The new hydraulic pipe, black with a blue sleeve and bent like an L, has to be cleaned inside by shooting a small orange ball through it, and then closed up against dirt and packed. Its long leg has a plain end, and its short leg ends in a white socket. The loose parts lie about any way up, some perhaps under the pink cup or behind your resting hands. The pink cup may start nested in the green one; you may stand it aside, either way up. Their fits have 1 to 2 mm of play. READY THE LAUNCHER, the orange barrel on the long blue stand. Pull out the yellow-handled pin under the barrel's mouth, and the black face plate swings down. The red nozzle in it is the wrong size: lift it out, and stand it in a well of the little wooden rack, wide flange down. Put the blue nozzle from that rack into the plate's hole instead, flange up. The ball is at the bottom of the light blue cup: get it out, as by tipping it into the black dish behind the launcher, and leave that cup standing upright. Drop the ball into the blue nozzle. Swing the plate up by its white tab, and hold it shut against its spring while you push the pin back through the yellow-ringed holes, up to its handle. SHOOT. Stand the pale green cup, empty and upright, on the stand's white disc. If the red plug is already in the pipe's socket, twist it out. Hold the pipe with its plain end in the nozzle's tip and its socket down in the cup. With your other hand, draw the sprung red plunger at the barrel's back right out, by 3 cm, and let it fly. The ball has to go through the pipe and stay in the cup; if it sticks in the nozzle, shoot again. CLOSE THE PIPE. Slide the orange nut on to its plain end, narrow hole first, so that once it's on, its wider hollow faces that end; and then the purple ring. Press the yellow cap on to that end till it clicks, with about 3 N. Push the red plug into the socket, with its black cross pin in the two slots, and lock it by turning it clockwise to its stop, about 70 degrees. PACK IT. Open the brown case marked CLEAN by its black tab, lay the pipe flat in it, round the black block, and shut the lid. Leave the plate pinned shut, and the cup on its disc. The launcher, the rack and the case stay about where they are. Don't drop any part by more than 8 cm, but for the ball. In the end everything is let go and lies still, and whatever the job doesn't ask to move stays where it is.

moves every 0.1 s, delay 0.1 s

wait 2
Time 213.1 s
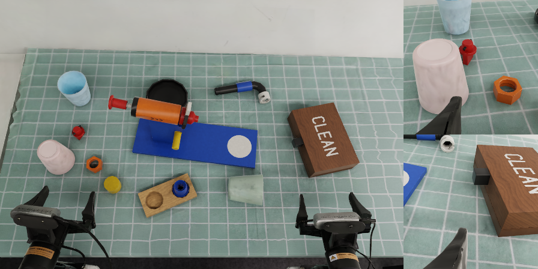C566 R575691296506537593599484500101 L430689299511535593599501488100

L504496502499501497460
L508492505498502494460
L517483512495504488460
L526473518494506482470
L536468526493506477483
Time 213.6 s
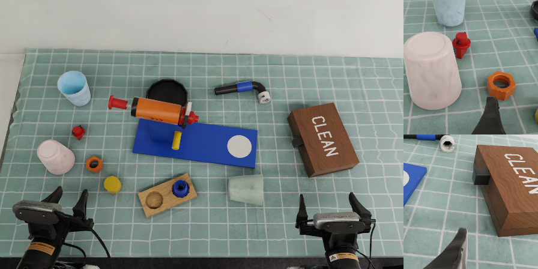C566 R575691296506537593599484500101 L434688301517542589599492485041

L542468532492506475495
L550474537490505476500
L555479539489505476500
L563489539488504477500
L568496538487503478500
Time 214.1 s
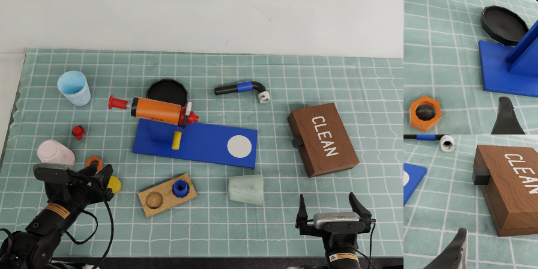C566 R575691296506537593599484500101 L454681313539550578589460481036

L570506534486502480500
L571512530486502481500
L559513522489501485500
L548511515492502488500
L530504509497503493500
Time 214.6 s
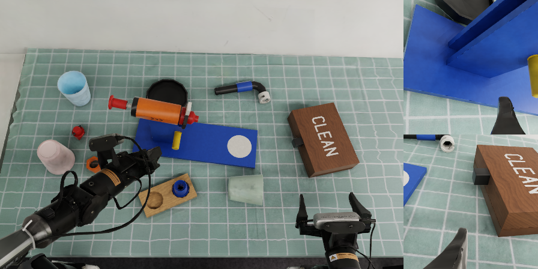C566 R575691296506537593599484500101 L479689323551556565579439492036

L517500505499502496500
L510496503
L507495503
L506495503
L506495503
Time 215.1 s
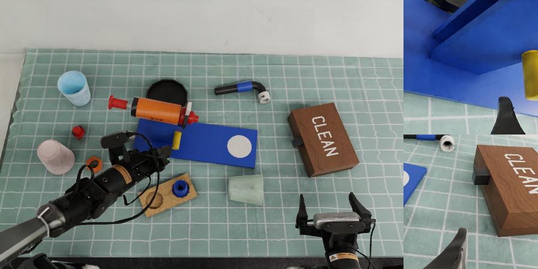C566 R575691296506537593599484500101 L481690324552557564577437492036

L506495503
L505495502
L503497501
L501498500
hold
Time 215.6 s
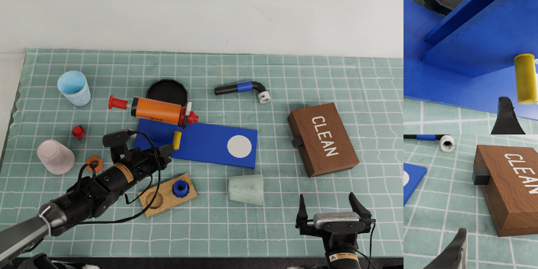C566 R575691296506537593599484500101 L483689325553555564576436491036

hold
L504503504
L507505508
L510507511501501499500
L509507510
L508506509
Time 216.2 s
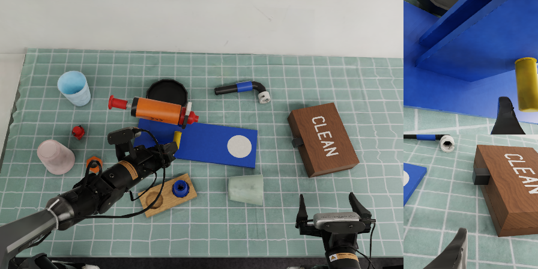C566 R575691296506537593599484500101 L486691327554555564576436490036

L506505508
L505504507500500499500
L504503506
L504504506
L504504507
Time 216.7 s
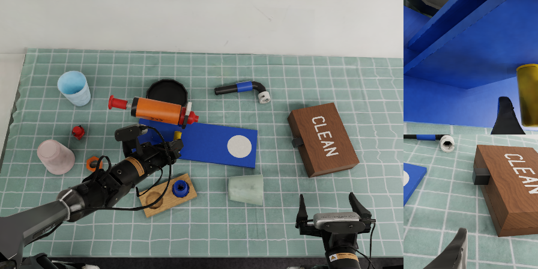C566 R575691296506537593599484500101 L488693330555554563576435489036

L502503505
L500501503
hold
L499500501500500499464
L499500501500500499463
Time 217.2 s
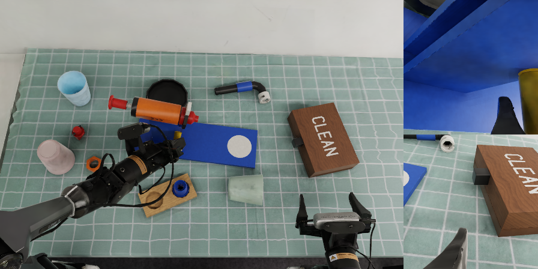C566 R575691296506537593599484500101 L489694331556554563576435489021

L499500502499499499479
L499500501500499499484
L499500501500500500485
L499500501500500500485
hold
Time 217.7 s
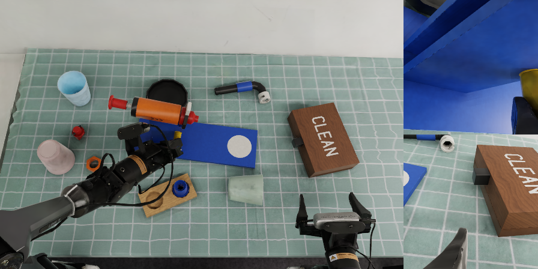C566 R575691296506537593599484500101 L489694331556554563575435490016

hold
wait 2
L500500498
L500500495
L499500491
L498501486
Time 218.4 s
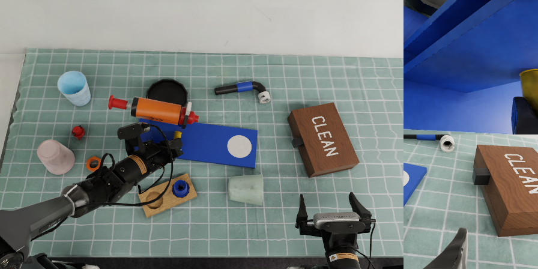C566 R575691296506537593599484500101 L489694331556554563575435489016

L497501482
L497501480
L497501480
L497501480
L497501480
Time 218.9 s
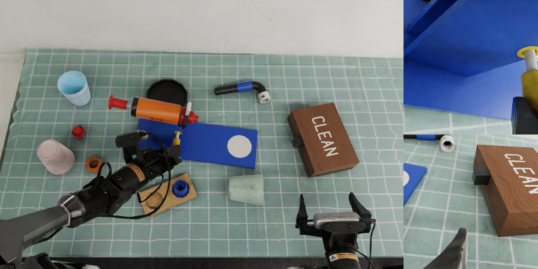C566 R575691296506537593599484500101 L488694325556554564575434490016

L497501480
L497501477
L496501476
L495501477
L495502479
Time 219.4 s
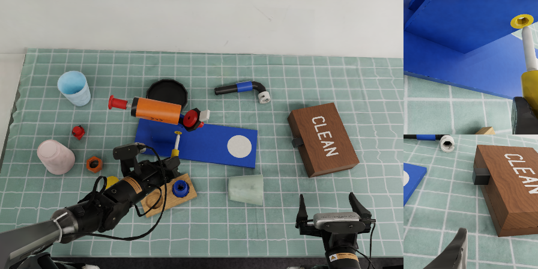C566 R575691296506537593599484500101 L488693317556553563575435489016

L492505485498500502490
L488508491498499504490
L471518493498499512490
L454528493497500520490
L437532502503504533490
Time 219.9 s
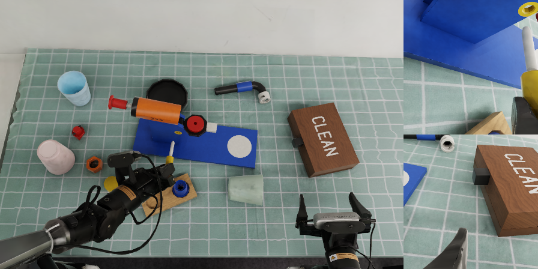C566 R575691296506537593599484500101 L480696315550558565581442489016

L429530510509509542490
L432525522510509544490
L437521529508506541490
L454522524502502529490
L469521519499499517490
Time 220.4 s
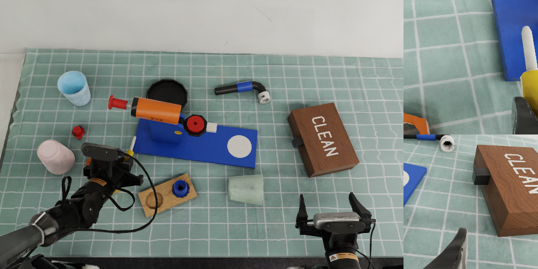C566 R575691296506537593599484500101 L454706325520569570597494478016

L485521510498498507490
L495522503498499503490
L500515500
L500509497
L500506495499501500520
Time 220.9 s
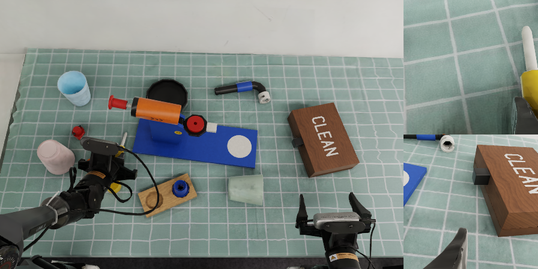C566 R575691296506537593599484500101 L450712329514570570598500480016

L500506494498500500520
L499506494498500500515
L499506493
L500505494
L500503496
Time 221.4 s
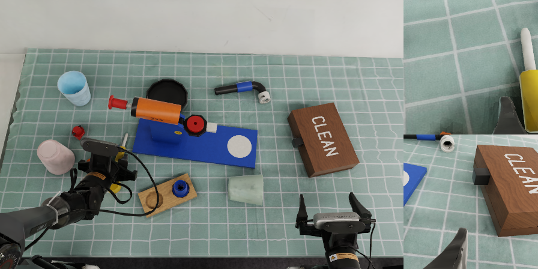C566 R575691296506537593599484500101 L450713328514570570598501480035

L500502498
hold
hold
hold
hold
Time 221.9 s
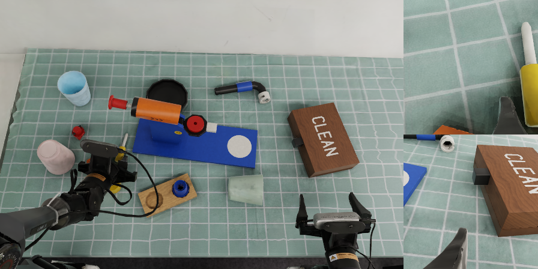C566 R575691296506537593599484500101 L450713328514571569598500480035

R497495500498498500461 L499490490
R495491501497497500461 L497480479
R488477505493493500476 L496481480
R482465508490489499495 L497488486
R473455517487484499500 L499495493
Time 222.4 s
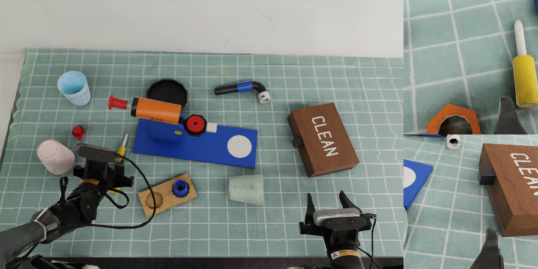C566 R573685297501544590598484507063 L449708323514571569598501480035

R467453523485481498500 L501497497
R460456531484480498500 L501498499
R456460536484479497500 L502498499
R450468540484479497500 L501498499
R446474542484479496500 L501498499
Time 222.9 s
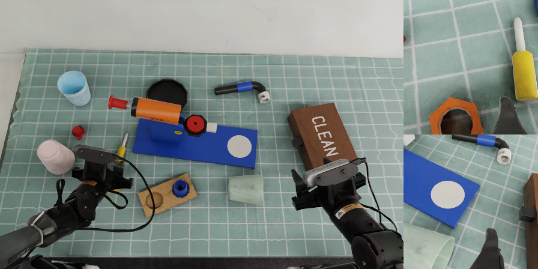C566 R557667310479563575592486537063 L449708322514571569598501480035

R438484543484478495500 L501498500
R433492543484478495500
R427504540485478495500
R423513536485478494500
R423521528486479494500
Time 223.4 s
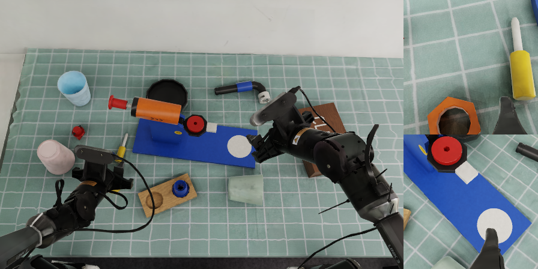C566 R530666330465580548575493566063 L449708322514571569598500479035

R425526522487480494500
R439525514490484495500
R452521508493487497500
R471512503496492499500
R484504501498496500500
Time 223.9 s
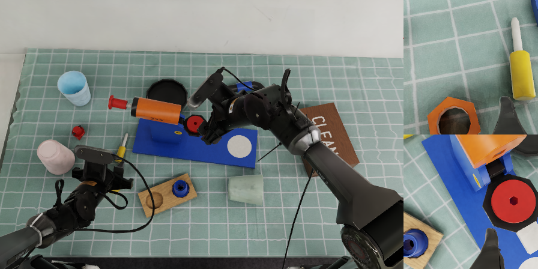C566 R506677337463588528559499581063 L449708322514571569598500479035

R493499499
R496497499
R497498500
R498498499
R498498499
R498498499
R498498500
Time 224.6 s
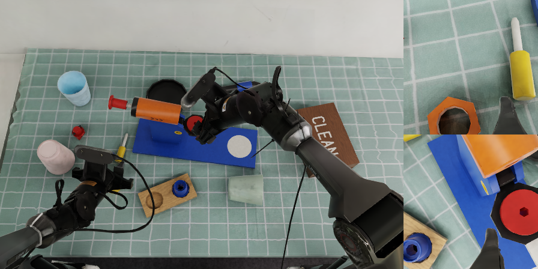C566 R505677337462589527558499582063 L449708322514571569598500479035

hold
hold
hold
hold
R498505501
R496510502
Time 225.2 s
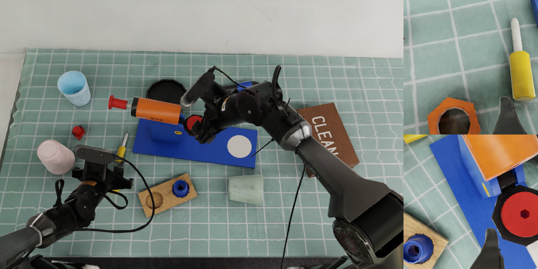C566 R505677337462588527558500582063 L449708322515571569598500479035

R493514504
R492516505
R493516506
R494514505
R495511505500500501500
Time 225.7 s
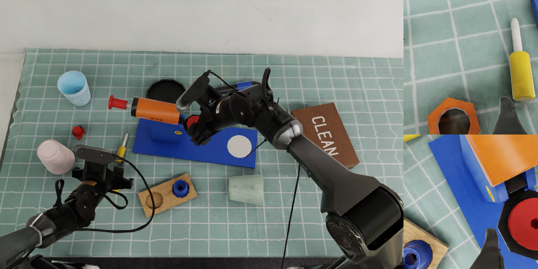C566 R502682338462589526558500582063 L449708322515571569598500479035

R497507504
R497506504
R497506504
R496507505
R497506505
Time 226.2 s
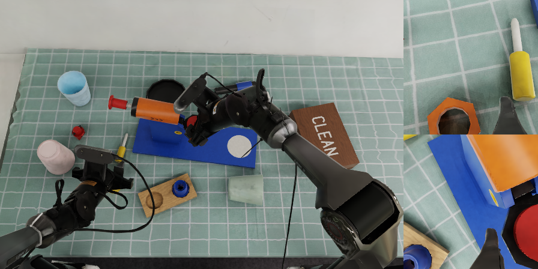C566 R501685339462589525557501582063 L449708322515571569598500479035

R498505503
R499503502
R499502502501500500460
R500502502501500500460
R500501502501500500460
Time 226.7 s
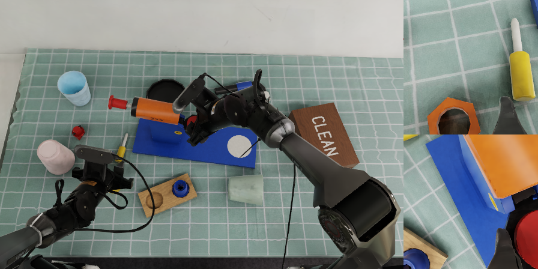C566 R501686340462589526557501582041 L449708322515571569598500479035

R498501500501500500460
R499501500501500500460
R499501500501500500460
hold
hold
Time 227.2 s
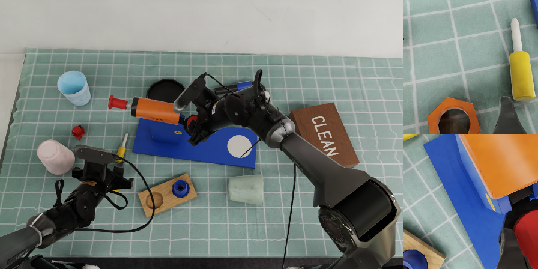C566 R501686340462589526557501582041 L449708322515571569598500479035

hold
hold
hold
hold
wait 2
R499498500 L501497499499499497518
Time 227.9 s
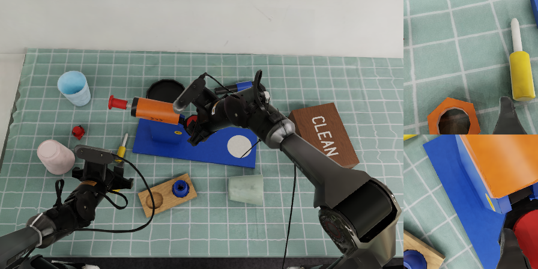C566 R501686340462589526557500582041 L449708322515571569598500479035

R499495500 L501494498499498495518
R498486500 L504482496499494484509
R498478500 L505471494499491476500
R498465500 L508456489497487463500
R499453500 L510446486495485455500
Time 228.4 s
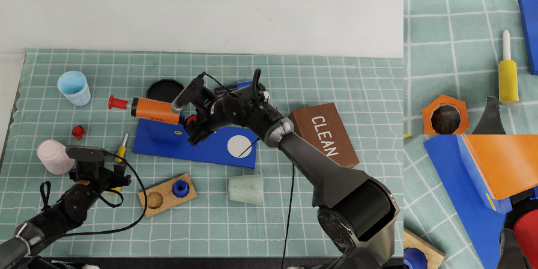C566 R500684339464590525557500582041 L450698321525567570597477488053

R502453498498504505490 L513440481491485450500
R505459496496507508490 L515439478489486448500
R513470491487516513490 L520447473483489449500
R518476487481523517490 L523454470479492451500
R516480482473529522490 L528466470472495452500
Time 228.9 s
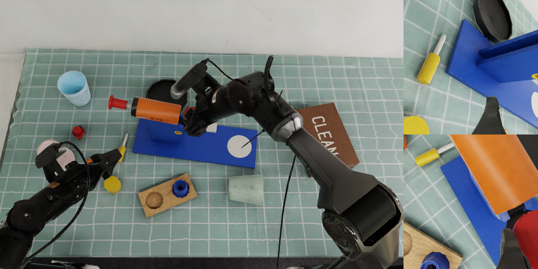C566 R500672338456587523566514573041 L455674313551551569558420516053

R512483476467532525490 L531474471468497453500
R502487472463532525490 L530484476468500459500
R495489470460531525490 L528490480469501463500
R488491468458529524490 L521495486476501473500
R485492469457528524490 L515498490481501481500
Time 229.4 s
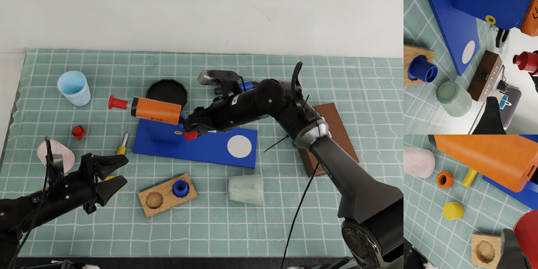C566 R499670327436576508576562519041 L465666304574541553510415552053

R481493470456527522490 L508501495488501489500
R479493472456526521490 L505503497493501494500
R478493474455525518490 L503504498496501497500
R477493474454524517490 L502504499497500498500
R478492476453524515490 L501504499497500498500
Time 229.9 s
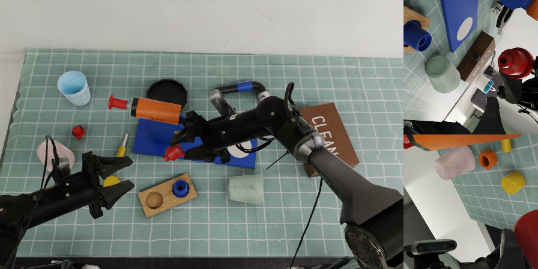C566 R489672316418557494552569449041 L467665303577539550504418558053

R479493478452523514490 L501505499496500498500
R482493482452522513490 L501504499497500499500
R484492485454521513490 L501503499
R488491489462517511490
R492490493470514509490
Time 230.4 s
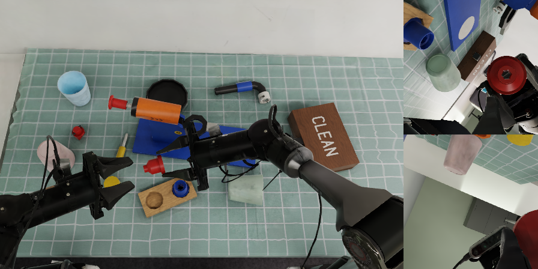C566 R481674308409540493519527406041 L467666303578540549503420560053

R496489498482508507490
R498489500490504505490
R500489500496501504490
R500490500497500504490
R501490500498500504490
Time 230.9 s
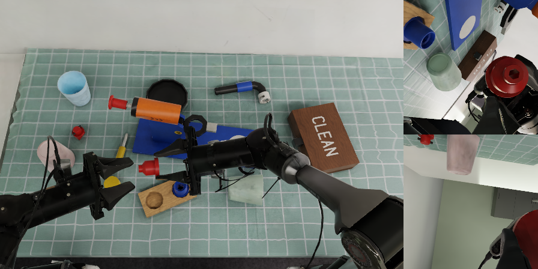C566 R480673308407536495510514401041 L467666302578540548503420560053

R501490500498499504490
R500491498499499503490
R501492498
R501494500
R501495500
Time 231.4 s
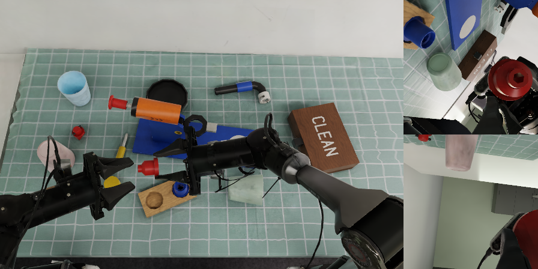C566 R480672308406534494510512401041 L467666302578540548503420560053

R500496500
R500497500
R500497500
hold
hold
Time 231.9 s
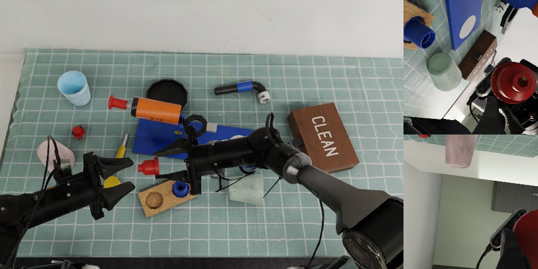C566 R480671307406533494510512401041 L467666302578540548503420560053

hold
hold
L504502503
L508505505
L511507508
L511507510
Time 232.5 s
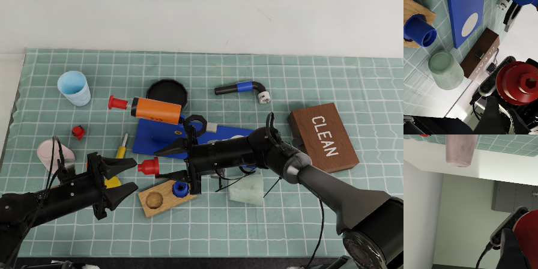C566 R480671308406533495510512401041 L470668303579540547504421561053

L511506509
L509505508
L507504507
L505503505
L505503505
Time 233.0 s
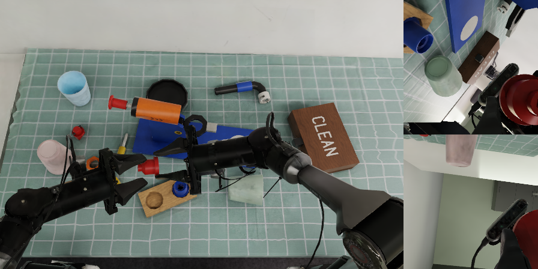C566 R480671308406533495510512401041 L474670306578540548503421561053

L505503505
L505503504
L503502503
L502500502
L500500501501500501460
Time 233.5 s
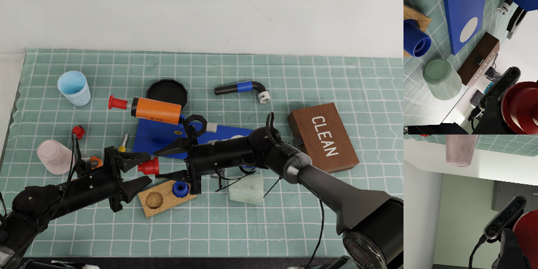C566 R480671308406533495510512401041 L475671307578540548503421561053

L500499501501500501460
L500499501501500501462
L500500500501500501469
L500500500501500501469
L500500501500500501469
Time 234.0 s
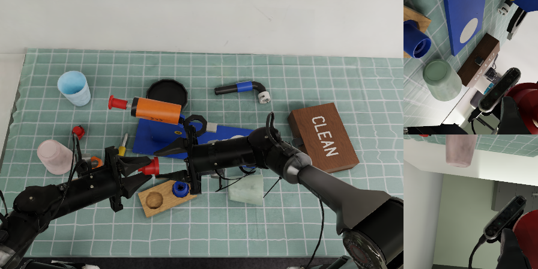C566 R480671308406533495510512401041 L475671307578540549503421561031

hold
hold
hold
hold
R500500501500500500520
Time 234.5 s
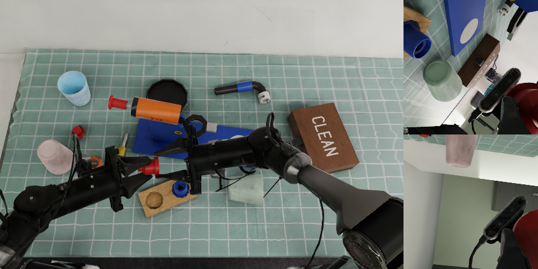C566 R480671308406533495510512401041 L476671307577541549503421561031

R500500501500500500520
R499500500500500500516
hold
L501498500
L501498500
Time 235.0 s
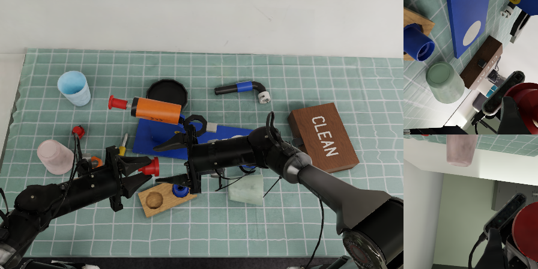C566 R480671308406533495510513401059 L476672308577542548504421561031

L501498500
R502501500
R503501501
R517492503499501501500
R532484506499501503500
R535464516498505511500 L501502498502503503490
R531450524497507519500 L503505496503506506490
R519460519497506516500 L506514490508514514490
R511473511498504511500 L508522485511522522490
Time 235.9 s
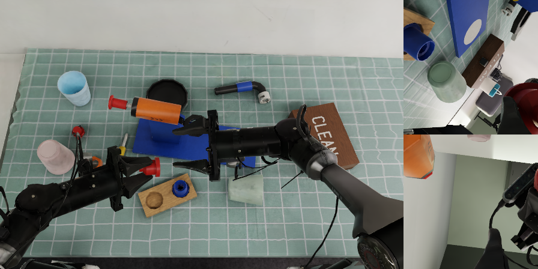C566 R492657315402518502500511401059 L476673307578544545511420559031

R504487504499501505500 L508529481516530529490
R502494501 L507533480519535533490
R501497501 L503534480521539534490
R501498500 L499534482522540533490
L496532486522541532490
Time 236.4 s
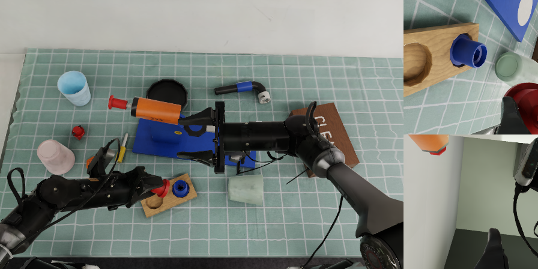C566 R492654316401514503498512401059 L479685299570567523564426519031

L494529489522541531490
L492526493523542530490
L491524496523543529490
L491522501523543529490
L491519504523543528490
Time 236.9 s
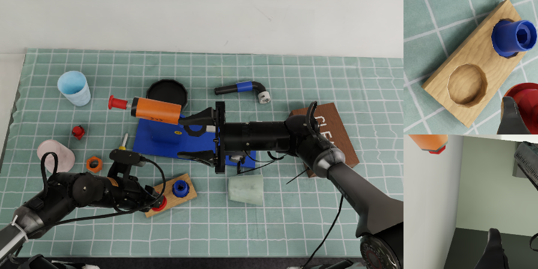C566 R492654316401514503499511401059 L477695295549587511580461455031

L492515507521540524490
L493512509519536521490
L495511509514526515490
L497511507510517510490
L498513505506509505490
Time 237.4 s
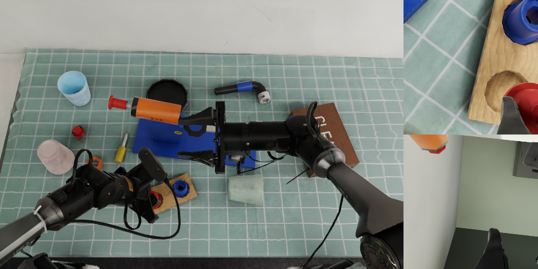C566 R492654316401514503499511401059 L475700298531594513557493418031

L499516503503505503490
L498514501502502502490
L497510499
L497506499
L497504499
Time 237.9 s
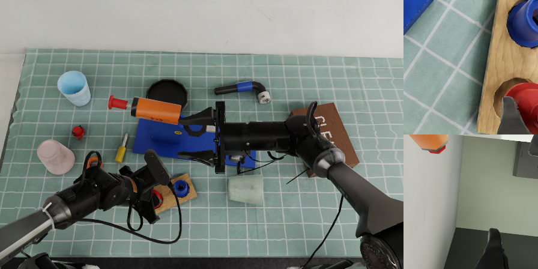C566 R492654316401514503499511401059 L476703299530594515554496416031

L496504499
L496505499
L497504499
L498502500
hold
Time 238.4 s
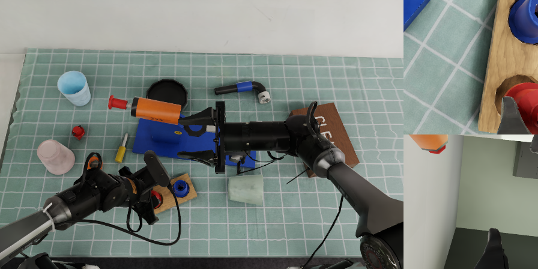C566 R492654316401514503499511401059 L475704298529594515553497416031

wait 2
L499502501499500500490
L500504501
L500504502
L501504502
L502504502
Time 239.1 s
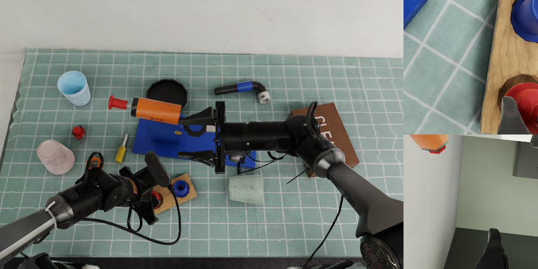C566 R492654316401514503499511401059 L475705299528595515553498415031

L503504502
L503503501
L503503501
L502503501
L502504501
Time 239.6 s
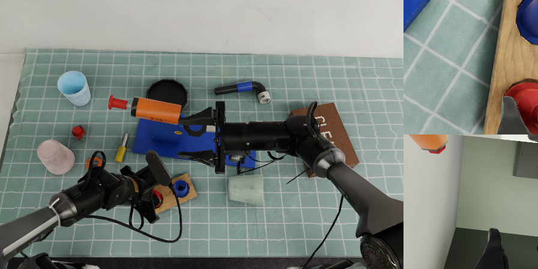C566 R492654316401514503499511401059 L475707300529595515553497415031

L502504501
L501505501
L501503500
hold
hold
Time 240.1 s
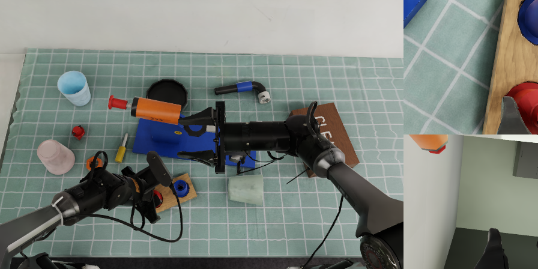C566 R492654316401514503499511401059 L476708300528595515553497415031

hold
L500500499501500497490
L500500499503500495490
L499501499506500493490
L499500499508500492490
L499499499506500494490
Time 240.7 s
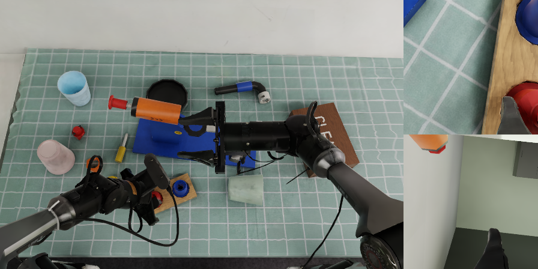C566 R492654316401514503499511401059 L475709299534592519553498415031

L499499500503500496490
L499499500501499498519
L500498500500500499519
L500498500500499499516
L500498500
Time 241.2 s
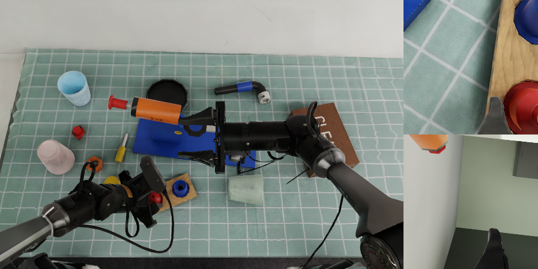C566 R492654316401514503499511401059 L475709299537590521552499415049

L500498500
hold
hold
hold
hold
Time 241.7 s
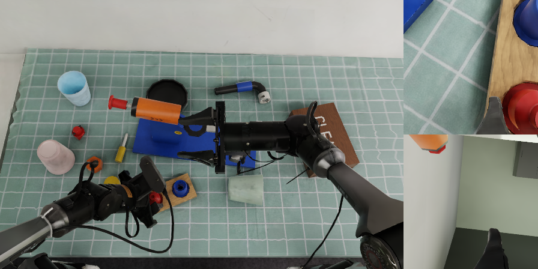C566 R492654316401514503499511401059 L476709299538590522553498415049

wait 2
R510483500504504502500 L494487496
R520465499508507505500 L489474493500501501500
R524459497510508505500 L500465496503506501500
R523462495510508505500 L515460502507512501500
R515478495506505502500 L524473509505511501500
R507491497502502501500 L524487511501508502500
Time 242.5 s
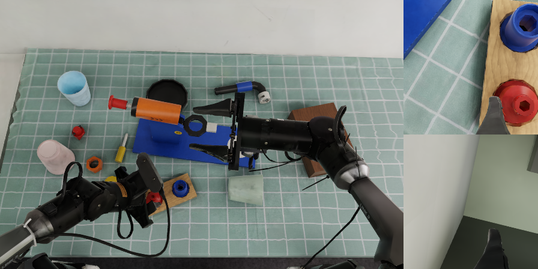C566 R500639315401507513489523403059 L478697299541588523546502411049

R502500499 L520499510498505503500
R501502499 L516504508497504504500
R501502499 L514504506498504503500
R501502499 L512503505498504503500
R500502498 L510502505498503502500
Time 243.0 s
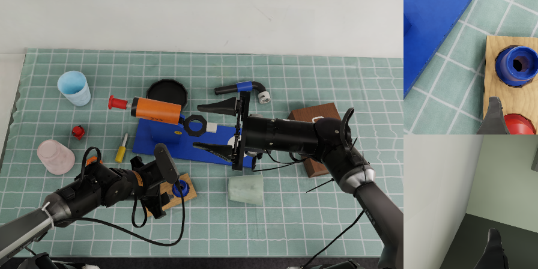C566 R501639315401506514488523403059 L484697303539590519543500410049

R500501499 L510502504498503502500
L508501503499503502500
L508502503499503502500
L507503502499503502500
L506503501499503502500
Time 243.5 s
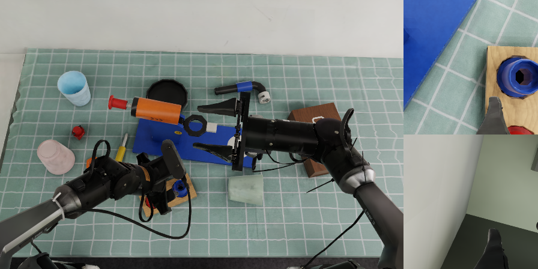C566 R501639315401507514488523403059 L486698304538591517542500409049

L504502500500503502500
L503501500
L503500500
L503500500
L502501500
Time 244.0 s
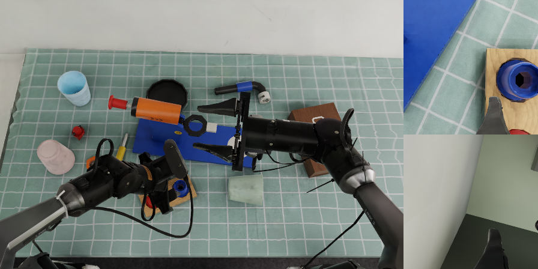C566 R501639315401507514488523403059 L487698304538591517541500409049

hold
hold
hold
hold
hold
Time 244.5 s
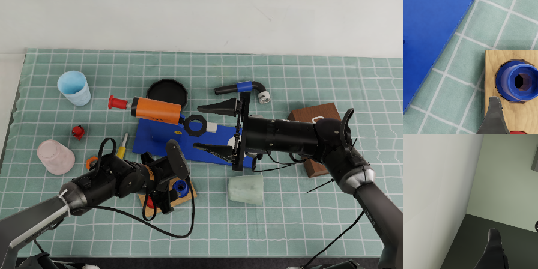C566 R501639315401507514488523403059 L487698304537591516539500408049

hold
L502504501
L504509502
L507515504
L508517505
L508517504
L506515503
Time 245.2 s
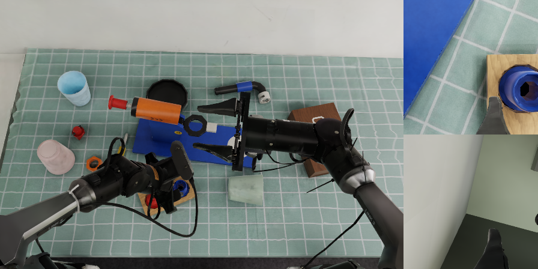C566 R501639315401507514488523403059 L489703305536592516538501407049

L505513502
L504511501
L504511501
L504510500499499498500
L503510500
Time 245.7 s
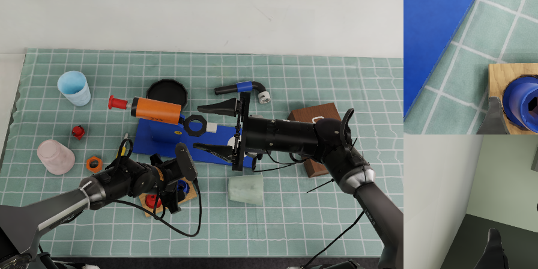C566 R501639315401507514488523403059 L491707306536592516538501407049

L502508500
L500506501
L499504501
L499503500
L499502500500498499460
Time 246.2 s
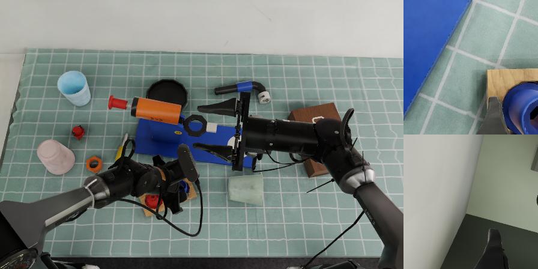C566 R501639315401507514488523403059 L492709306537592515537500407049

L499503500500498499460
L499502500500498499465
L499502500500498500469
L499502500499499500469
L499502500499499500469
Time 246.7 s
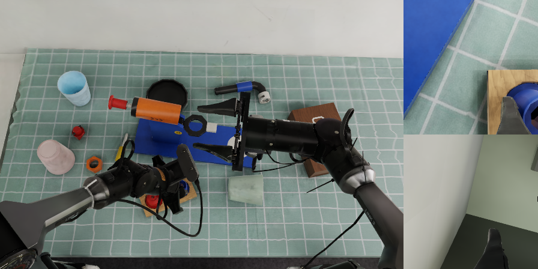C566 R501639315401507514488523403059 L492709306538591516538500408031

L499502500
L499502499
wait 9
R511498490504502498500 L499494500
R523496480507504497500 L499488500
R536500477513510489500 L499476499
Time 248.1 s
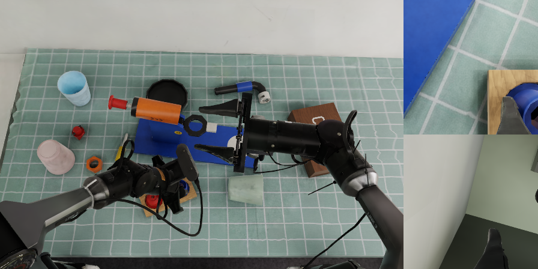C566 R504638312402507516487527405059 L492709306538591516539499408031

R543505479517514481500 L499464499
R533511490512513482500 L504459500497494494490
R521516501505510486500 L507462499494489490490
R510515507500507493500 L512460498488480481490
R506510508499505497500 L517454497483473475490
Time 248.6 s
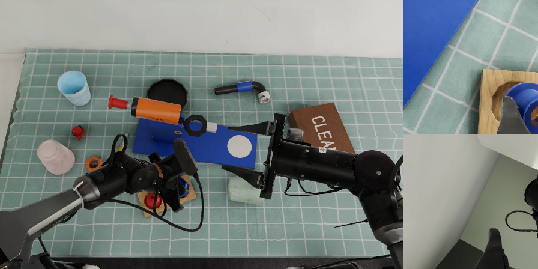C566 R515639305406522527484543411059 L493699305542590513548490413031

R504506507500504499500 L521445498479468468490
R503504506500503499500 L522439500476467465490
R502504506 L521431503475468462490
R502503506 L519427503475470461490
R502503505 L515421506475472459490
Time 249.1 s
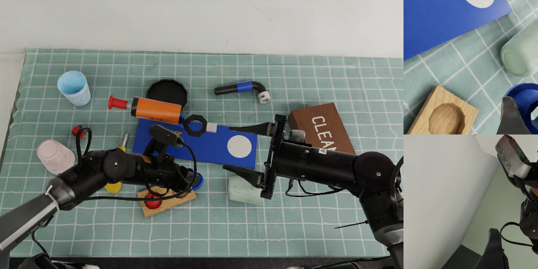C566 R515640306407523529483543412059 L500679306572568515566440455031

R501502503 L511417508475474458490
R501502502 L505418508477478459490
L501420507479481460490
L498433504485487468490
L497447500490492475490
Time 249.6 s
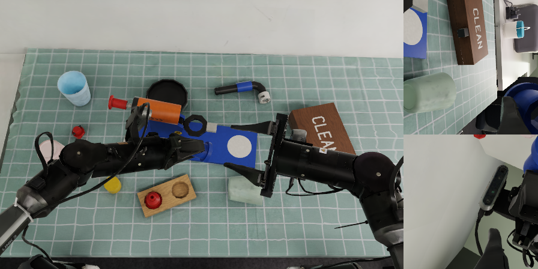C566 R516640307408523531482544412059 L502652313590532530533406501031

L499465496496497485490
L500477494499500492490
L501484493501502496490
L501486493502503497490
L501486493503503497490
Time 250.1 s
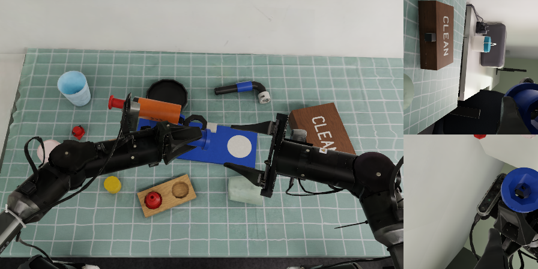C566 R516640307408523531482544412059 L501647314591525533523403509031

L501486493503503497490
L502487494503503498490
L501490496502502499490
L501493498
L500496499
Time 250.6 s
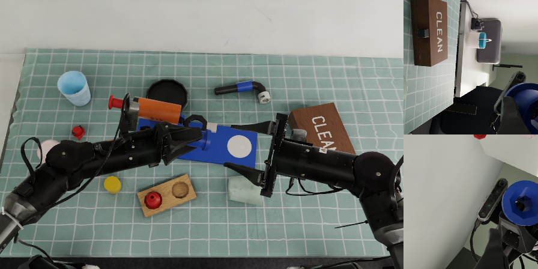C566 R516640307408523531482544412059 L501644313592522532521402506031

hold
hold
hold
hold
R495501502
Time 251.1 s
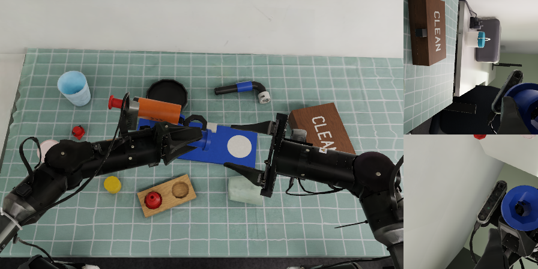C566 R516641307408523531482544412059 L501643312592522532521403506031

R491502504
R485504506
R483503507
R484501507
R486499506
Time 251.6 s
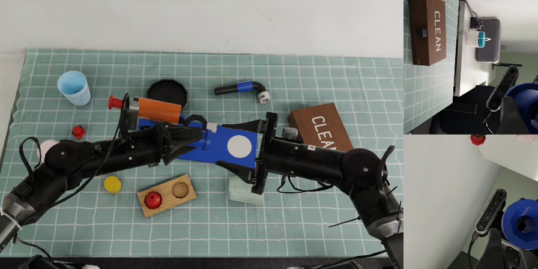C566 R511644309408525530483543411059 L501643312592522531521403506031

R490496504
R491495503
R491494503
R490495503
R490495504
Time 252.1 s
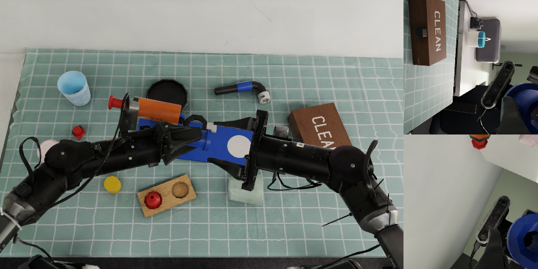C566 R508645311408526531482543412059 L501643312592522531521403506031

R491495504
R494493502
R496493501
R497492500500499503460
R497492500500499503460
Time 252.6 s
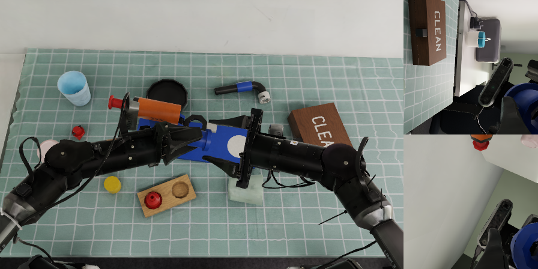C566 R506646312409526531482543412045 L501643312592522531521403506031

R497493499501499502460
R497492498501499502460
R497493499501499502460
R498494499500500502460
R498495499 L501502499
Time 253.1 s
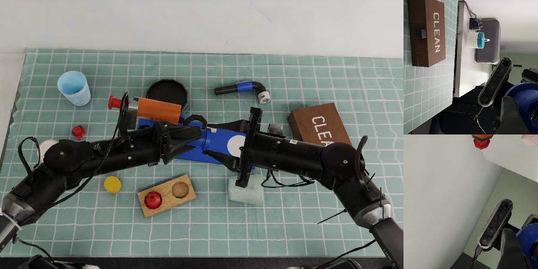C566 R506646312408525531482544412041 L501643313592522532521402505031

R498496499 L501502499
R499496499 L501502500
R499497499 L501502500
R499497499 L501502499
R499497499 L501502499
R499497499 L502502499
R499497499 L502502499
R499497499 L501502499
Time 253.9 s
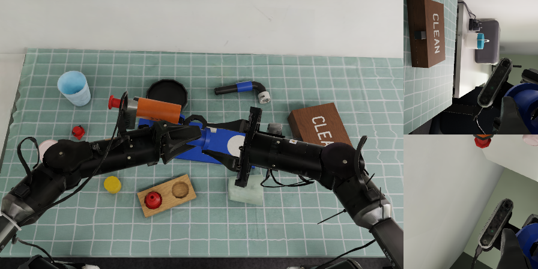C566 R506645312408525532482544412041 L501643313592522532521402505031

R500498499 L501502499
R500498499 L502502499
R500498499 L502502499
R500498499 L501502499
R500498499 L501501499
R500498499 L501501499
L501502499
L501501499
L501501499
L501501499
L501502499500501500520
L501502499500501500520
L501502499500501500516
R502507501502500497490 L499502502
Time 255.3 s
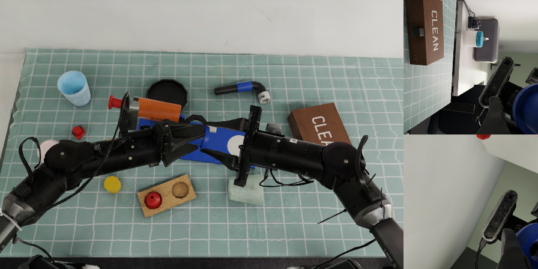C566 R505643312407522531480541411041 L502642312593521531520402506050

R502508502502500497490 L498503502
R502508502502500497490 L498502502
R502507502501500497490 L498502502
R501507501 L497502502
R501506501 L497501502
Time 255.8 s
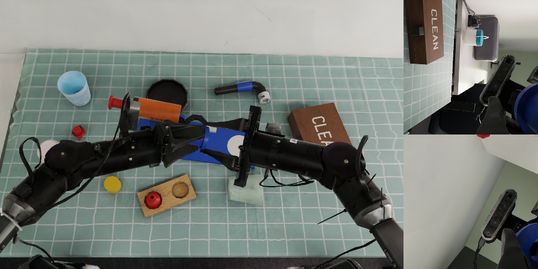C566 R505643312407522530481543412041 L502643312593521531521402505050

R501505501 L482497496
R501504501 L466492490
R499504502503499497490 L462496494501496505540
R498504502507497495490 L466501498501495510540
R495507504516492488490 L462512514501489519534
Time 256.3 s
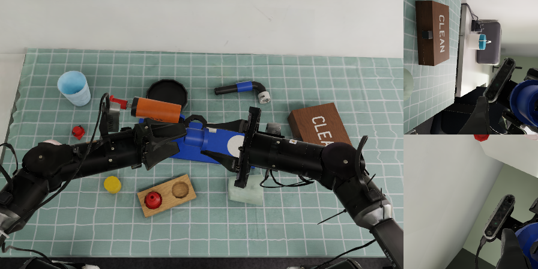C566 R505644312408524530484546413041 L491644312590526534525403507084

R492510506524487483490 L455518528502483526515
R492514510532482477490 L443520540502477531505
R493518512537479473490 L432520548503472533500
R496521517540477471490 L424518552503469532500
R498522521541476470490 L421517554503469532500
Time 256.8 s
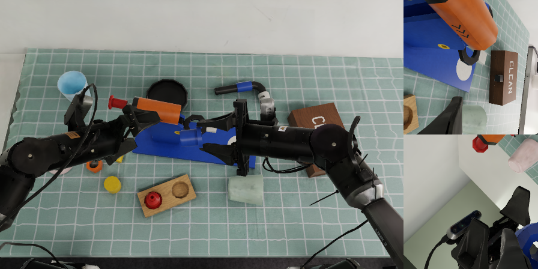C566 R503649317412542523521577440041 L469656325560560553560423521099

R500523525541475470490 L420516554504470531500
R502524527540474470490 L420515553504471531500
R503525529539472470490 L423517553505474533500
R503524530538471470490 L427518554505477534500
R502524529536470469490 L438524555504483535500
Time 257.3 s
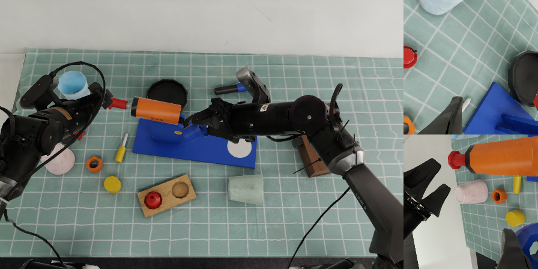C566 R504659327427565521566575501041 L437671344502578563577459548099

R502523528535468469490 L449529555504488536500
R500522527533467469490 L467531551503495533500
R498522525532465469490 L482531547503500529500
R494520520529465471490 L494519535504503519500
R491519516526465472490 L500509525505503512500
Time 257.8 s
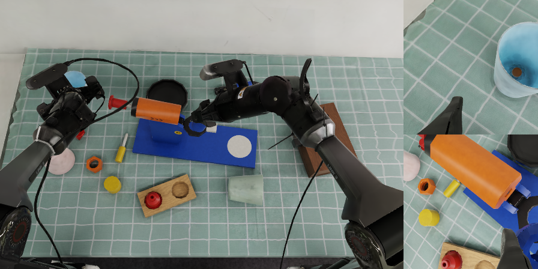C566 R504668338448582523574529561040 L421690361462571559584499555099

R490515511520471478490 L503496516506502505500
R491512507516477482490 L505491511505501501500
R494514504510487489490 L505489508504501500500
R496516503506493494490 L505489507504501499500
R498513504503497498490 L504489506504501499500
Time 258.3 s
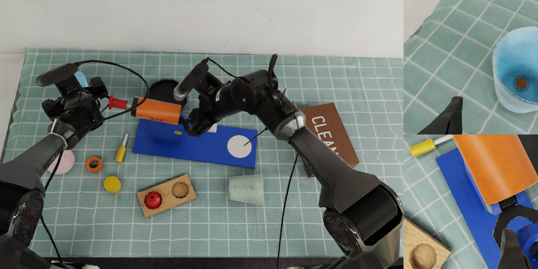C566 R501674339461589525555501583040 L421691364459568561584502554099

R498510505 L504489506504501499500
R498505505 L504490506504501499500
R497502504 L503492504503500500500
R497501504 L502494503
R497501504 L501496501
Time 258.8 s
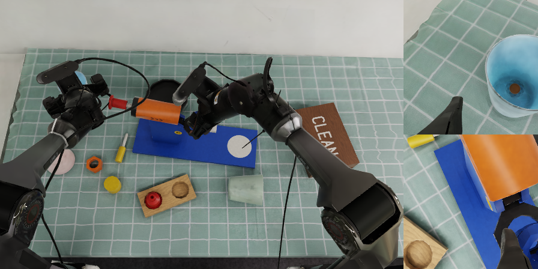C566 R501676340461589525554500584040 L422689365460567563585501553099

R498501503
R499501502
hold
hold
hold
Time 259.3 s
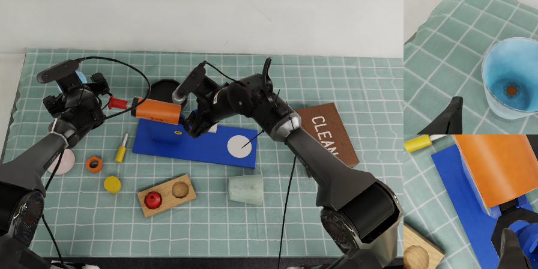C566 R500677340461588526554500584040 L422689365460566563585500553099

hold
hold
hold
R498500500498500499504 L499503502
R496500500497500499500 L497506505
R496499500496501499500 L494512512
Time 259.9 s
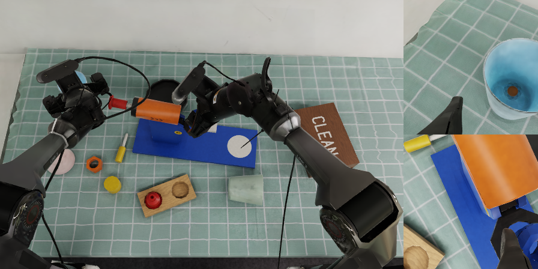C566 R500677341461588525554500584040 L422689366459566563584500554099

R497498498496501499500 L491518517500501499500
R498498497497501499500 L493518515
R499498497 L493517514
R500498497 L494515513
R501498498 L495515513
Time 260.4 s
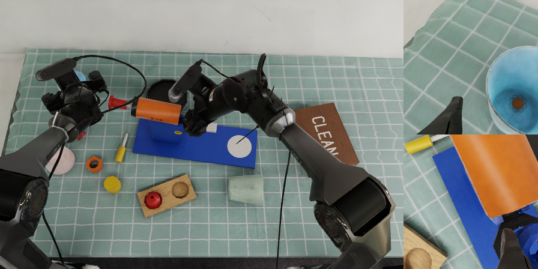C566 R499677341462589523555502584040 L419693370459566564584500554099

R500498498 L496514511
R500498498 L497512510
L497511509
L497511508
L497511508
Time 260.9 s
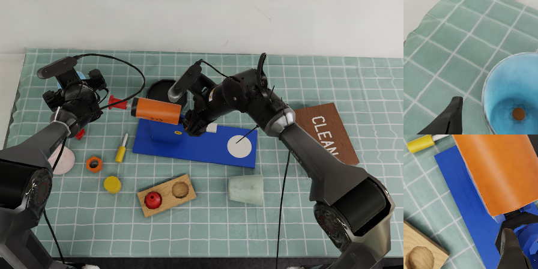C566 R499677341462590523555502584040 L418697374460566564585500553099

L498511507
L498509505
L499507503
L500506503499501498494
L500506502499501498494
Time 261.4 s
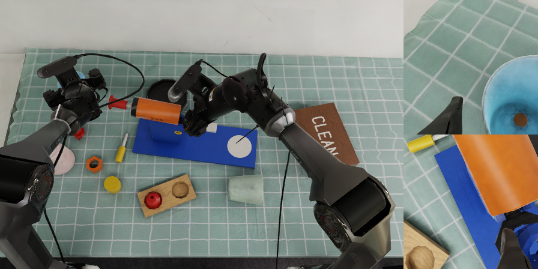C566 R499677341462590523555502584040 L417698375460566564585500553097

L500506502499501499488
L500506501499500499488
L500504500499500499488
L500502500500500499488
L500500500500500499488
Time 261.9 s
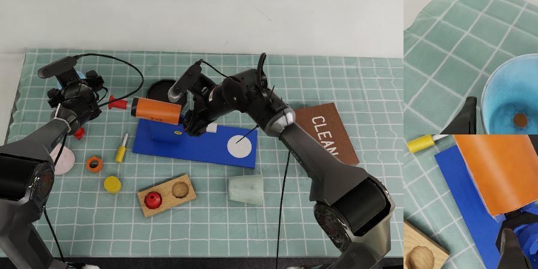C566 R499677341462590523555502584041 L417699376461567564585499553075

L500500500500500500488
L500500500500500500488
L500500500500500500494
L500500500500500500494
L500500500500500500494
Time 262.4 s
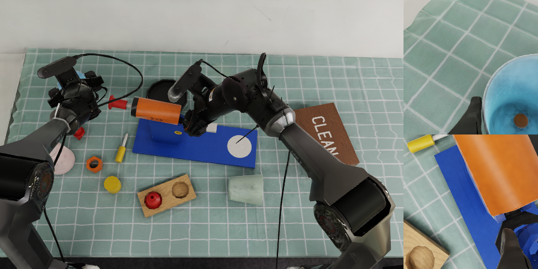C566 R499677341462590523555502584041 L417699376461567564585499553073

L500500500500500500504
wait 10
R500501500 L500486500
R500502500 L500471500
R500503500 L506468504502496496500
R500505500 L511470506505492491500
R500506500 L525475512508485481500
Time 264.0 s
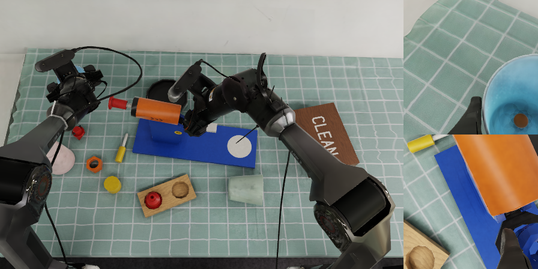C566 R499677340462590522555502584041 L418692378462567564583494555073

R500507500 L540478517509480472500
R500505501 L559481520508476462500
R499504501 L570486519505475456500
R500504501 L581494512499478455500
R500503501 L588500505494482455500
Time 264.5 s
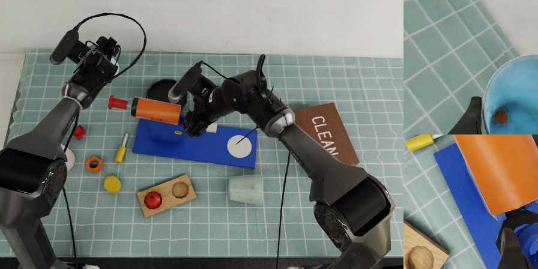C566 R499678340462590523555502583041 L441684387478576561549454574073

R500503501 L592505496490489460500
R500503501 L593508489487494464500
R500503500 L591510482485498468500
R500502500 L588509477485501470500
L571508476486502470500
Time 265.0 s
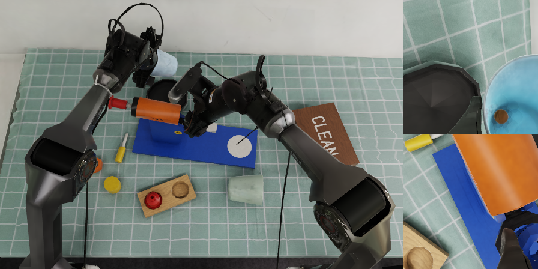C566 R499679341462590523555502583041 L478687384514587547516451586073

L555507478487502470500
L531507484490502467500
L512507491492501465500
L495505497494500462500
L488502501496499461500
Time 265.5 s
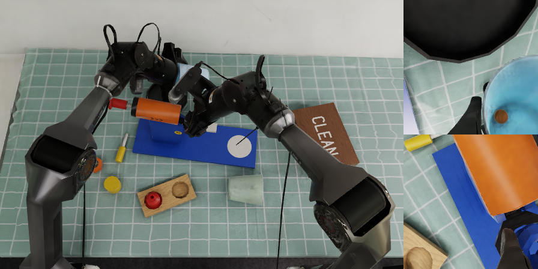C566 R499679341462590523555502583041 L491693376554578531497465594073

L488500500498501462500
L490500500498502463500
L493501498498503469500
L497504494497504474500
L501502493498504483500
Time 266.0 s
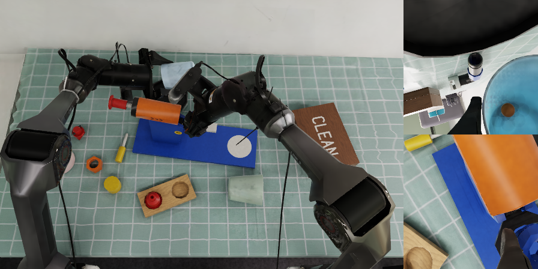C566 R499679341462590523555502583041 L485695378583547530480474595073

L503499493499503490500
L504497494499502495500
L503497494499502497500
L503498494499502497500
L503498494499502497500
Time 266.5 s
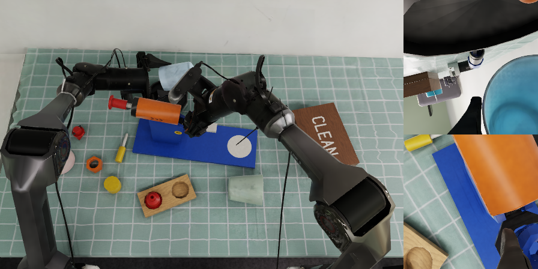C566 R499679341462590523555502583041 L485695378587541529480476595073

L502498495
L501499497
hold
hold
hold
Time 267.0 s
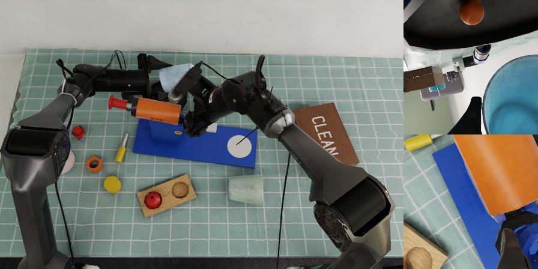C566 R499679341462590523555502583041 L486695376588539527481478595073

hold
hold
hold
hold
hold
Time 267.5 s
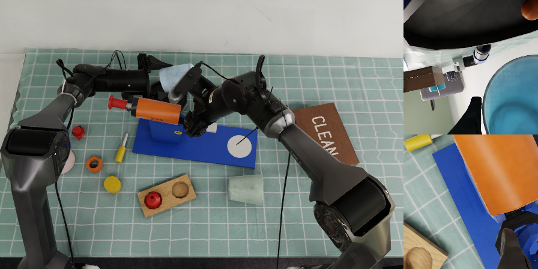C566 R499679341462590523555502583040 L486695376588539527481478595073

hold
hold
hold
hold
hold
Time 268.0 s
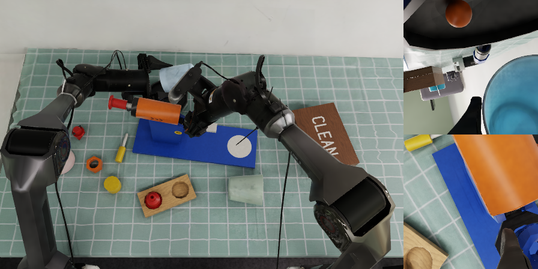C566 R499679341462590523555502583040 L486695376588539527481478595073

hold
hold
hold
hold
hold
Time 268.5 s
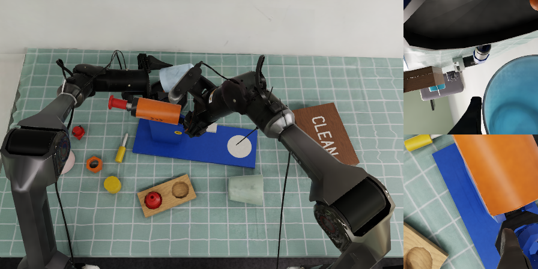C566 R499679341462590523555502583040 L486695376588539527481478595073

hold
hold
hold
hold
hold
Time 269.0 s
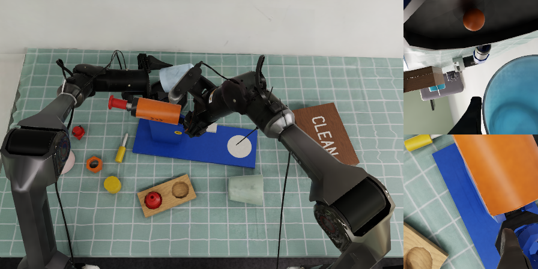C566 R499679341462590523555502583040 L486695376588539527481478595073

hold
hold
hold
hold
hold
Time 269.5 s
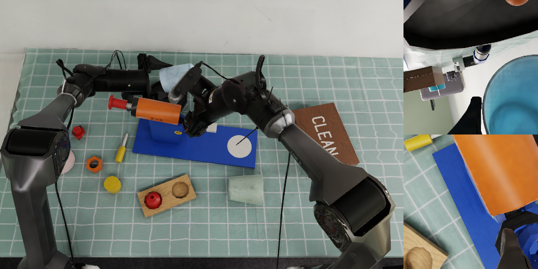C566 R499679341462590523555502583040 L486695376588539527481478595073

hold
hold
hold
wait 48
R500503500 L502498500500499506500
R500507500 L504496501501499511500
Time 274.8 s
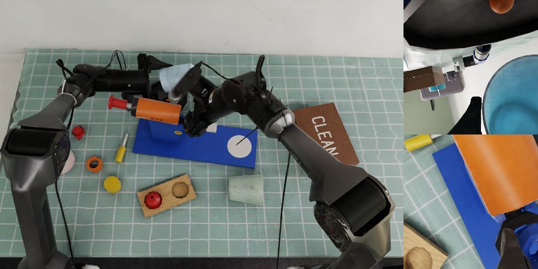C566 R499679341462590523555502583040 L486695376588540527481477595073

R500512500 L509492502503497525500
R500517500 L515488504506496537500
R500515500 L518485507509496546500
R499512500 L517483508511497551500
R499506500500499500518 L501487512512497549500
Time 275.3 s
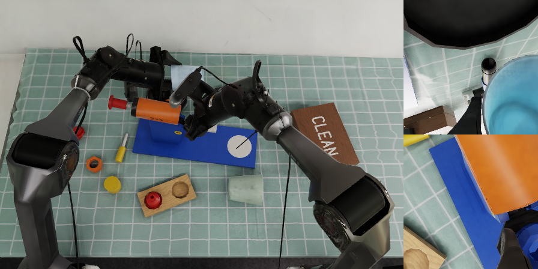C566 R499684341462590523555502583040 L492690376560574531497464593073

R499503500500499500518 L486491515513497547500
R499501500500500501511 L459499519513498541500
L438502523513498537500
L420499523514500535500
R499498501 L410495521514502535500
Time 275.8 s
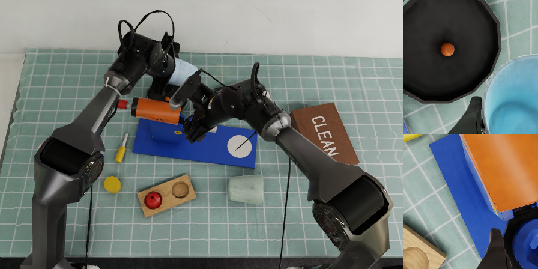C566 R499685340463590522555503584057 L478689380513589543521455587073

R499498502 L405489514514506537500
R499498502 L406485510514508538500
R499498501 L409488502512513541500
L411492496509517543500
L421503491504523543500
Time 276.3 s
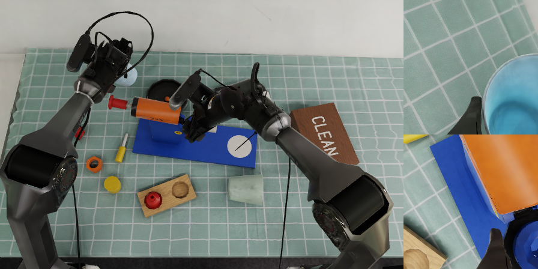C566 R499685340462590522555502584057 L438688380473579555553465577073

L431511488499527542500
L452515491496526534500
L469516495495523526500
L486514501498516515500
L498514505500511508500
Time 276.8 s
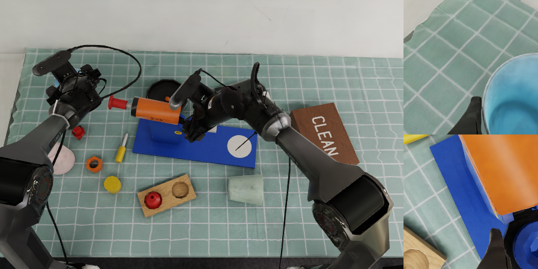C566 R499685340462590522555502584057 L415695374458568560581500558073

L503512507502507503500
L504512507502504500500
L504510506501503500500
L504507505
L504504505500503500527
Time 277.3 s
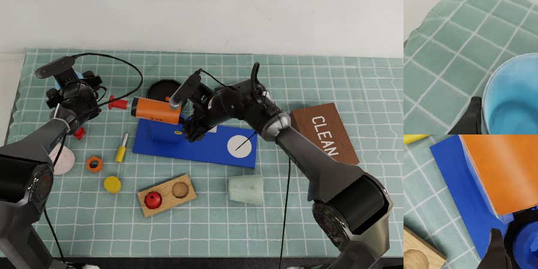C566 R499685340462590522555502584057 L416698374459567562584501555073

L504503505500503500527
L504503505500503500516
L504503505
L504502504
L502501503
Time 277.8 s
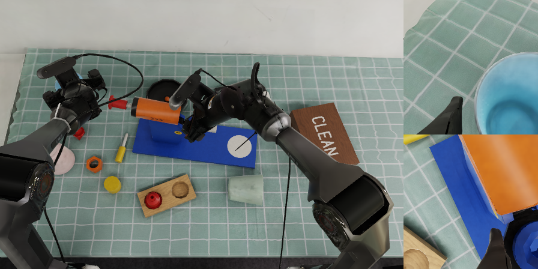C566 R499685340462590522555502584057 L417699375460567563585500553099

L501499502
L500499502
hold
hold
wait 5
R506488497 L505493493
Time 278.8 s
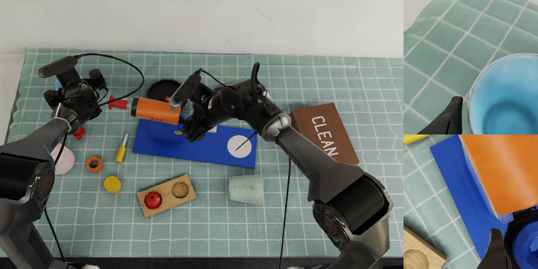C566 R499685340462590522555502584057 L417699376461567563585501553099

R512475494 L509486485
R515473499503504502500 L514474476
R516477507506508504500 L518467468500498499500
R524487521513518509494 L517465480499498496500
R533494533519525512494 L515465494499498493500
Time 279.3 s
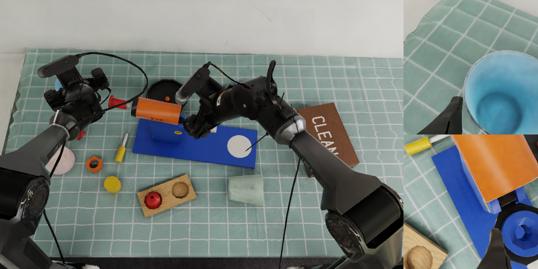C566 R503675341459585531561500579055 L422689370462566565585498552099

R544506538524528512488 L529472515496503490500
R550514537526527512488 L546475529494508488500
R548525525526520510488 L567492532490516490494
R543531515525514509488 L579510528486521492494
R529534497523504510488 L585528517482527496488
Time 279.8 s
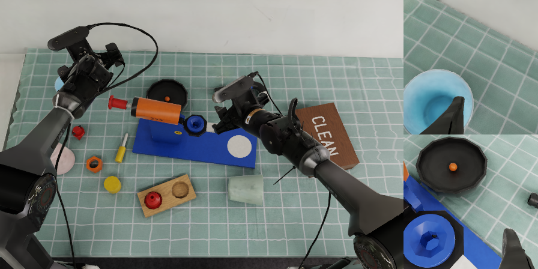C566 R522684351465563570585489552034 L441680382479574564590490542094

R516534483520496513488 L587535508480530498488
R497526469515488517488 L583542491478536502488
R485521462511484518488 L579545478476540506488
R482512466507485516489 L561541466477541508488
R484506473504488513491 L544535459478539509488
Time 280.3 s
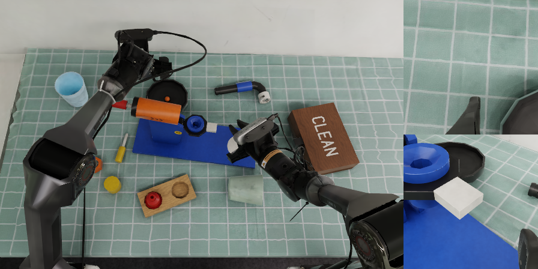C566 R524695340447538576581496558012 L473697380502590543600500495070

R491503485502493508493 L525522464483530507488
R496503492500496504495 L513512472487522505488
R499505497 L507505483493512502488
R499506498 L505502490496505500488
R499506498 L505501493498502499488
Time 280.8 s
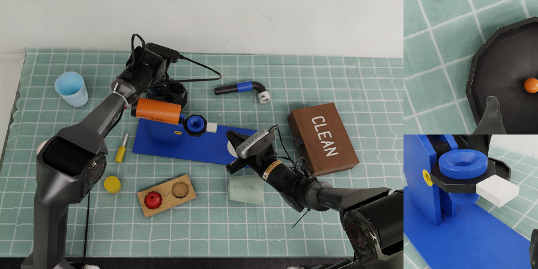C566 R521694337441531574578500563000 L478702371505596528594505466047

R500506498 L505501494498501499488
R500505498 L505501494498501499488
R500504499 L505501494498500499492
L504501494
L502500495
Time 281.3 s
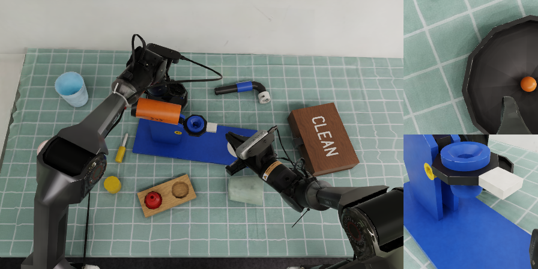C566 R521696336440533573577500564000 L479702370506596527594504466031

L501500497
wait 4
L501504502
L501510504
L502515506
L503519507
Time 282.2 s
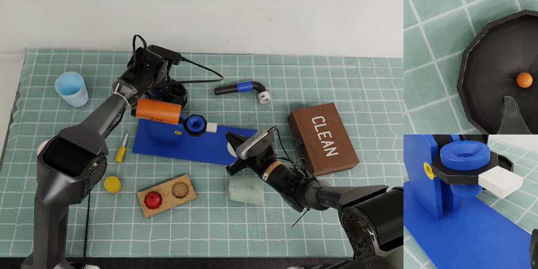C566 R521696336440533573577500563000 L479703369505597525594504465031

L503519508
L503517507
L502514507
L502513507
L502512507
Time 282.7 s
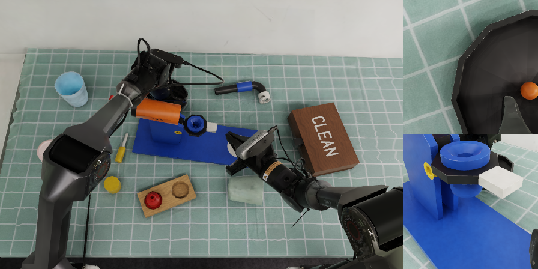C566 R521696336440533573577500563000 L480708371505597525594504465031

L502513507
L502511506
L501508506
L501505505
L501504505501500499495
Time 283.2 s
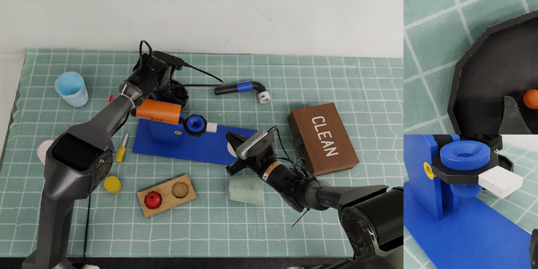C566 R521696336440533573577500563000 L480711371505597525594504465031

L501504505501500499495
L501504505502500499490
L500503504501500499490
L499502503501500500490
L499502501500500500491
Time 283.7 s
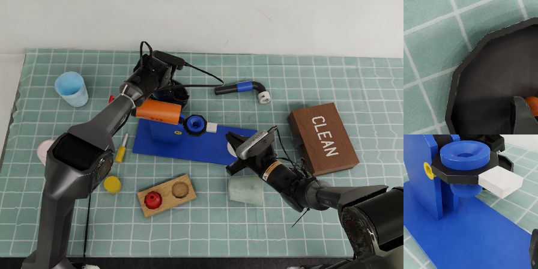C566 R521696336440533573577500563000 L481712372506596526594503465015

L499501501500500500493
L498500501500500500494
L499500500500500500495
L500500500500500500495
L500500500500500500505
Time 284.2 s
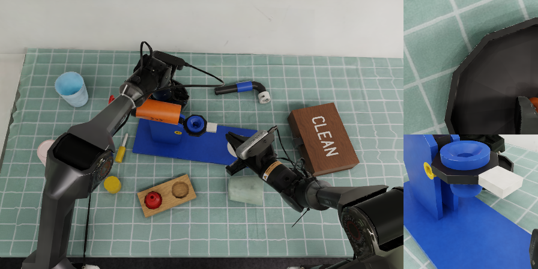C566 R521696336440533573577500563000 L481712372506596526594503465012

L500500500
L500501500
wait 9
L499487497
L498475494
L499463496502499500500
L500452500505497499500
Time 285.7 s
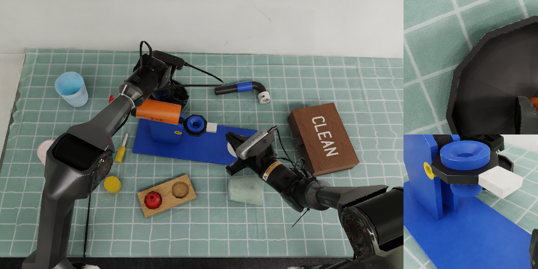C566 R521696336440533573577500563000 L480709371506597525594503465012

L508442508514493496500
L517437513520490494500
L534432501523490492500
L548429487524490490500
L553438463520493491500
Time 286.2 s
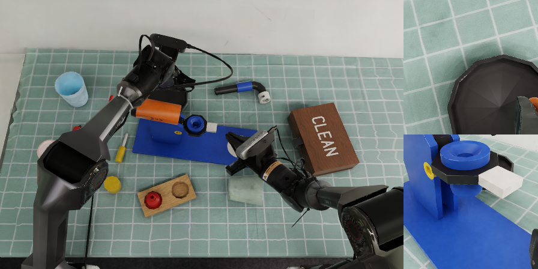C566 R521696336440533573577500563000 L489687373509588547597503477012

L552448446515495493500
L536467434510497498500
L521480428507499502500
L501492439504500506500
L489498453502500508500
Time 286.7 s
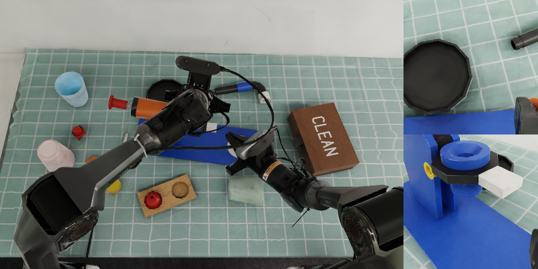C566 R521696336440533573577500563000 L505676347511580559598503478012

L486505474502499507500
L488509488502498505500
L493506496502498502500
L497501498
L500496500
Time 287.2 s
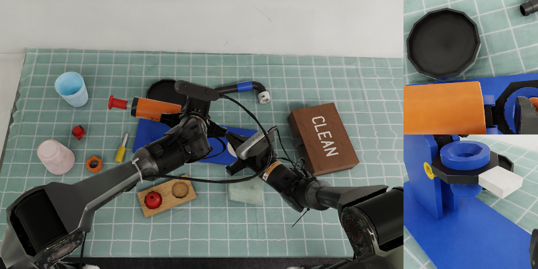C566 R521696336440533573577500563000 L500681341505580559597510479012

L500494500
L500492500
L500492499
L500492500
L499492500
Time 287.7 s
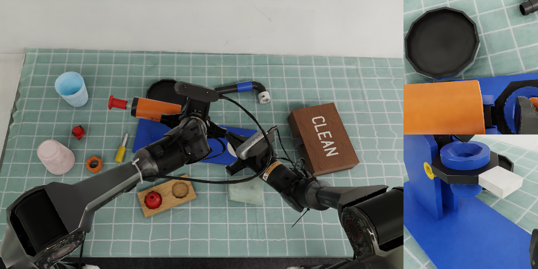C566 R521696336440533573577500563000 L501681341505580560597509479012

L499493500
L499495499
L499497499
hold
hold
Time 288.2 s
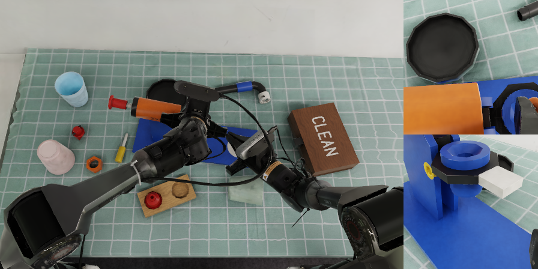C566 R521696336440533573577500563000 L501679341506579561597509479012

hold
L498504500
L498507500
L498509500
L500507500
L502507501
L502508502500501500500
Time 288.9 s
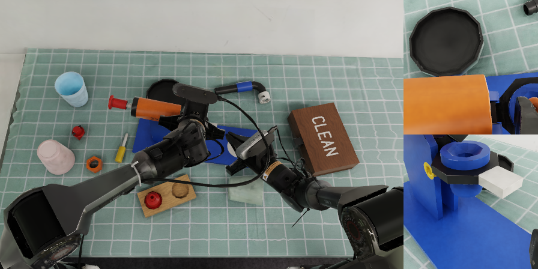C566 R521696336440533573577500563000 L499681340504579561597510480012

L502507501
L502506501500501500516
L503505501500501499516
L503504502500501499510
L503504502
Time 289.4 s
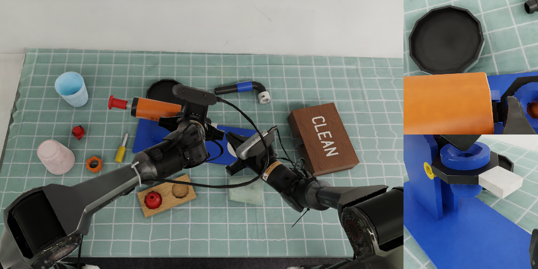C566 R521696336440533573577500563000 L499682340504579561597510480027

L502503502
L502503501
L501503501
L500503501
L499503501
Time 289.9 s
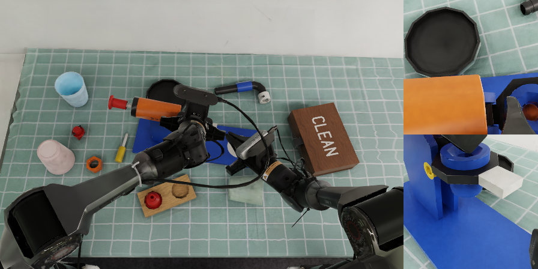C566 R521696336440533573577500563000 L500683340505579561597510479027

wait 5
L500499499
L500498499
L499487489
L498475479499501500500
L500479473495507496508
L501487472491512493508
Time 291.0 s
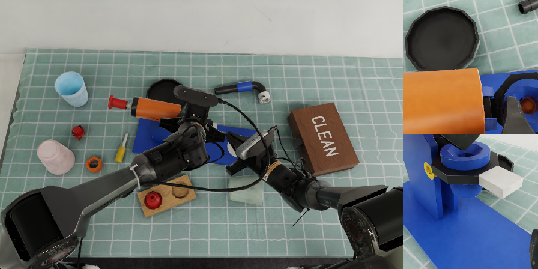C566 R521696336440533573577500563000 L500679337507580560597509477031

L504496466489522485500
L506501461488529479500
L500501465495528475500
L496498472501523473500
L482503486509512477500
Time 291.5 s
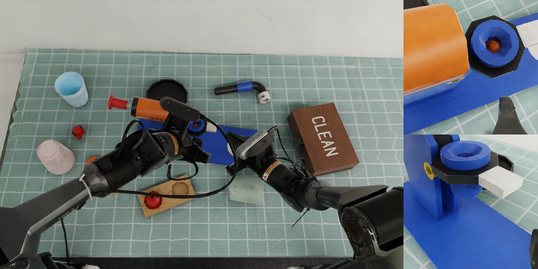C566 R521696336440533573577500563000 L497681323544581540583480448035

L470508499514502482500
L451519510515491492500
L436527516515483500500
L427532514510478507500
L423535510507477512500
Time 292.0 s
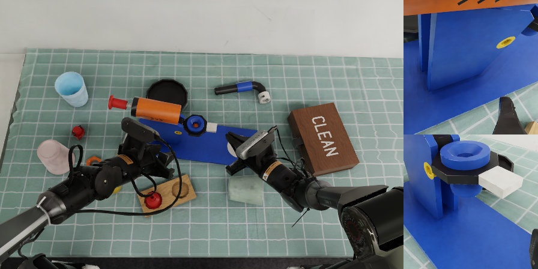C566 R521696336440533573577500564000 L477693324546569555586480453035

L428533502502478514500
L438528497501482514500
L457517495499487512500
L468511495498489509500
L473509494497491507500
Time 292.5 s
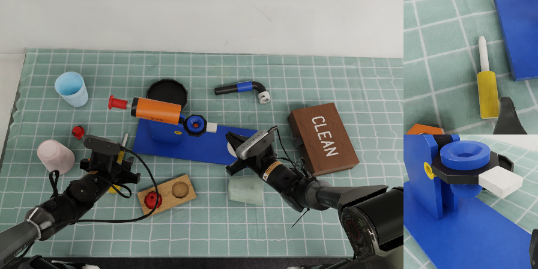C566 R521696336440533573577500564000 L453704323520574564597496474035

L482506496498494504500
L491502498500498502500
L498499499
L500498500
L501498500
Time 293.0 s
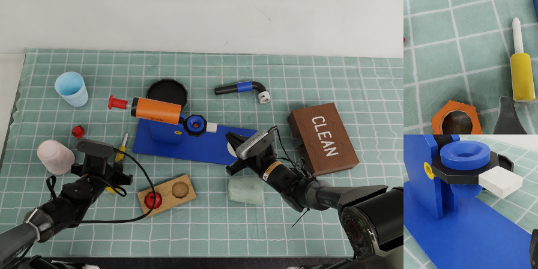C566 R521696336440533573577500564000 L449706323513576564598501479035

L501497500
L501498500
hold
hold
hold
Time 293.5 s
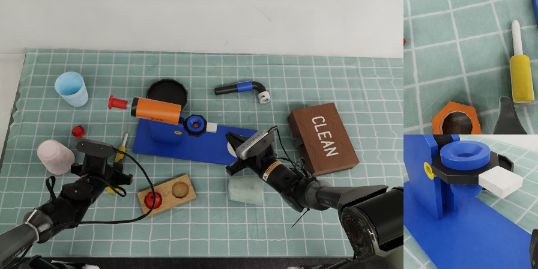C566 R521696336440533573577500564000 L449706323514575564598500479035

L501504503
L502508507500499500500
L502513510
L502515512
L502512513
L501509512
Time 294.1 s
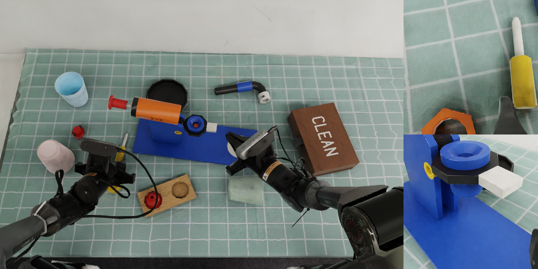C566 R521696336440533573577500564000 L450710325514576563598500479035

L501506512
L501503511
L501503511502498499500
L501503512
L501504512
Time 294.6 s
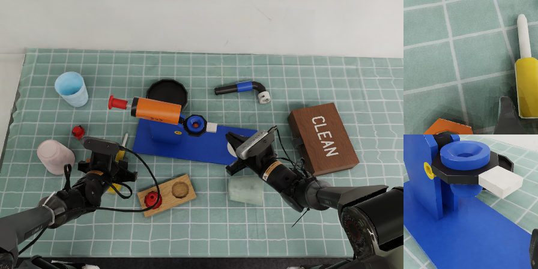C566 R521696336440533573577500564000 L450713327514576563598499480035

L501502510
L501500508
L500499507501500500465
L500499507501500500465
L500499507501499500480
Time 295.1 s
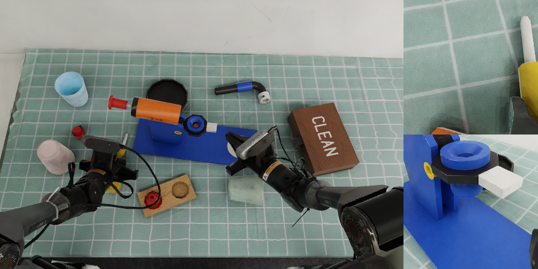C566 R521696336440533573577500564000 L450714328514576564598499480016

L501500505501499500484
L500499504501499500484
L500499503501500500485
hold
hold
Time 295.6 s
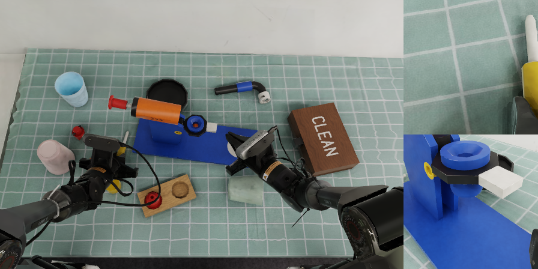C566 R521696336440533573577500564000 L450714329513576564598499481016

hold
hold
hold
R494499500 L500486497
R489499501 L499475494499500501490
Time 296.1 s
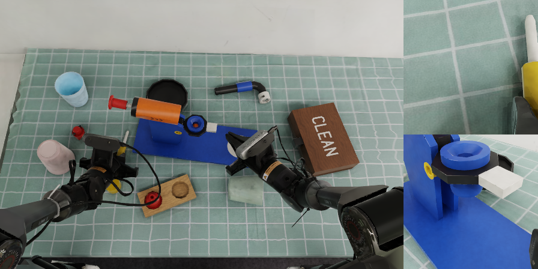C566 R521696336440533573577500564000 L450713330513575565598500481016

R490499501 L500476493
R483500503 L503480492499499495490
R475500504 L506484492499497489490
R477495504501500500500 L512486489499494482490
R485491503502499501500 L516489485499492477490
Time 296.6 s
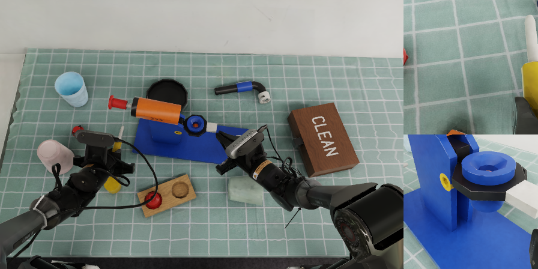C566 R513695337438531572576501565000 L450704329514573567599494485016

R496480502503498502500 L527494476497493474490
R500471501504496503500 L537500469495497474490
R497458501506494505500 L550500466495504475490
R492451502507493507500 L557498466495507476490
R484451503508493507500 L563489471495508474490
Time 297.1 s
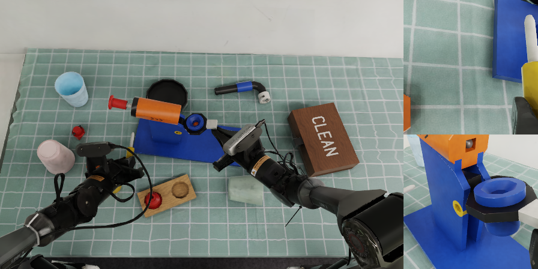C566 R511685337433525570573501569000 L464702319535568564592460492016

R478452503508493507500 L565481478496507473490
R476460503507494506500 L554477488496505476490
R474466502507495506500 L545476496497503479490
R477474501505496505500 L529483506498502487490
R481480500504496504500 L517490512499501493490
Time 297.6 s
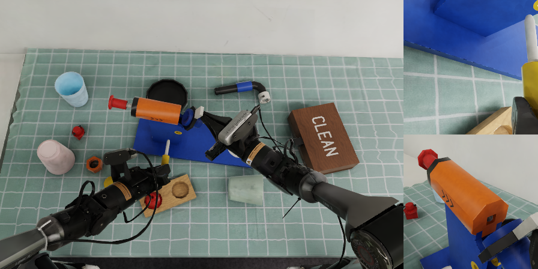C566 R503672339427514566567500574000 L485694315557557559575434491016

R485487501503497503500 L508496512
R487490501503498503500 L503499509
R490493500502498502500 L501499505
R493494500 L501500502
R496495500
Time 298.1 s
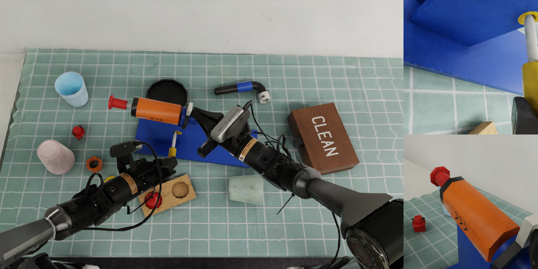C566 R499669340425511565565500576000 L487693319559556558573432492016

R496495500
R496495499
R497495499
R497496499
R498497500
R499497500
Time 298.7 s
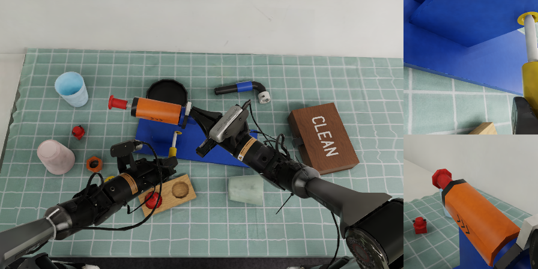C566 R498669340424511564565499576000 L487694319559556558573432491016

hold
hold
hold
L500500498
L500501497
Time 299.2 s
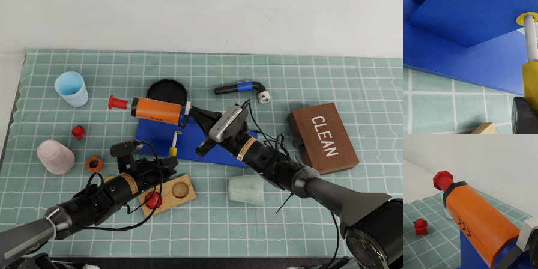C566 R498668340424510564565499576000 L487693319559556558573433491016

L501503497498501500490
L502505498497501500490
L501504498497501500490
L500503499
L499502500
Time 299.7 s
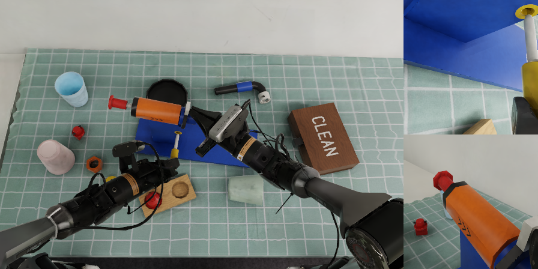C566 R498668340424510564565499576000 L488694318560556556573432490016

L498502500
L498502500
L498502500
L498502500
L498502500
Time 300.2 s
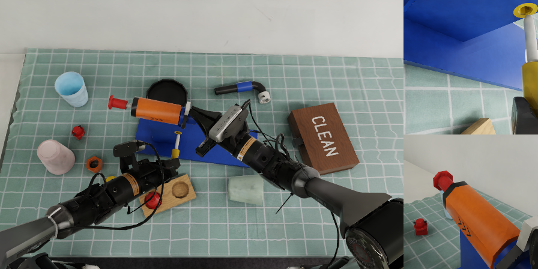C566 R498668340424510564565499576000 L488694318560557556573432490016

L498502500
hold
hold
hold
hold
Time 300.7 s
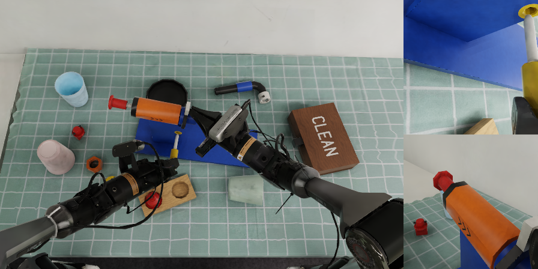C566 R498668340424510564565499576000 L487694318560557556573432491016

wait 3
L501499500500499499490
L501497500501499498490
L501497500
L501497499
L502497500
L502498501
L502497502
L502497504
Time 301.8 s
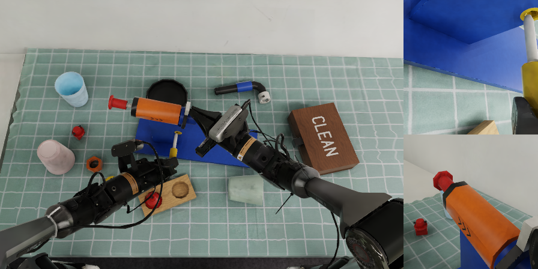C566 R498668340424510564565499576000 L487694318559557557573432492016

L503497505
L503497505
L503496503
L503496502
L503496502
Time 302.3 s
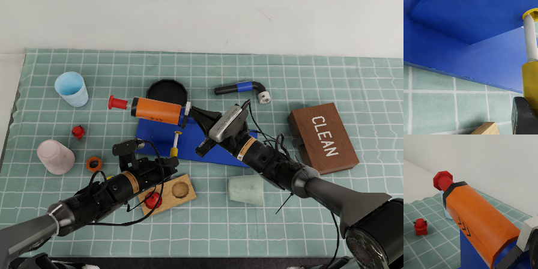C566 R498668340424510564565499576000 L487695319559558556573432492016

L503495502
L502496502
L502496502
L502496502
L502496502
L502496502
L502496502
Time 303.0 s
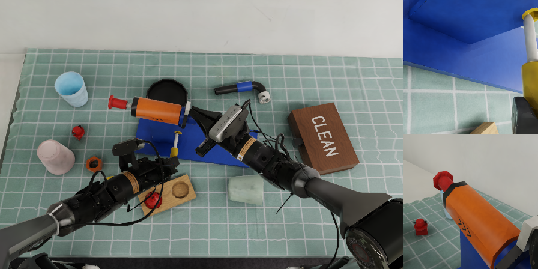C566 R498668340424510564565499576000 L488695319559557556573432492016

L502497502
L501497502
L501497502
L501497501
L501497502
L501497502
L501497501
L501497501
L501497500
L501497497
L500497494
L499497492
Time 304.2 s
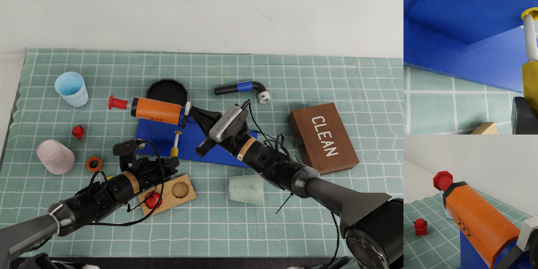C566 R498668340424510564565499576000 L488695319560557557573432491016

L498498491
L497502489
L497503490
L496505492497501502490
L495507494496501503490
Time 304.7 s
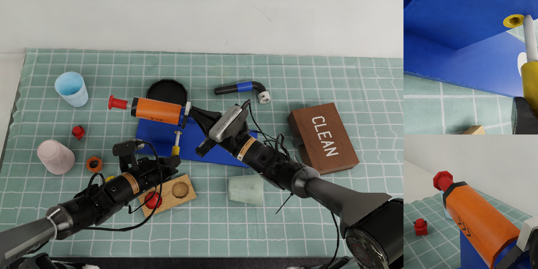C566 R498668340424510564565499576000 L489692319561553559571430489016

L495508494496500503490
L495508494496499503490
L494509494496499503490
L494509494496499503490
L494509494496499503490
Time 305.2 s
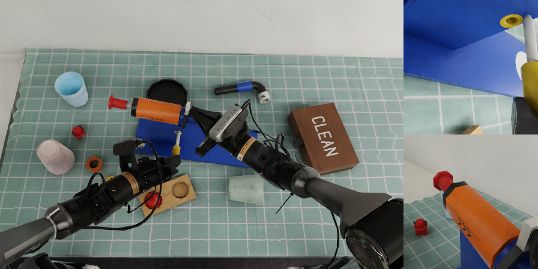C566 R498668340424510564565499576000 L489691319562553558571430488016

L494509494496499503490
L494509494496499503490
L495508495497499502490
L497506496
L499504496
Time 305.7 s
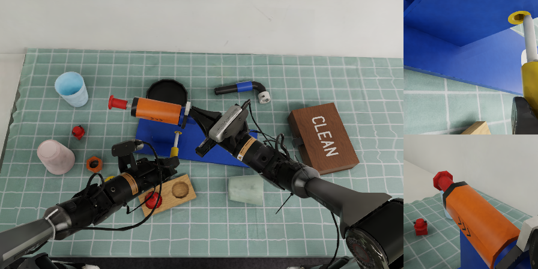C566 R498668340424510564565499576000 L487693318560555558572431491016

L500503497
L500501499
hold
hold
hold
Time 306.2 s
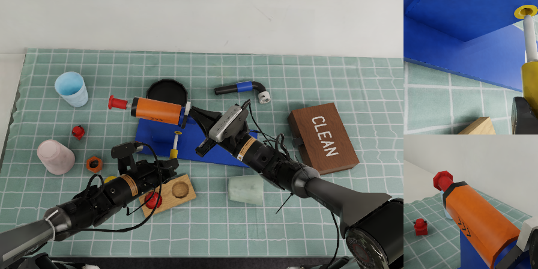C566 R498668340424510564565499576000 L487693317560556557572431492016

L500500501500501500490
L500500502501502500490
L500499502
L501499502
L501499503
L501499505
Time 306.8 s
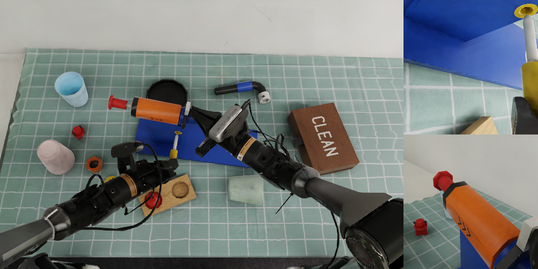C566 R498668340424510564565499576000 L487694317560556556573432490016

L502498506
L503499507
L503498507
L503497508
L503497506
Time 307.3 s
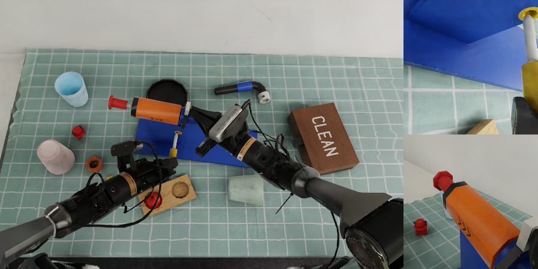C566 R498668340424510564565499576000 L487694319560557556573432490016

L503497505
L503497504
L503497504
L503497504
L503498503
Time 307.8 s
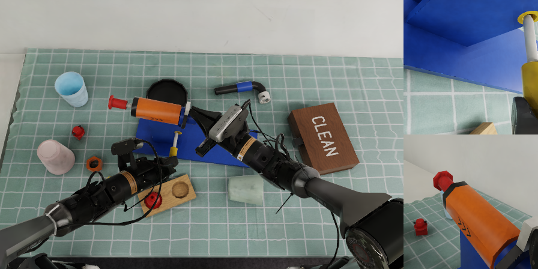C566 R498668340424510564565499576000 L487694319561556556572432490016

L502498502
L501498501
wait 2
L500499503
L501499504
L502499506
L501499508
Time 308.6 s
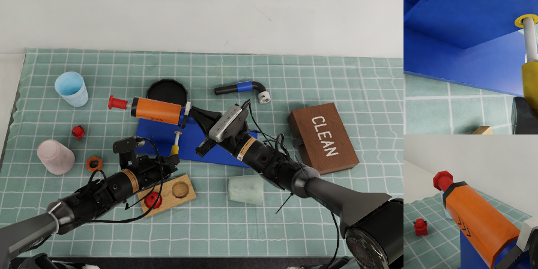C566 R498668340424510564565499576000 L488694320561556556572432490016

L501499507
L501499507
L501498508
L501498506
L501499504
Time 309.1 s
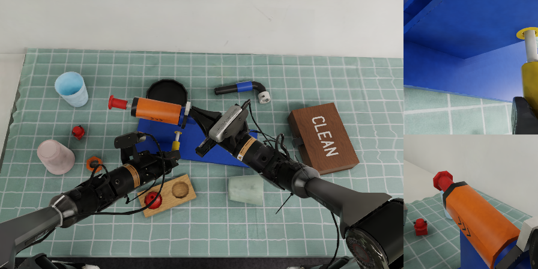C566 R498668340424510564565499576000 L488694323561556556572432490016

L501499502
L501499501
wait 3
L501499502
L501499504
L501499507
L501499509
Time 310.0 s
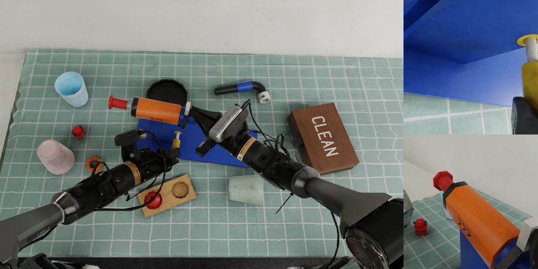C566 R498668340424510564565499576000 L489694325561556556572432490016

L501499506
L501499506
L501499507
L501499507
L501498507
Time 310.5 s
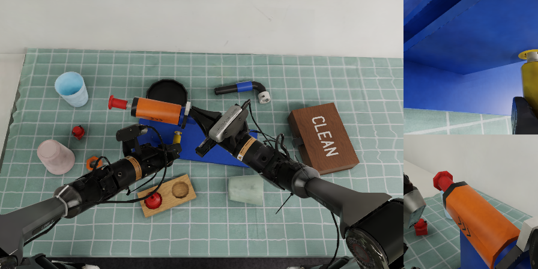C566 R498668340424510564565499576000 L489694328561556556572432490016

L501499506
L501499505
L501499503
hold
hold
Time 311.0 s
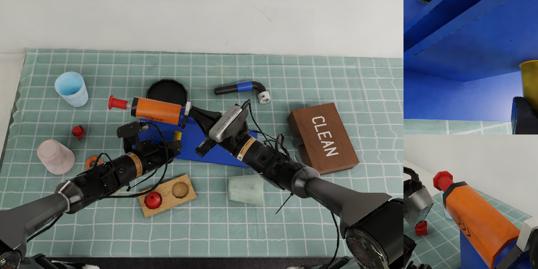C566 R498668340424510564565499576000 L489694329561556556572432490016

hold
hold
hold
hold
hold
hold
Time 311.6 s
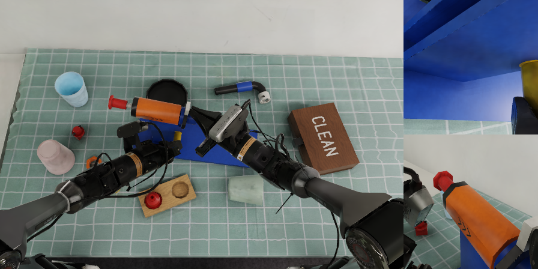C566 R498668340424510564565499576000 L489694329561556556572432490016

hold
L500499501500500500518
L500499501500500500518
R505500495 L500499500500500500514
R511500491 L498504496
R519502487498502499500 L487498486
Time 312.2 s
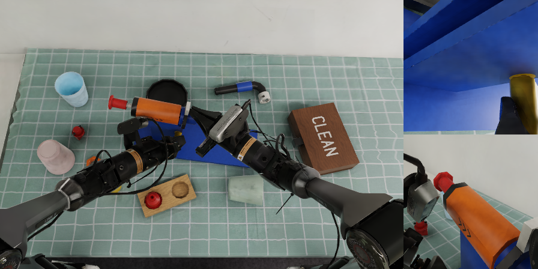C566 R499667339424509565565499576000 L490692331562554557571430489033

R525506486495503498500 L477489478499500503500
R531517494486509497540 L467489483501497508540
R534528502477515495540 L462494492504494513540
R545539501466523495540 L444498502507489522540
R556544496459529497540 L428499507509484528532
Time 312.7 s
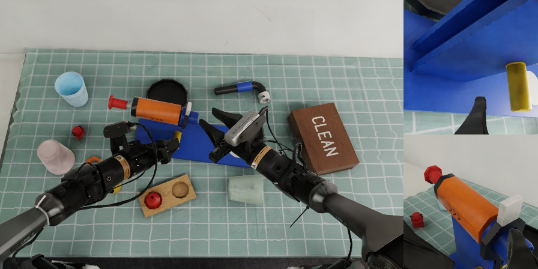C566 R510670336434522571574511566045 L480686327555556562577438488081

R561545482455533502540 L412498507508480532519
R561545470453534506538 L403497504505477533506
R556545459453533510522 L400499496500475532500
R550544453454532514508 L400500488496473529500
R541542452455532517500 L403504479490471525500
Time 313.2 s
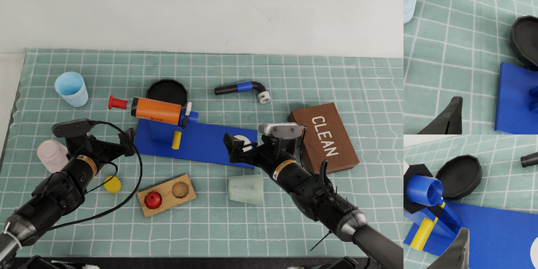C566 R533683325462560570588546509099 L444683331508563577596475510099

R535539453456532518500 L405508471486469522500
R527535456456533519500 L425516469482470513500
R520532457457533519500 L444520471481473505500
R513527462458533520500 L468517479485481500500
R507521467460534521500 L484514486489489499500
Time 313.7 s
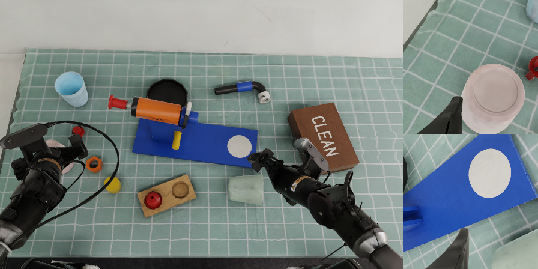C566 R543694309469583545561554442099 L415687322470575559588498548099

R501515474461535521500 L493509491493494499500
R498513479460535521500 L496506494496497500500
R496510485462532520500 L497504495497498501500
R495508489465529518500 L497503495497498501500
R495505491473522514500 L497503495497498501500
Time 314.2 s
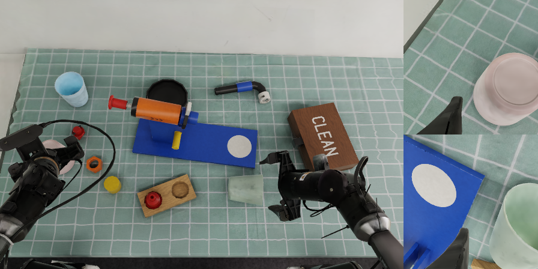C566 R543697304459588522509528404099 L415689321469578555586498550099

R495504492479516510500 L497503495497498501500
R496504493486508506500 L497503495
R497504492491503503500 L499502497
R498504492494500502500
R499504492494500501500
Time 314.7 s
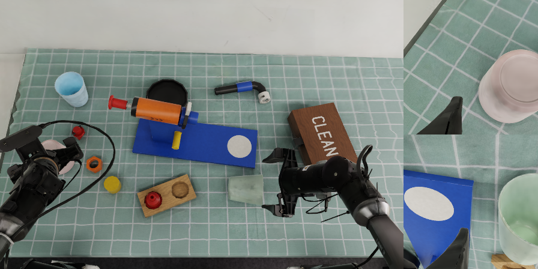C566 R543697305455587518493516402099 L414689320468578553585500552099

R499504492494500501500
R499504492494499501500
R499503494496499501500
R499502496
hold
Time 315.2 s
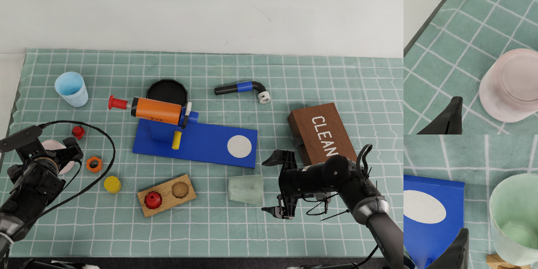C566 R542698303454587514493512401099 L414689320468579553585500552099

hold
hold
R498505500 L498504502
R496510501 L496507505
R492516502500501500500 L493513509
R490519503 L493516511502501499500
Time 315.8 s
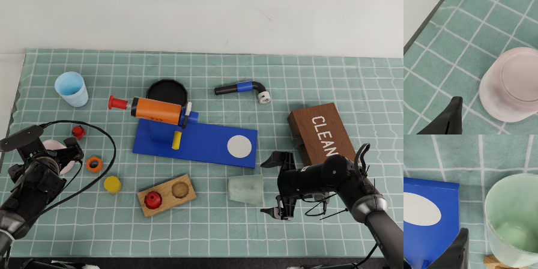C566 R541700303453587511493509401099 L413691321468579552585501552099

R490518505 L493516511
R493514505 L495514508
R495511504 L496511507
R496509503 L496510505
R496508503 L496510504
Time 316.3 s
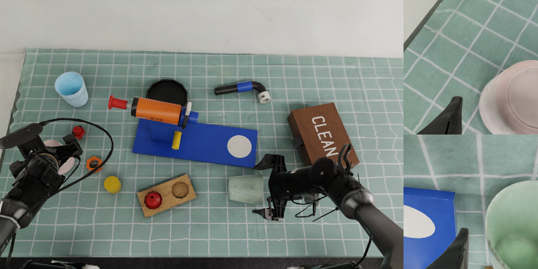C566 R538706303453587512492509401099 L411696325468579553585499552099

R496507503 L496510504
R497507502 L496510504
R498506502 L497508502
R499504502 L498506501
R499503502 L499505500
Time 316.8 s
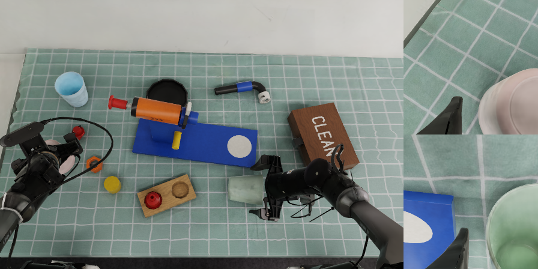C566 R536708304453587512492509401099 L410698327468578553586499552099

R500502501501500499494 L499504499
R500502501501500499494 L499503499
R501502501501501499488 L499503498
R501501501501501499488 L500503498
R501501501501501500488 L500503499
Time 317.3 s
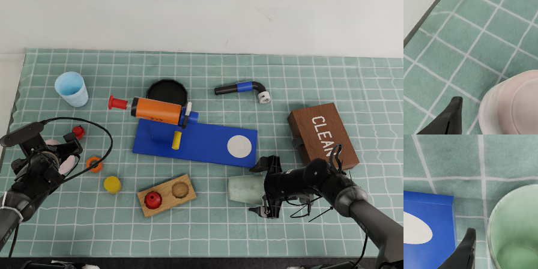C566 R536708304453587512492510401084 L410699327469579553586499552099

R500501501501500500488
R500500500500500500488
R500500500500500500488
R500500500500500500488
R500500500500500500494
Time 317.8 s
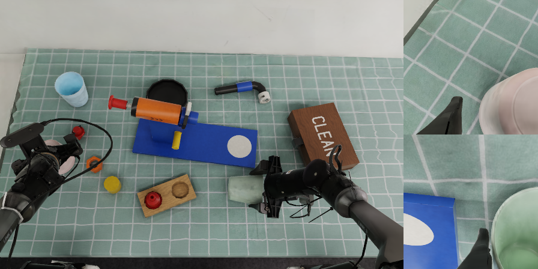C566 R536708304453587513492510401073 L410699327469578554586499551099

R500500500500500500494
R500500500500500500494 L500500500500500500494
R500500500500500500504 L500500500500500500494
L500500500500500500488
L500500500500500500488
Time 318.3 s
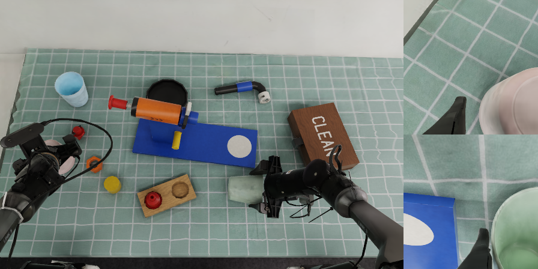C566 R536708304453587513492510401073 L410699327469578554586499551089

L500500500500500500488
L500500500500500500488
L500500500500500500488
L500500500500500500488
L500500500500500500488
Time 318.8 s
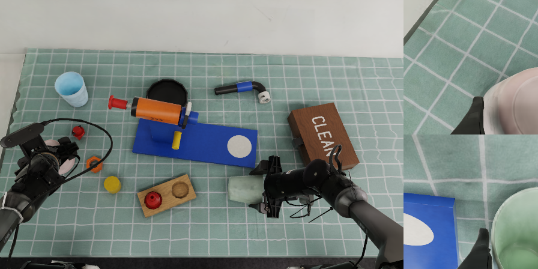C566 R536708304453587513492510401073 L410699327469578554586499551066

L500500500500500500488
L500500500500500500488
L500500500500500500488
L500500500500500500494
R500497500 L500499500500500500494
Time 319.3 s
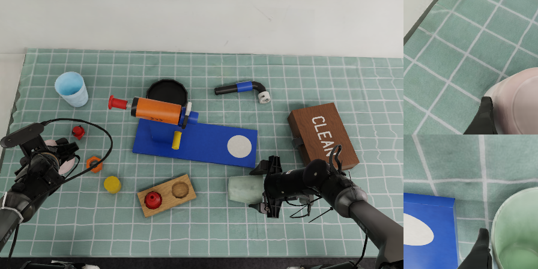C566 R536708304453587513492510401073 L410699327469578554586499551060

R500494500 L500498500500500500494
R500480501501499500500 L500489500500500500504
R500466503503498499500 L499479500
R502470505509491496500 L498469499
R504481507514486492500 L496462499501498500500
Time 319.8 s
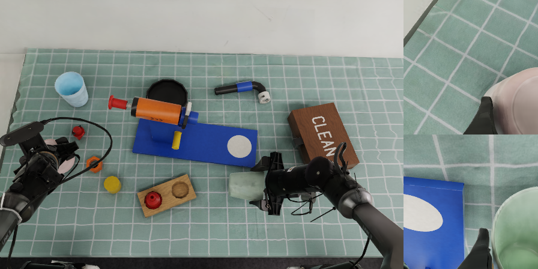C566 R536701306454587515492513401073 L410696327470579553586499551060

R505488513523477487500 L479472490499490501500
R505488520530471484500 L462484481498482502500
R502483527537466482500 L442497468499469501500
R500480530540464481500 L431504460502459500500
R495478530540463480500 L437509460502461500500
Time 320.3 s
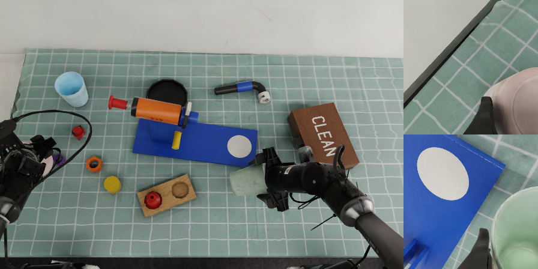C566 R537698311463588531535544417073 L393691319455579541568501574060

R492478530540463479500 L448514463501467500500
R489479528539464478500 L469511476499480500500
R487480528539464477500 L485506487499490500500
R486482528538464476500 L495501496500497500500
R485485529538464475500 L498500498
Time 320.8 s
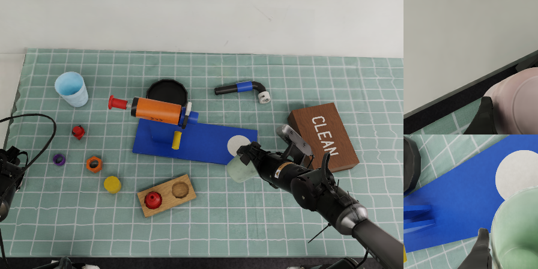C566 R533692322466576555580554475073 L380694310445579527544499590060

R486491529537464473500 L499499498
R487494529536464471500
R490498527532466472500
R493500525530469473500
R496501519522477480500
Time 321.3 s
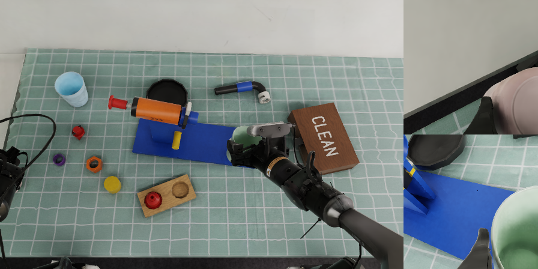C566 R530692332463563568592517535073 L380695310445579527544499590060

R497500514517483486500
R498498509510490493500
R499496505506495496500
R499496503504497498500
R499496503503498499500
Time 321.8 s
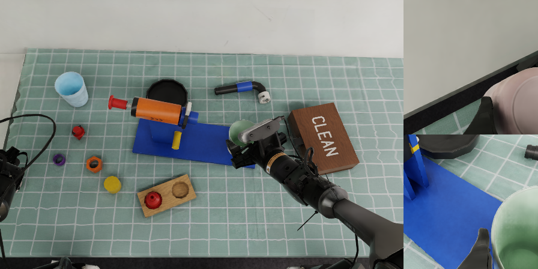C566 R529693335460559570587500549073 L380695310445579527544500590060

R499496503
R499496503
R499496502
R499497502
R500498502
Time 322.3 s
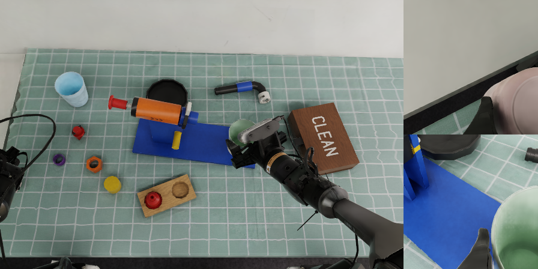C566 R529693335460558570587500550073 L380694310445579527544499590060

R500498501
hold
hold
hold
R500503500 L500505500
R500507500500501501500 L500508500500499501500
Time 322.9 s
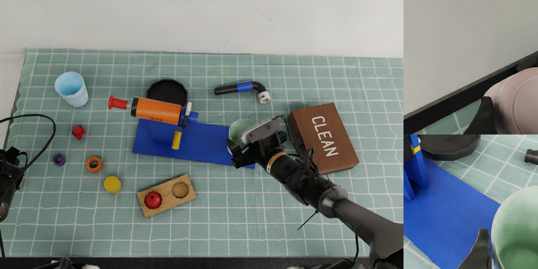C566 R529693336459558571586499550073 L380694310445579527544500590060

R500508500 L501509500
R501510499 L501510501
R501510498 L502511503
R501511497 L503512503501501500500
R501511497 L503512504
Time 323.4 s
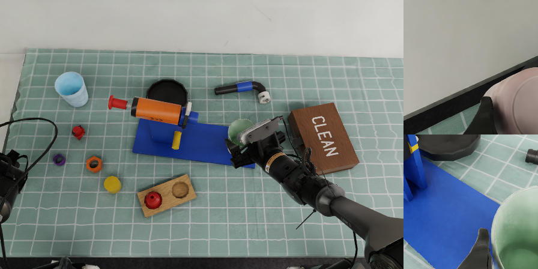C566 R529695336459557571587500550073 L379697308443578525541501591060

R501508497 L503509505
R501506497 L503506505
R501504497498501500527 L503505505501502500540
R501504497498501500527 L504504504501502499540
R501505497498500500517 L503504503500501499527
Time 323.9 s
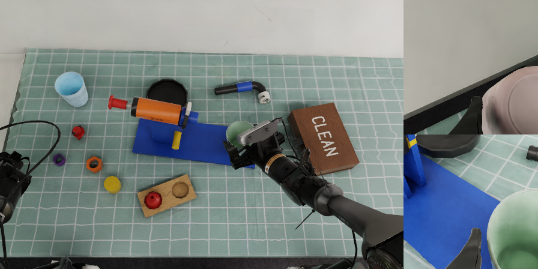C566 R529696336459557571587500550098 L380699309442577527542500591092

R501504497 L502502502500501500507
R501504497
R501504497
R501503498
R501502499
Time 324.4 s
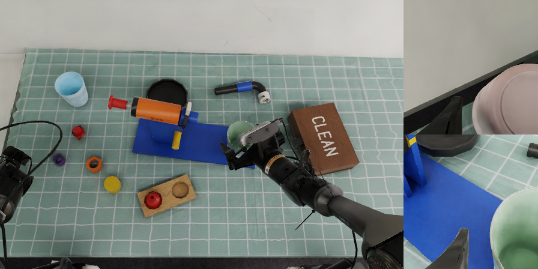C566 R529697336459557571587501549099 L380699310443577528543499590099

hold
hold
hold
hold
R505490492 L497499497
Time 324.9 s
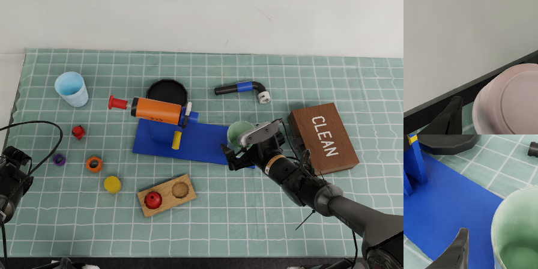C566 R529697336459558571587501550099 L380699310443577528543499590099

R509479485 L495498494
R515470484503501499500 L495498495
R519467487506502498500 L496497496
R527468492513501492500 L498497498500499499494
R532469496517501487500 L499497499500499499494
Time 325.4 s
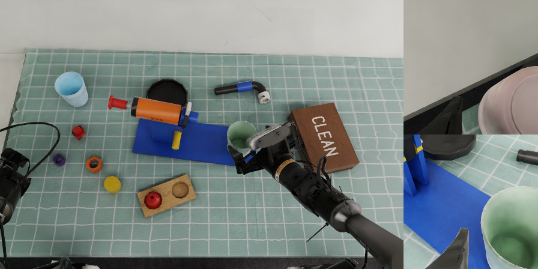C566 R535687331462555574587496549099 L379700308443578527543500590097

R533478496520498480494 L499497500501499499488
R533486496521497476494 L499496500501499500488
R530502496518496471488 L498496501501499500488
R528510498516495468488 L499497501501499500488
R529520500513494462488 L499498501501500500488
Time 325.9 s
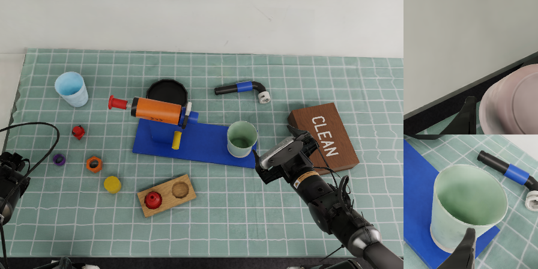C566 R548686328475549583575455549085 L379699308444578527543500590075

R532527501511494457488 L499499500501500500488
R535532502506494452488 L499499500500500500488
R537533502503494449488 L500500501500500500488
R533526503501494455488 L501500501500500500488
R529519503500494461488 L500500500500500500488
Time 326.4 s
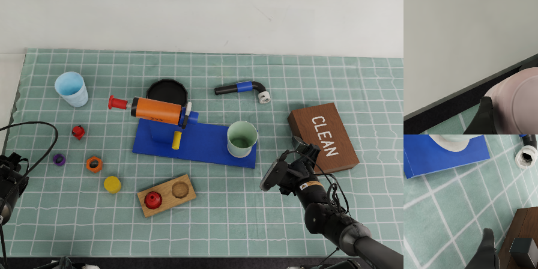C566 R561699327498554584525419553063 L379699308444578527543499590060

R519510503500496475488 L500500500500500500494
R512504503500498484488 L500500500500500500494
R507500502501500493493 L500500500500500500494
R504498502501501497500 L500500500500500500504
R502498502
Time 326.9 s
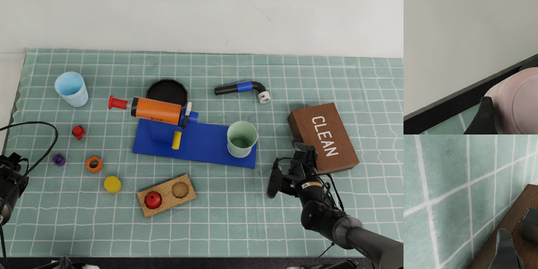C566 R566702327506555583503417555047 L379699308444578527543499590060

R502498502
R501497502
R501497502
R500498501
R500498501
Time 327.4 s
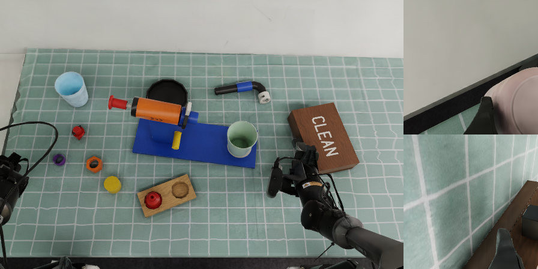C566 R566702327507555583503416555047 L379699308444578527543499590060

hold
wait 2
R499502506 L505496500
R500505511 L510492499
R500509520501499500500 L518493499
R500511527 L524495497
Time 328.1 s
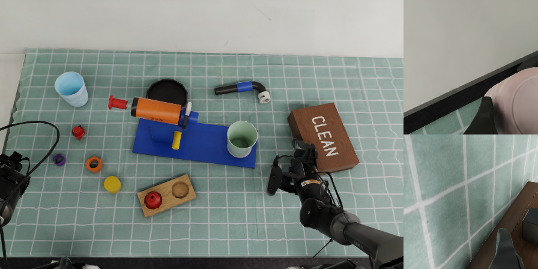C566 R567704330508555583503417555047 L382697309444578528543499590060

R499509523 L526499496
R499505516 L525502495
R500499507503502504500 L515507494
R501494503505505507500 L507512493
R502487501508510513494 L502510493
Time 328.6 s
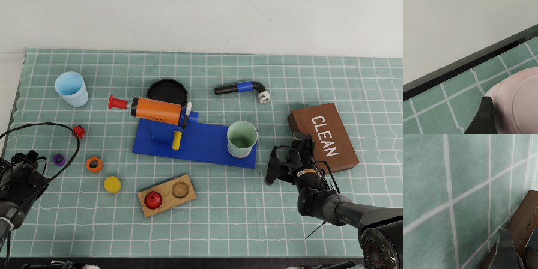C566 R567705337507552585506415552047 L390697309444578529543497590060

R503483499510514517494 L500507495
R507478497511517521494 L500505497498500501532
R509471499514519524500 L499505497497501501532
R512468500515519525495 L499505497497501501520
R515467502516519526500 L499505497497501501500
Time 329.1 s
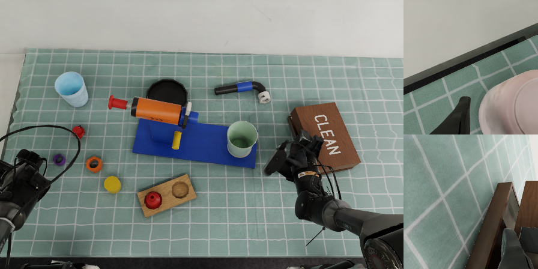C566 R568698336514543589538415535038 L390698308444578528542497591091

R518466502516518527495 L500504497
R521467503516517527500 L500503497
R524468503515515527500 L500502498
R526469504514514526500
R527471505513513525500
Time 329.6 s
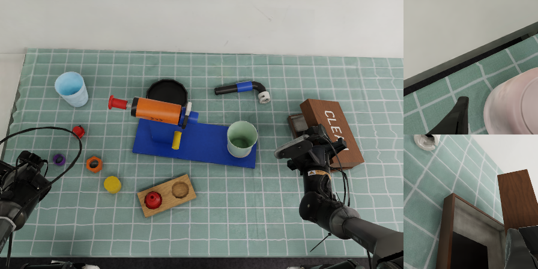C566 R576686337523531592572430505034 L390699307443578527543499590091

R526475506511511525500
R527478507510509525500
R527481507508508524500
R527484507506507523500
R527486507505506522500
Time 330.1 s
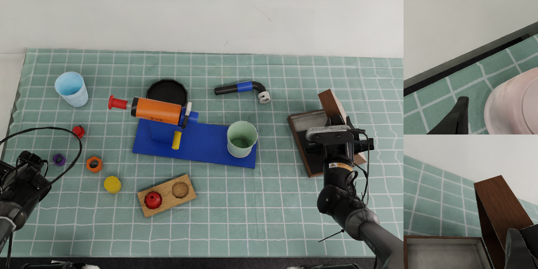C566 R588678340528526592590459484034 L390699307443578527543499590091

R528488507504505522500
R529490507502504521500
R529493507500504520500
R530496507499504520500
R530502507497504519500
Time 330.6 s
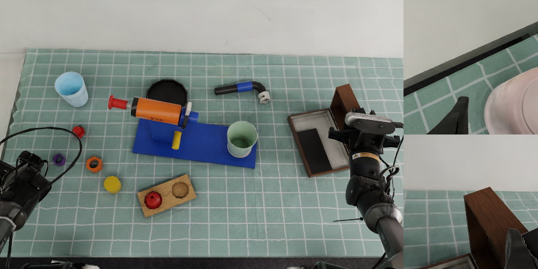C566 R601674343528531591596488475034 L390699307443578527543499590091

R531507507495503519500
R528512505493503517505
R525514504491503515505
R519513502492502510500
R515511500493502507500
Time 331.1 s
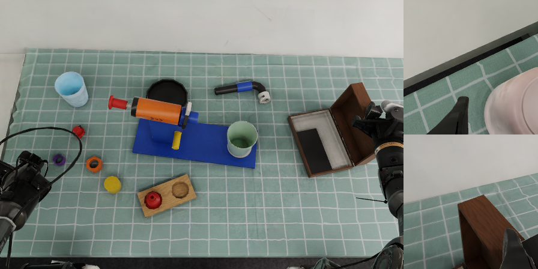C566 R611676346523541588595510471038 L390699307443578527543499590091

R509508498495501503500
R507505498497501501500
R505504497
R505503498
R504503498
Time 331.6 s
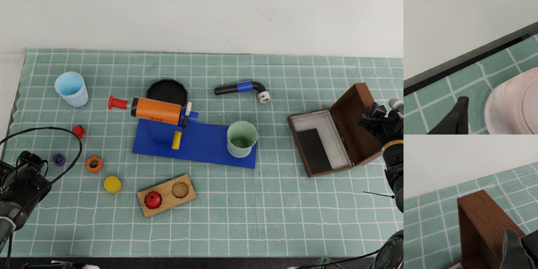C566 R613677346521544587595512471038 L390699307443578527543499590091

R504503498
R503502498
R503502499
R502501499
hold
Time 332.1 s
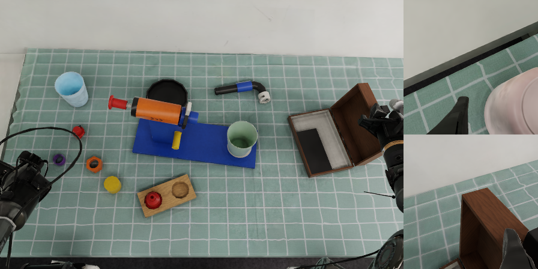C566 R614678346522545587595512470038 L390699307443578527543499590091

hold
hold
hold
R500499499500500500510 L506487498
R499499498500500500510 L511475495
R496491485500501500505 L513465498502500501500
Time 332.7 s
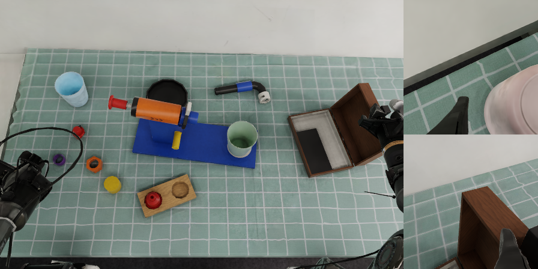C566 R614678345522545586595511470047 L392697307443578527543500590091

R492483472501502501500 L513461503503500501500
R489476476504507505500 L522467519504503499500
R487475486506512510500 L532474532504506497500
R479481502504519521495 L549491543502509494494
R471486512502524532495 L562506548499511493494
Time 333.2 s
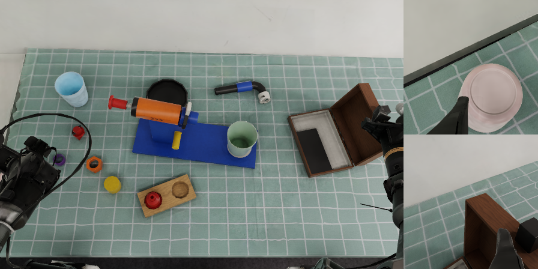C566 R609670340528543585590519460045 L402685316446577534550496587089

R458500525493525540500 L562523552498513495488
R447514534486523544500 L557532555498514498488
R433531538478517542500 L542533551499514500488
R426539537475512538500 L529529549501515501488
R423540534475509532500 L516518535502511501488
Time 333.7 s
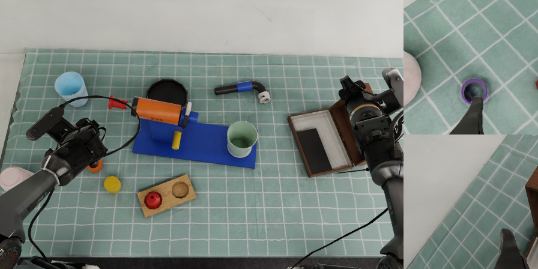C566 R588673355522571567552550431043 L423699335454580539565501576067

R422539532476507528500 L509509523502507501488
R421539530477506526500 L504501514503503500488
R421538529477504524500 L503497509502501499490
R423539527478503523500 L502496507502500499495
R425539526479503522500 L502496506
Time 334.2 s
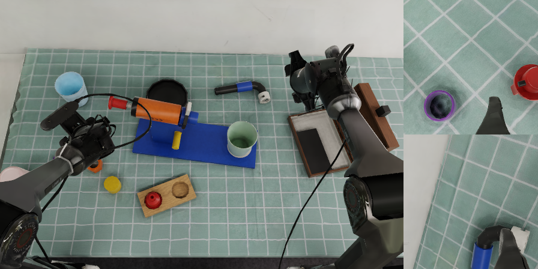C566 R558689371497591541528540413043 L424702339455579542570502572048

R437535521482502519500 L502496505
R447531516485502516500 L501496504
R464521509490501511500 L501497503
R476512504493501508500 L501498502
R486505500496500505500
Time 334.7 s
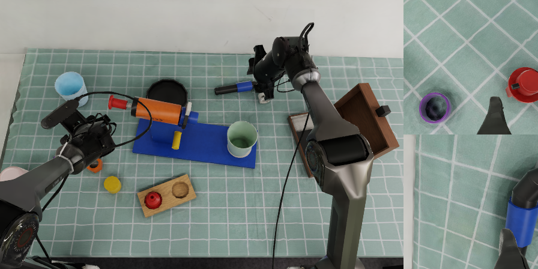C566 R539702380480595524519528406043 L425701340456579543570500572048

R491501498498499503500
R493499497
R494499497
R495499497
R495500497
R496500498
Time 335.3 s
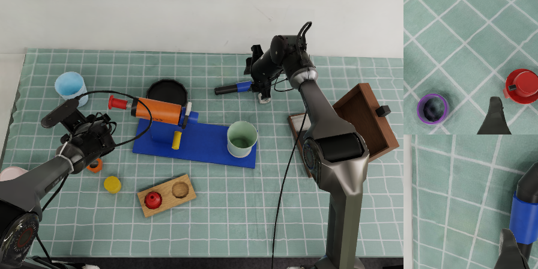C566 R538702380478595523518527405043 L425701341456579543570500572048

R497500499
hold
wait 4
R498505502 L497505502
R497510503 L494509505
R495516504 L493514508501501500500
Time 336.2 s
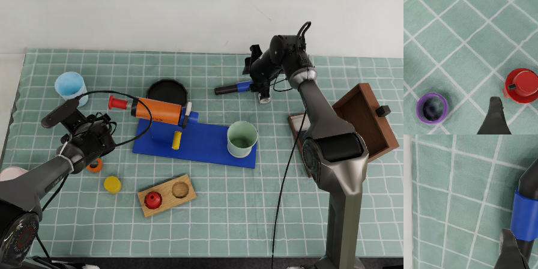C566 R537703380477595522518527405043 L425702341456579543570500572048

R495517505 L492515509
R495515507501501500500 L492515507
R496512508 L493514505
R496508508502502500500 L494512503
R497506508503502500489 L494510502500501502500
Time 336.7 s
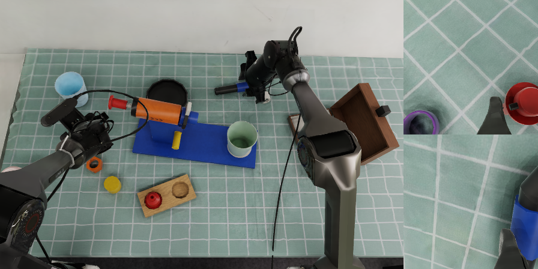C566 R535710380477595520519525405043 L422707345457579544570498572048

R498506508503502500489 L495510502
R499505507502502500495 L495509501
R500505505 L497507499
R500505504 L498505498
R501504503 L498504497499501501460
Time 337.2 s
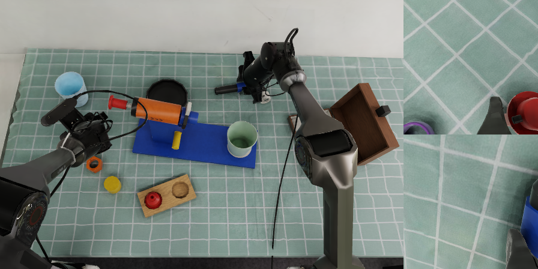C566 R534712382477595521518525405033 L421708346456578545570498572048

R501503503 L498504497499501501460
R501501504 L498504497499501501467
R501501503 L499504498499501501470
R501501503502501500467 L499504497499500500470
R501501503502501500467 L499504497499500500470
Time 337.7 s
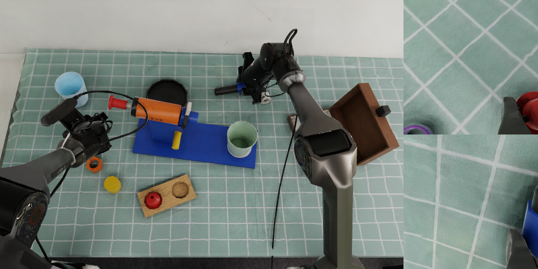C566 R534712382477595521518526405029 L421708346456577546571498571030

R501501502501501500472 L499504497
R501501502501501499472 L499504498
R501501501501500499472 L499503498
L499503498
L500503498
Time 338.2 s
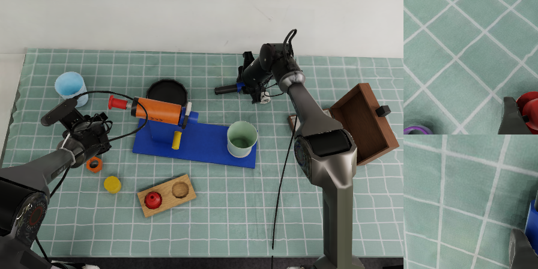C566 R534712382478595523517527405029 L421708346456577546571498570030

L500503498
L499503498
L500502498
L500502498
L500502498
L500502498
L500502499
L500502498
L500502498
L500502498
L500502498
L500502498
R503491497 L503489495
R505482494 L506476491
R508466490 L506476492495501500490
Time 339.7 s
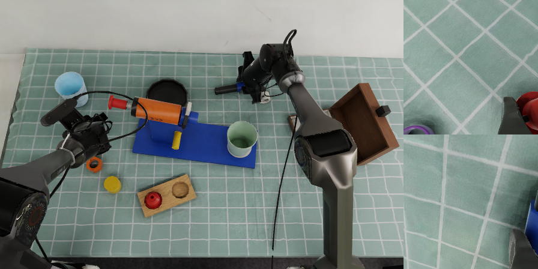C566 R534712382478595523518527405029 L421708344457579544571499571030

R511450487 L505477496493503500490
R510452490 L505478502486506497490
R508462493 L504478504480508494490
R504476497 L505479504475511485490
R502483499 L507484501471514477490
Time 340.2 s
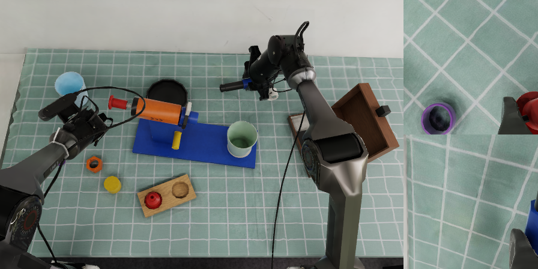C566 R537701378479595522519526405029 L422705342465590525575512565030

R501486500 L513490506476522469490
R501486500 L519494511482528464490
R501486501 L519498517493528468490
R501486501 L518500520500526474490
R501487501 L513501517504518484490
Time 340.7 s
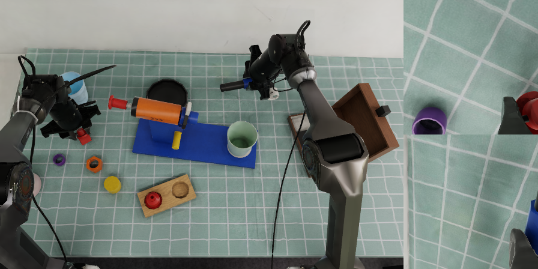C566 R537700378479595522519526405029 L426709343510600501591491540030

R500491500 L509500514505512491490
R499496500 L506498512505506496490
L505500510504503498490
L504500510504502499490
L504499510504502500490
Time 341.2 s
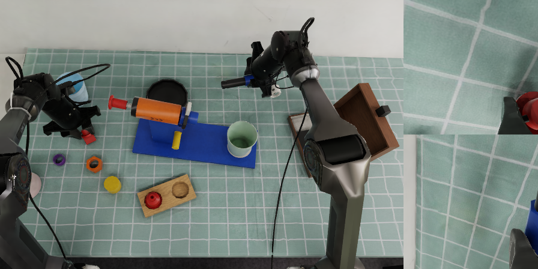C566 R538697379478595523519527406029 L427710344518598501593482533030

L504499509504502500518
L504499509503502500518
L504499509503502500514
L504493508504502500500
L503490508504502500500
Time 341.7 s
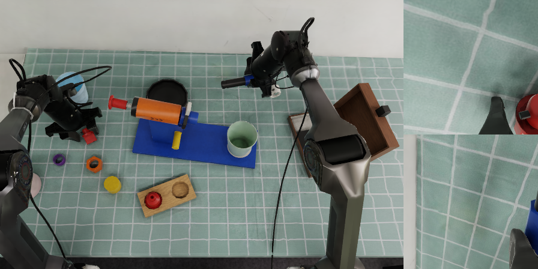C566 R538697379478595523518527405029 L428713345519598500593482532047

L502490507504502500500
L501491505503501500500
L501493503
L500496501
hold
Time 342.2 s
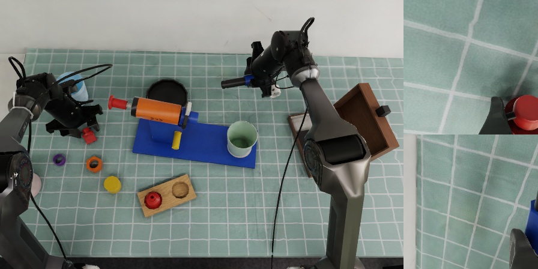C566 R538697379478595523518527405029 L428711347519598503593481530047

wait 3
R499500499 L499497499
R498500499 L499494499
R487496497503499504490 L494480498
R477492495507498507490 L490468495
R467479495515499513490 L491463485502502498507
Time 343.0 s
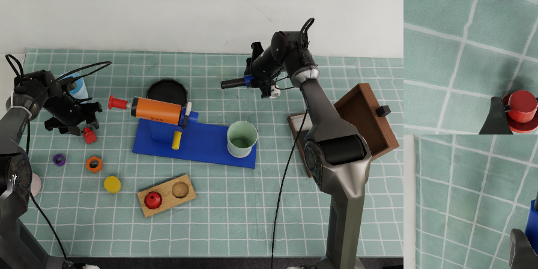C566 R536697377476594524517528406029 L428706347519598504594480530047

R461466496523499516490 L491464477505504497507
R469452497530504518490 L516466466508516497500
R479444498534508519490 L541469458509526499500
R496440496537514517490 L564474454511537501500
R508439493539518515490 L574479456512543502500
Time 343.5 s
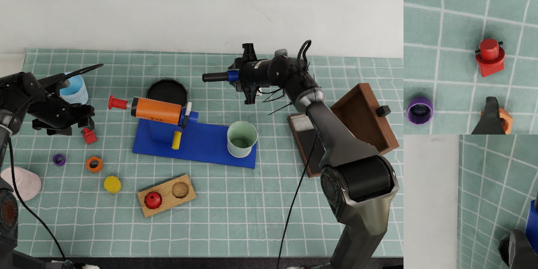C566 R524681374459572556501562422029 L436689335523596513597476503053

R518445483538522512490 L578484459514546502500
R523452475537523509490 L579487463516547502500
R517468459534521505490 L581489470520548501500
R511481447532519502490 L582489475522548500500
R498495440526512498490 L583490486524544499500
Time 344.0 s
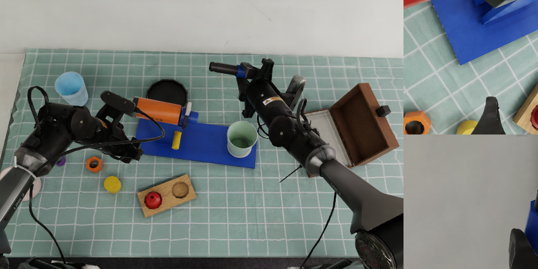C566 R528666360473532591476589462029 L471681319533593516575485435053

R488502439521506495490 L584490494524541497500
R486502452515501494490 L572493505522531496500
R488501466512500495490 L561495513519523496500
R496497483508500497490 L540499513512513497500
R501495493506501498490 L525501510507507498500
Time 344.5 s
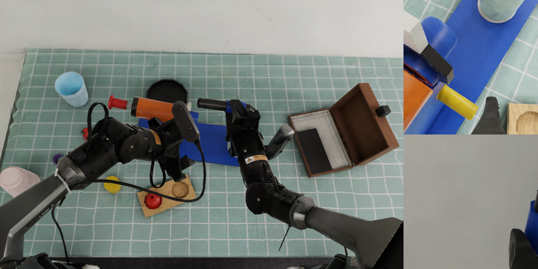C566 R521669341476516596479596479029 L498678318547585523539504408053

R503497498504501498490 L512502506504503499500
R503498499503501498490 L506503504
R503498499503501498490 L504503504
R503498499502501498490 L503504503
R503499500 L502504503
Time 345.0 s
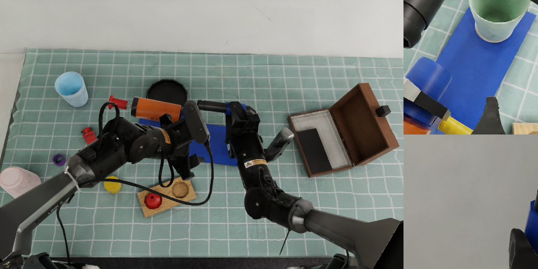C566 R521668341477515596480596481029 L501677319549584525536506407053

L502504503
L502503502
L501502501
hold
hold
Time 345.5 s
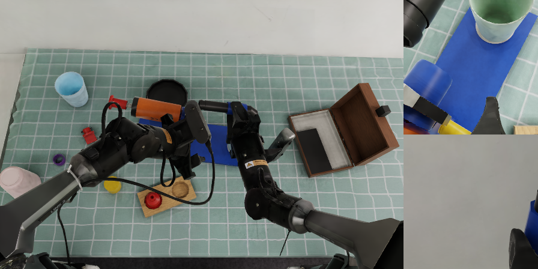C566 R522668341477514596481596481029 L501678320549584525536507407053

hold
R500506498499499501490
R499512497497499501490
R499515497498499502490
R498515499
R498519500
R498521500
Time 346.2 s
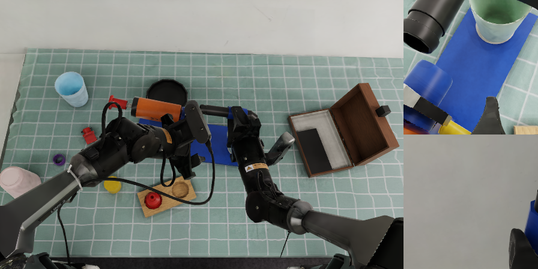C566 R522673340477516596480596479029 L501678320549584525536507407053

R498516500
R498515500
R498513500
R498513500
R498512500
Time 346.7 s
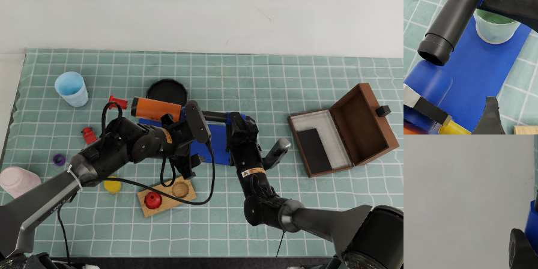C566 R522680340477516596480596479029 L501678320549584525536507407053

R498508500
R498508500
R499509500
R499511500
R499509500
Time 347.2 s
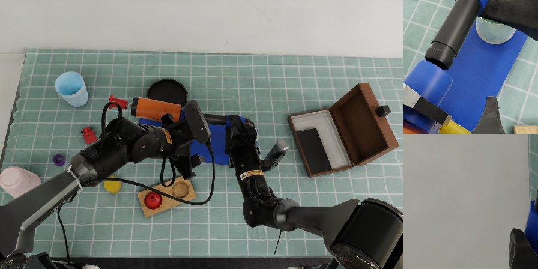C566 R522683340477516596480596480029 L501678320549584525536507407053

R499506500
R499504501
R499503501
R499503500
R499503500
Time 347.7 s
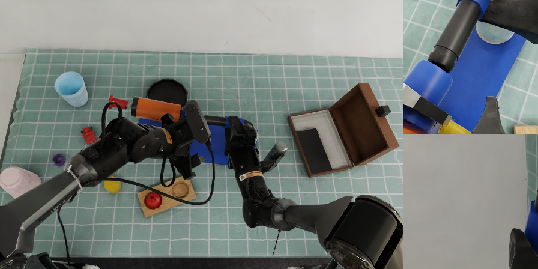C566 R522684340477515596480596480029 L501678320549584525536507407053

R500503500
R500503500
R500503500
R500503500
R501503500
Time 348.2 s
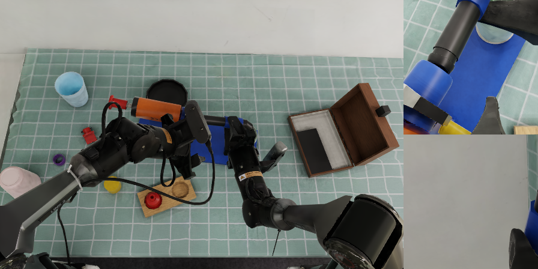C566 R522684340476515596479596480029 L502678320549584525536507407053

R501502500
R501502500
R501502500
R500502500
R500502500
R500502500
R500503498497502500490
R500504495496504500490
R500504495496505500490
R500503496497504500490
R500502498497502500490
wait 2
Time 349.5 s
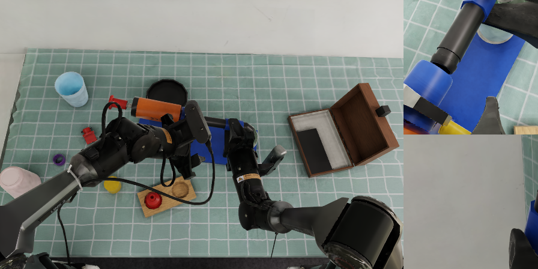C566 R522685339480517597479596479029 L502678320549584525536507407053

hold
hold
hold
hold
hold
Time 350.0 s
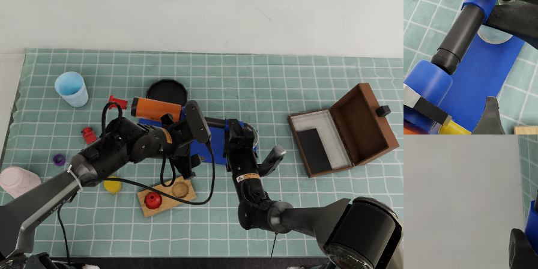C566 R522685338481519596479595477029 L502678320549584525536507407053

hold
R499498500502501501490
R499498501503501501490
R500497501
R500497502
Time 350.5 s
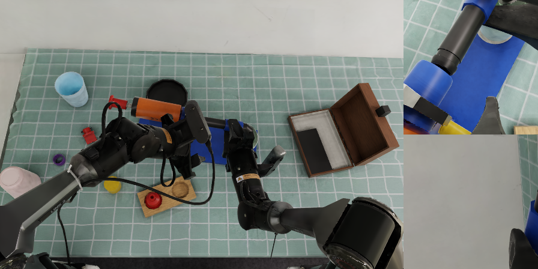C566 R521685338481518596479595478029 L502678320549584525536507407053

R500498501
R500498501
R500498501
R500498501
hold
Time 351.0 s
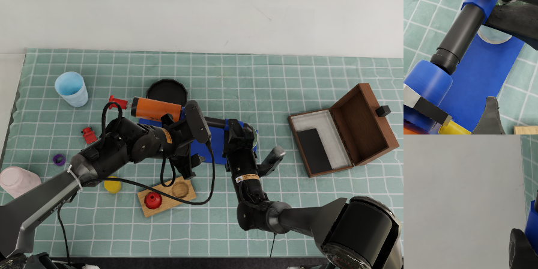C566 R522685338482517597478595479029 L502678320549584525536507407053

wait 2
R499499500
R498499500
R496499500
R496498501
R495498501
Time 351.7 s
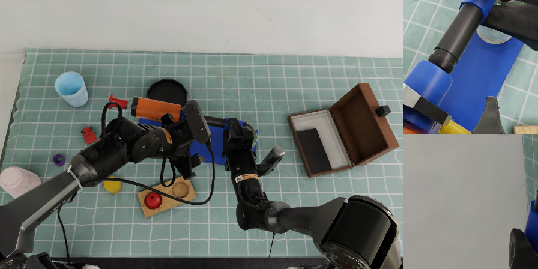C566 R521684339482516597477595480029 L502678320549584525536507407053

R495498500
R495498500
R495498500
R496498500
R496498500
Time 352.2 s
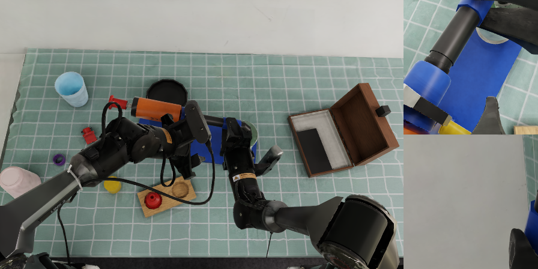C566 R520684339483516597477595480029 L502678320549584525536507407053

R496498500
R496498500
R496498500
R496498499
R496499499
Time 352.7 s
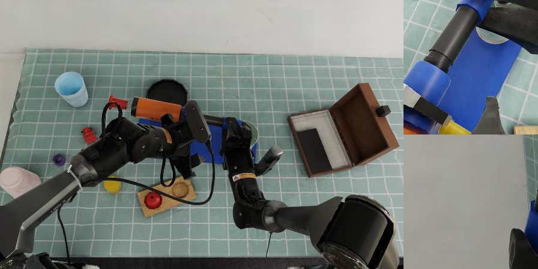C566 R520684339483516597477595480029 L502678320549584525536507407053

R496499499
R496499499
R496499499
R497499499
R497499499
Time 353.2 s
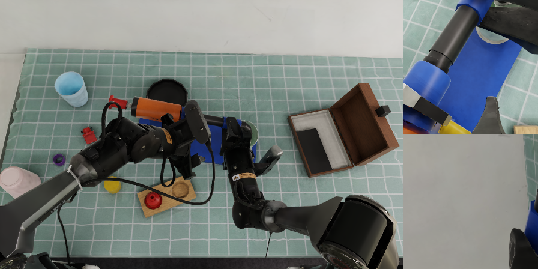C566 R520684339484517597478595480029 L502678320549584525536506407053

R497500499
R497500499
R497500499
R497499500
R498500500
R498500500
R498499500
R498499500
R497500499 L499500499496497500500
R496500498 L497500497493495499500
R496500498 L490497495484486495500
R496500498 L483493494477478492500
R497500498 L471486498472468487500
R496500498 L463478501471461484500
R496500499 L457474506473456482500
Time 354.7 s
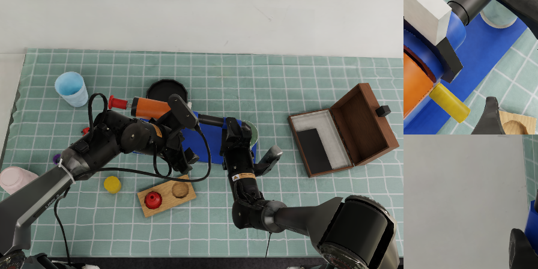C566 R520684339484517597477595480029 L494676320551584517563477426053

R497500499 L453475507474454481500
R497499499 L450478508476454480500
R497499499 L449480510479453480500
R497499499 L450483512481453479500
R497500499 L450484513482453478500
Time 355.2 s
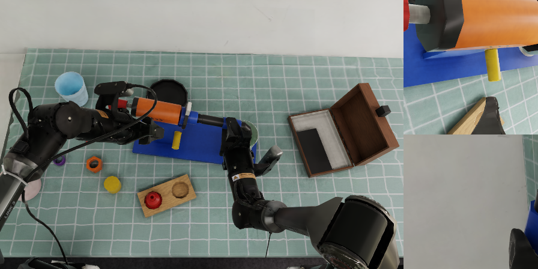C566 R520684339484517597477595480029 L472666327556577531582444490053

R497500499 L452488515483453477500
R497500499 L453491518483454476500
R497499499 L458498523484455475500
R497499499 L461502529484456474500
R497500499 L471507529486464478500
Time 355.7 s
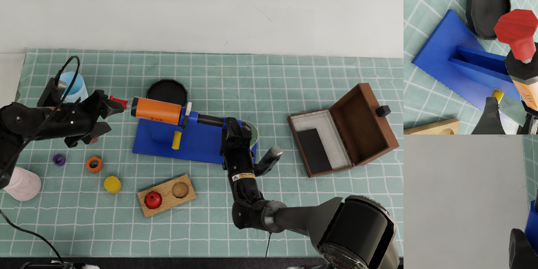C566 R520684339484517597477595480029 L453664336552570549547428551053

R497500499 L480512528487472481500
R497499499 L490511519491483488500
R497500499 L495507511495490493500
R497500499 L498502505498495496500
R497499499 L499499503500497498500
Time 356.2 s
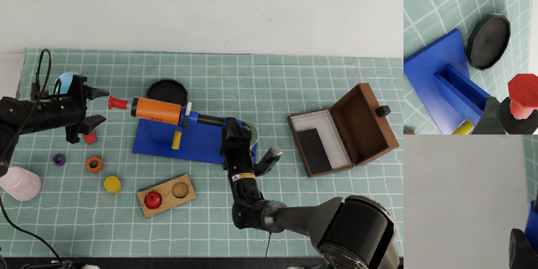C566 R520684339484517597477595480029 L449668343549568554521431569053

R497499499 L499499502
R497499499
R497500499
R497500499
R497499499
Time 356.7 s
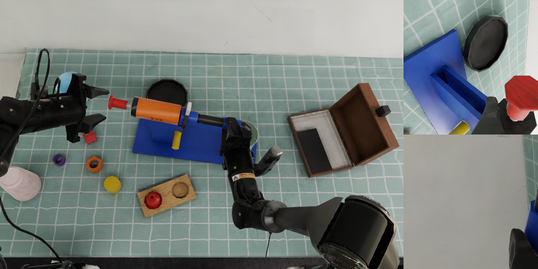C566 R520684339484517597477595480029 L449668343549568555520430569053

R497499499
R497500499
R497499499
R497499499
R497500499
R497500499
R497499499 L503505502
R497499499 L505508505
R497500499 L509513510
R497499499 L513516512501500500500
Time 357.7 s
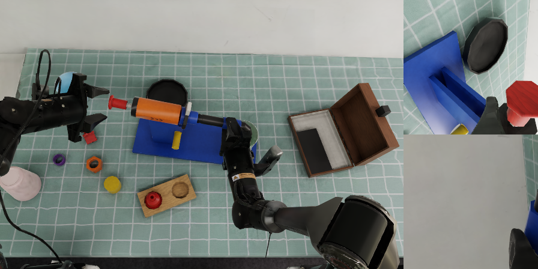C566 R520684339484517597477595480029 L449670345549568555518431570053

R497499499 L511512509
R497500499 L507507505
R497499499 L504501502
R497499499 L503500500
R497500499 L503500499501502501460
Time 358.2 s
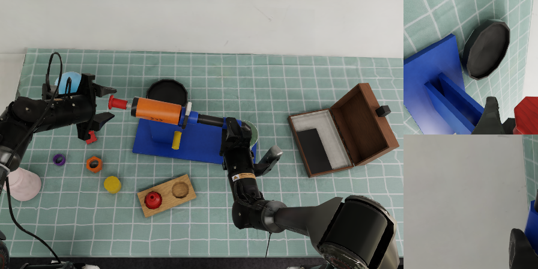C566 R520684339484517597477595480029 L451673348548567556517430570053

R497500499 L503500499501502501460
R497499499 L503500500501502500461
L502500499500501500469
R503501500 L502500499500501501469
R503501500 L502500499500501500469
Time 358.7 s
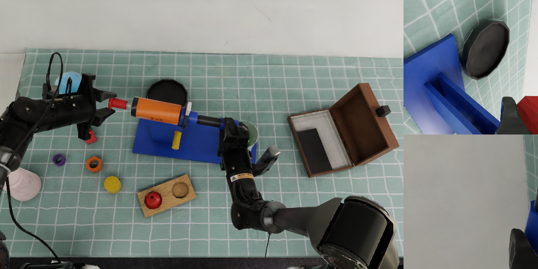C566 R519684339482516597477595480029 L452673348549567556517430569032

R503501501 L501500500
R502501500 L500500500
R502501500 L493499500
R502501500 L488498501
R502501500 L488498501
R502501500 L486498501
R502501500 L482497502
R502501500 L480497502
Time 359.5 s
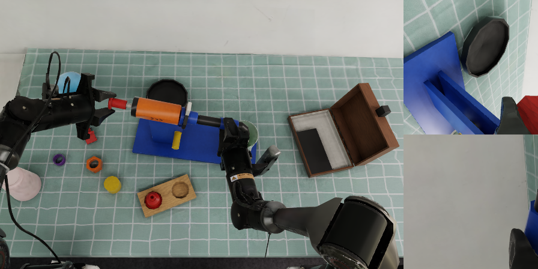C566 R519684339482516597477595480029 L451673348551566555518430569032

R502501500 L480497502
R502501500 L483497502
L482497502
L481497502
L480497502501499503490
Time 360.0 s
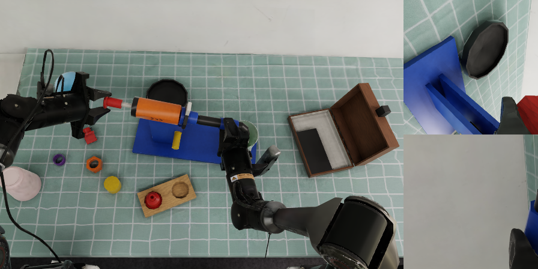C566 R519684339482516597478595480029 L448673348552566554518430569032

L483497502501499503490
L485497501500498503490
L486497501500498503490
L486498501500498502490
L486497501
L486497501501498502490
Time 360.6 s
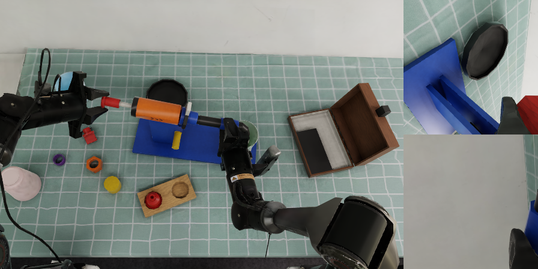C566 R519684339482516597478595480029 L447672348552566554518430569032

L488497501
L491498501
L492498501
L492498501
L492498501
L492498501
L492498501
L492498501
L492498501
L492498501
L492498501
L492498501
L489498501
L486497501
L485497502
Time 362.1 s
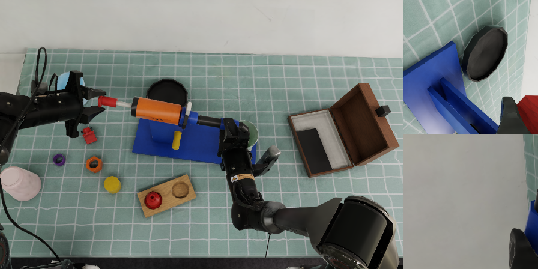C566 R519684339482516597478595480029 L445672348552566554518430569032

L487497501
L490498501
L491498501
L491498501
L491498501
L491498501
L491498501
L491498501
L491498501
L491498501
L491498501
L491498501
L491498501
L491498501501498502529
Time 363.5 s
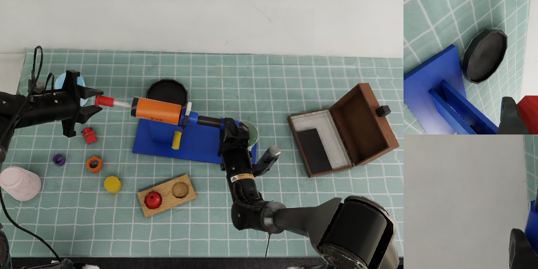C566 R519684339482516597478595480029 L444672349552566554518430569032

L491498501501498502529
L492498501501498502523
L502496500501500500505
L507496500
L506497500
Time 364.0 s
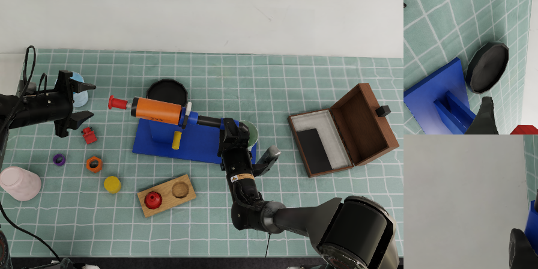C566 R519684339482516597478595480029 L440672349548568556519430569059

L505498500
L503499501
L502499501
hold
hold
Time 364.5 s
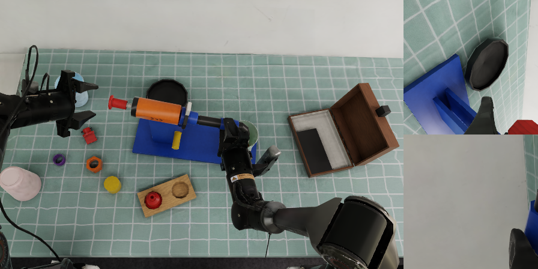C566 R519684339482516597478595480029 L441672349549568555519430569059

hold
hold
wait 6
R503501501 L495493494
R506501501500498500490 L489486487
R508500501500497500490 L490484485501502503500
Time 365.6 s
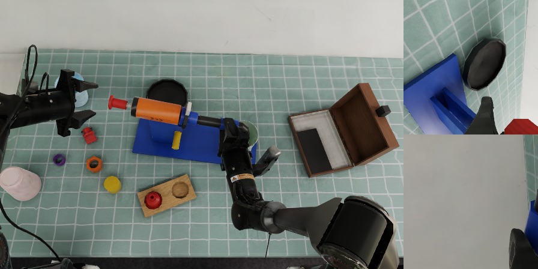C566 R519684339481516597478595480029 L440670349548566557518429568059

R509498501500497500490 L492486485502504507500
R507485501 L499492490508508517500
R505471501 L505496494513512526500
R505458501 L509495498520516535482
R505450501 L509495500524518541482
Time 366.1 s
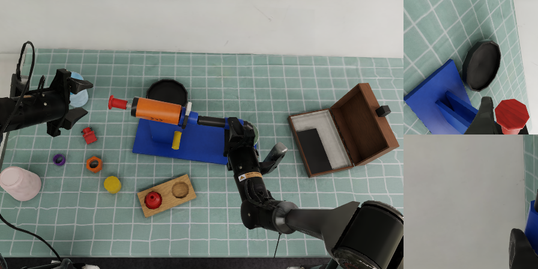C566 R521680338478518596481596478029 L441663346540567562541426554051

R502441498506493501490 L508494500527520544491
R499436494510485500490 L507491500528521544500
R500439484514478494490 L507490499528522544500
R501443474517474487490 L509489498528523544500
R502462477513481488490 L511489497528523544500
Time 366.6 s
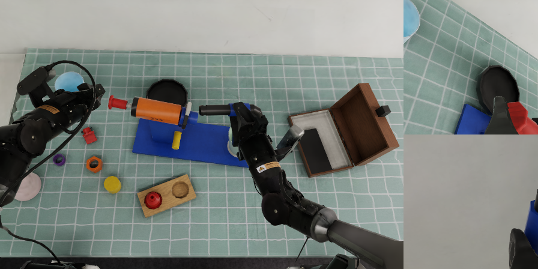C566 R522657335459508591491599487029 L446659345526557578587451507042

R502478484508489492490 L513490497528524544500
R501489493504495497490 L518491496528525543500
R502491497 L522492495528526543500
R502491499502500503490 L528494493529527542500
R503490499502501503490 L533495492529528541500
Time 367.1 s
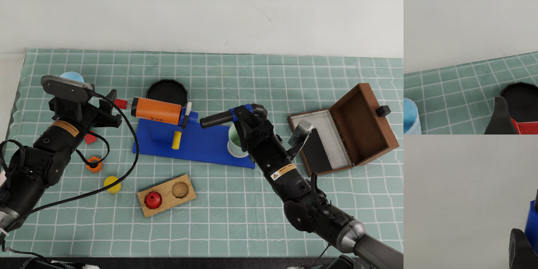C566 R522655331450508586501600492029 L454655344529539588593511465042

R503489500502501503490 L540495489530530539500
R502488500502501503490 L546495487530532537500
R502489500502501503490 L554497482531534534500
R502491501501501503490 L561500477530536531500
R501493501 L566503470530538527500
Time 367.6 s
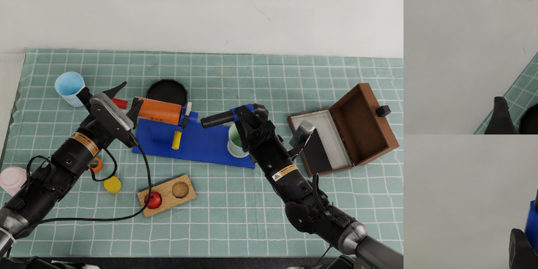C566 R523653330450506587500600493029 L473650338554519582552568449042

R500496501 L568503465530539525500
L562504462527536519500
L554504462524533514500
L537503472516524509500
L524502481511516506500
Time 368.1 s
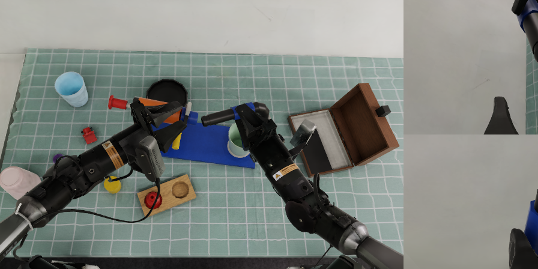C566 R523652330451505587499600493029 L497650324584510553512593464042

L512504490505508503500
L506505496502504502500
L503505499
L502506499
L502506500
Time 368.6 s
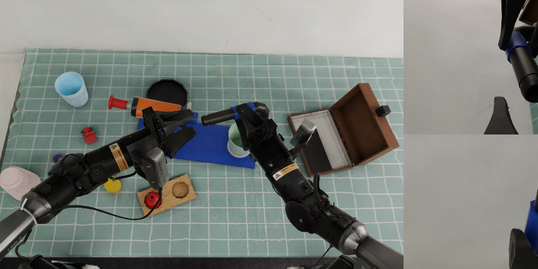C566 R523652331451505587498600493029 L499649322587509548508594468042

L502506500
L501505500
L501503499
hold
hold
hold
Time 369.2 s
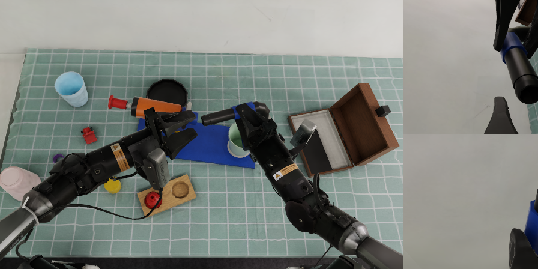C566 R523652331451505587498600493029 L500650322588510547507595468042

L505501502
L510501505
L514501507
L513499509
L511499510499497500500
L508499509499497501500
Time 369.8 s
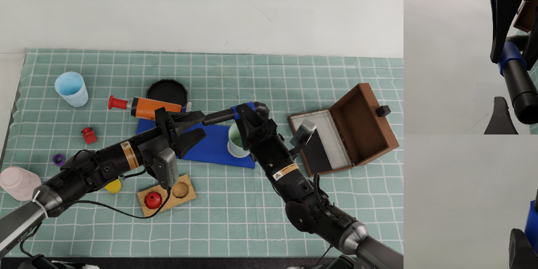C566 R523652331451505587498600493029 L505651322589510545505595468042

L507500508499497501500
L506500508
L505500507
L505500507
L503500506
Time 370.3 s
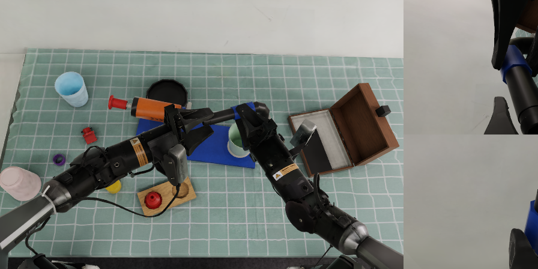C566 R523652331451505587498600493029 L509651324588511546504595468042

L501499505
L499499505499498499460
L499499504499498499460
L499499504499498500473
L499499504499498500478
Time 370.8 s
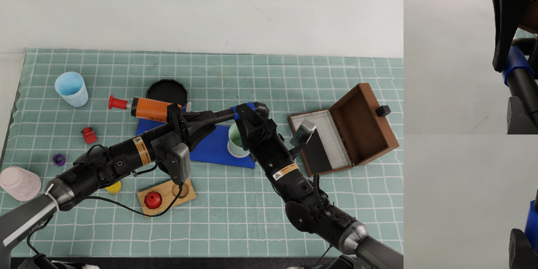C566 R523652331451505587498600493029 L509651324588511546505595469022

L499499504499498500478
L498500503499498500478
L498500503
L498500503
L498500502
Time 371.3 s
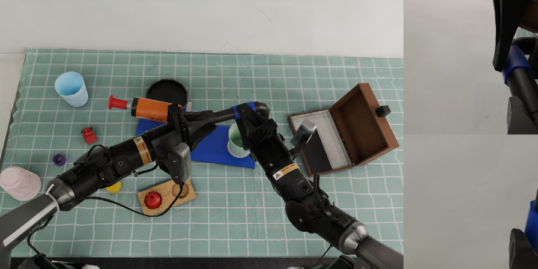C566 R523652331451505587498600493029 L510651324588511546504595469022

L498500502
L499500502
hold
R500500499500499499518
R500500499500499499518
R499500499500499500514
L501497497
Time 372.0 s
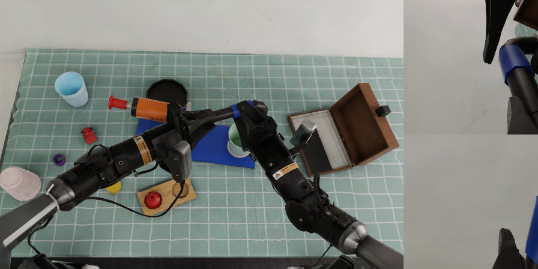C566 R523652331450504587498600494045 L509652326586513549505594466022

L502496496502502499490
L502496496502502499490
R501501499 L502497496502502499490
R502501498 L502497496502502499490
R510502486 L501498497
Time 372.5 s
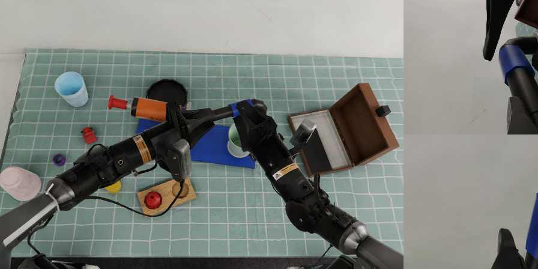C566 R523651330450504587497600494045 L509652326587512548506594467022

R517503473
R515505476499500498500 L500501499493499497490
R509506486 L500501499486498494490
R503505495499500497500 L500501498470495487490
R501504499500500496500 L501501498459493482490
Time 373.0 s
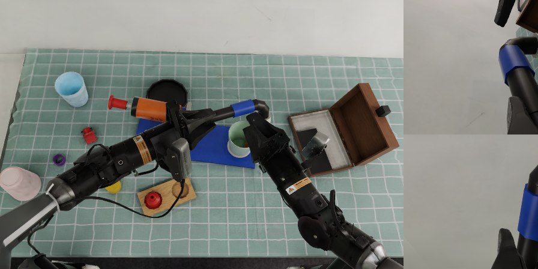C566 R527650323450503587498600495045 L509652325587512548512589456022

R501505500501500496500 L500499498450492476490
R500504501501500496500 L500497500446491473490
R500503501501499495500 L500495500445492470490
R501503502502499495500 L500495499445492468490
R500503503502499495500 L500496498446493466490
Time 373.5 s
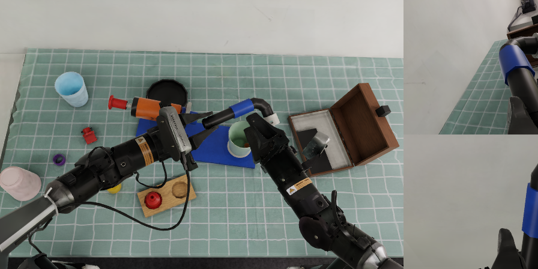C566 R527650324450504586503600498045 L510652325586516548543526414022

R499502502502499496500 L500497498447494465490
R499502503501500496500 L500498498448495463490
R500503503501500496500 L500499498448496461490
R500502504502500495500 L500502500449496460490
R499503504502499495500 L499504501450497459490
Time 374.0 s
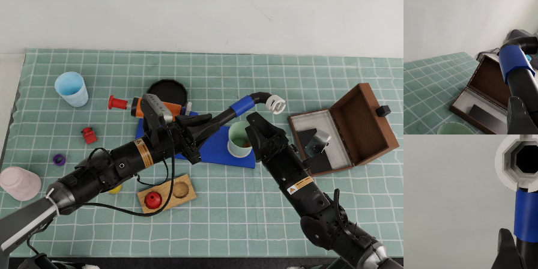C566 R528650324449503586508600501045 L510651324588506547541441431022

R499503504501499495500 L500504500456498462490
R498503503500499496500 L501503499463499466490
R498503503 L501501498475499476490
R499503503 L501501499484500484490
R499504503 L501501499492500492490
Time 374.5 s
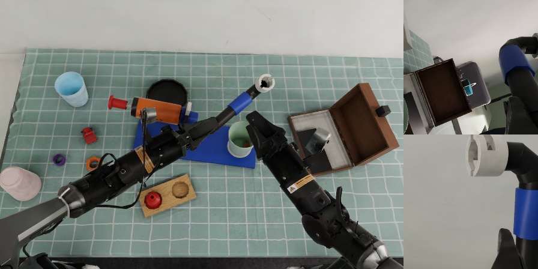C566 R528650324448503586512599504045 L510651324586493551510405471022

R499504503 L501502498496500496490
R499503502 L501502498
R500502501 L501503498
L501503498
L502503498
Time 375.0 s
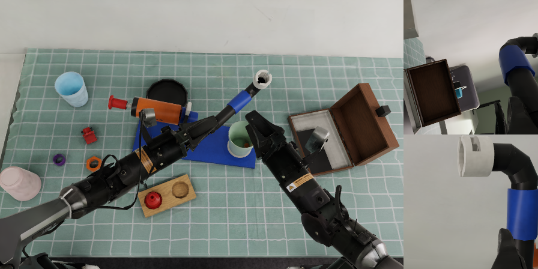C566 R528650325448504586512599502045 L510651324585492552507404474022

L502502498
hold
hold
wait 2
R497500505
R494500509
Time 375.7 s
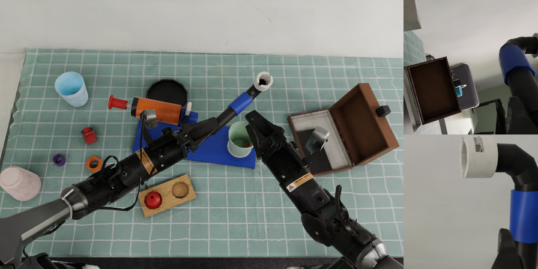C566 R527651325448505585513599502045 L510652324585492552507404474022

R491498513
R491496515
R492494514
R493494512502500501500
R494494509
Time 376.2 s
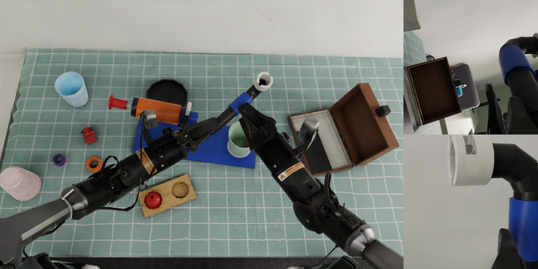C566 R524652331448507585514599500045 L510652324585492552507404474022

R497494506
R497494505
R497494506
R496494507
R497494507
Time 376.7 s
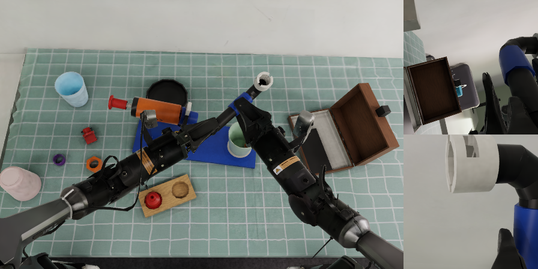C566 R522652334448508585514599500045 L510652324585492552507404474022

R498494504
R499494502
R500494501502499501460
R500494501502499501460
R500496500501500501470
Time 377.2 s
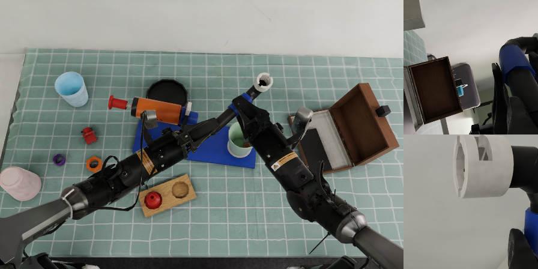C566 R522651335447507585514599501029 L510652324585493552507404474022

R500497500501500501472 L499498500
R500497500501500501472
R500497500501500500472
R500497500
R500497500
R500497500
R500498500
hold
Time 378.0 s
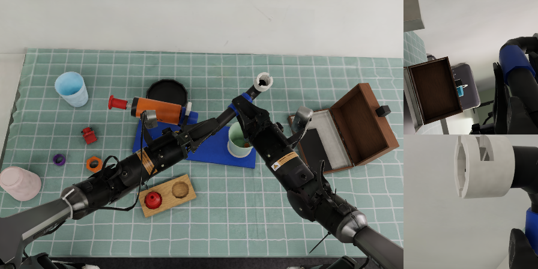C566 R522651335447507585514599501029 L510652324585492552507404474022

hold
L500499500500500500520
L500500500500500500520
L500500500500500500516
hold
L500502501
L500502501
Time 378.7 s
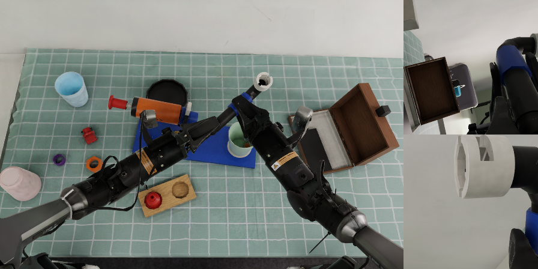C566 R522651335447507585515599501029 L510652324585491552506404474041

L500502501
L500502500
L499502500
L484504491
L470506482
R498498499503499497490 L464512482502499505516
R495496499506498494490 L465516486504498507516
R489491496515495485490 L458526494509494515507
R483486494522492477490 L449535500514490522500
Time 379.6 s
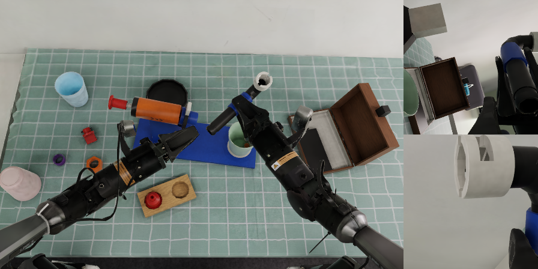C566 R521650335447505585519598506029 L496656319584496555515406470056

R476484490530489468490 L437543503518486530500
R471484487535488463490 L430546504520484535500
R470486484539487462490 L426547504520484539500
R469487483541487462490 L425547503518484542500
R469489481542487463490 L428548499514487543500
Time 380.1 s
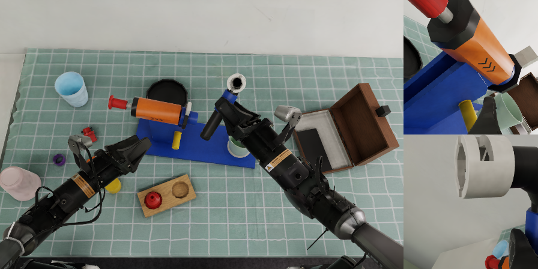C566 R512643330434497575555566551029 L465673323565515574563435457056

R470490479543488464490 L430548497510488543500
R470493477544488465490 L434552492504493543500
R471495476545488466490 L437556488499496543500
R472498475546488468490 L450559482493503537500
R473500474546488469490 L461561478488507530500
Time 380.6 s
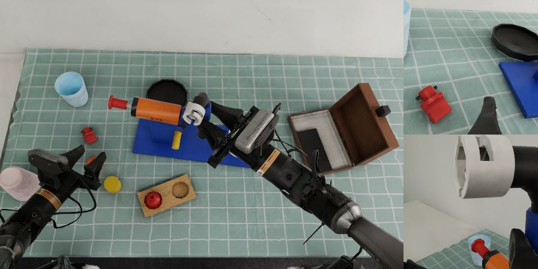C566 R500638322419493559559494581029 L436693321538541583592488463056

R474503472546488471490 L478549479488509519500
R476505472547487472490 L490537482490509511500
R478508472547487474490 L497522489493505505500
R479510471548486475490 L500513494496502502500
R481513471548486476490 L500507497
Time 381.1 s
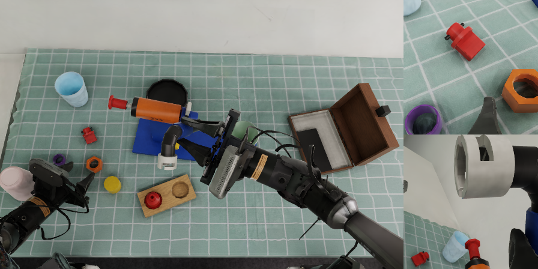C566 R491639312408495538529426561029 L430705316538555574589501454056

R483515471548485477490 L500506497
R485518472548484479490 L500505497497499499500
R487519473547484481490 L500505497497499499500
R491519478539486485490 L500505498
R493517483532488488490 L501504498
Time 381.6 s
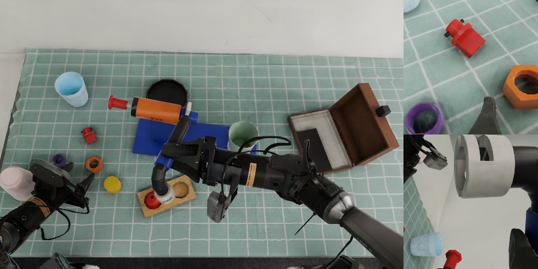C566 R486643301402505517495400503029 L430706316537556574589502454056

R496513490519492492490 L501502498
R497509494511495495490
R498507497504498497490
R498506499
R498505501
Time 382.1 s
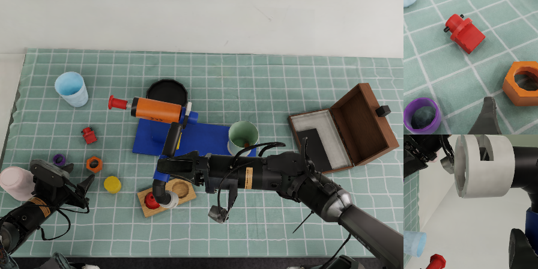C566 R485645298401509511489402483029 L430707316537557573589500455056

R499505501
R499505502
R499506502
R499505502
R499503501
R500502501
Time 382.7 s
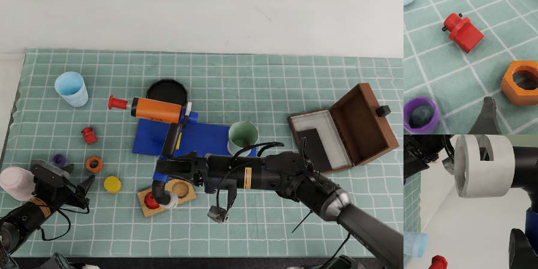C566 R484646298401510510488402484029 L430707315538557573589500454056

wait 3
L503502504
L505505508
L507508513
L507510515
L506509515
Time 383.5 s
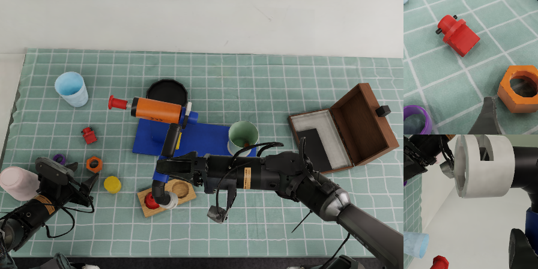C566 R484646298401510510488402484029 L433709318538557573589499454056

L504508514501498500500
L502505511
L501504511
L502502511
L503502511
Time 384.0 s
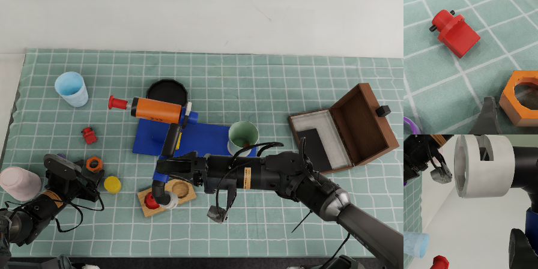C566 R484646298401510510488402484029 L434713320537558572589499455056

L503501513
L502499512503500501500
L501497511504500500500
L500496509503500500500
L500496508503500500460
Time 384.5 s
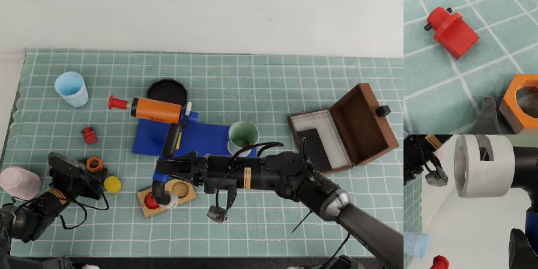C566 R484646298401510510488402484029 L435714322537559572590499456056

L500496507503500500460
L499497507503500500460
L500497506502500500460
L500497504502500500460
L500499502501500500460
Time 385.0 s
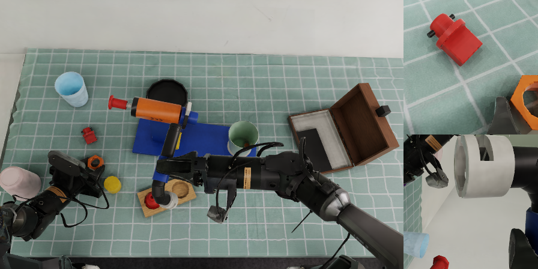C566 R484646298401510510488402484029 L435713324537557573590500456040

hold
hold
hold
hold
L500485501
L500470501
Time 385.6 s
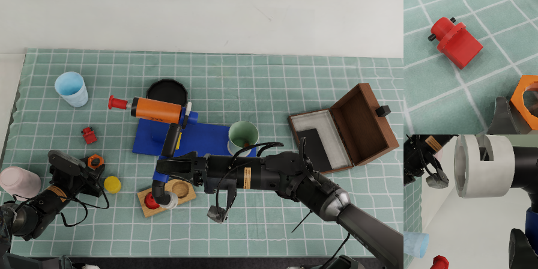C566 R484646298401510510488402484029 L435712324536556574590501456040

L505467500502504502490
L511473498504508506490
L521472499512517512490
L528465502519523517490
L536455504527529522490
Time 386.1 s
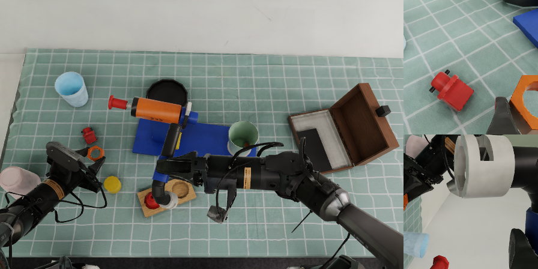C566 R484646298401510510488402484029 L440698325543550575582514444040

L543447505532533525490
L546442505536533525490
L547439504538532525490
L548437503539531524490
L549436503541530523490
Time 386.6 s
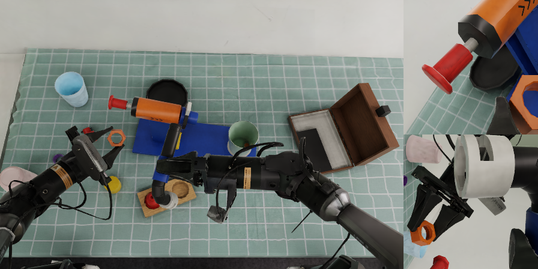C566 R484646298401510510488402484029 L459675329564531570538567436040

L551436501542528522490
L552436500543527521490
L554440498544526519490
L555445497544525518490
L551458495540523516490
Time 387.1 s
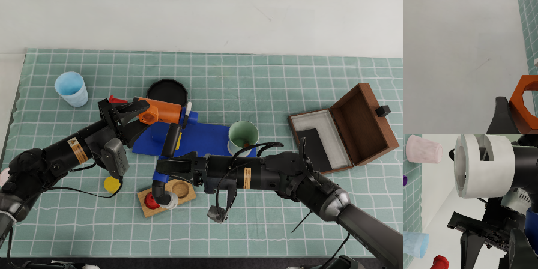C566 R484646298401510510488402484029 L482649329584511553497599484040

L547469493536520514490
L532483491525514510490
L520493489517509507490
L508500488508504504490
L501503487503501503490
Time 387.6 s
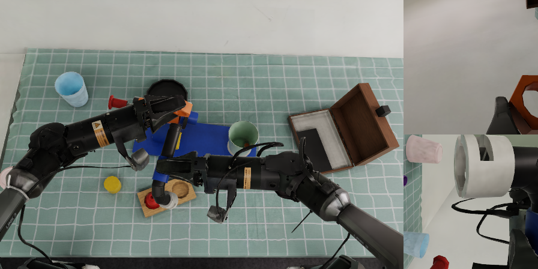C566 R484646298401511510488402484029 L495640326593506537485597521040

L499503490
L498502493
L498502497
L498503499
L498503499
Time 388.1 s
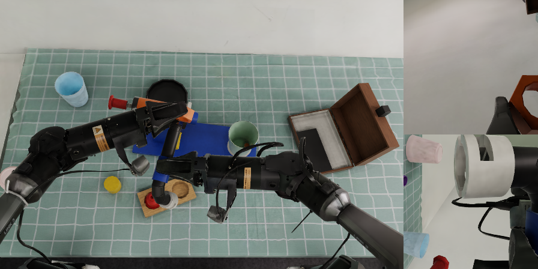C566 R484646298401511510488402484029 L495640323593506536485596523040

L498503499
L498503500
L499502501
hold
hold
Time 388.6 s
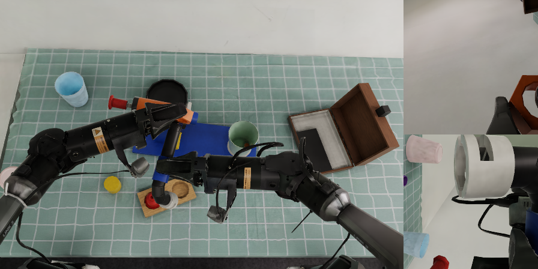C566 R484646298401511510488402484029 L494641323593507537484596522040

hold
hold
L498500499501499499490
L497500498
L495499497502497499490
L493497498502495498490
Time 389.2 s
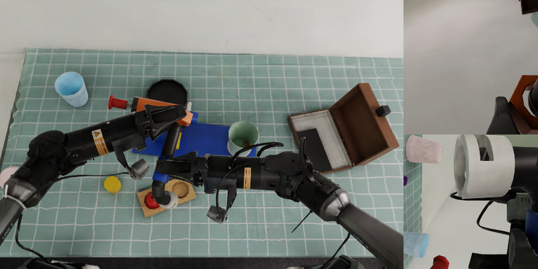C566 R484646298401511510488402484029 L494642322592508537483596522040

L494497499502496498490
L497497500502497498490
L499497501
L499497502
L499497502
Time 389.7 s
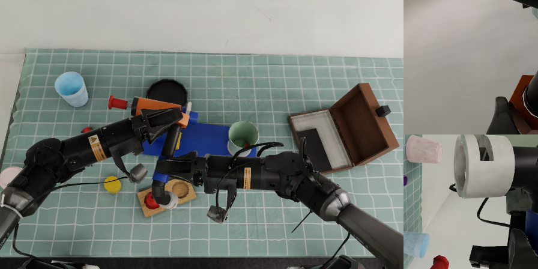C566 R484646298401511510488402484029 L493642321591506541483596522040

L499497502
L499498501
hold
hold
hold
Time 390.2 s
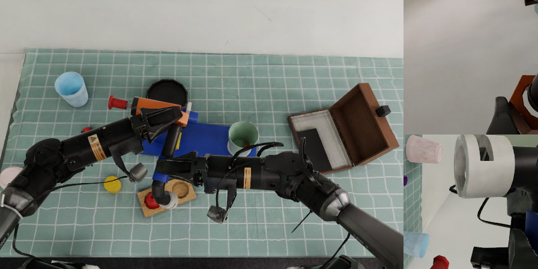C566 R484646298401511510488402484029 L492641322591505541484596523040

hold
hold
L499499500
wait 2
L500500498
L500500497
L499501496
L499501495
L499501495
L499501496
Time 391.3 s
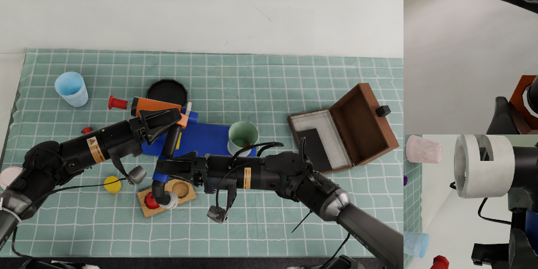C566 R484646298401511510488402484029 L492641320591505541484596523040

L499501498
hold
hold
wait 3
L499501497
L499501495
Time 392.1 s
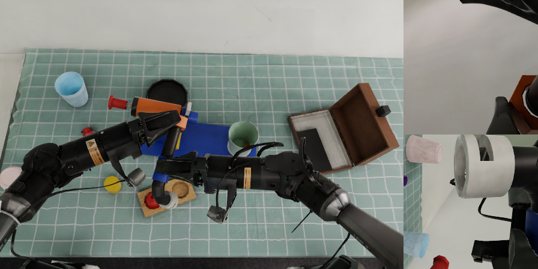C566 R484646298401511510488402484029 L492641319591505541484596523040

L498502491
L497503489
L498502491
L498501492
L498501493
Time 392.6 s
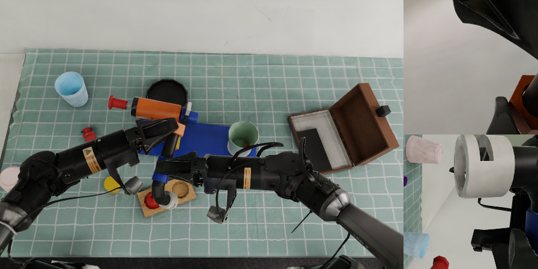C566 R484646298401511510488402484029 L491642316591505541484596523040

L498502492
L499501494
L499501494
L499501493
L499501494
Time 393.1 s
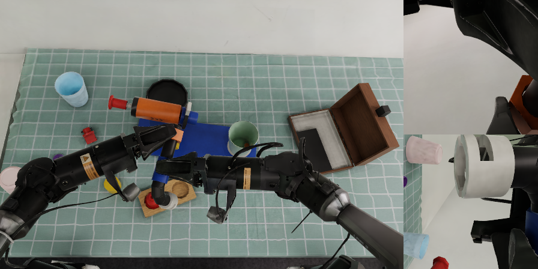C566 R484646298401511510488402484029 L490643313591505541485596523040

L500501497
L500500499
L500500499499500501516
L500500499499500501516
L500500500500500501513
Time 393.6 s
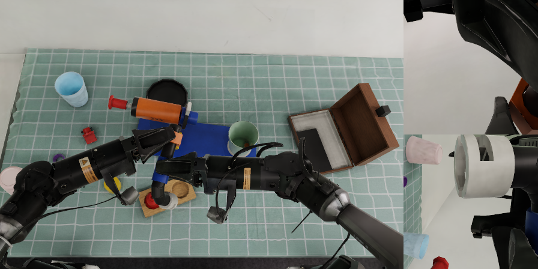C566 R484646298401511510488402484029 L489642312591505541485596522054

hold
hold
hold
hold
hold
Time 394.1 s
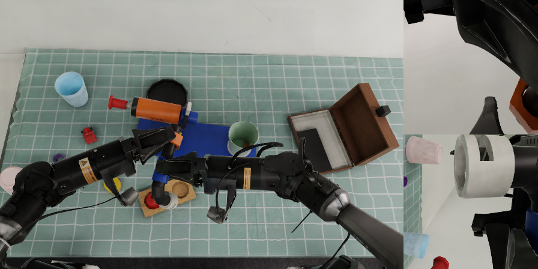C566 R484646298401511510488402484029 L489643312591505541484596523055

hold
hold
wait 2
R501504502504500499490 L487500494
R502507504508501497490 L474500488
R506517509520502493490 L472500491497496496500
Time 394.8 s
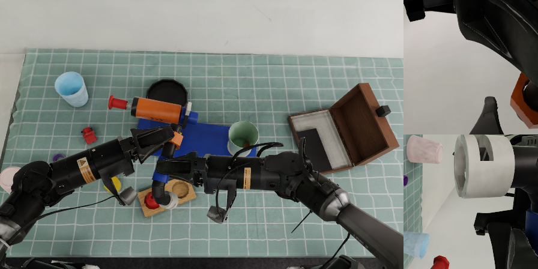C566 R485647298401511511487403482029 L486642312590505543483596524055

R510526514531503490490 L477501493495494492500
R515535518542503485490 L474504505489485483490
R518540521548502481490 L466505514485477475490
R520542521550500478490 L456510521480471468495
R522542520550498476490 L447516525476468464500
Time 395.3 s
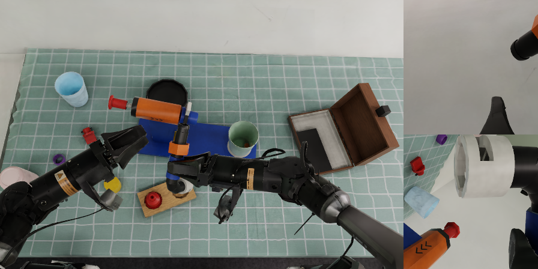C566 R491661305406524523467430436029 L474644315578495562501600507046

R521537516544496477490 L443523525474469462500
R520532513537495479490 L443527522473471460500
R514520509525496486490 L444532519474473459500
R508513505517497490490 L445536516474474457500
R504506502509498495490 L445541514474474456500
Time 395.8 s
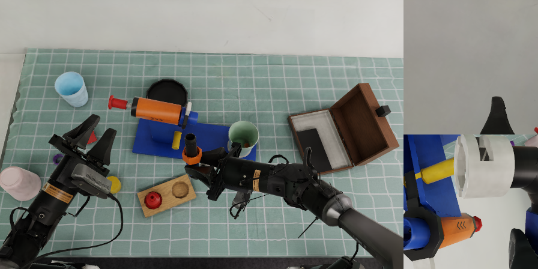C566 R498673310413537532458476412029 L451655324541492591553583484046

R501502501504499498490 L446546513475473456500
L447552511475471457500
L447556508476469458500
L448560503476466461500
L449564498476464463500
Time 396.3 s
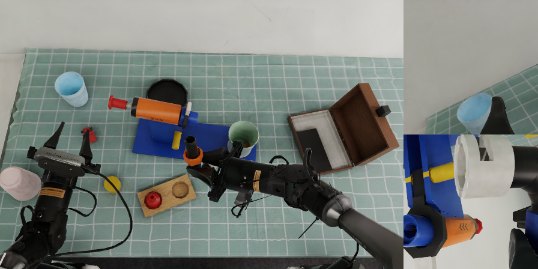C566 R499673310413538532458479411029 L431674329502515599594534493046

L453568489476461467500
L457568484477459470500
L467560480479462476500
L474553478481465481500
L485537482487476488500
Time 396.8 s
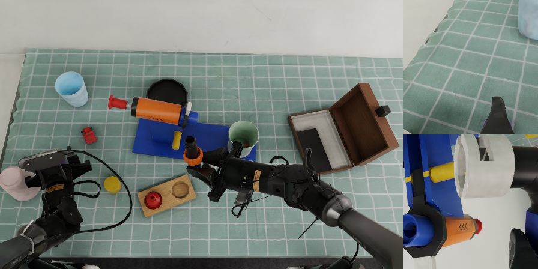C566 R499673310413537532459480411029 L415701324465552578592502540046

L492524486491484493500
L497512492496492497500
L498505496498496498500
L499502498
hold
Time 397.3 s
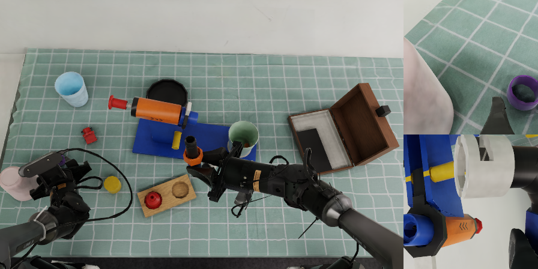C566 R499673310413537532459480411029 L413707321459561568586500552046

L498500498
L498500498
L498500499
hold
hold
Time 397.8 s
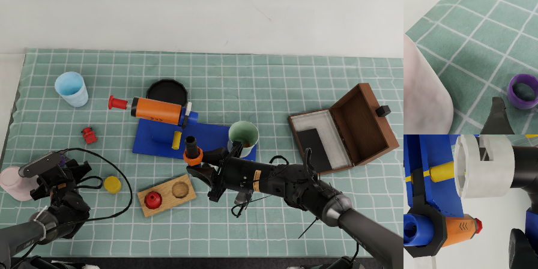C566 R499673310413537532459480411029 L413707321459561568585499552046

L497503503
L494506508
L493509512501501501500
L495509514
L497507513
L498505512
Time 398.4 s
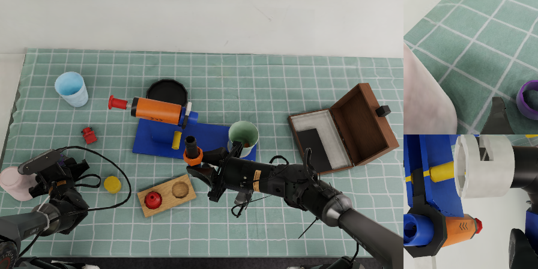C566 R499673310413537532459480411029 L410710324458561567585501552046

L498504510
L498504509
L497504509
L497503509
L498501508
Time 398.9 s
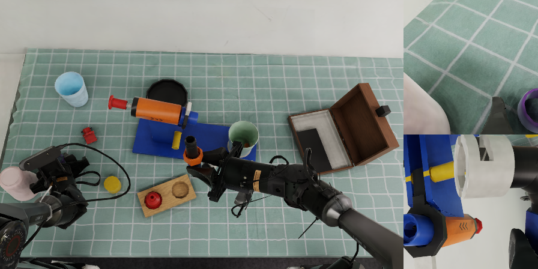C566 R499673310413537532459480411029 L409713326459561567585501552046

L499499505
L500498504502500501460
L500498503502500501460
L499498503502500501469
L499498503502500500473
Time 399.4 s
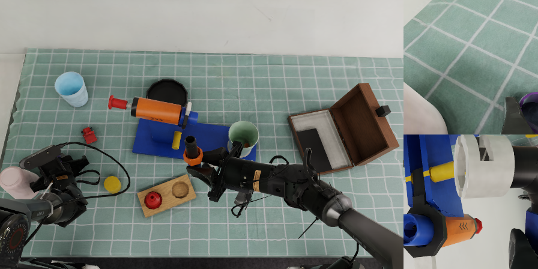C566 R499673310413537532459480411029 L409713327458561567585501552028

L499498503501500500473
L500499502501500501473
hold
hold
hold
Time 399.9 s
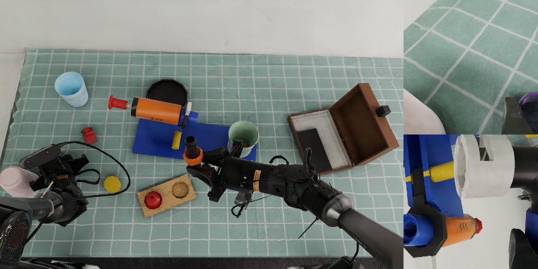C566 R499673310413537532459480411029 L409713328458560568585501552028

hold
hold
L502495497
L504491494
L511479488500501499490
L516472481499502497490
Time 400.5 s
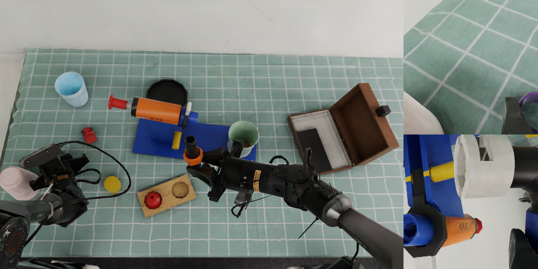C566 R499673310413537532459480411029 L410709327458558570586500552028

L528476488499509493490
L538484497500516488490
L557479509503525483490
L571470516505532481490
L577456517507537483490
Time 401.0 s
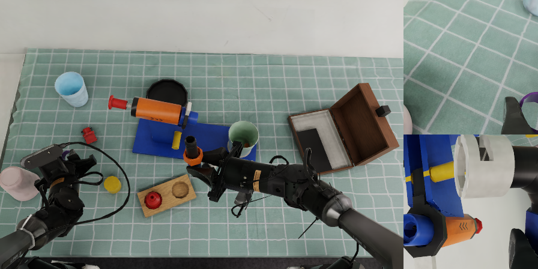C566 R499673310413537532459480411029 L426699327483560578593482533028

L577448515507538485490
L573440510506538490490
L569435506506538493490
L566432501504538498490
L564431496503538501490
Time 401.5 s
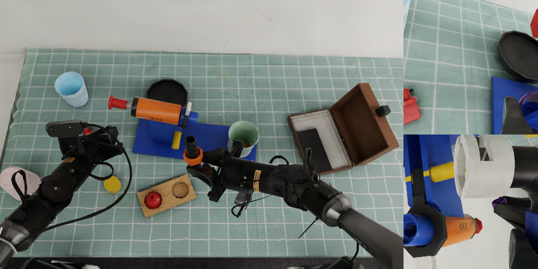C566 R499673310413537532459480411029 L456674333535551579592466481028

L564436489500538504490
L565442483498539507490
L569452475495540509490
L572460468494541510490
L563472465494536509490
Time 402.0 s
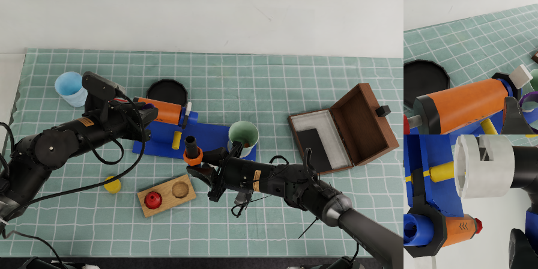C566 R499673310413537532459480411029 L484648329567554550571472435028

L554482464494530508490
L536496471495520506490
L522505478496513504490
L510511486497507502490
L505513490498504501490
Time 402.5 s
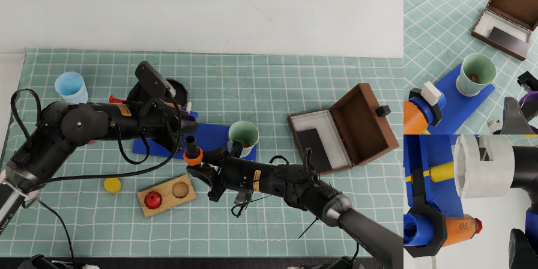C566 R499673310413537532459480411029 L499644319574561528553473420028

L502510492
L502506494
L501501496
L501500496
L501500496
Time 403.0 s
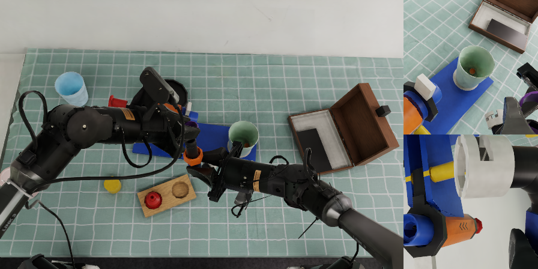C566 R499673310413537532459480411029 L499647318574562526552472419028

L501500496
L501499497
L500499498
L500499498
hold
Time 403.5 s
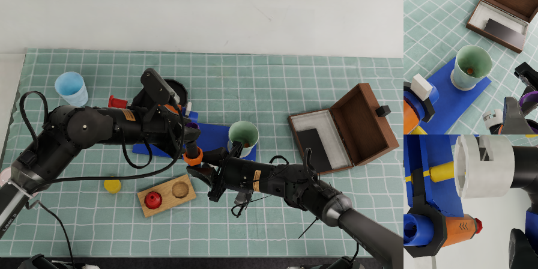C566 R499673310413537532459480411029 L500648318574562525551472419028

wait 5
L499501499
L499502498
L498505497
L497506496
L498505498
L498502499
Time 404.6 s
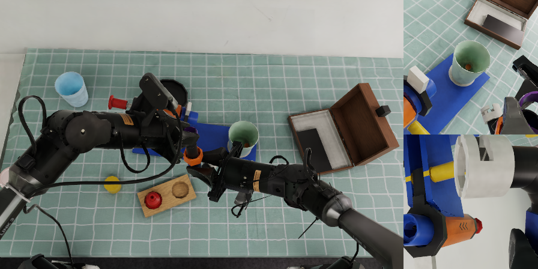C566 R499673310413537532459480411029 L499649316574562524551471419028

L499500501
hold
L500499502
L500500502
L500500502
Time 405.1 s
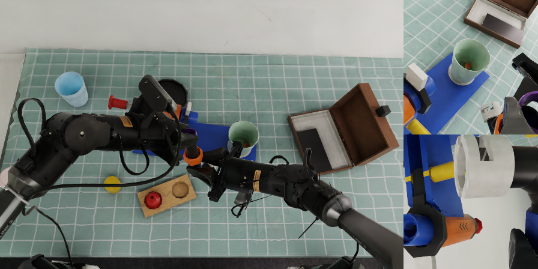C566 R499673310413537532459480411029 L499649316574562525551472419028

hold
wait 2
L499500501
L498501502
L498501502
L498501501
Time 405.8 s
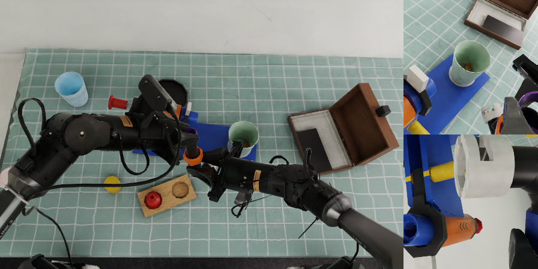C566 R499673310413537532459480411029 L499649316575562525551472418028

hold
hold
hold
hold
hold
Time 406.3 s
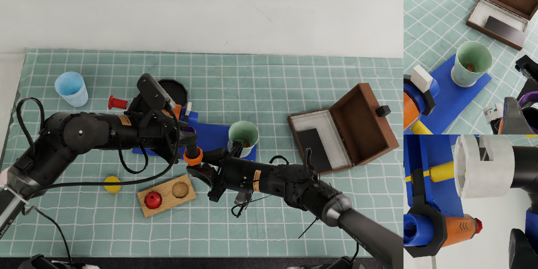C566 R499673310413537532459480411029 L498649317574562526551472419028

hold
L500501499
L500502498
L500502498
hold
L501501499
L501501499
L501502498
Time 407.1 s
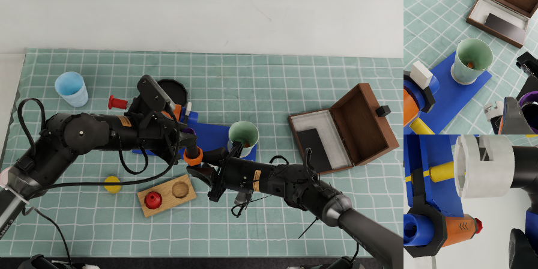C566 R499673310413537532459480411029 L498651316574562525551471419028

L501503498
L502503499
L502503499
L502503499
L502503499
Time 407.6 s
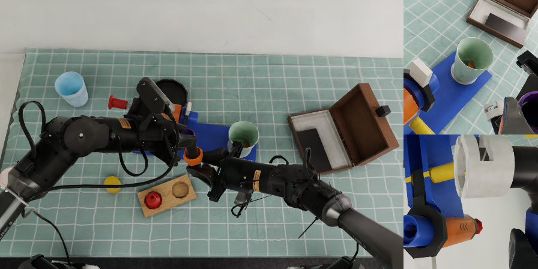C566 R499673310413537532459480411029 L498651316575561526552471419028

L502502498
L502502498
L502503498
L501502499
hold
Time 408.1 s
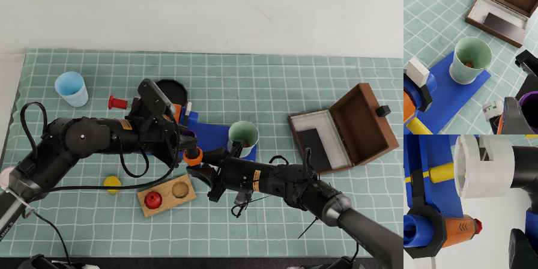C566 R499673310413537532459480411029 L498652315575562525551471419028

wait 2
L500503500
L501505499
L501509498
L502512497
L501508498
L501506499
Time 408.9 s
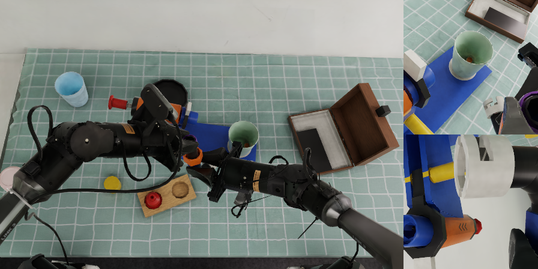C566 R498673310413537532459480411029 L499656314574563524551471419028

L501504499
L501505499
L500503499
L500503499
L501503499
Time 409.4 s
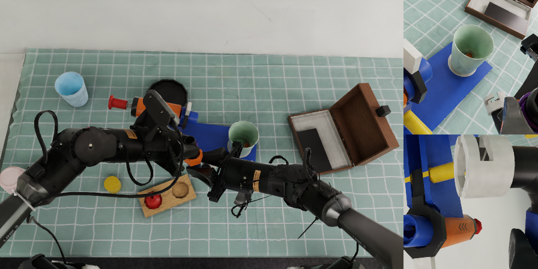C566 R498673310413537532459480411029 L499659314574562525551472419028

L501504499
L500502499
L500500500
L500498501501499498516
L500498501501499499516
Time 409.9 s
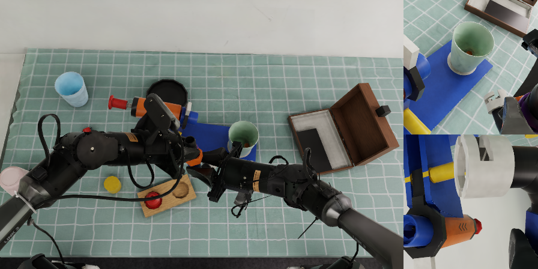C566 R498673310413537532459480411029 L499661313574562525551472419030

L500497501501499499513
L500497501
L500497501
hold
hold
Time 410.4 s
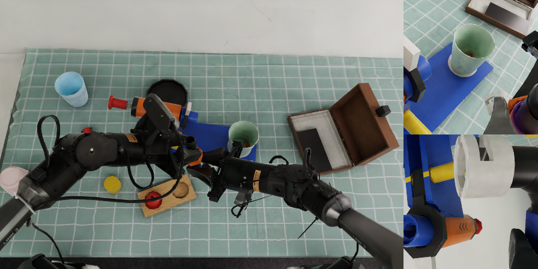C566 R499673310413537532459480411029 L499660313574562526551472419043

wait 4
R494519504502500491490 L489492495
R487538508503500483490 L478483492
R485548509504500478490 L473491486497499501512
R488550510504500477490 L472502482495497502512
R495535507502501484490 L465524479495494508506
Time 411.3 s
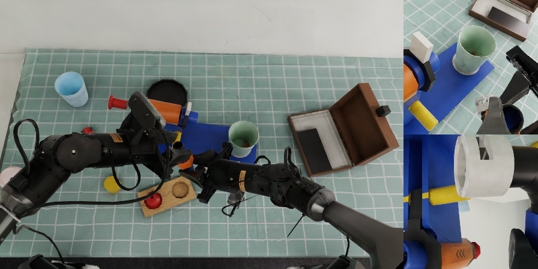C566 R494685312421552532457490410029 L492655311575560528553471420054

R498518504502500491490 L455545482495492513500
R499507502502499496490 L444560488496490520500
R500504501 L438566494497489523500
R500505501 L434567498498487525500
R500505501 L432567501499486526500
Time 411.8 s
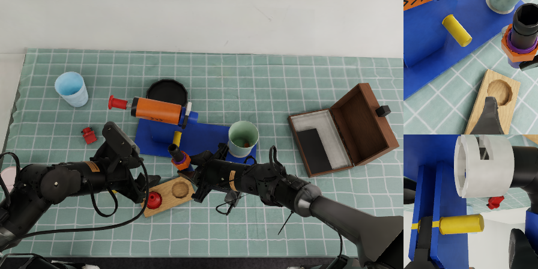C566 R494688313424556533456493410029 L471677304554578532569482430054

R500504501 L435564502498483523500
R500502500 L437561503497481520500
L450550504497481514500
L462539504497481508500
L477524504498487504500
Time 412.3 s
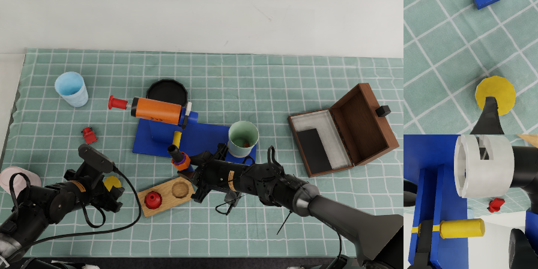C566 R494689313425557533456495410029 L449700305524589539586498450054

L487514503498492502500
L493507502499497502500
L496505501
L496505500
L496505499
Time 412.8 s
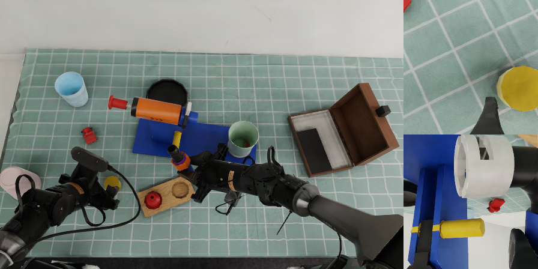C566 R493689313425557533456495410029 L446702306521589541590499456054

L497505499
L497504499
L498502500
hold
hold
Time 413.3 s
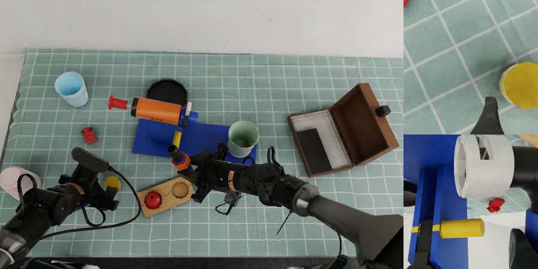C566 R493689313425557533456495410029 L446703305520590539589500455054

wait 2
L501505502
L503510505
L504514507
L504514507
L505512506
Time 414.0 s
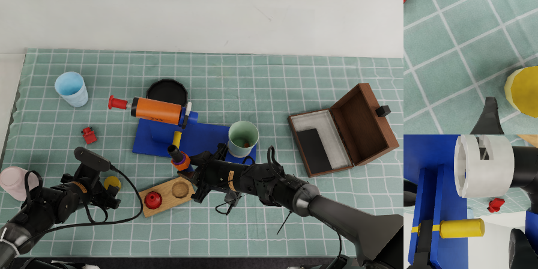C566 R493689313425557533456495410029 L446707307519590539590500456054

L505510505
L505508504
L505507503
L505507502
L505507502
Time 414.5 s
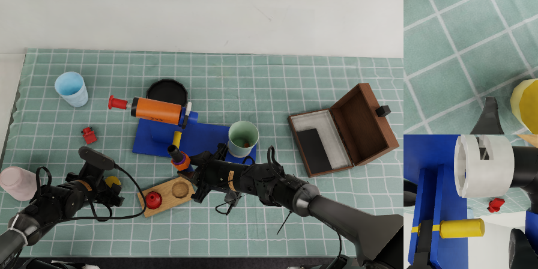C566 R493689313425557533456495410029 L447711309519590539590500456054

L505506502
L504503501
L503501500
L503500499500501499460
L503500499500501499460
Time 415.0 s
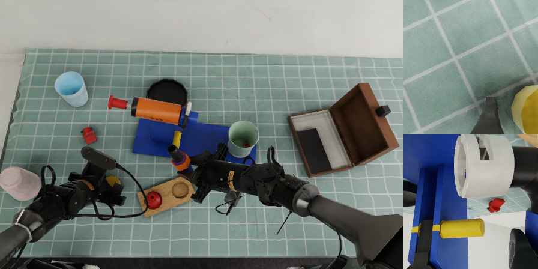C566 R493689313425557533456495410029 L447713310519590540590500456040

L502501499500501499460
L502501499500501500462
L501501499499500500462
L500501499499500500462
hold
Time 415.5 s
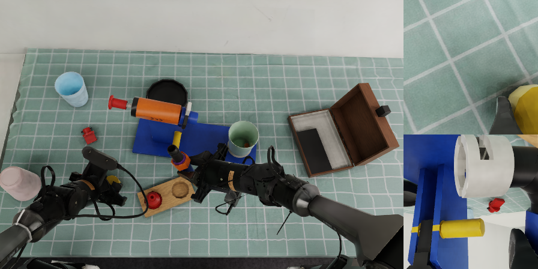C566 R493689313425557533456495410029 L448713310520590540590500456038

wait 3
L500486499
L500471499
L506464505499500499490
L512461512501501498490
L523453518500500494490
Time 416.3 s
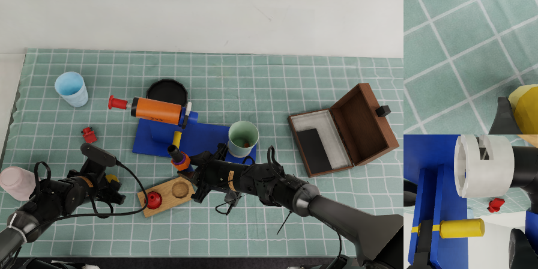C566 R493689313425557533456495410029 L449705310520591536589498455038

L532444522498499491490
L539430520496497487490
L542423516493495484490
L545421508491494482490
L548421502489494480490
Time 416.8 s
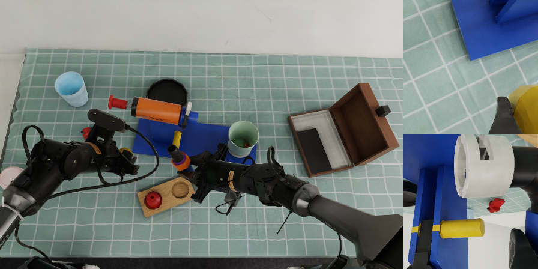C566 R493689313425557533456495410029 L464679319534589532589481459038

L550436500489497482490
L550451500489499484490
L540475499492500490490
L530491498495500493490
L518501497498500496490
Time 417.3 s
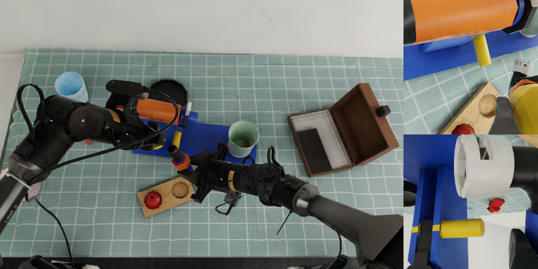C566 R493689313425557533456495410029 L482663320548585521585461465038

L512504497
L508501499502499498490
L505499500
L503496501
L501495502
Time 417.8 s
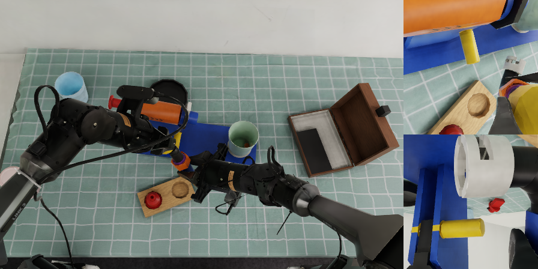C566 R493689313425557533456495410029 L485665318549585519584460465039

L501495502
L501495502
L501495501
L500496500
L500497500
L500497500
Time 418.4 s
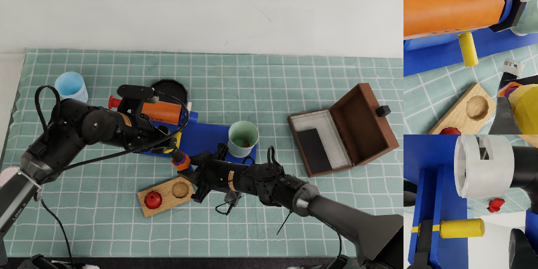C566 R493689313425557533456495410029 L485665319549585521584459465039

L499498500
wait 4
L501501499
L502503499499501500490
L503504498
L504504498
L504504498
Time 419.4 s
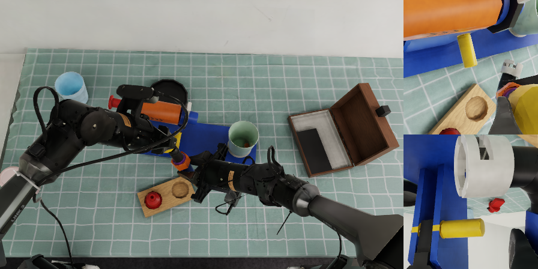C566 R493689313425557533456495410029 L485665319550584521584459465039

L503503499
L502503499
L502503499
L502503499
L501502500
L501502500
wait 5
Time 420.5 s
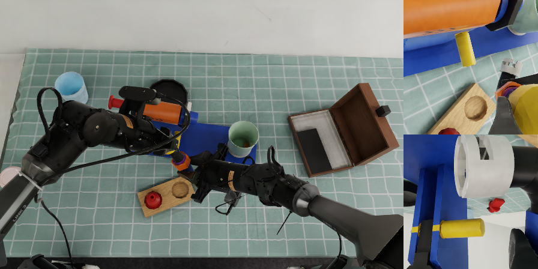C566 R493689313425557533456495410029 L486666318550585520584459465039

hold
L501500499499500501490
L502500499
L502500499
hold
L500498500
L500499500
L500501500
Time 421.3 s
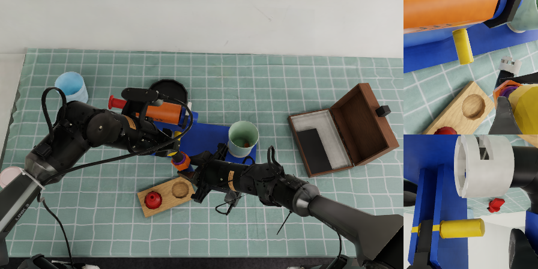C566 R493689313425557533456495410029 L487666318549585519584459465039

L500502500
L500503500
L500504500
L499504501
L499503501
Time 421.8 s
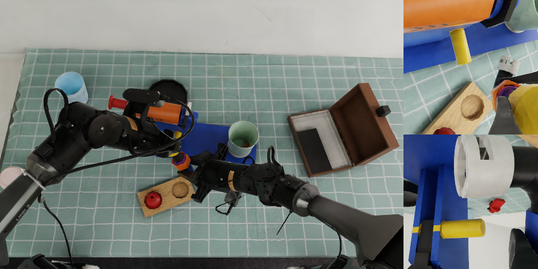C566 R494689313425557533456495410029 L488667317550585519584459465039

L499503500
L499503500
L498503500
L498503500
L499502500
L499502499
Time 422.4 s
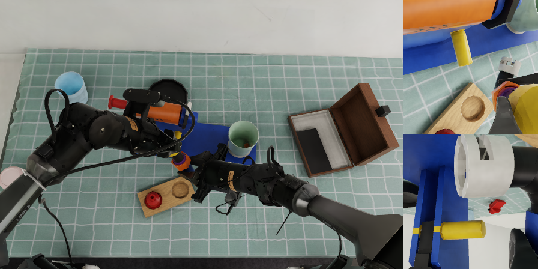C566 R494690313425557533456495410029 L487667318549585520584459465039

hold
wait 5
L501500500
L501501500
L502504499
L503507498
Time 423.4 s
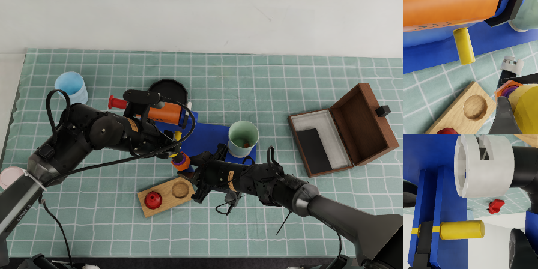C566 R494690313425557533457495410029 L487668317549585520584460465039

L503506498
L503506498
L503506498
L503507497
L503506497
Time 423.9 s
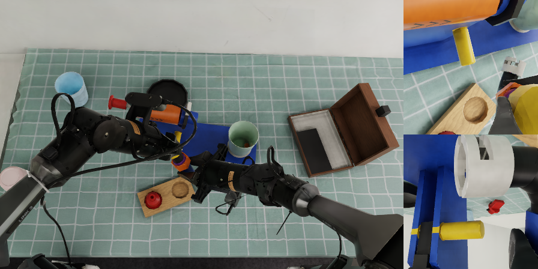C566 R494690313425558533456495410029 L488670317549585520585460465039

L502505498
L501503498
L501502498
L501502498
L501502499
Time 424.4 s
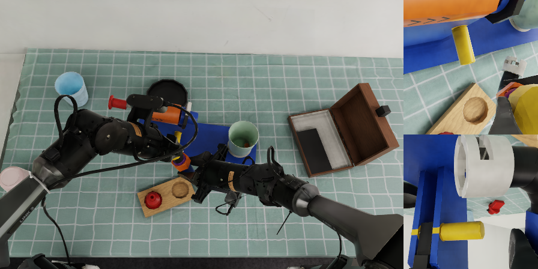C566 R494689313425557533457495410029 L488671317549585520585460465039

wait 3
L500499500
L500497500
L500497500500500501516
L500498500500500501516
L500498500500501500513
L498497502
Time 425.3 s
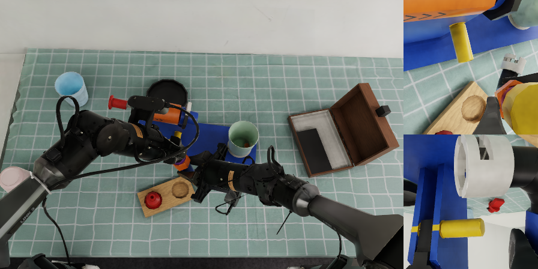C566 R493689313425557533457495410029 L489671316549585519584460465053

L497497502
L498497502
L497496501
L497496501
L488482497
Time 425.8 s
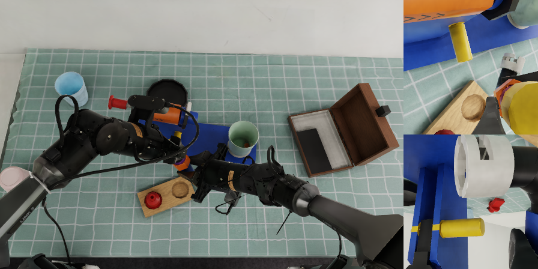C566 R493689313425557533457495410029 L489671316548585519584460464053

L481467492
R501501500499501500490 L476467494503495496500
R500500500 L475472498506491492500
R494491502494504506490 L472485506511484486500
R488483503490507511490 L468495512515479482500
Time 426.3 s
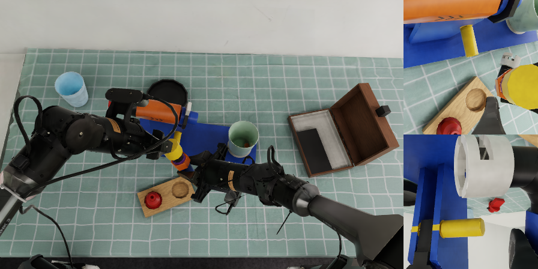C566 R493689313425557533456493411029 L479660316552581527585456470053

R478467507481512521490 L467509521519474480492
R470455509473516528490 L466518527522471480492
R466447513466517534490 L463536531520468487495
R467446516462517536490 L459549533518466493500
R471447520460515536490 L453559531513466504500
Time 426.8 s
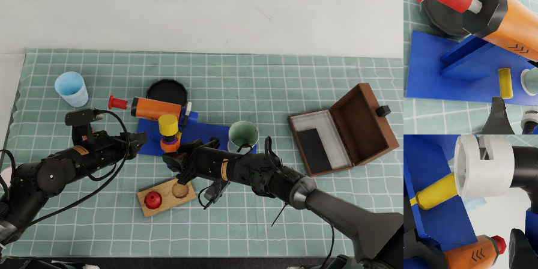C566 R483672318415538535449449431029 L466673325548559565581442492045

R474448524458513537490 L450564527510467512500
R479450530457511537490 L444566520506467524500
R483451534456510537490 L438567514502467533500
R486454538456507537490 L437554508500468538500
R488456541456505537490 L441541503500471539500
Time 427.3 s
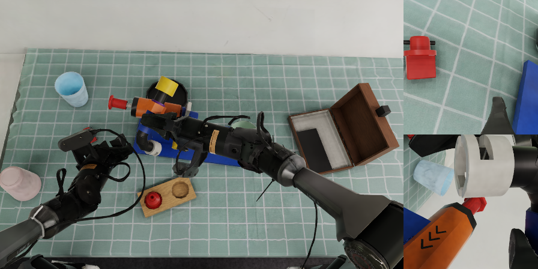C566 R474653331408513537479404482029 L445701334497560580591469527045

R490461545456501537490 L456524499500479532500
R492464548456499537490 L469511499501484524500
R493470550456496537490 L484501500502491513500
R494475551456493537490 L491498500502496507500
R493483550457489536490 L495497500502499504500
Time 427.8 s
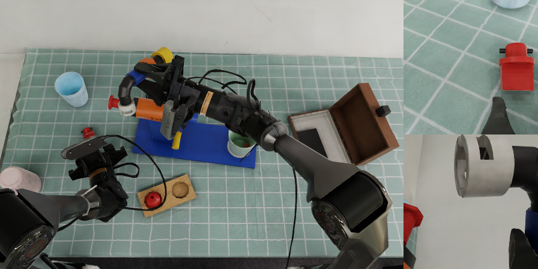C566 R470642351408489539528413541029 L434708334464555575589497545045

R492490550457486536490 L497497500
R489499545458482534490 L498497500
R486506540459479534490 L498497500
R485512528464478529490 L498497500
R485515519469479525490
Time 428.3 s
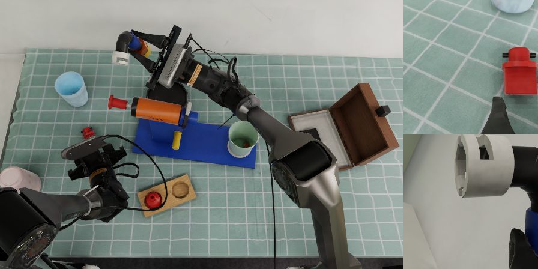C566 R464645371411468533543469585029 L433707334462553576589499546045

R489510509479484518490
R493503503487489513490
R497496499495494508490
R500491496499496506490
R501490496500498504490
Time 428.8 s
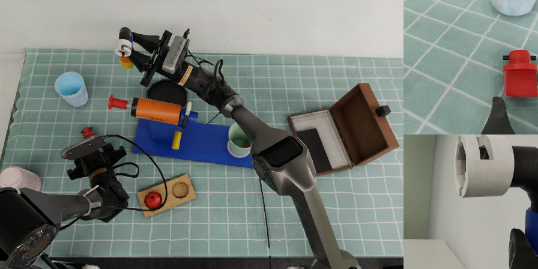C566 R460651374413461529535493593029 L433707334462553576589499546045

R502491497500498504490
R501492498500499503490
R501492497500499503490
R501494498
R501495498
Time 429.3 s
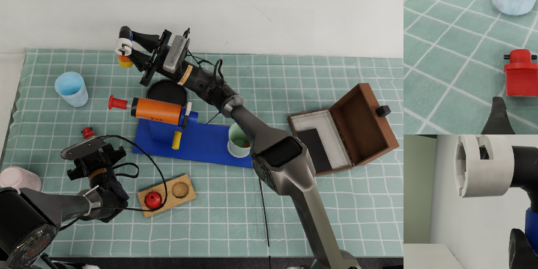C566 R461650374414459529534494594029 L433707334462553576589499545045

R501496499
R500498499
R500498500
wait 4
L498503505
L496506509
L493509513
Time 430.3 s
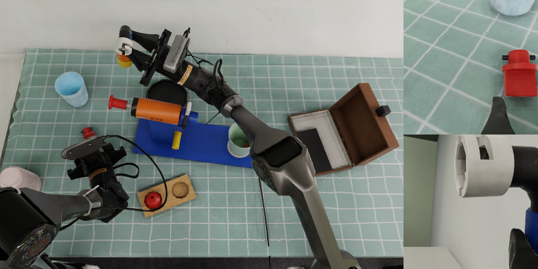C566 R461649373414458528534494594029 L433708335462552576590500544045

L493510514
L496508513501500497500
L498507512501500497500
L499507511501500497500
L500506510
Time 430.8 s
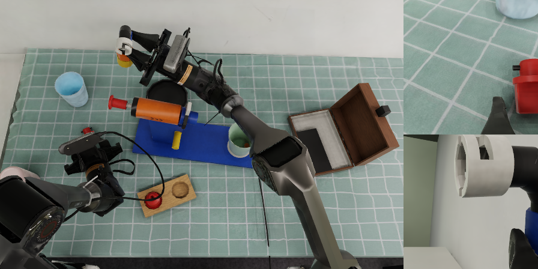C566 R461649373414458528534494594029 L429711339462552577590501544045

L500506510
L499506510
L500505508
L500504505
L501502504
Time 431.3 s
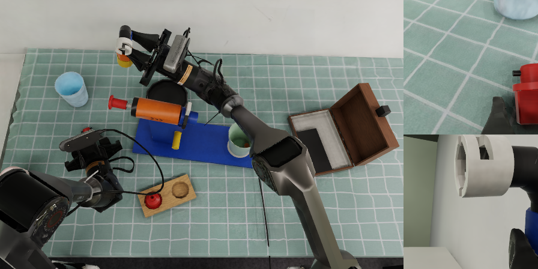C566 R461649373414458528534494594029 L428712341462552577590501544045

L501502503500499497460
L501502503500500497460
L502502503500500497470
L502502503500500498473
L501502501500499499473
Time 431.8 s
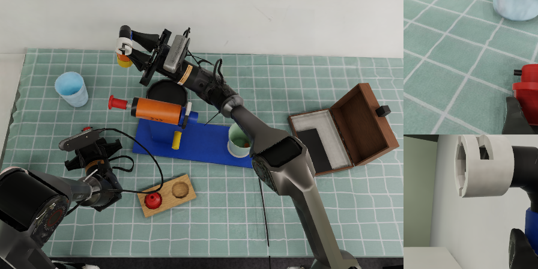C566 R461649373414458528534494594029 L429712342463552577590499544027

L500502500499499499473
L500502500
L500502499
L500502499
L499502499
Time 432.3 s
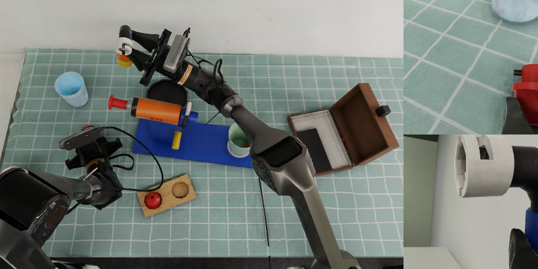C566 R461649373414458528534494594029 L429712342463552577590498544027

L500502499
L500502499
L500502499
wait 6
L500486499
L500472499
L498465500502499495490
L496459503506497490490
L496451505510495478490
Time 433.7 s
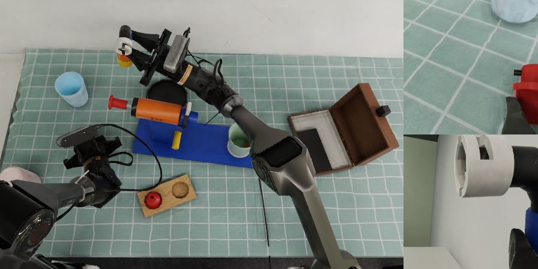C566 R461649374414458528534494594029 L430706341466557575589494544027

L496444505512494468490
L504433505514498459490
L512426504516502454490
L526419503518510454490
L536414502519517455490
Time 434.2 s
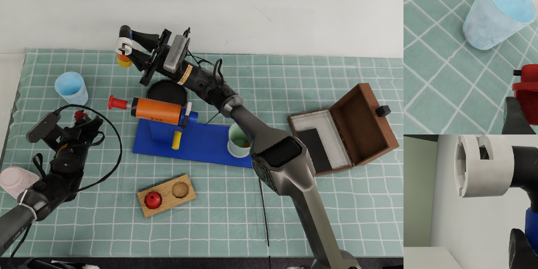C566 R461649374414458528534494594029 L433683342498556583567440542027

L546413501519525461490
L552412500518530465490
L556417499516536471490
L557422497514541475490
L548441497510539481490
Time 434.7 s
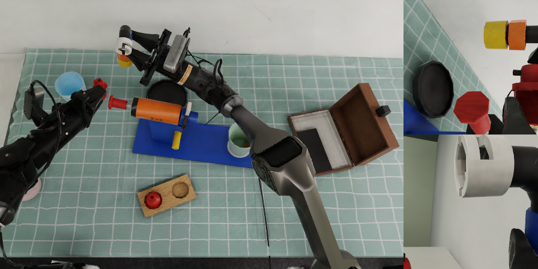C566 R461649374414458528534494594029 L454651344556526579537407504027

L538458497507535486490
L522474503504523492490
L511482508503513496490
L503488511503505499490
L500492512
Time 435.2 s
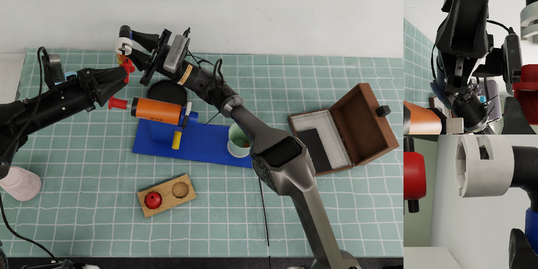C566 R461649374414458528534494594029 L465641346582512555521403490027

L498494508
L498494504
L498494501
L498494500
L498494500
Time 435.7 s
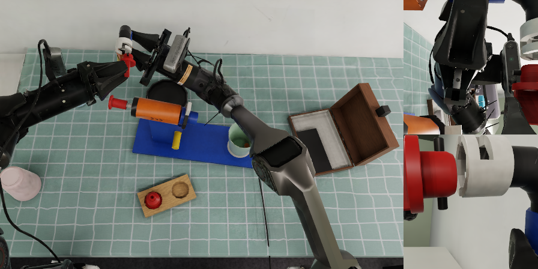C566 R461649374414458528534494594029 L465641348583512555521403490027

L498494500
L498495500
L499496500
L499497500
L499498500
hold
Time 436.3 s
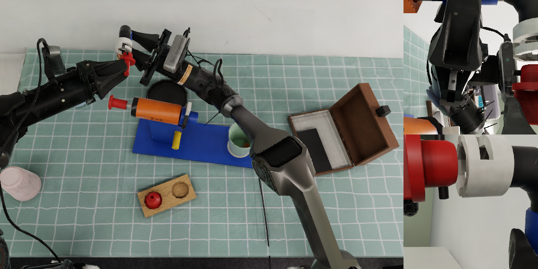C566 R461649374414458528534494594029 L465640348583512555521403489027

hold
hold
hold
hold
hold
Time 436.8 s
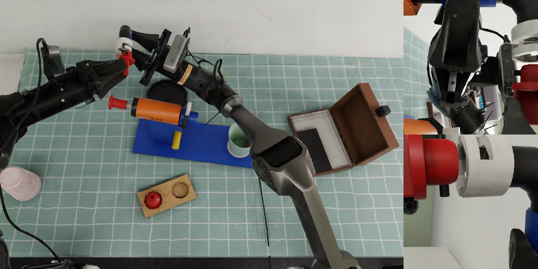C566 R461649374414458528534494594029 L465640348582512556522403489027

L498500500498501500490
L496499500497501499490
L495499500496502499490
L495500499496504498490
L498501498497504498490
L501503499497503498490
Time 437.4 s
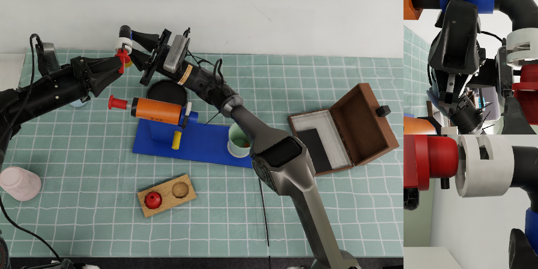C566 R461649374414458528534494594029 L462638349582513555521403491027

L502504499498503499490
L502504499498502499490
L502504499
L502503500
L502503500
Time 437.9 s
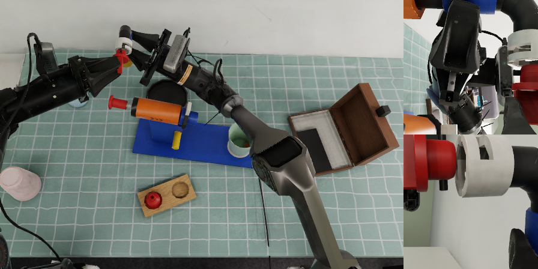C566 R461649374414458528534494594029 L462639349583513554521402493027

L501502500
hold
hold
hold
hold
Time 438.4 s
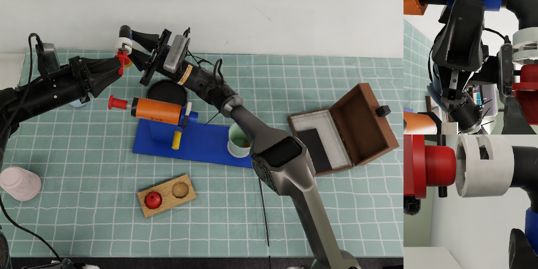C566 R461649374414458528534494594029 L462640349583513553520402493027

L501500500501501500490
L501500500
L501500500
hold
L501499502
L501499503
L501499504
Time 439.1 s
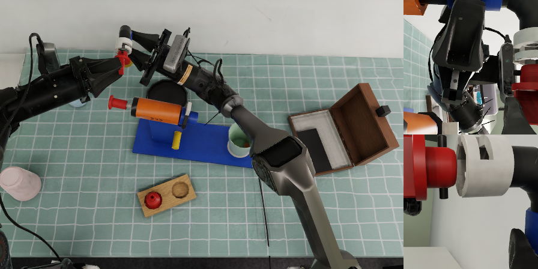C566 R461649374414458528534494594029 L462640349584513553520402493027

L501499505
L501499505
L501499505
L501499505
L501499505
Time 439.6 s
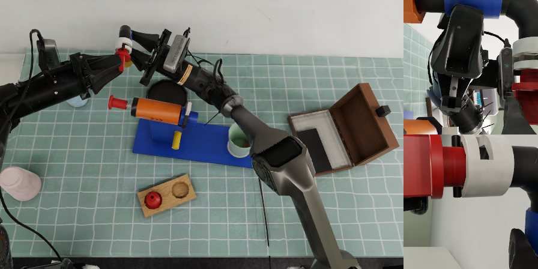C566 R461649374414458529534494594029 L463639351584513553520402492027

L501499504
L501500503
L500500502
hold
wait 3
L500500503
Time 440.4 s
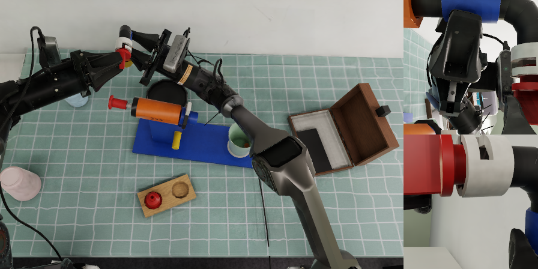C566 R461649374414458529534494594029 L463639352584513552520402492027

L500500504
L500500506
L500499507
L500500506
L500500504
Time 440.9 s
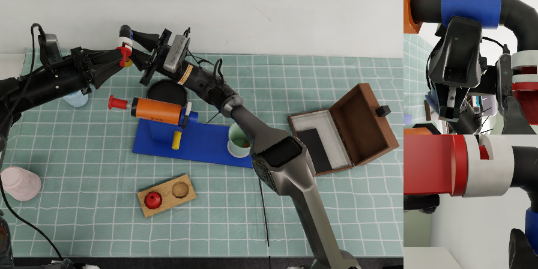C566 R461649374414458529534495594029 L463639353584513552520402492027

R500500498501500498490 L500500503501499505490
R501501498501500495490 L499500503501498509490
R502502498501501490490 L499500502501496517490
R503503498501501486490 L498500502500495522490
R504503497501501484490 L498500501501494527490
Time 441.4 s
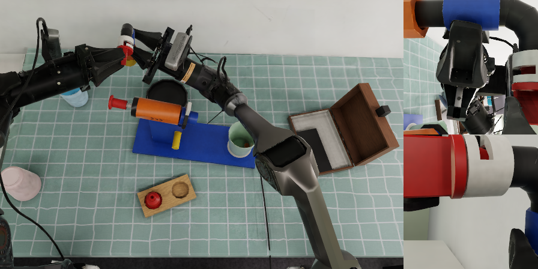C566 R462649375411465530535492593029 L464639354581524553534406492027

R504503497500501482490 L498500500501494530490
R504504497500502481490 L498501500501494531490
R504504497500502481490 L497501500501493531490
R503503497500502482490 L497501500501494530490
R503502497500501483490 L497501500502494529490
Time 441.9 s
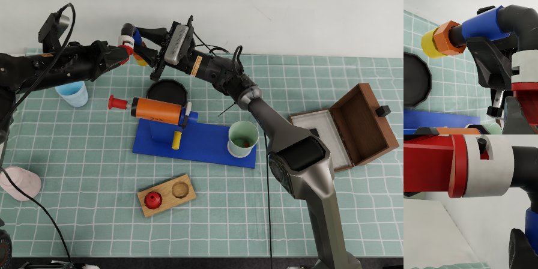C566 R466649375406488533535482592029 L464638354561554558570429493027

R503502497500501486490 L497501500501495523490
R502501497500501489490 L497501501501496518490
R501501498500501493490 L497502502500497511490
R500501500500501496490 L497502503500498506490
L498501503501499503490
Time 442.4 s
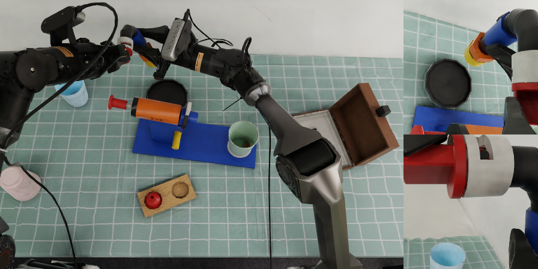C566 R467649374406501534533479592029 L464638353545566560585447495027

L498501503
L498500503
L498500503
L499500502
L499500502
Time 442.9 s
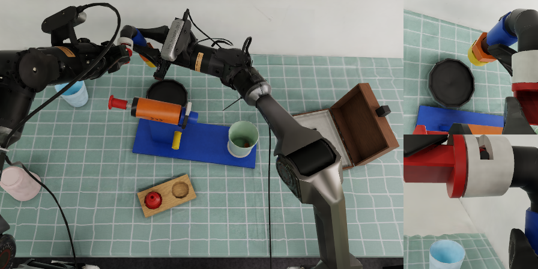C566 R467650374406502534533478592029 L463639353544567560586448495027

L499500502
hold
hold
hold
hold
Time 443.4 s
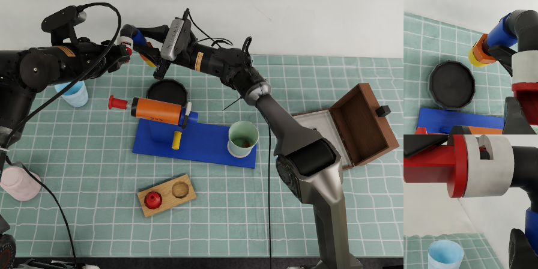C566 R467649374406502535534479592029 L463638353544566561586449495027

R499500498
hold
L499500500500499500516
L499500499500500500516
L500500499500500500513
R501502501 L500501498
R504504504 L496495491
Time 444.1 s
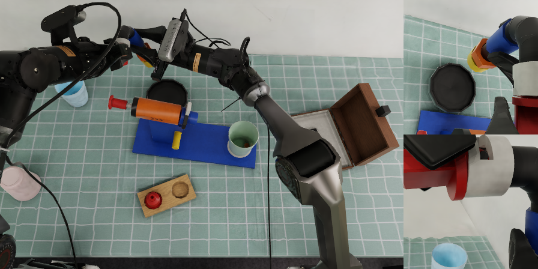C566 R465648372406501533532478592029 L463638354543566562586449495042

R503504504 L492488485
R503504504 L496486480498502498500
R503503504 L502485476498503497500
R505502507500502500490 L525491473496508493500
R507502509500504500490 L544498471495512490500
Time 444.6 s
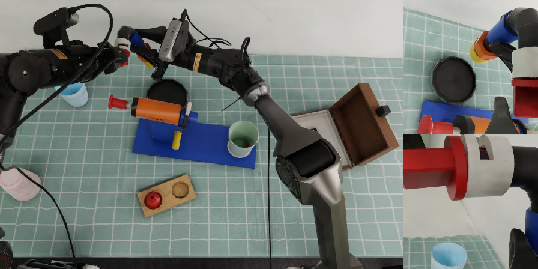C566 R466649373406501534533478592029 L463636349545566560585447495042

R519501521500511499490 L565505462491517486500
R530501533500518499490 L575510455488519484500
R549500548500528497490 L575509449487519483500
R565501557500534496490 L571507446487518483500
R576506555498537493490 L556503451489515486500
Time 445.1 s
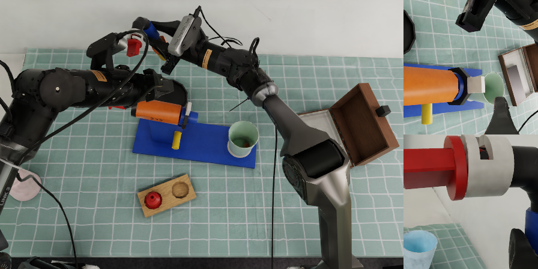C566 R479650385417505555553476581029 L490641332569563535571431485042

R582511551496537492490 L543499458491512488500
R584517539494535490490 L526496473495507492500
R586522531492534489490 L514494484497504495500
R587527520490532487490 L506494491499502497500
R588530512488531486490 L503494494
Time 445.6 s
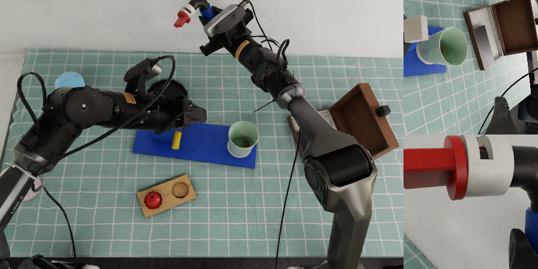C566 R514658400454521586581471550029 L501643322577560523563424485042

R587533501485529486490 L503494495
R586535493484527486490 L502494495
R582537482482525486490 L502494495
R580538475480523486490 L502495495
R575539465477521486490 L501496496
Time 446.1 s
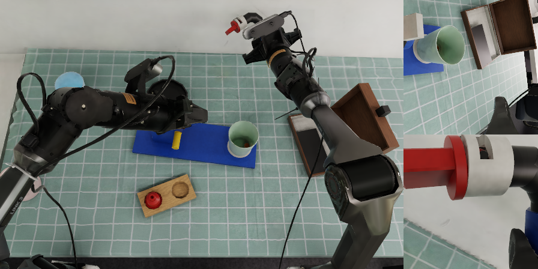C566 R549673395495547588589463525029 L502642321578559522562423484042

R571540458475519487490 L501498498
R565540449473517489490
R561540442472516490490
R554539434471514492490
R548537429470512493490
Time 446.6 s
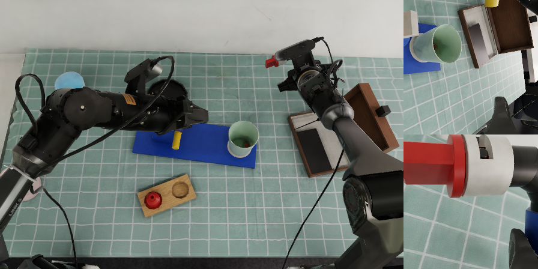C566 R576689373522575562589458518029 L502641321578558522562423484042

R538532429471510495490
R531528431472508496490
R523523447478506498490
R520520462484504499490
R519520481491502499490
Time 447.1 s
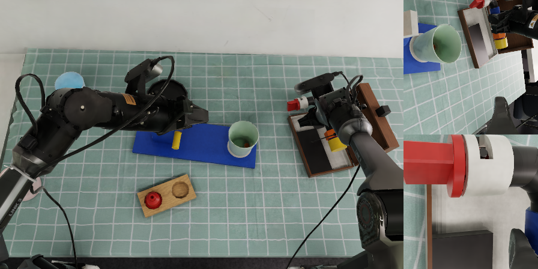C566 R587699348530590531590463521029 L502641321578558522562423484042

R520521493495500499490
R516517499497500499490
R510514502
R504510501
R502507500
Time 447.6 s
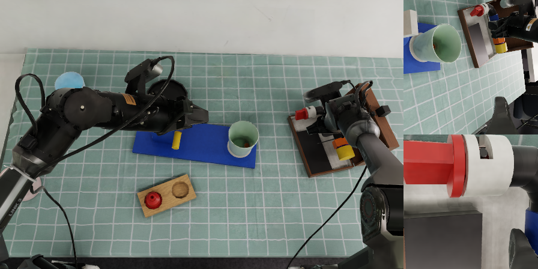C566 R593703347530591528591463521029 L502641321578558522562423484042

R501506499
R501506499
R501506499
R501505499
R501503499
hold
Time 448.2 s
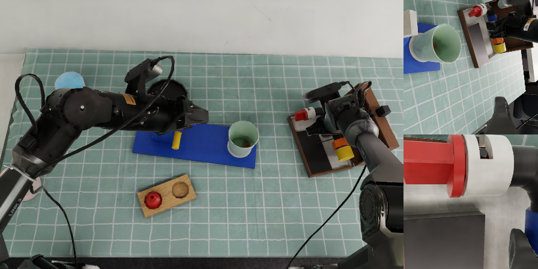C566 R593704347530592527591464522029 L502641321578558522562423484042

hold
hold
R502502498
R502503496500501500490
R503505495
R502504495500502500490
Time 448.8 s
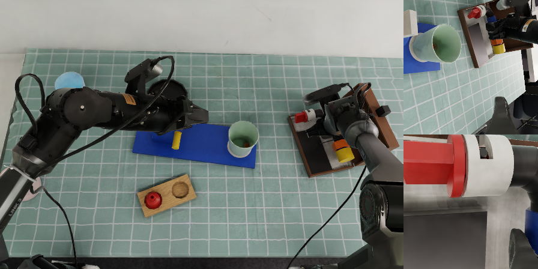C566 R593706345530592526590464523029 L502641321578558522562423484042

R502505497
R501506499
R500506500
R500507501
R500507501
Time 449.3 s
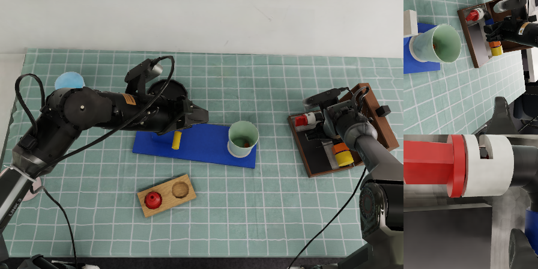C566 R594709345530592526591464522029 L502641321578558522562423484042

R500507500
R500505500
R500503500
R500501500500501500514
R500500500500501500505
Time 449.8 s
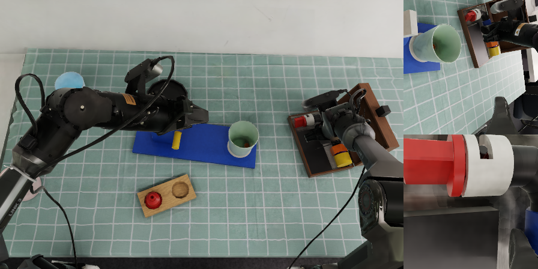C566 R594710345531592526591464522030 L502641321578558522562423484042

hold
hold
hold
hold
hold
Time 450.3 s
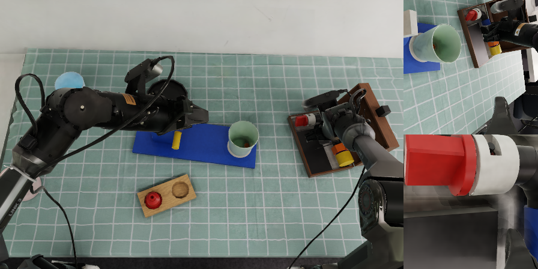C566 R594710345531592526591464521034 L502641321578558522562423484042

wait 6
R496488496
R492476492
R482467497501499503500
R474463503502499507500
R459468524502498519500
R446474542502497529500
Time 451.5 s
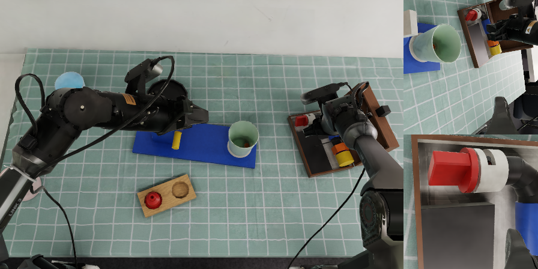C566 R587699347525593528593468521034 L502641321578558522562423484042

R445489542500498530466
R452503533497500527466
R472508516496501516481
R487505506497501508500
R496501500499500503500
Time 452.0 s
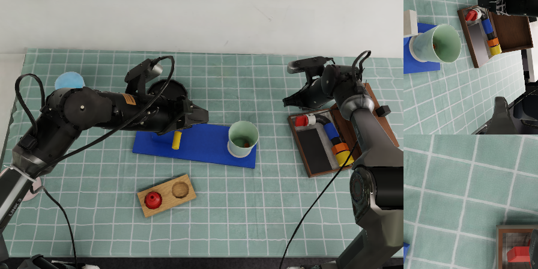C566 R571698360496596527598498520000 L502641321578558522562423484042

R498499500
hold
hold
hold
hold
hold
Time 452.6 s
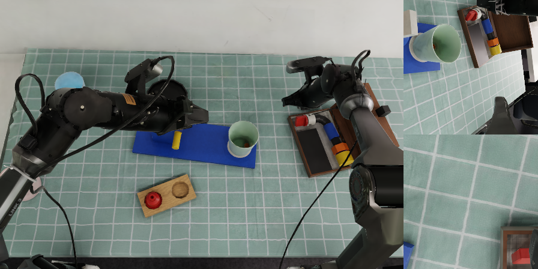C566 R570698360495596527598499521000 L502641321578558522562423484042

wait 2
R500503500
R500506500
R500513500
R500519500
R500523501
R500522502
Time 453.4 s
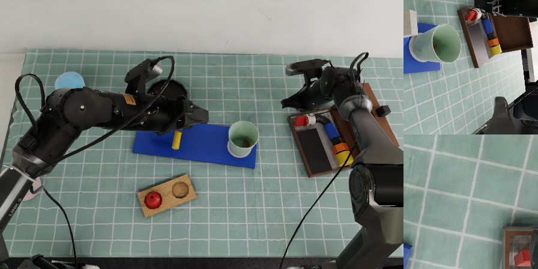C566 R570702360495596526598499521000 L502641321578558522562423484042

R500516502
R500510502
R500506501
R500505500
R500505498
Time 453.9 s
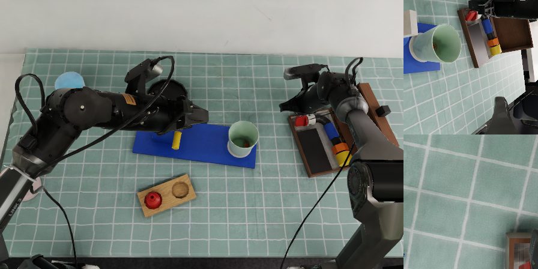C566 R570705360495596527598499521000 L502641321578558522562423484042

R501504496
R502503494
R502501494
R502499494
R502498495
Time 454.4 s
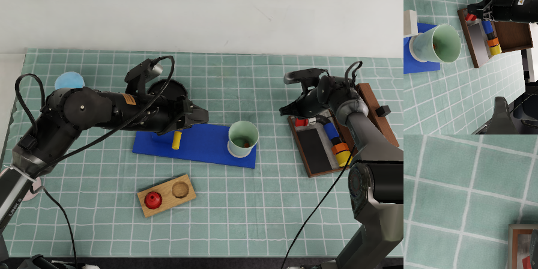C566 R571707357495597525598500521000 L502641321578558522562423484042

R502498496
R501498498
R501499499
hold
hold
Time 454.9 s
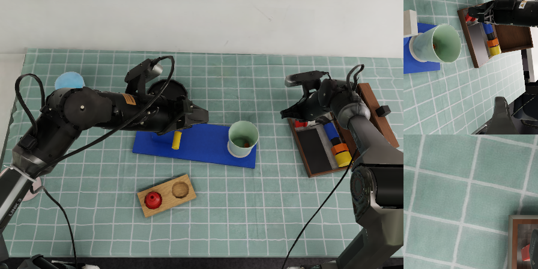C566 R571707356495597525598500521000 L502641321578558522562423484042

R500498501
hold
hold
hold
hold
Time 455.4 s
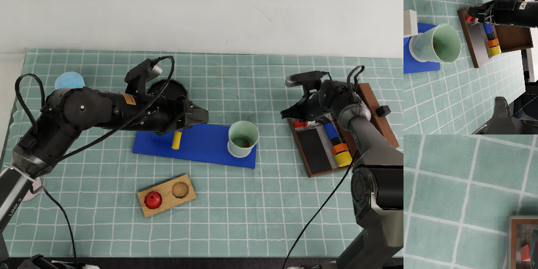C566 R571707356495596527598499521000 L502641321578558522562423484042

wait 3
R500500499
R500499498
R501499497
R501499497
R501499497
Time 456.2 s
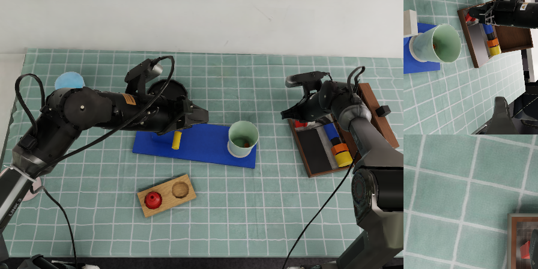C566 R571706355495596527598499521000 L502641321578558522562423484042

R501499497
R502499497
R502499497
R502499497
hold
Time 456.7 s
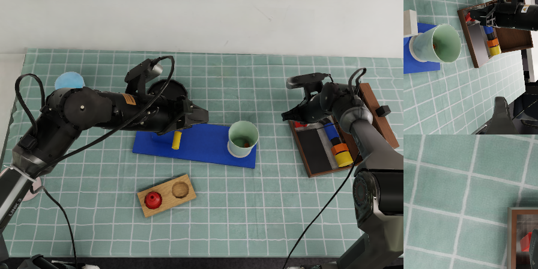C566 R571706354495596527598499521000 L502641321578558522562423484042

hold
hold
hold
hold
hold
hold
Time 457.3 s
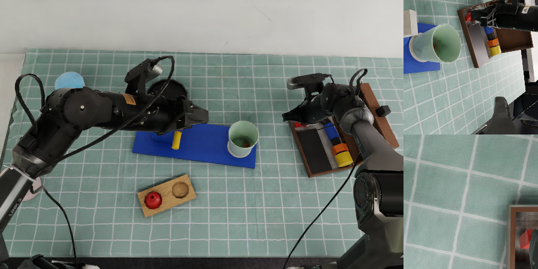C566 R572706354495596527598499521000 L502641321578558522562423484042

hold
R499498503499500500500
R499495505497500500500
R498496510492500499500
R497500512487500498500
R497504508486501498500
R498508505487500497500
R498509503489500497500
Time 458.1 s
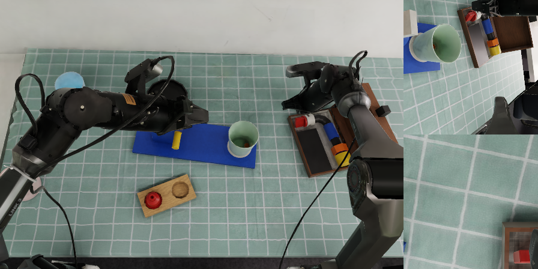C566 R571704360495598517598501520000 L502641321578558522562423484042

R499508501492500498500
R500509498494500498500
R500510497496500498500
R500511498497499498500
R500510498
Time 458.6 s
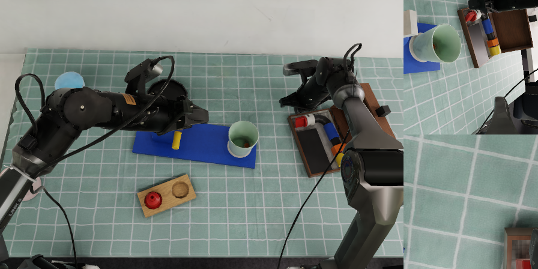C566 R571706360496599512598501520000 L502641321578558522562423484042

R500510498
R500509498
R500508499
R500507499
R500506499
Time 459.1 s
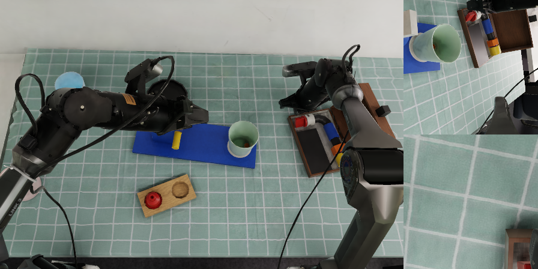C566 R571708360496599512598502520000 L502641321578558522562423484042

R500505499
R500505499
R500504499
R500502499
hold
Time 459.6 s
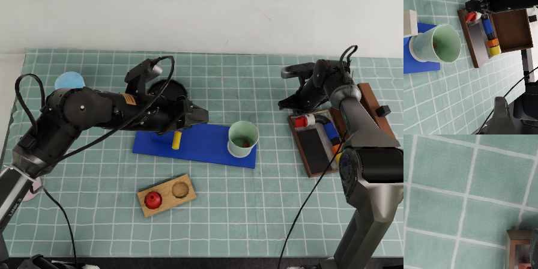C566 R571709360497599510598500521000 L502641321578558522562423484042

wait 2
R500500498
R501500497
R501500496
R501498497
R501496497
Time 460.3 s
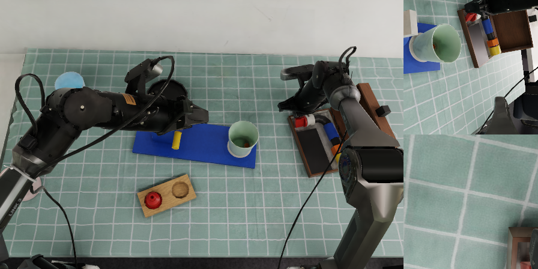C566 R571710358497600509598501521000 L502641321578558522562423484042

R501494498
R501493498
R501493498
R501493498
R501493498
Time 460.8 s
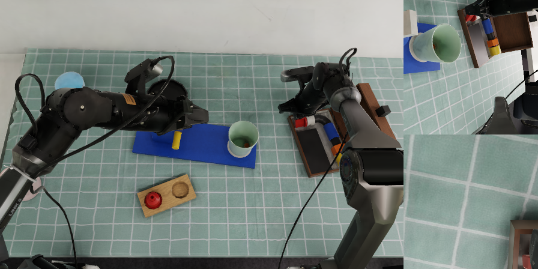C566 R571709357497600509598501521000 L502641321578558522562423484042

R501494499
R501495500
R501495500
R501495500
R501495501
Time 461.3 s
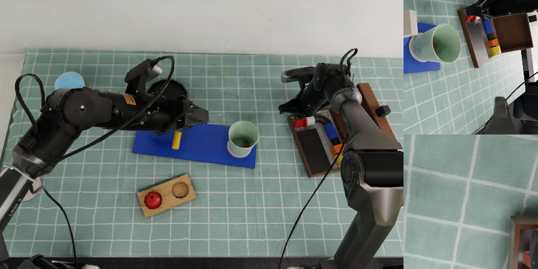C566 R571709357497600509598501521000 L502641321578558522562423484042

R501496501
R501498501
hold
hold
hold
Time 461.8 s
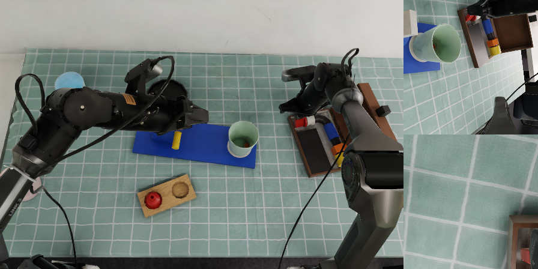C566 R571708357498599510598500521000 L502641320578558522562423484042

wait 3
R499500504
R498501507
R498503507
R498507505
R498508501
R499506500
R499504499
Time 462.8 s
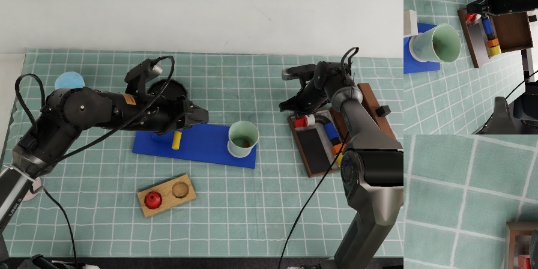C566 R571708358498599511598500521000 L502641321578558522562423484042

R499504497
R499504496
R500502496
R500500497
R500498497
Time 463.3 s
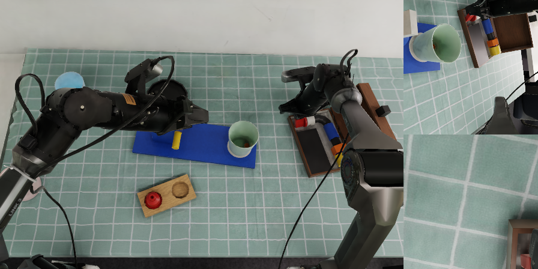C566 R571709357498599510598500521000 L502641321578558522562423484042

R500499497
R500499498
hold
hold
hold
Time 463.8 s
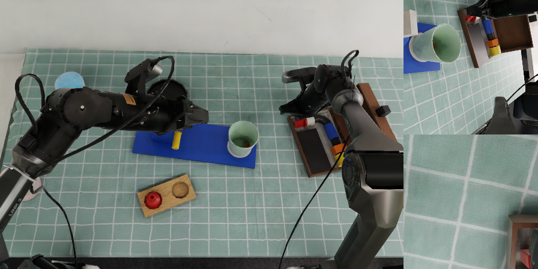C566 R571709356498599510598500521000 L502641320578558522562423484042

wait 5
R500500499
R500500498
R500499497
R501499497
R501499497
R501499497
R501500498
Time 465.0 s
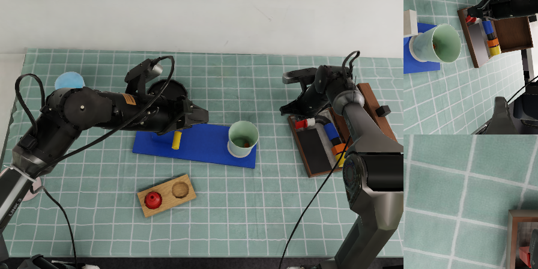C566 R571708355498599510598500521000 L502641320578558522562423484042

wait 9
R500500499
hold
R500499498
R500499498
R500498498
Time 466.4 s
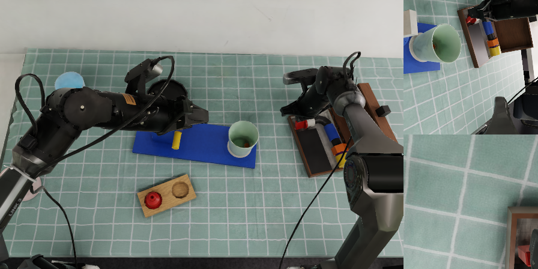C566 R572708355498599510598500521000 L502641320578558522562423484042

R500498498
R500498498
R500498499
R500498499
R500498500
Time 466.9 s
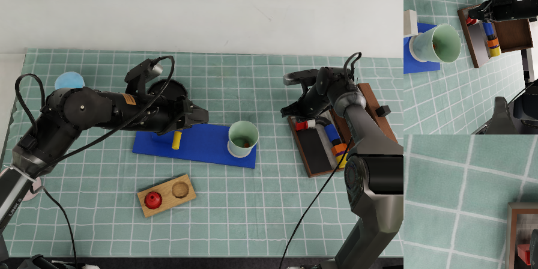C566 R572708354498599510598500521000 L502641320578558522562423484042

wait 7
R499498504
R498498507
R498488507
R498481505
R500473503500502500500
R502467502502503499500
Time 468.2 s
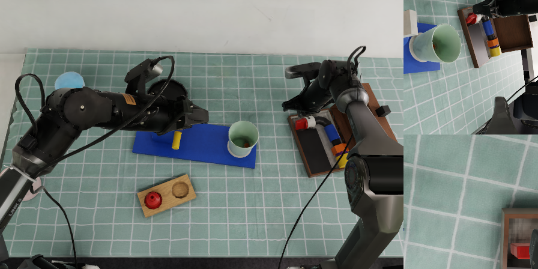C566 R572701357497599512598500521000 L502641320578558522562423484042

R514462498510507497540
R527459496518511495540
R544453490529517495535
R555447488538522495515
R560446484544526497500
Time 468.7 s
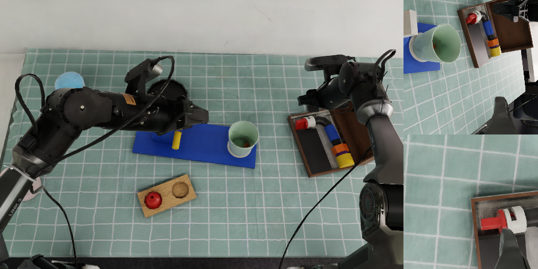C566 R583683352507593537600492503045 L502641320578558522562423484042

R561446481547527499500
R558459477547527501500
R556470475547527502500
R543492480539523503500
R532508485532518504500
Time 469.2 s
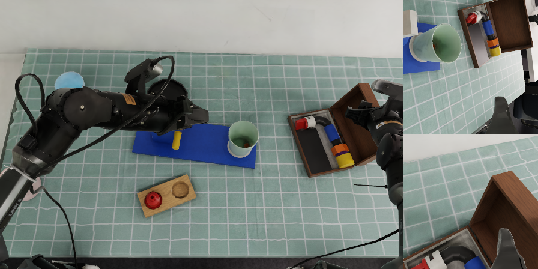C566 R607670341531556577593500462045 L502641320578558522562423484042

R518514492521510504500
R509513497513505503500
R502506502507501501500
R500504503503500500500
R500502503
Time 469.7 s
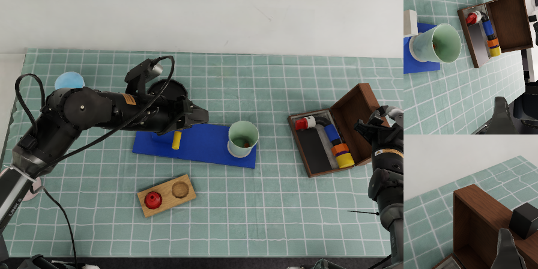C566 R611674338537543582588511454045 L502641320578558522562423484042

R500502502
R500502502
R499502503
R499502502
R499501501
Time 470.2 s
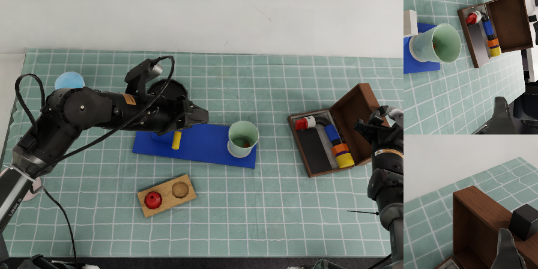C566 R611675338538543582588512454045 L502641320578558522562423484042

R500501501
hold
hold
hold
hold
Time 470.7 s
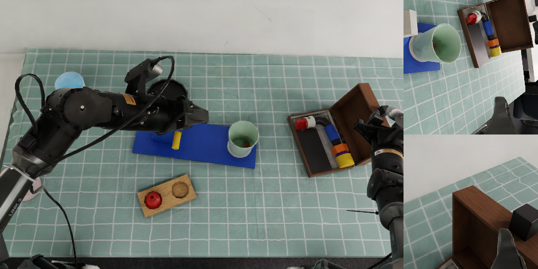C566 R611675338538543582588512454045 L502641320578558522562423484042

R501502505
R503504510
R506507519501499500500
R510507526
R509504524503499499500
R506501518502499499500
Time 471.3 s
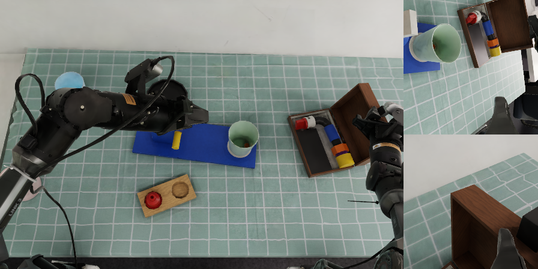C566 R614680345536544582588513454045 L502641320578558522562423484042

R500497509502497496500
R495494504501496494500
R486491500501492489493
R479491496500489485493
R473490494500487481500
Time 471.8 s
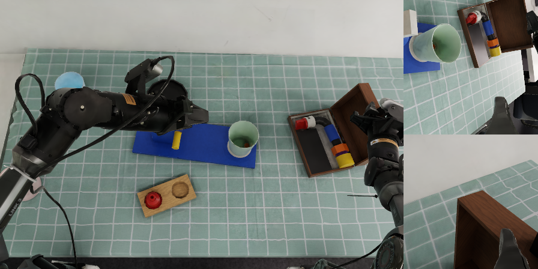C566 R612679346535540585591506460040 L502641320578558522562423484042

R468490494499486478500
R465492494498485477500
R465495493498485477500
R466497492498486477500
R467499492497486477500
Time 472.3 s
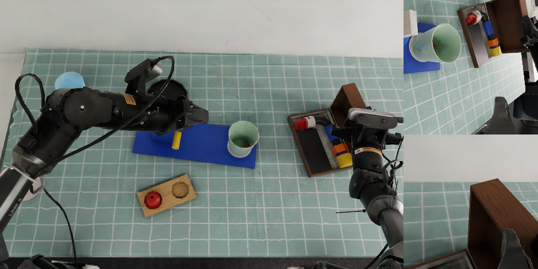C566 R598678344527534590595477481039 L502641320578558522562423484042

R469502492497487477495
R470504493497487476495
R471507493496487476500
R471509493496487476500
R473512493495487476500
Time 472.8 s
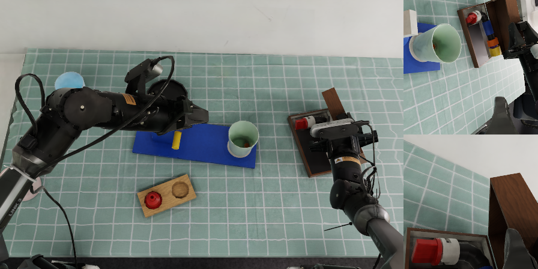C566 R584681341519533592585447502035 L502641320578558522562423484042

R474515493495487476500
R476519494493487475500
R478522494492486475500
R480525495492486475500
R481527495491486475500
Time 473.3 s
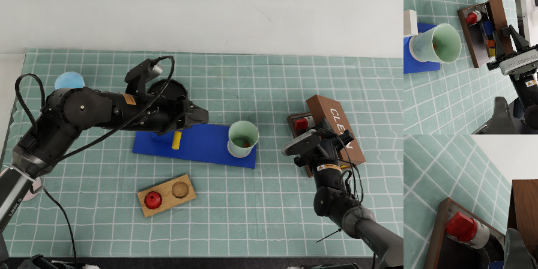C566 R574689339511537592559423524035 L502641320578558522562423484042

R482529495491485475500
R484529495491484475500
R487530496490484475500
R488530497490483475500
R490526498491484478504
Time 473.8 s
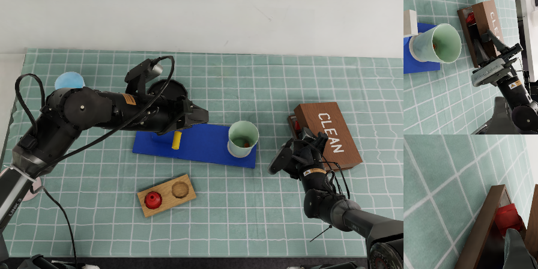C566 R568701337506548588523414545035 L502641320578558522562423484042

R492521499493486482500
R494513500496491489500
R496507501497494494500
R497501501499497498500
R497500502
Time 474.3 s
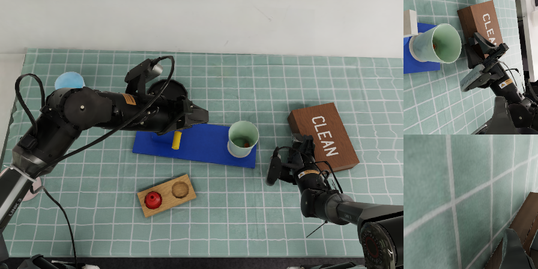C566 R566707337504553585503415553038 L502641320578558522562423484042

R498500501
R498500501
R498500501
hold
hold
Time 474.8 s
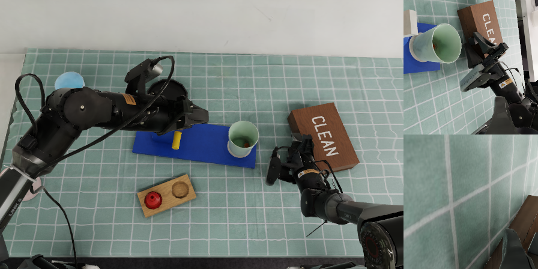C566 R566707337503553585503415553038 L502641320578558522562423484042

hold
hold
hold
hold
R500499499500500500510
R500498498500500500510
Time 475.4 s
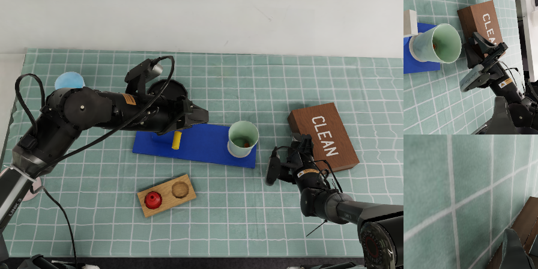C566 R566707337503554584503416553043 L502641320578558522562423484042

R500491485500500500505
R500483473
R501488476
R502497485
R502501493
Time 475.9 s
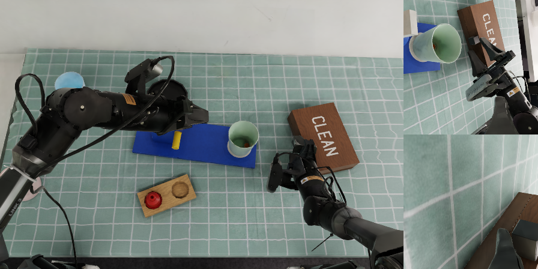C566 R565702331502553585501415553047 L502641320578558522562423484042

R502501496
R502501496
R502502496
R501502497
R501501498
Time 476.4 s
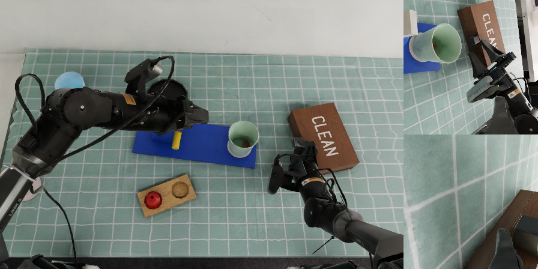C566 R566702330502553585502415553047 L502641320578558522562423484042

hold
hold
hold
hold
hold
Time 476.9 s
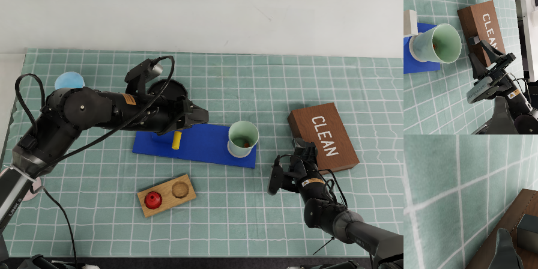C566 R566702330502553584502415553047 L502641320578558522562423484042

hold
hold
hold
hold
hold
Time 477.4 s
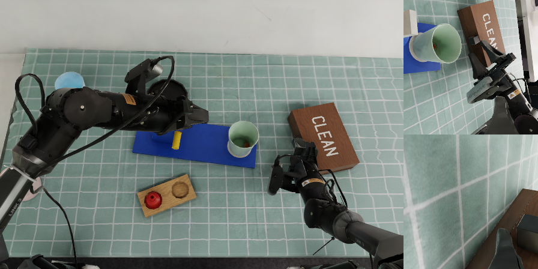C566 R566702330502553585502415553047 L502641320578558522562423484042

hold
hold
hold
hold
hold
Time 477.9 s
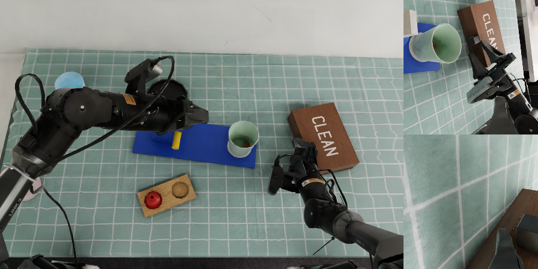C566 R566702330502553585502415553047 L502641320578558522562423484042

done
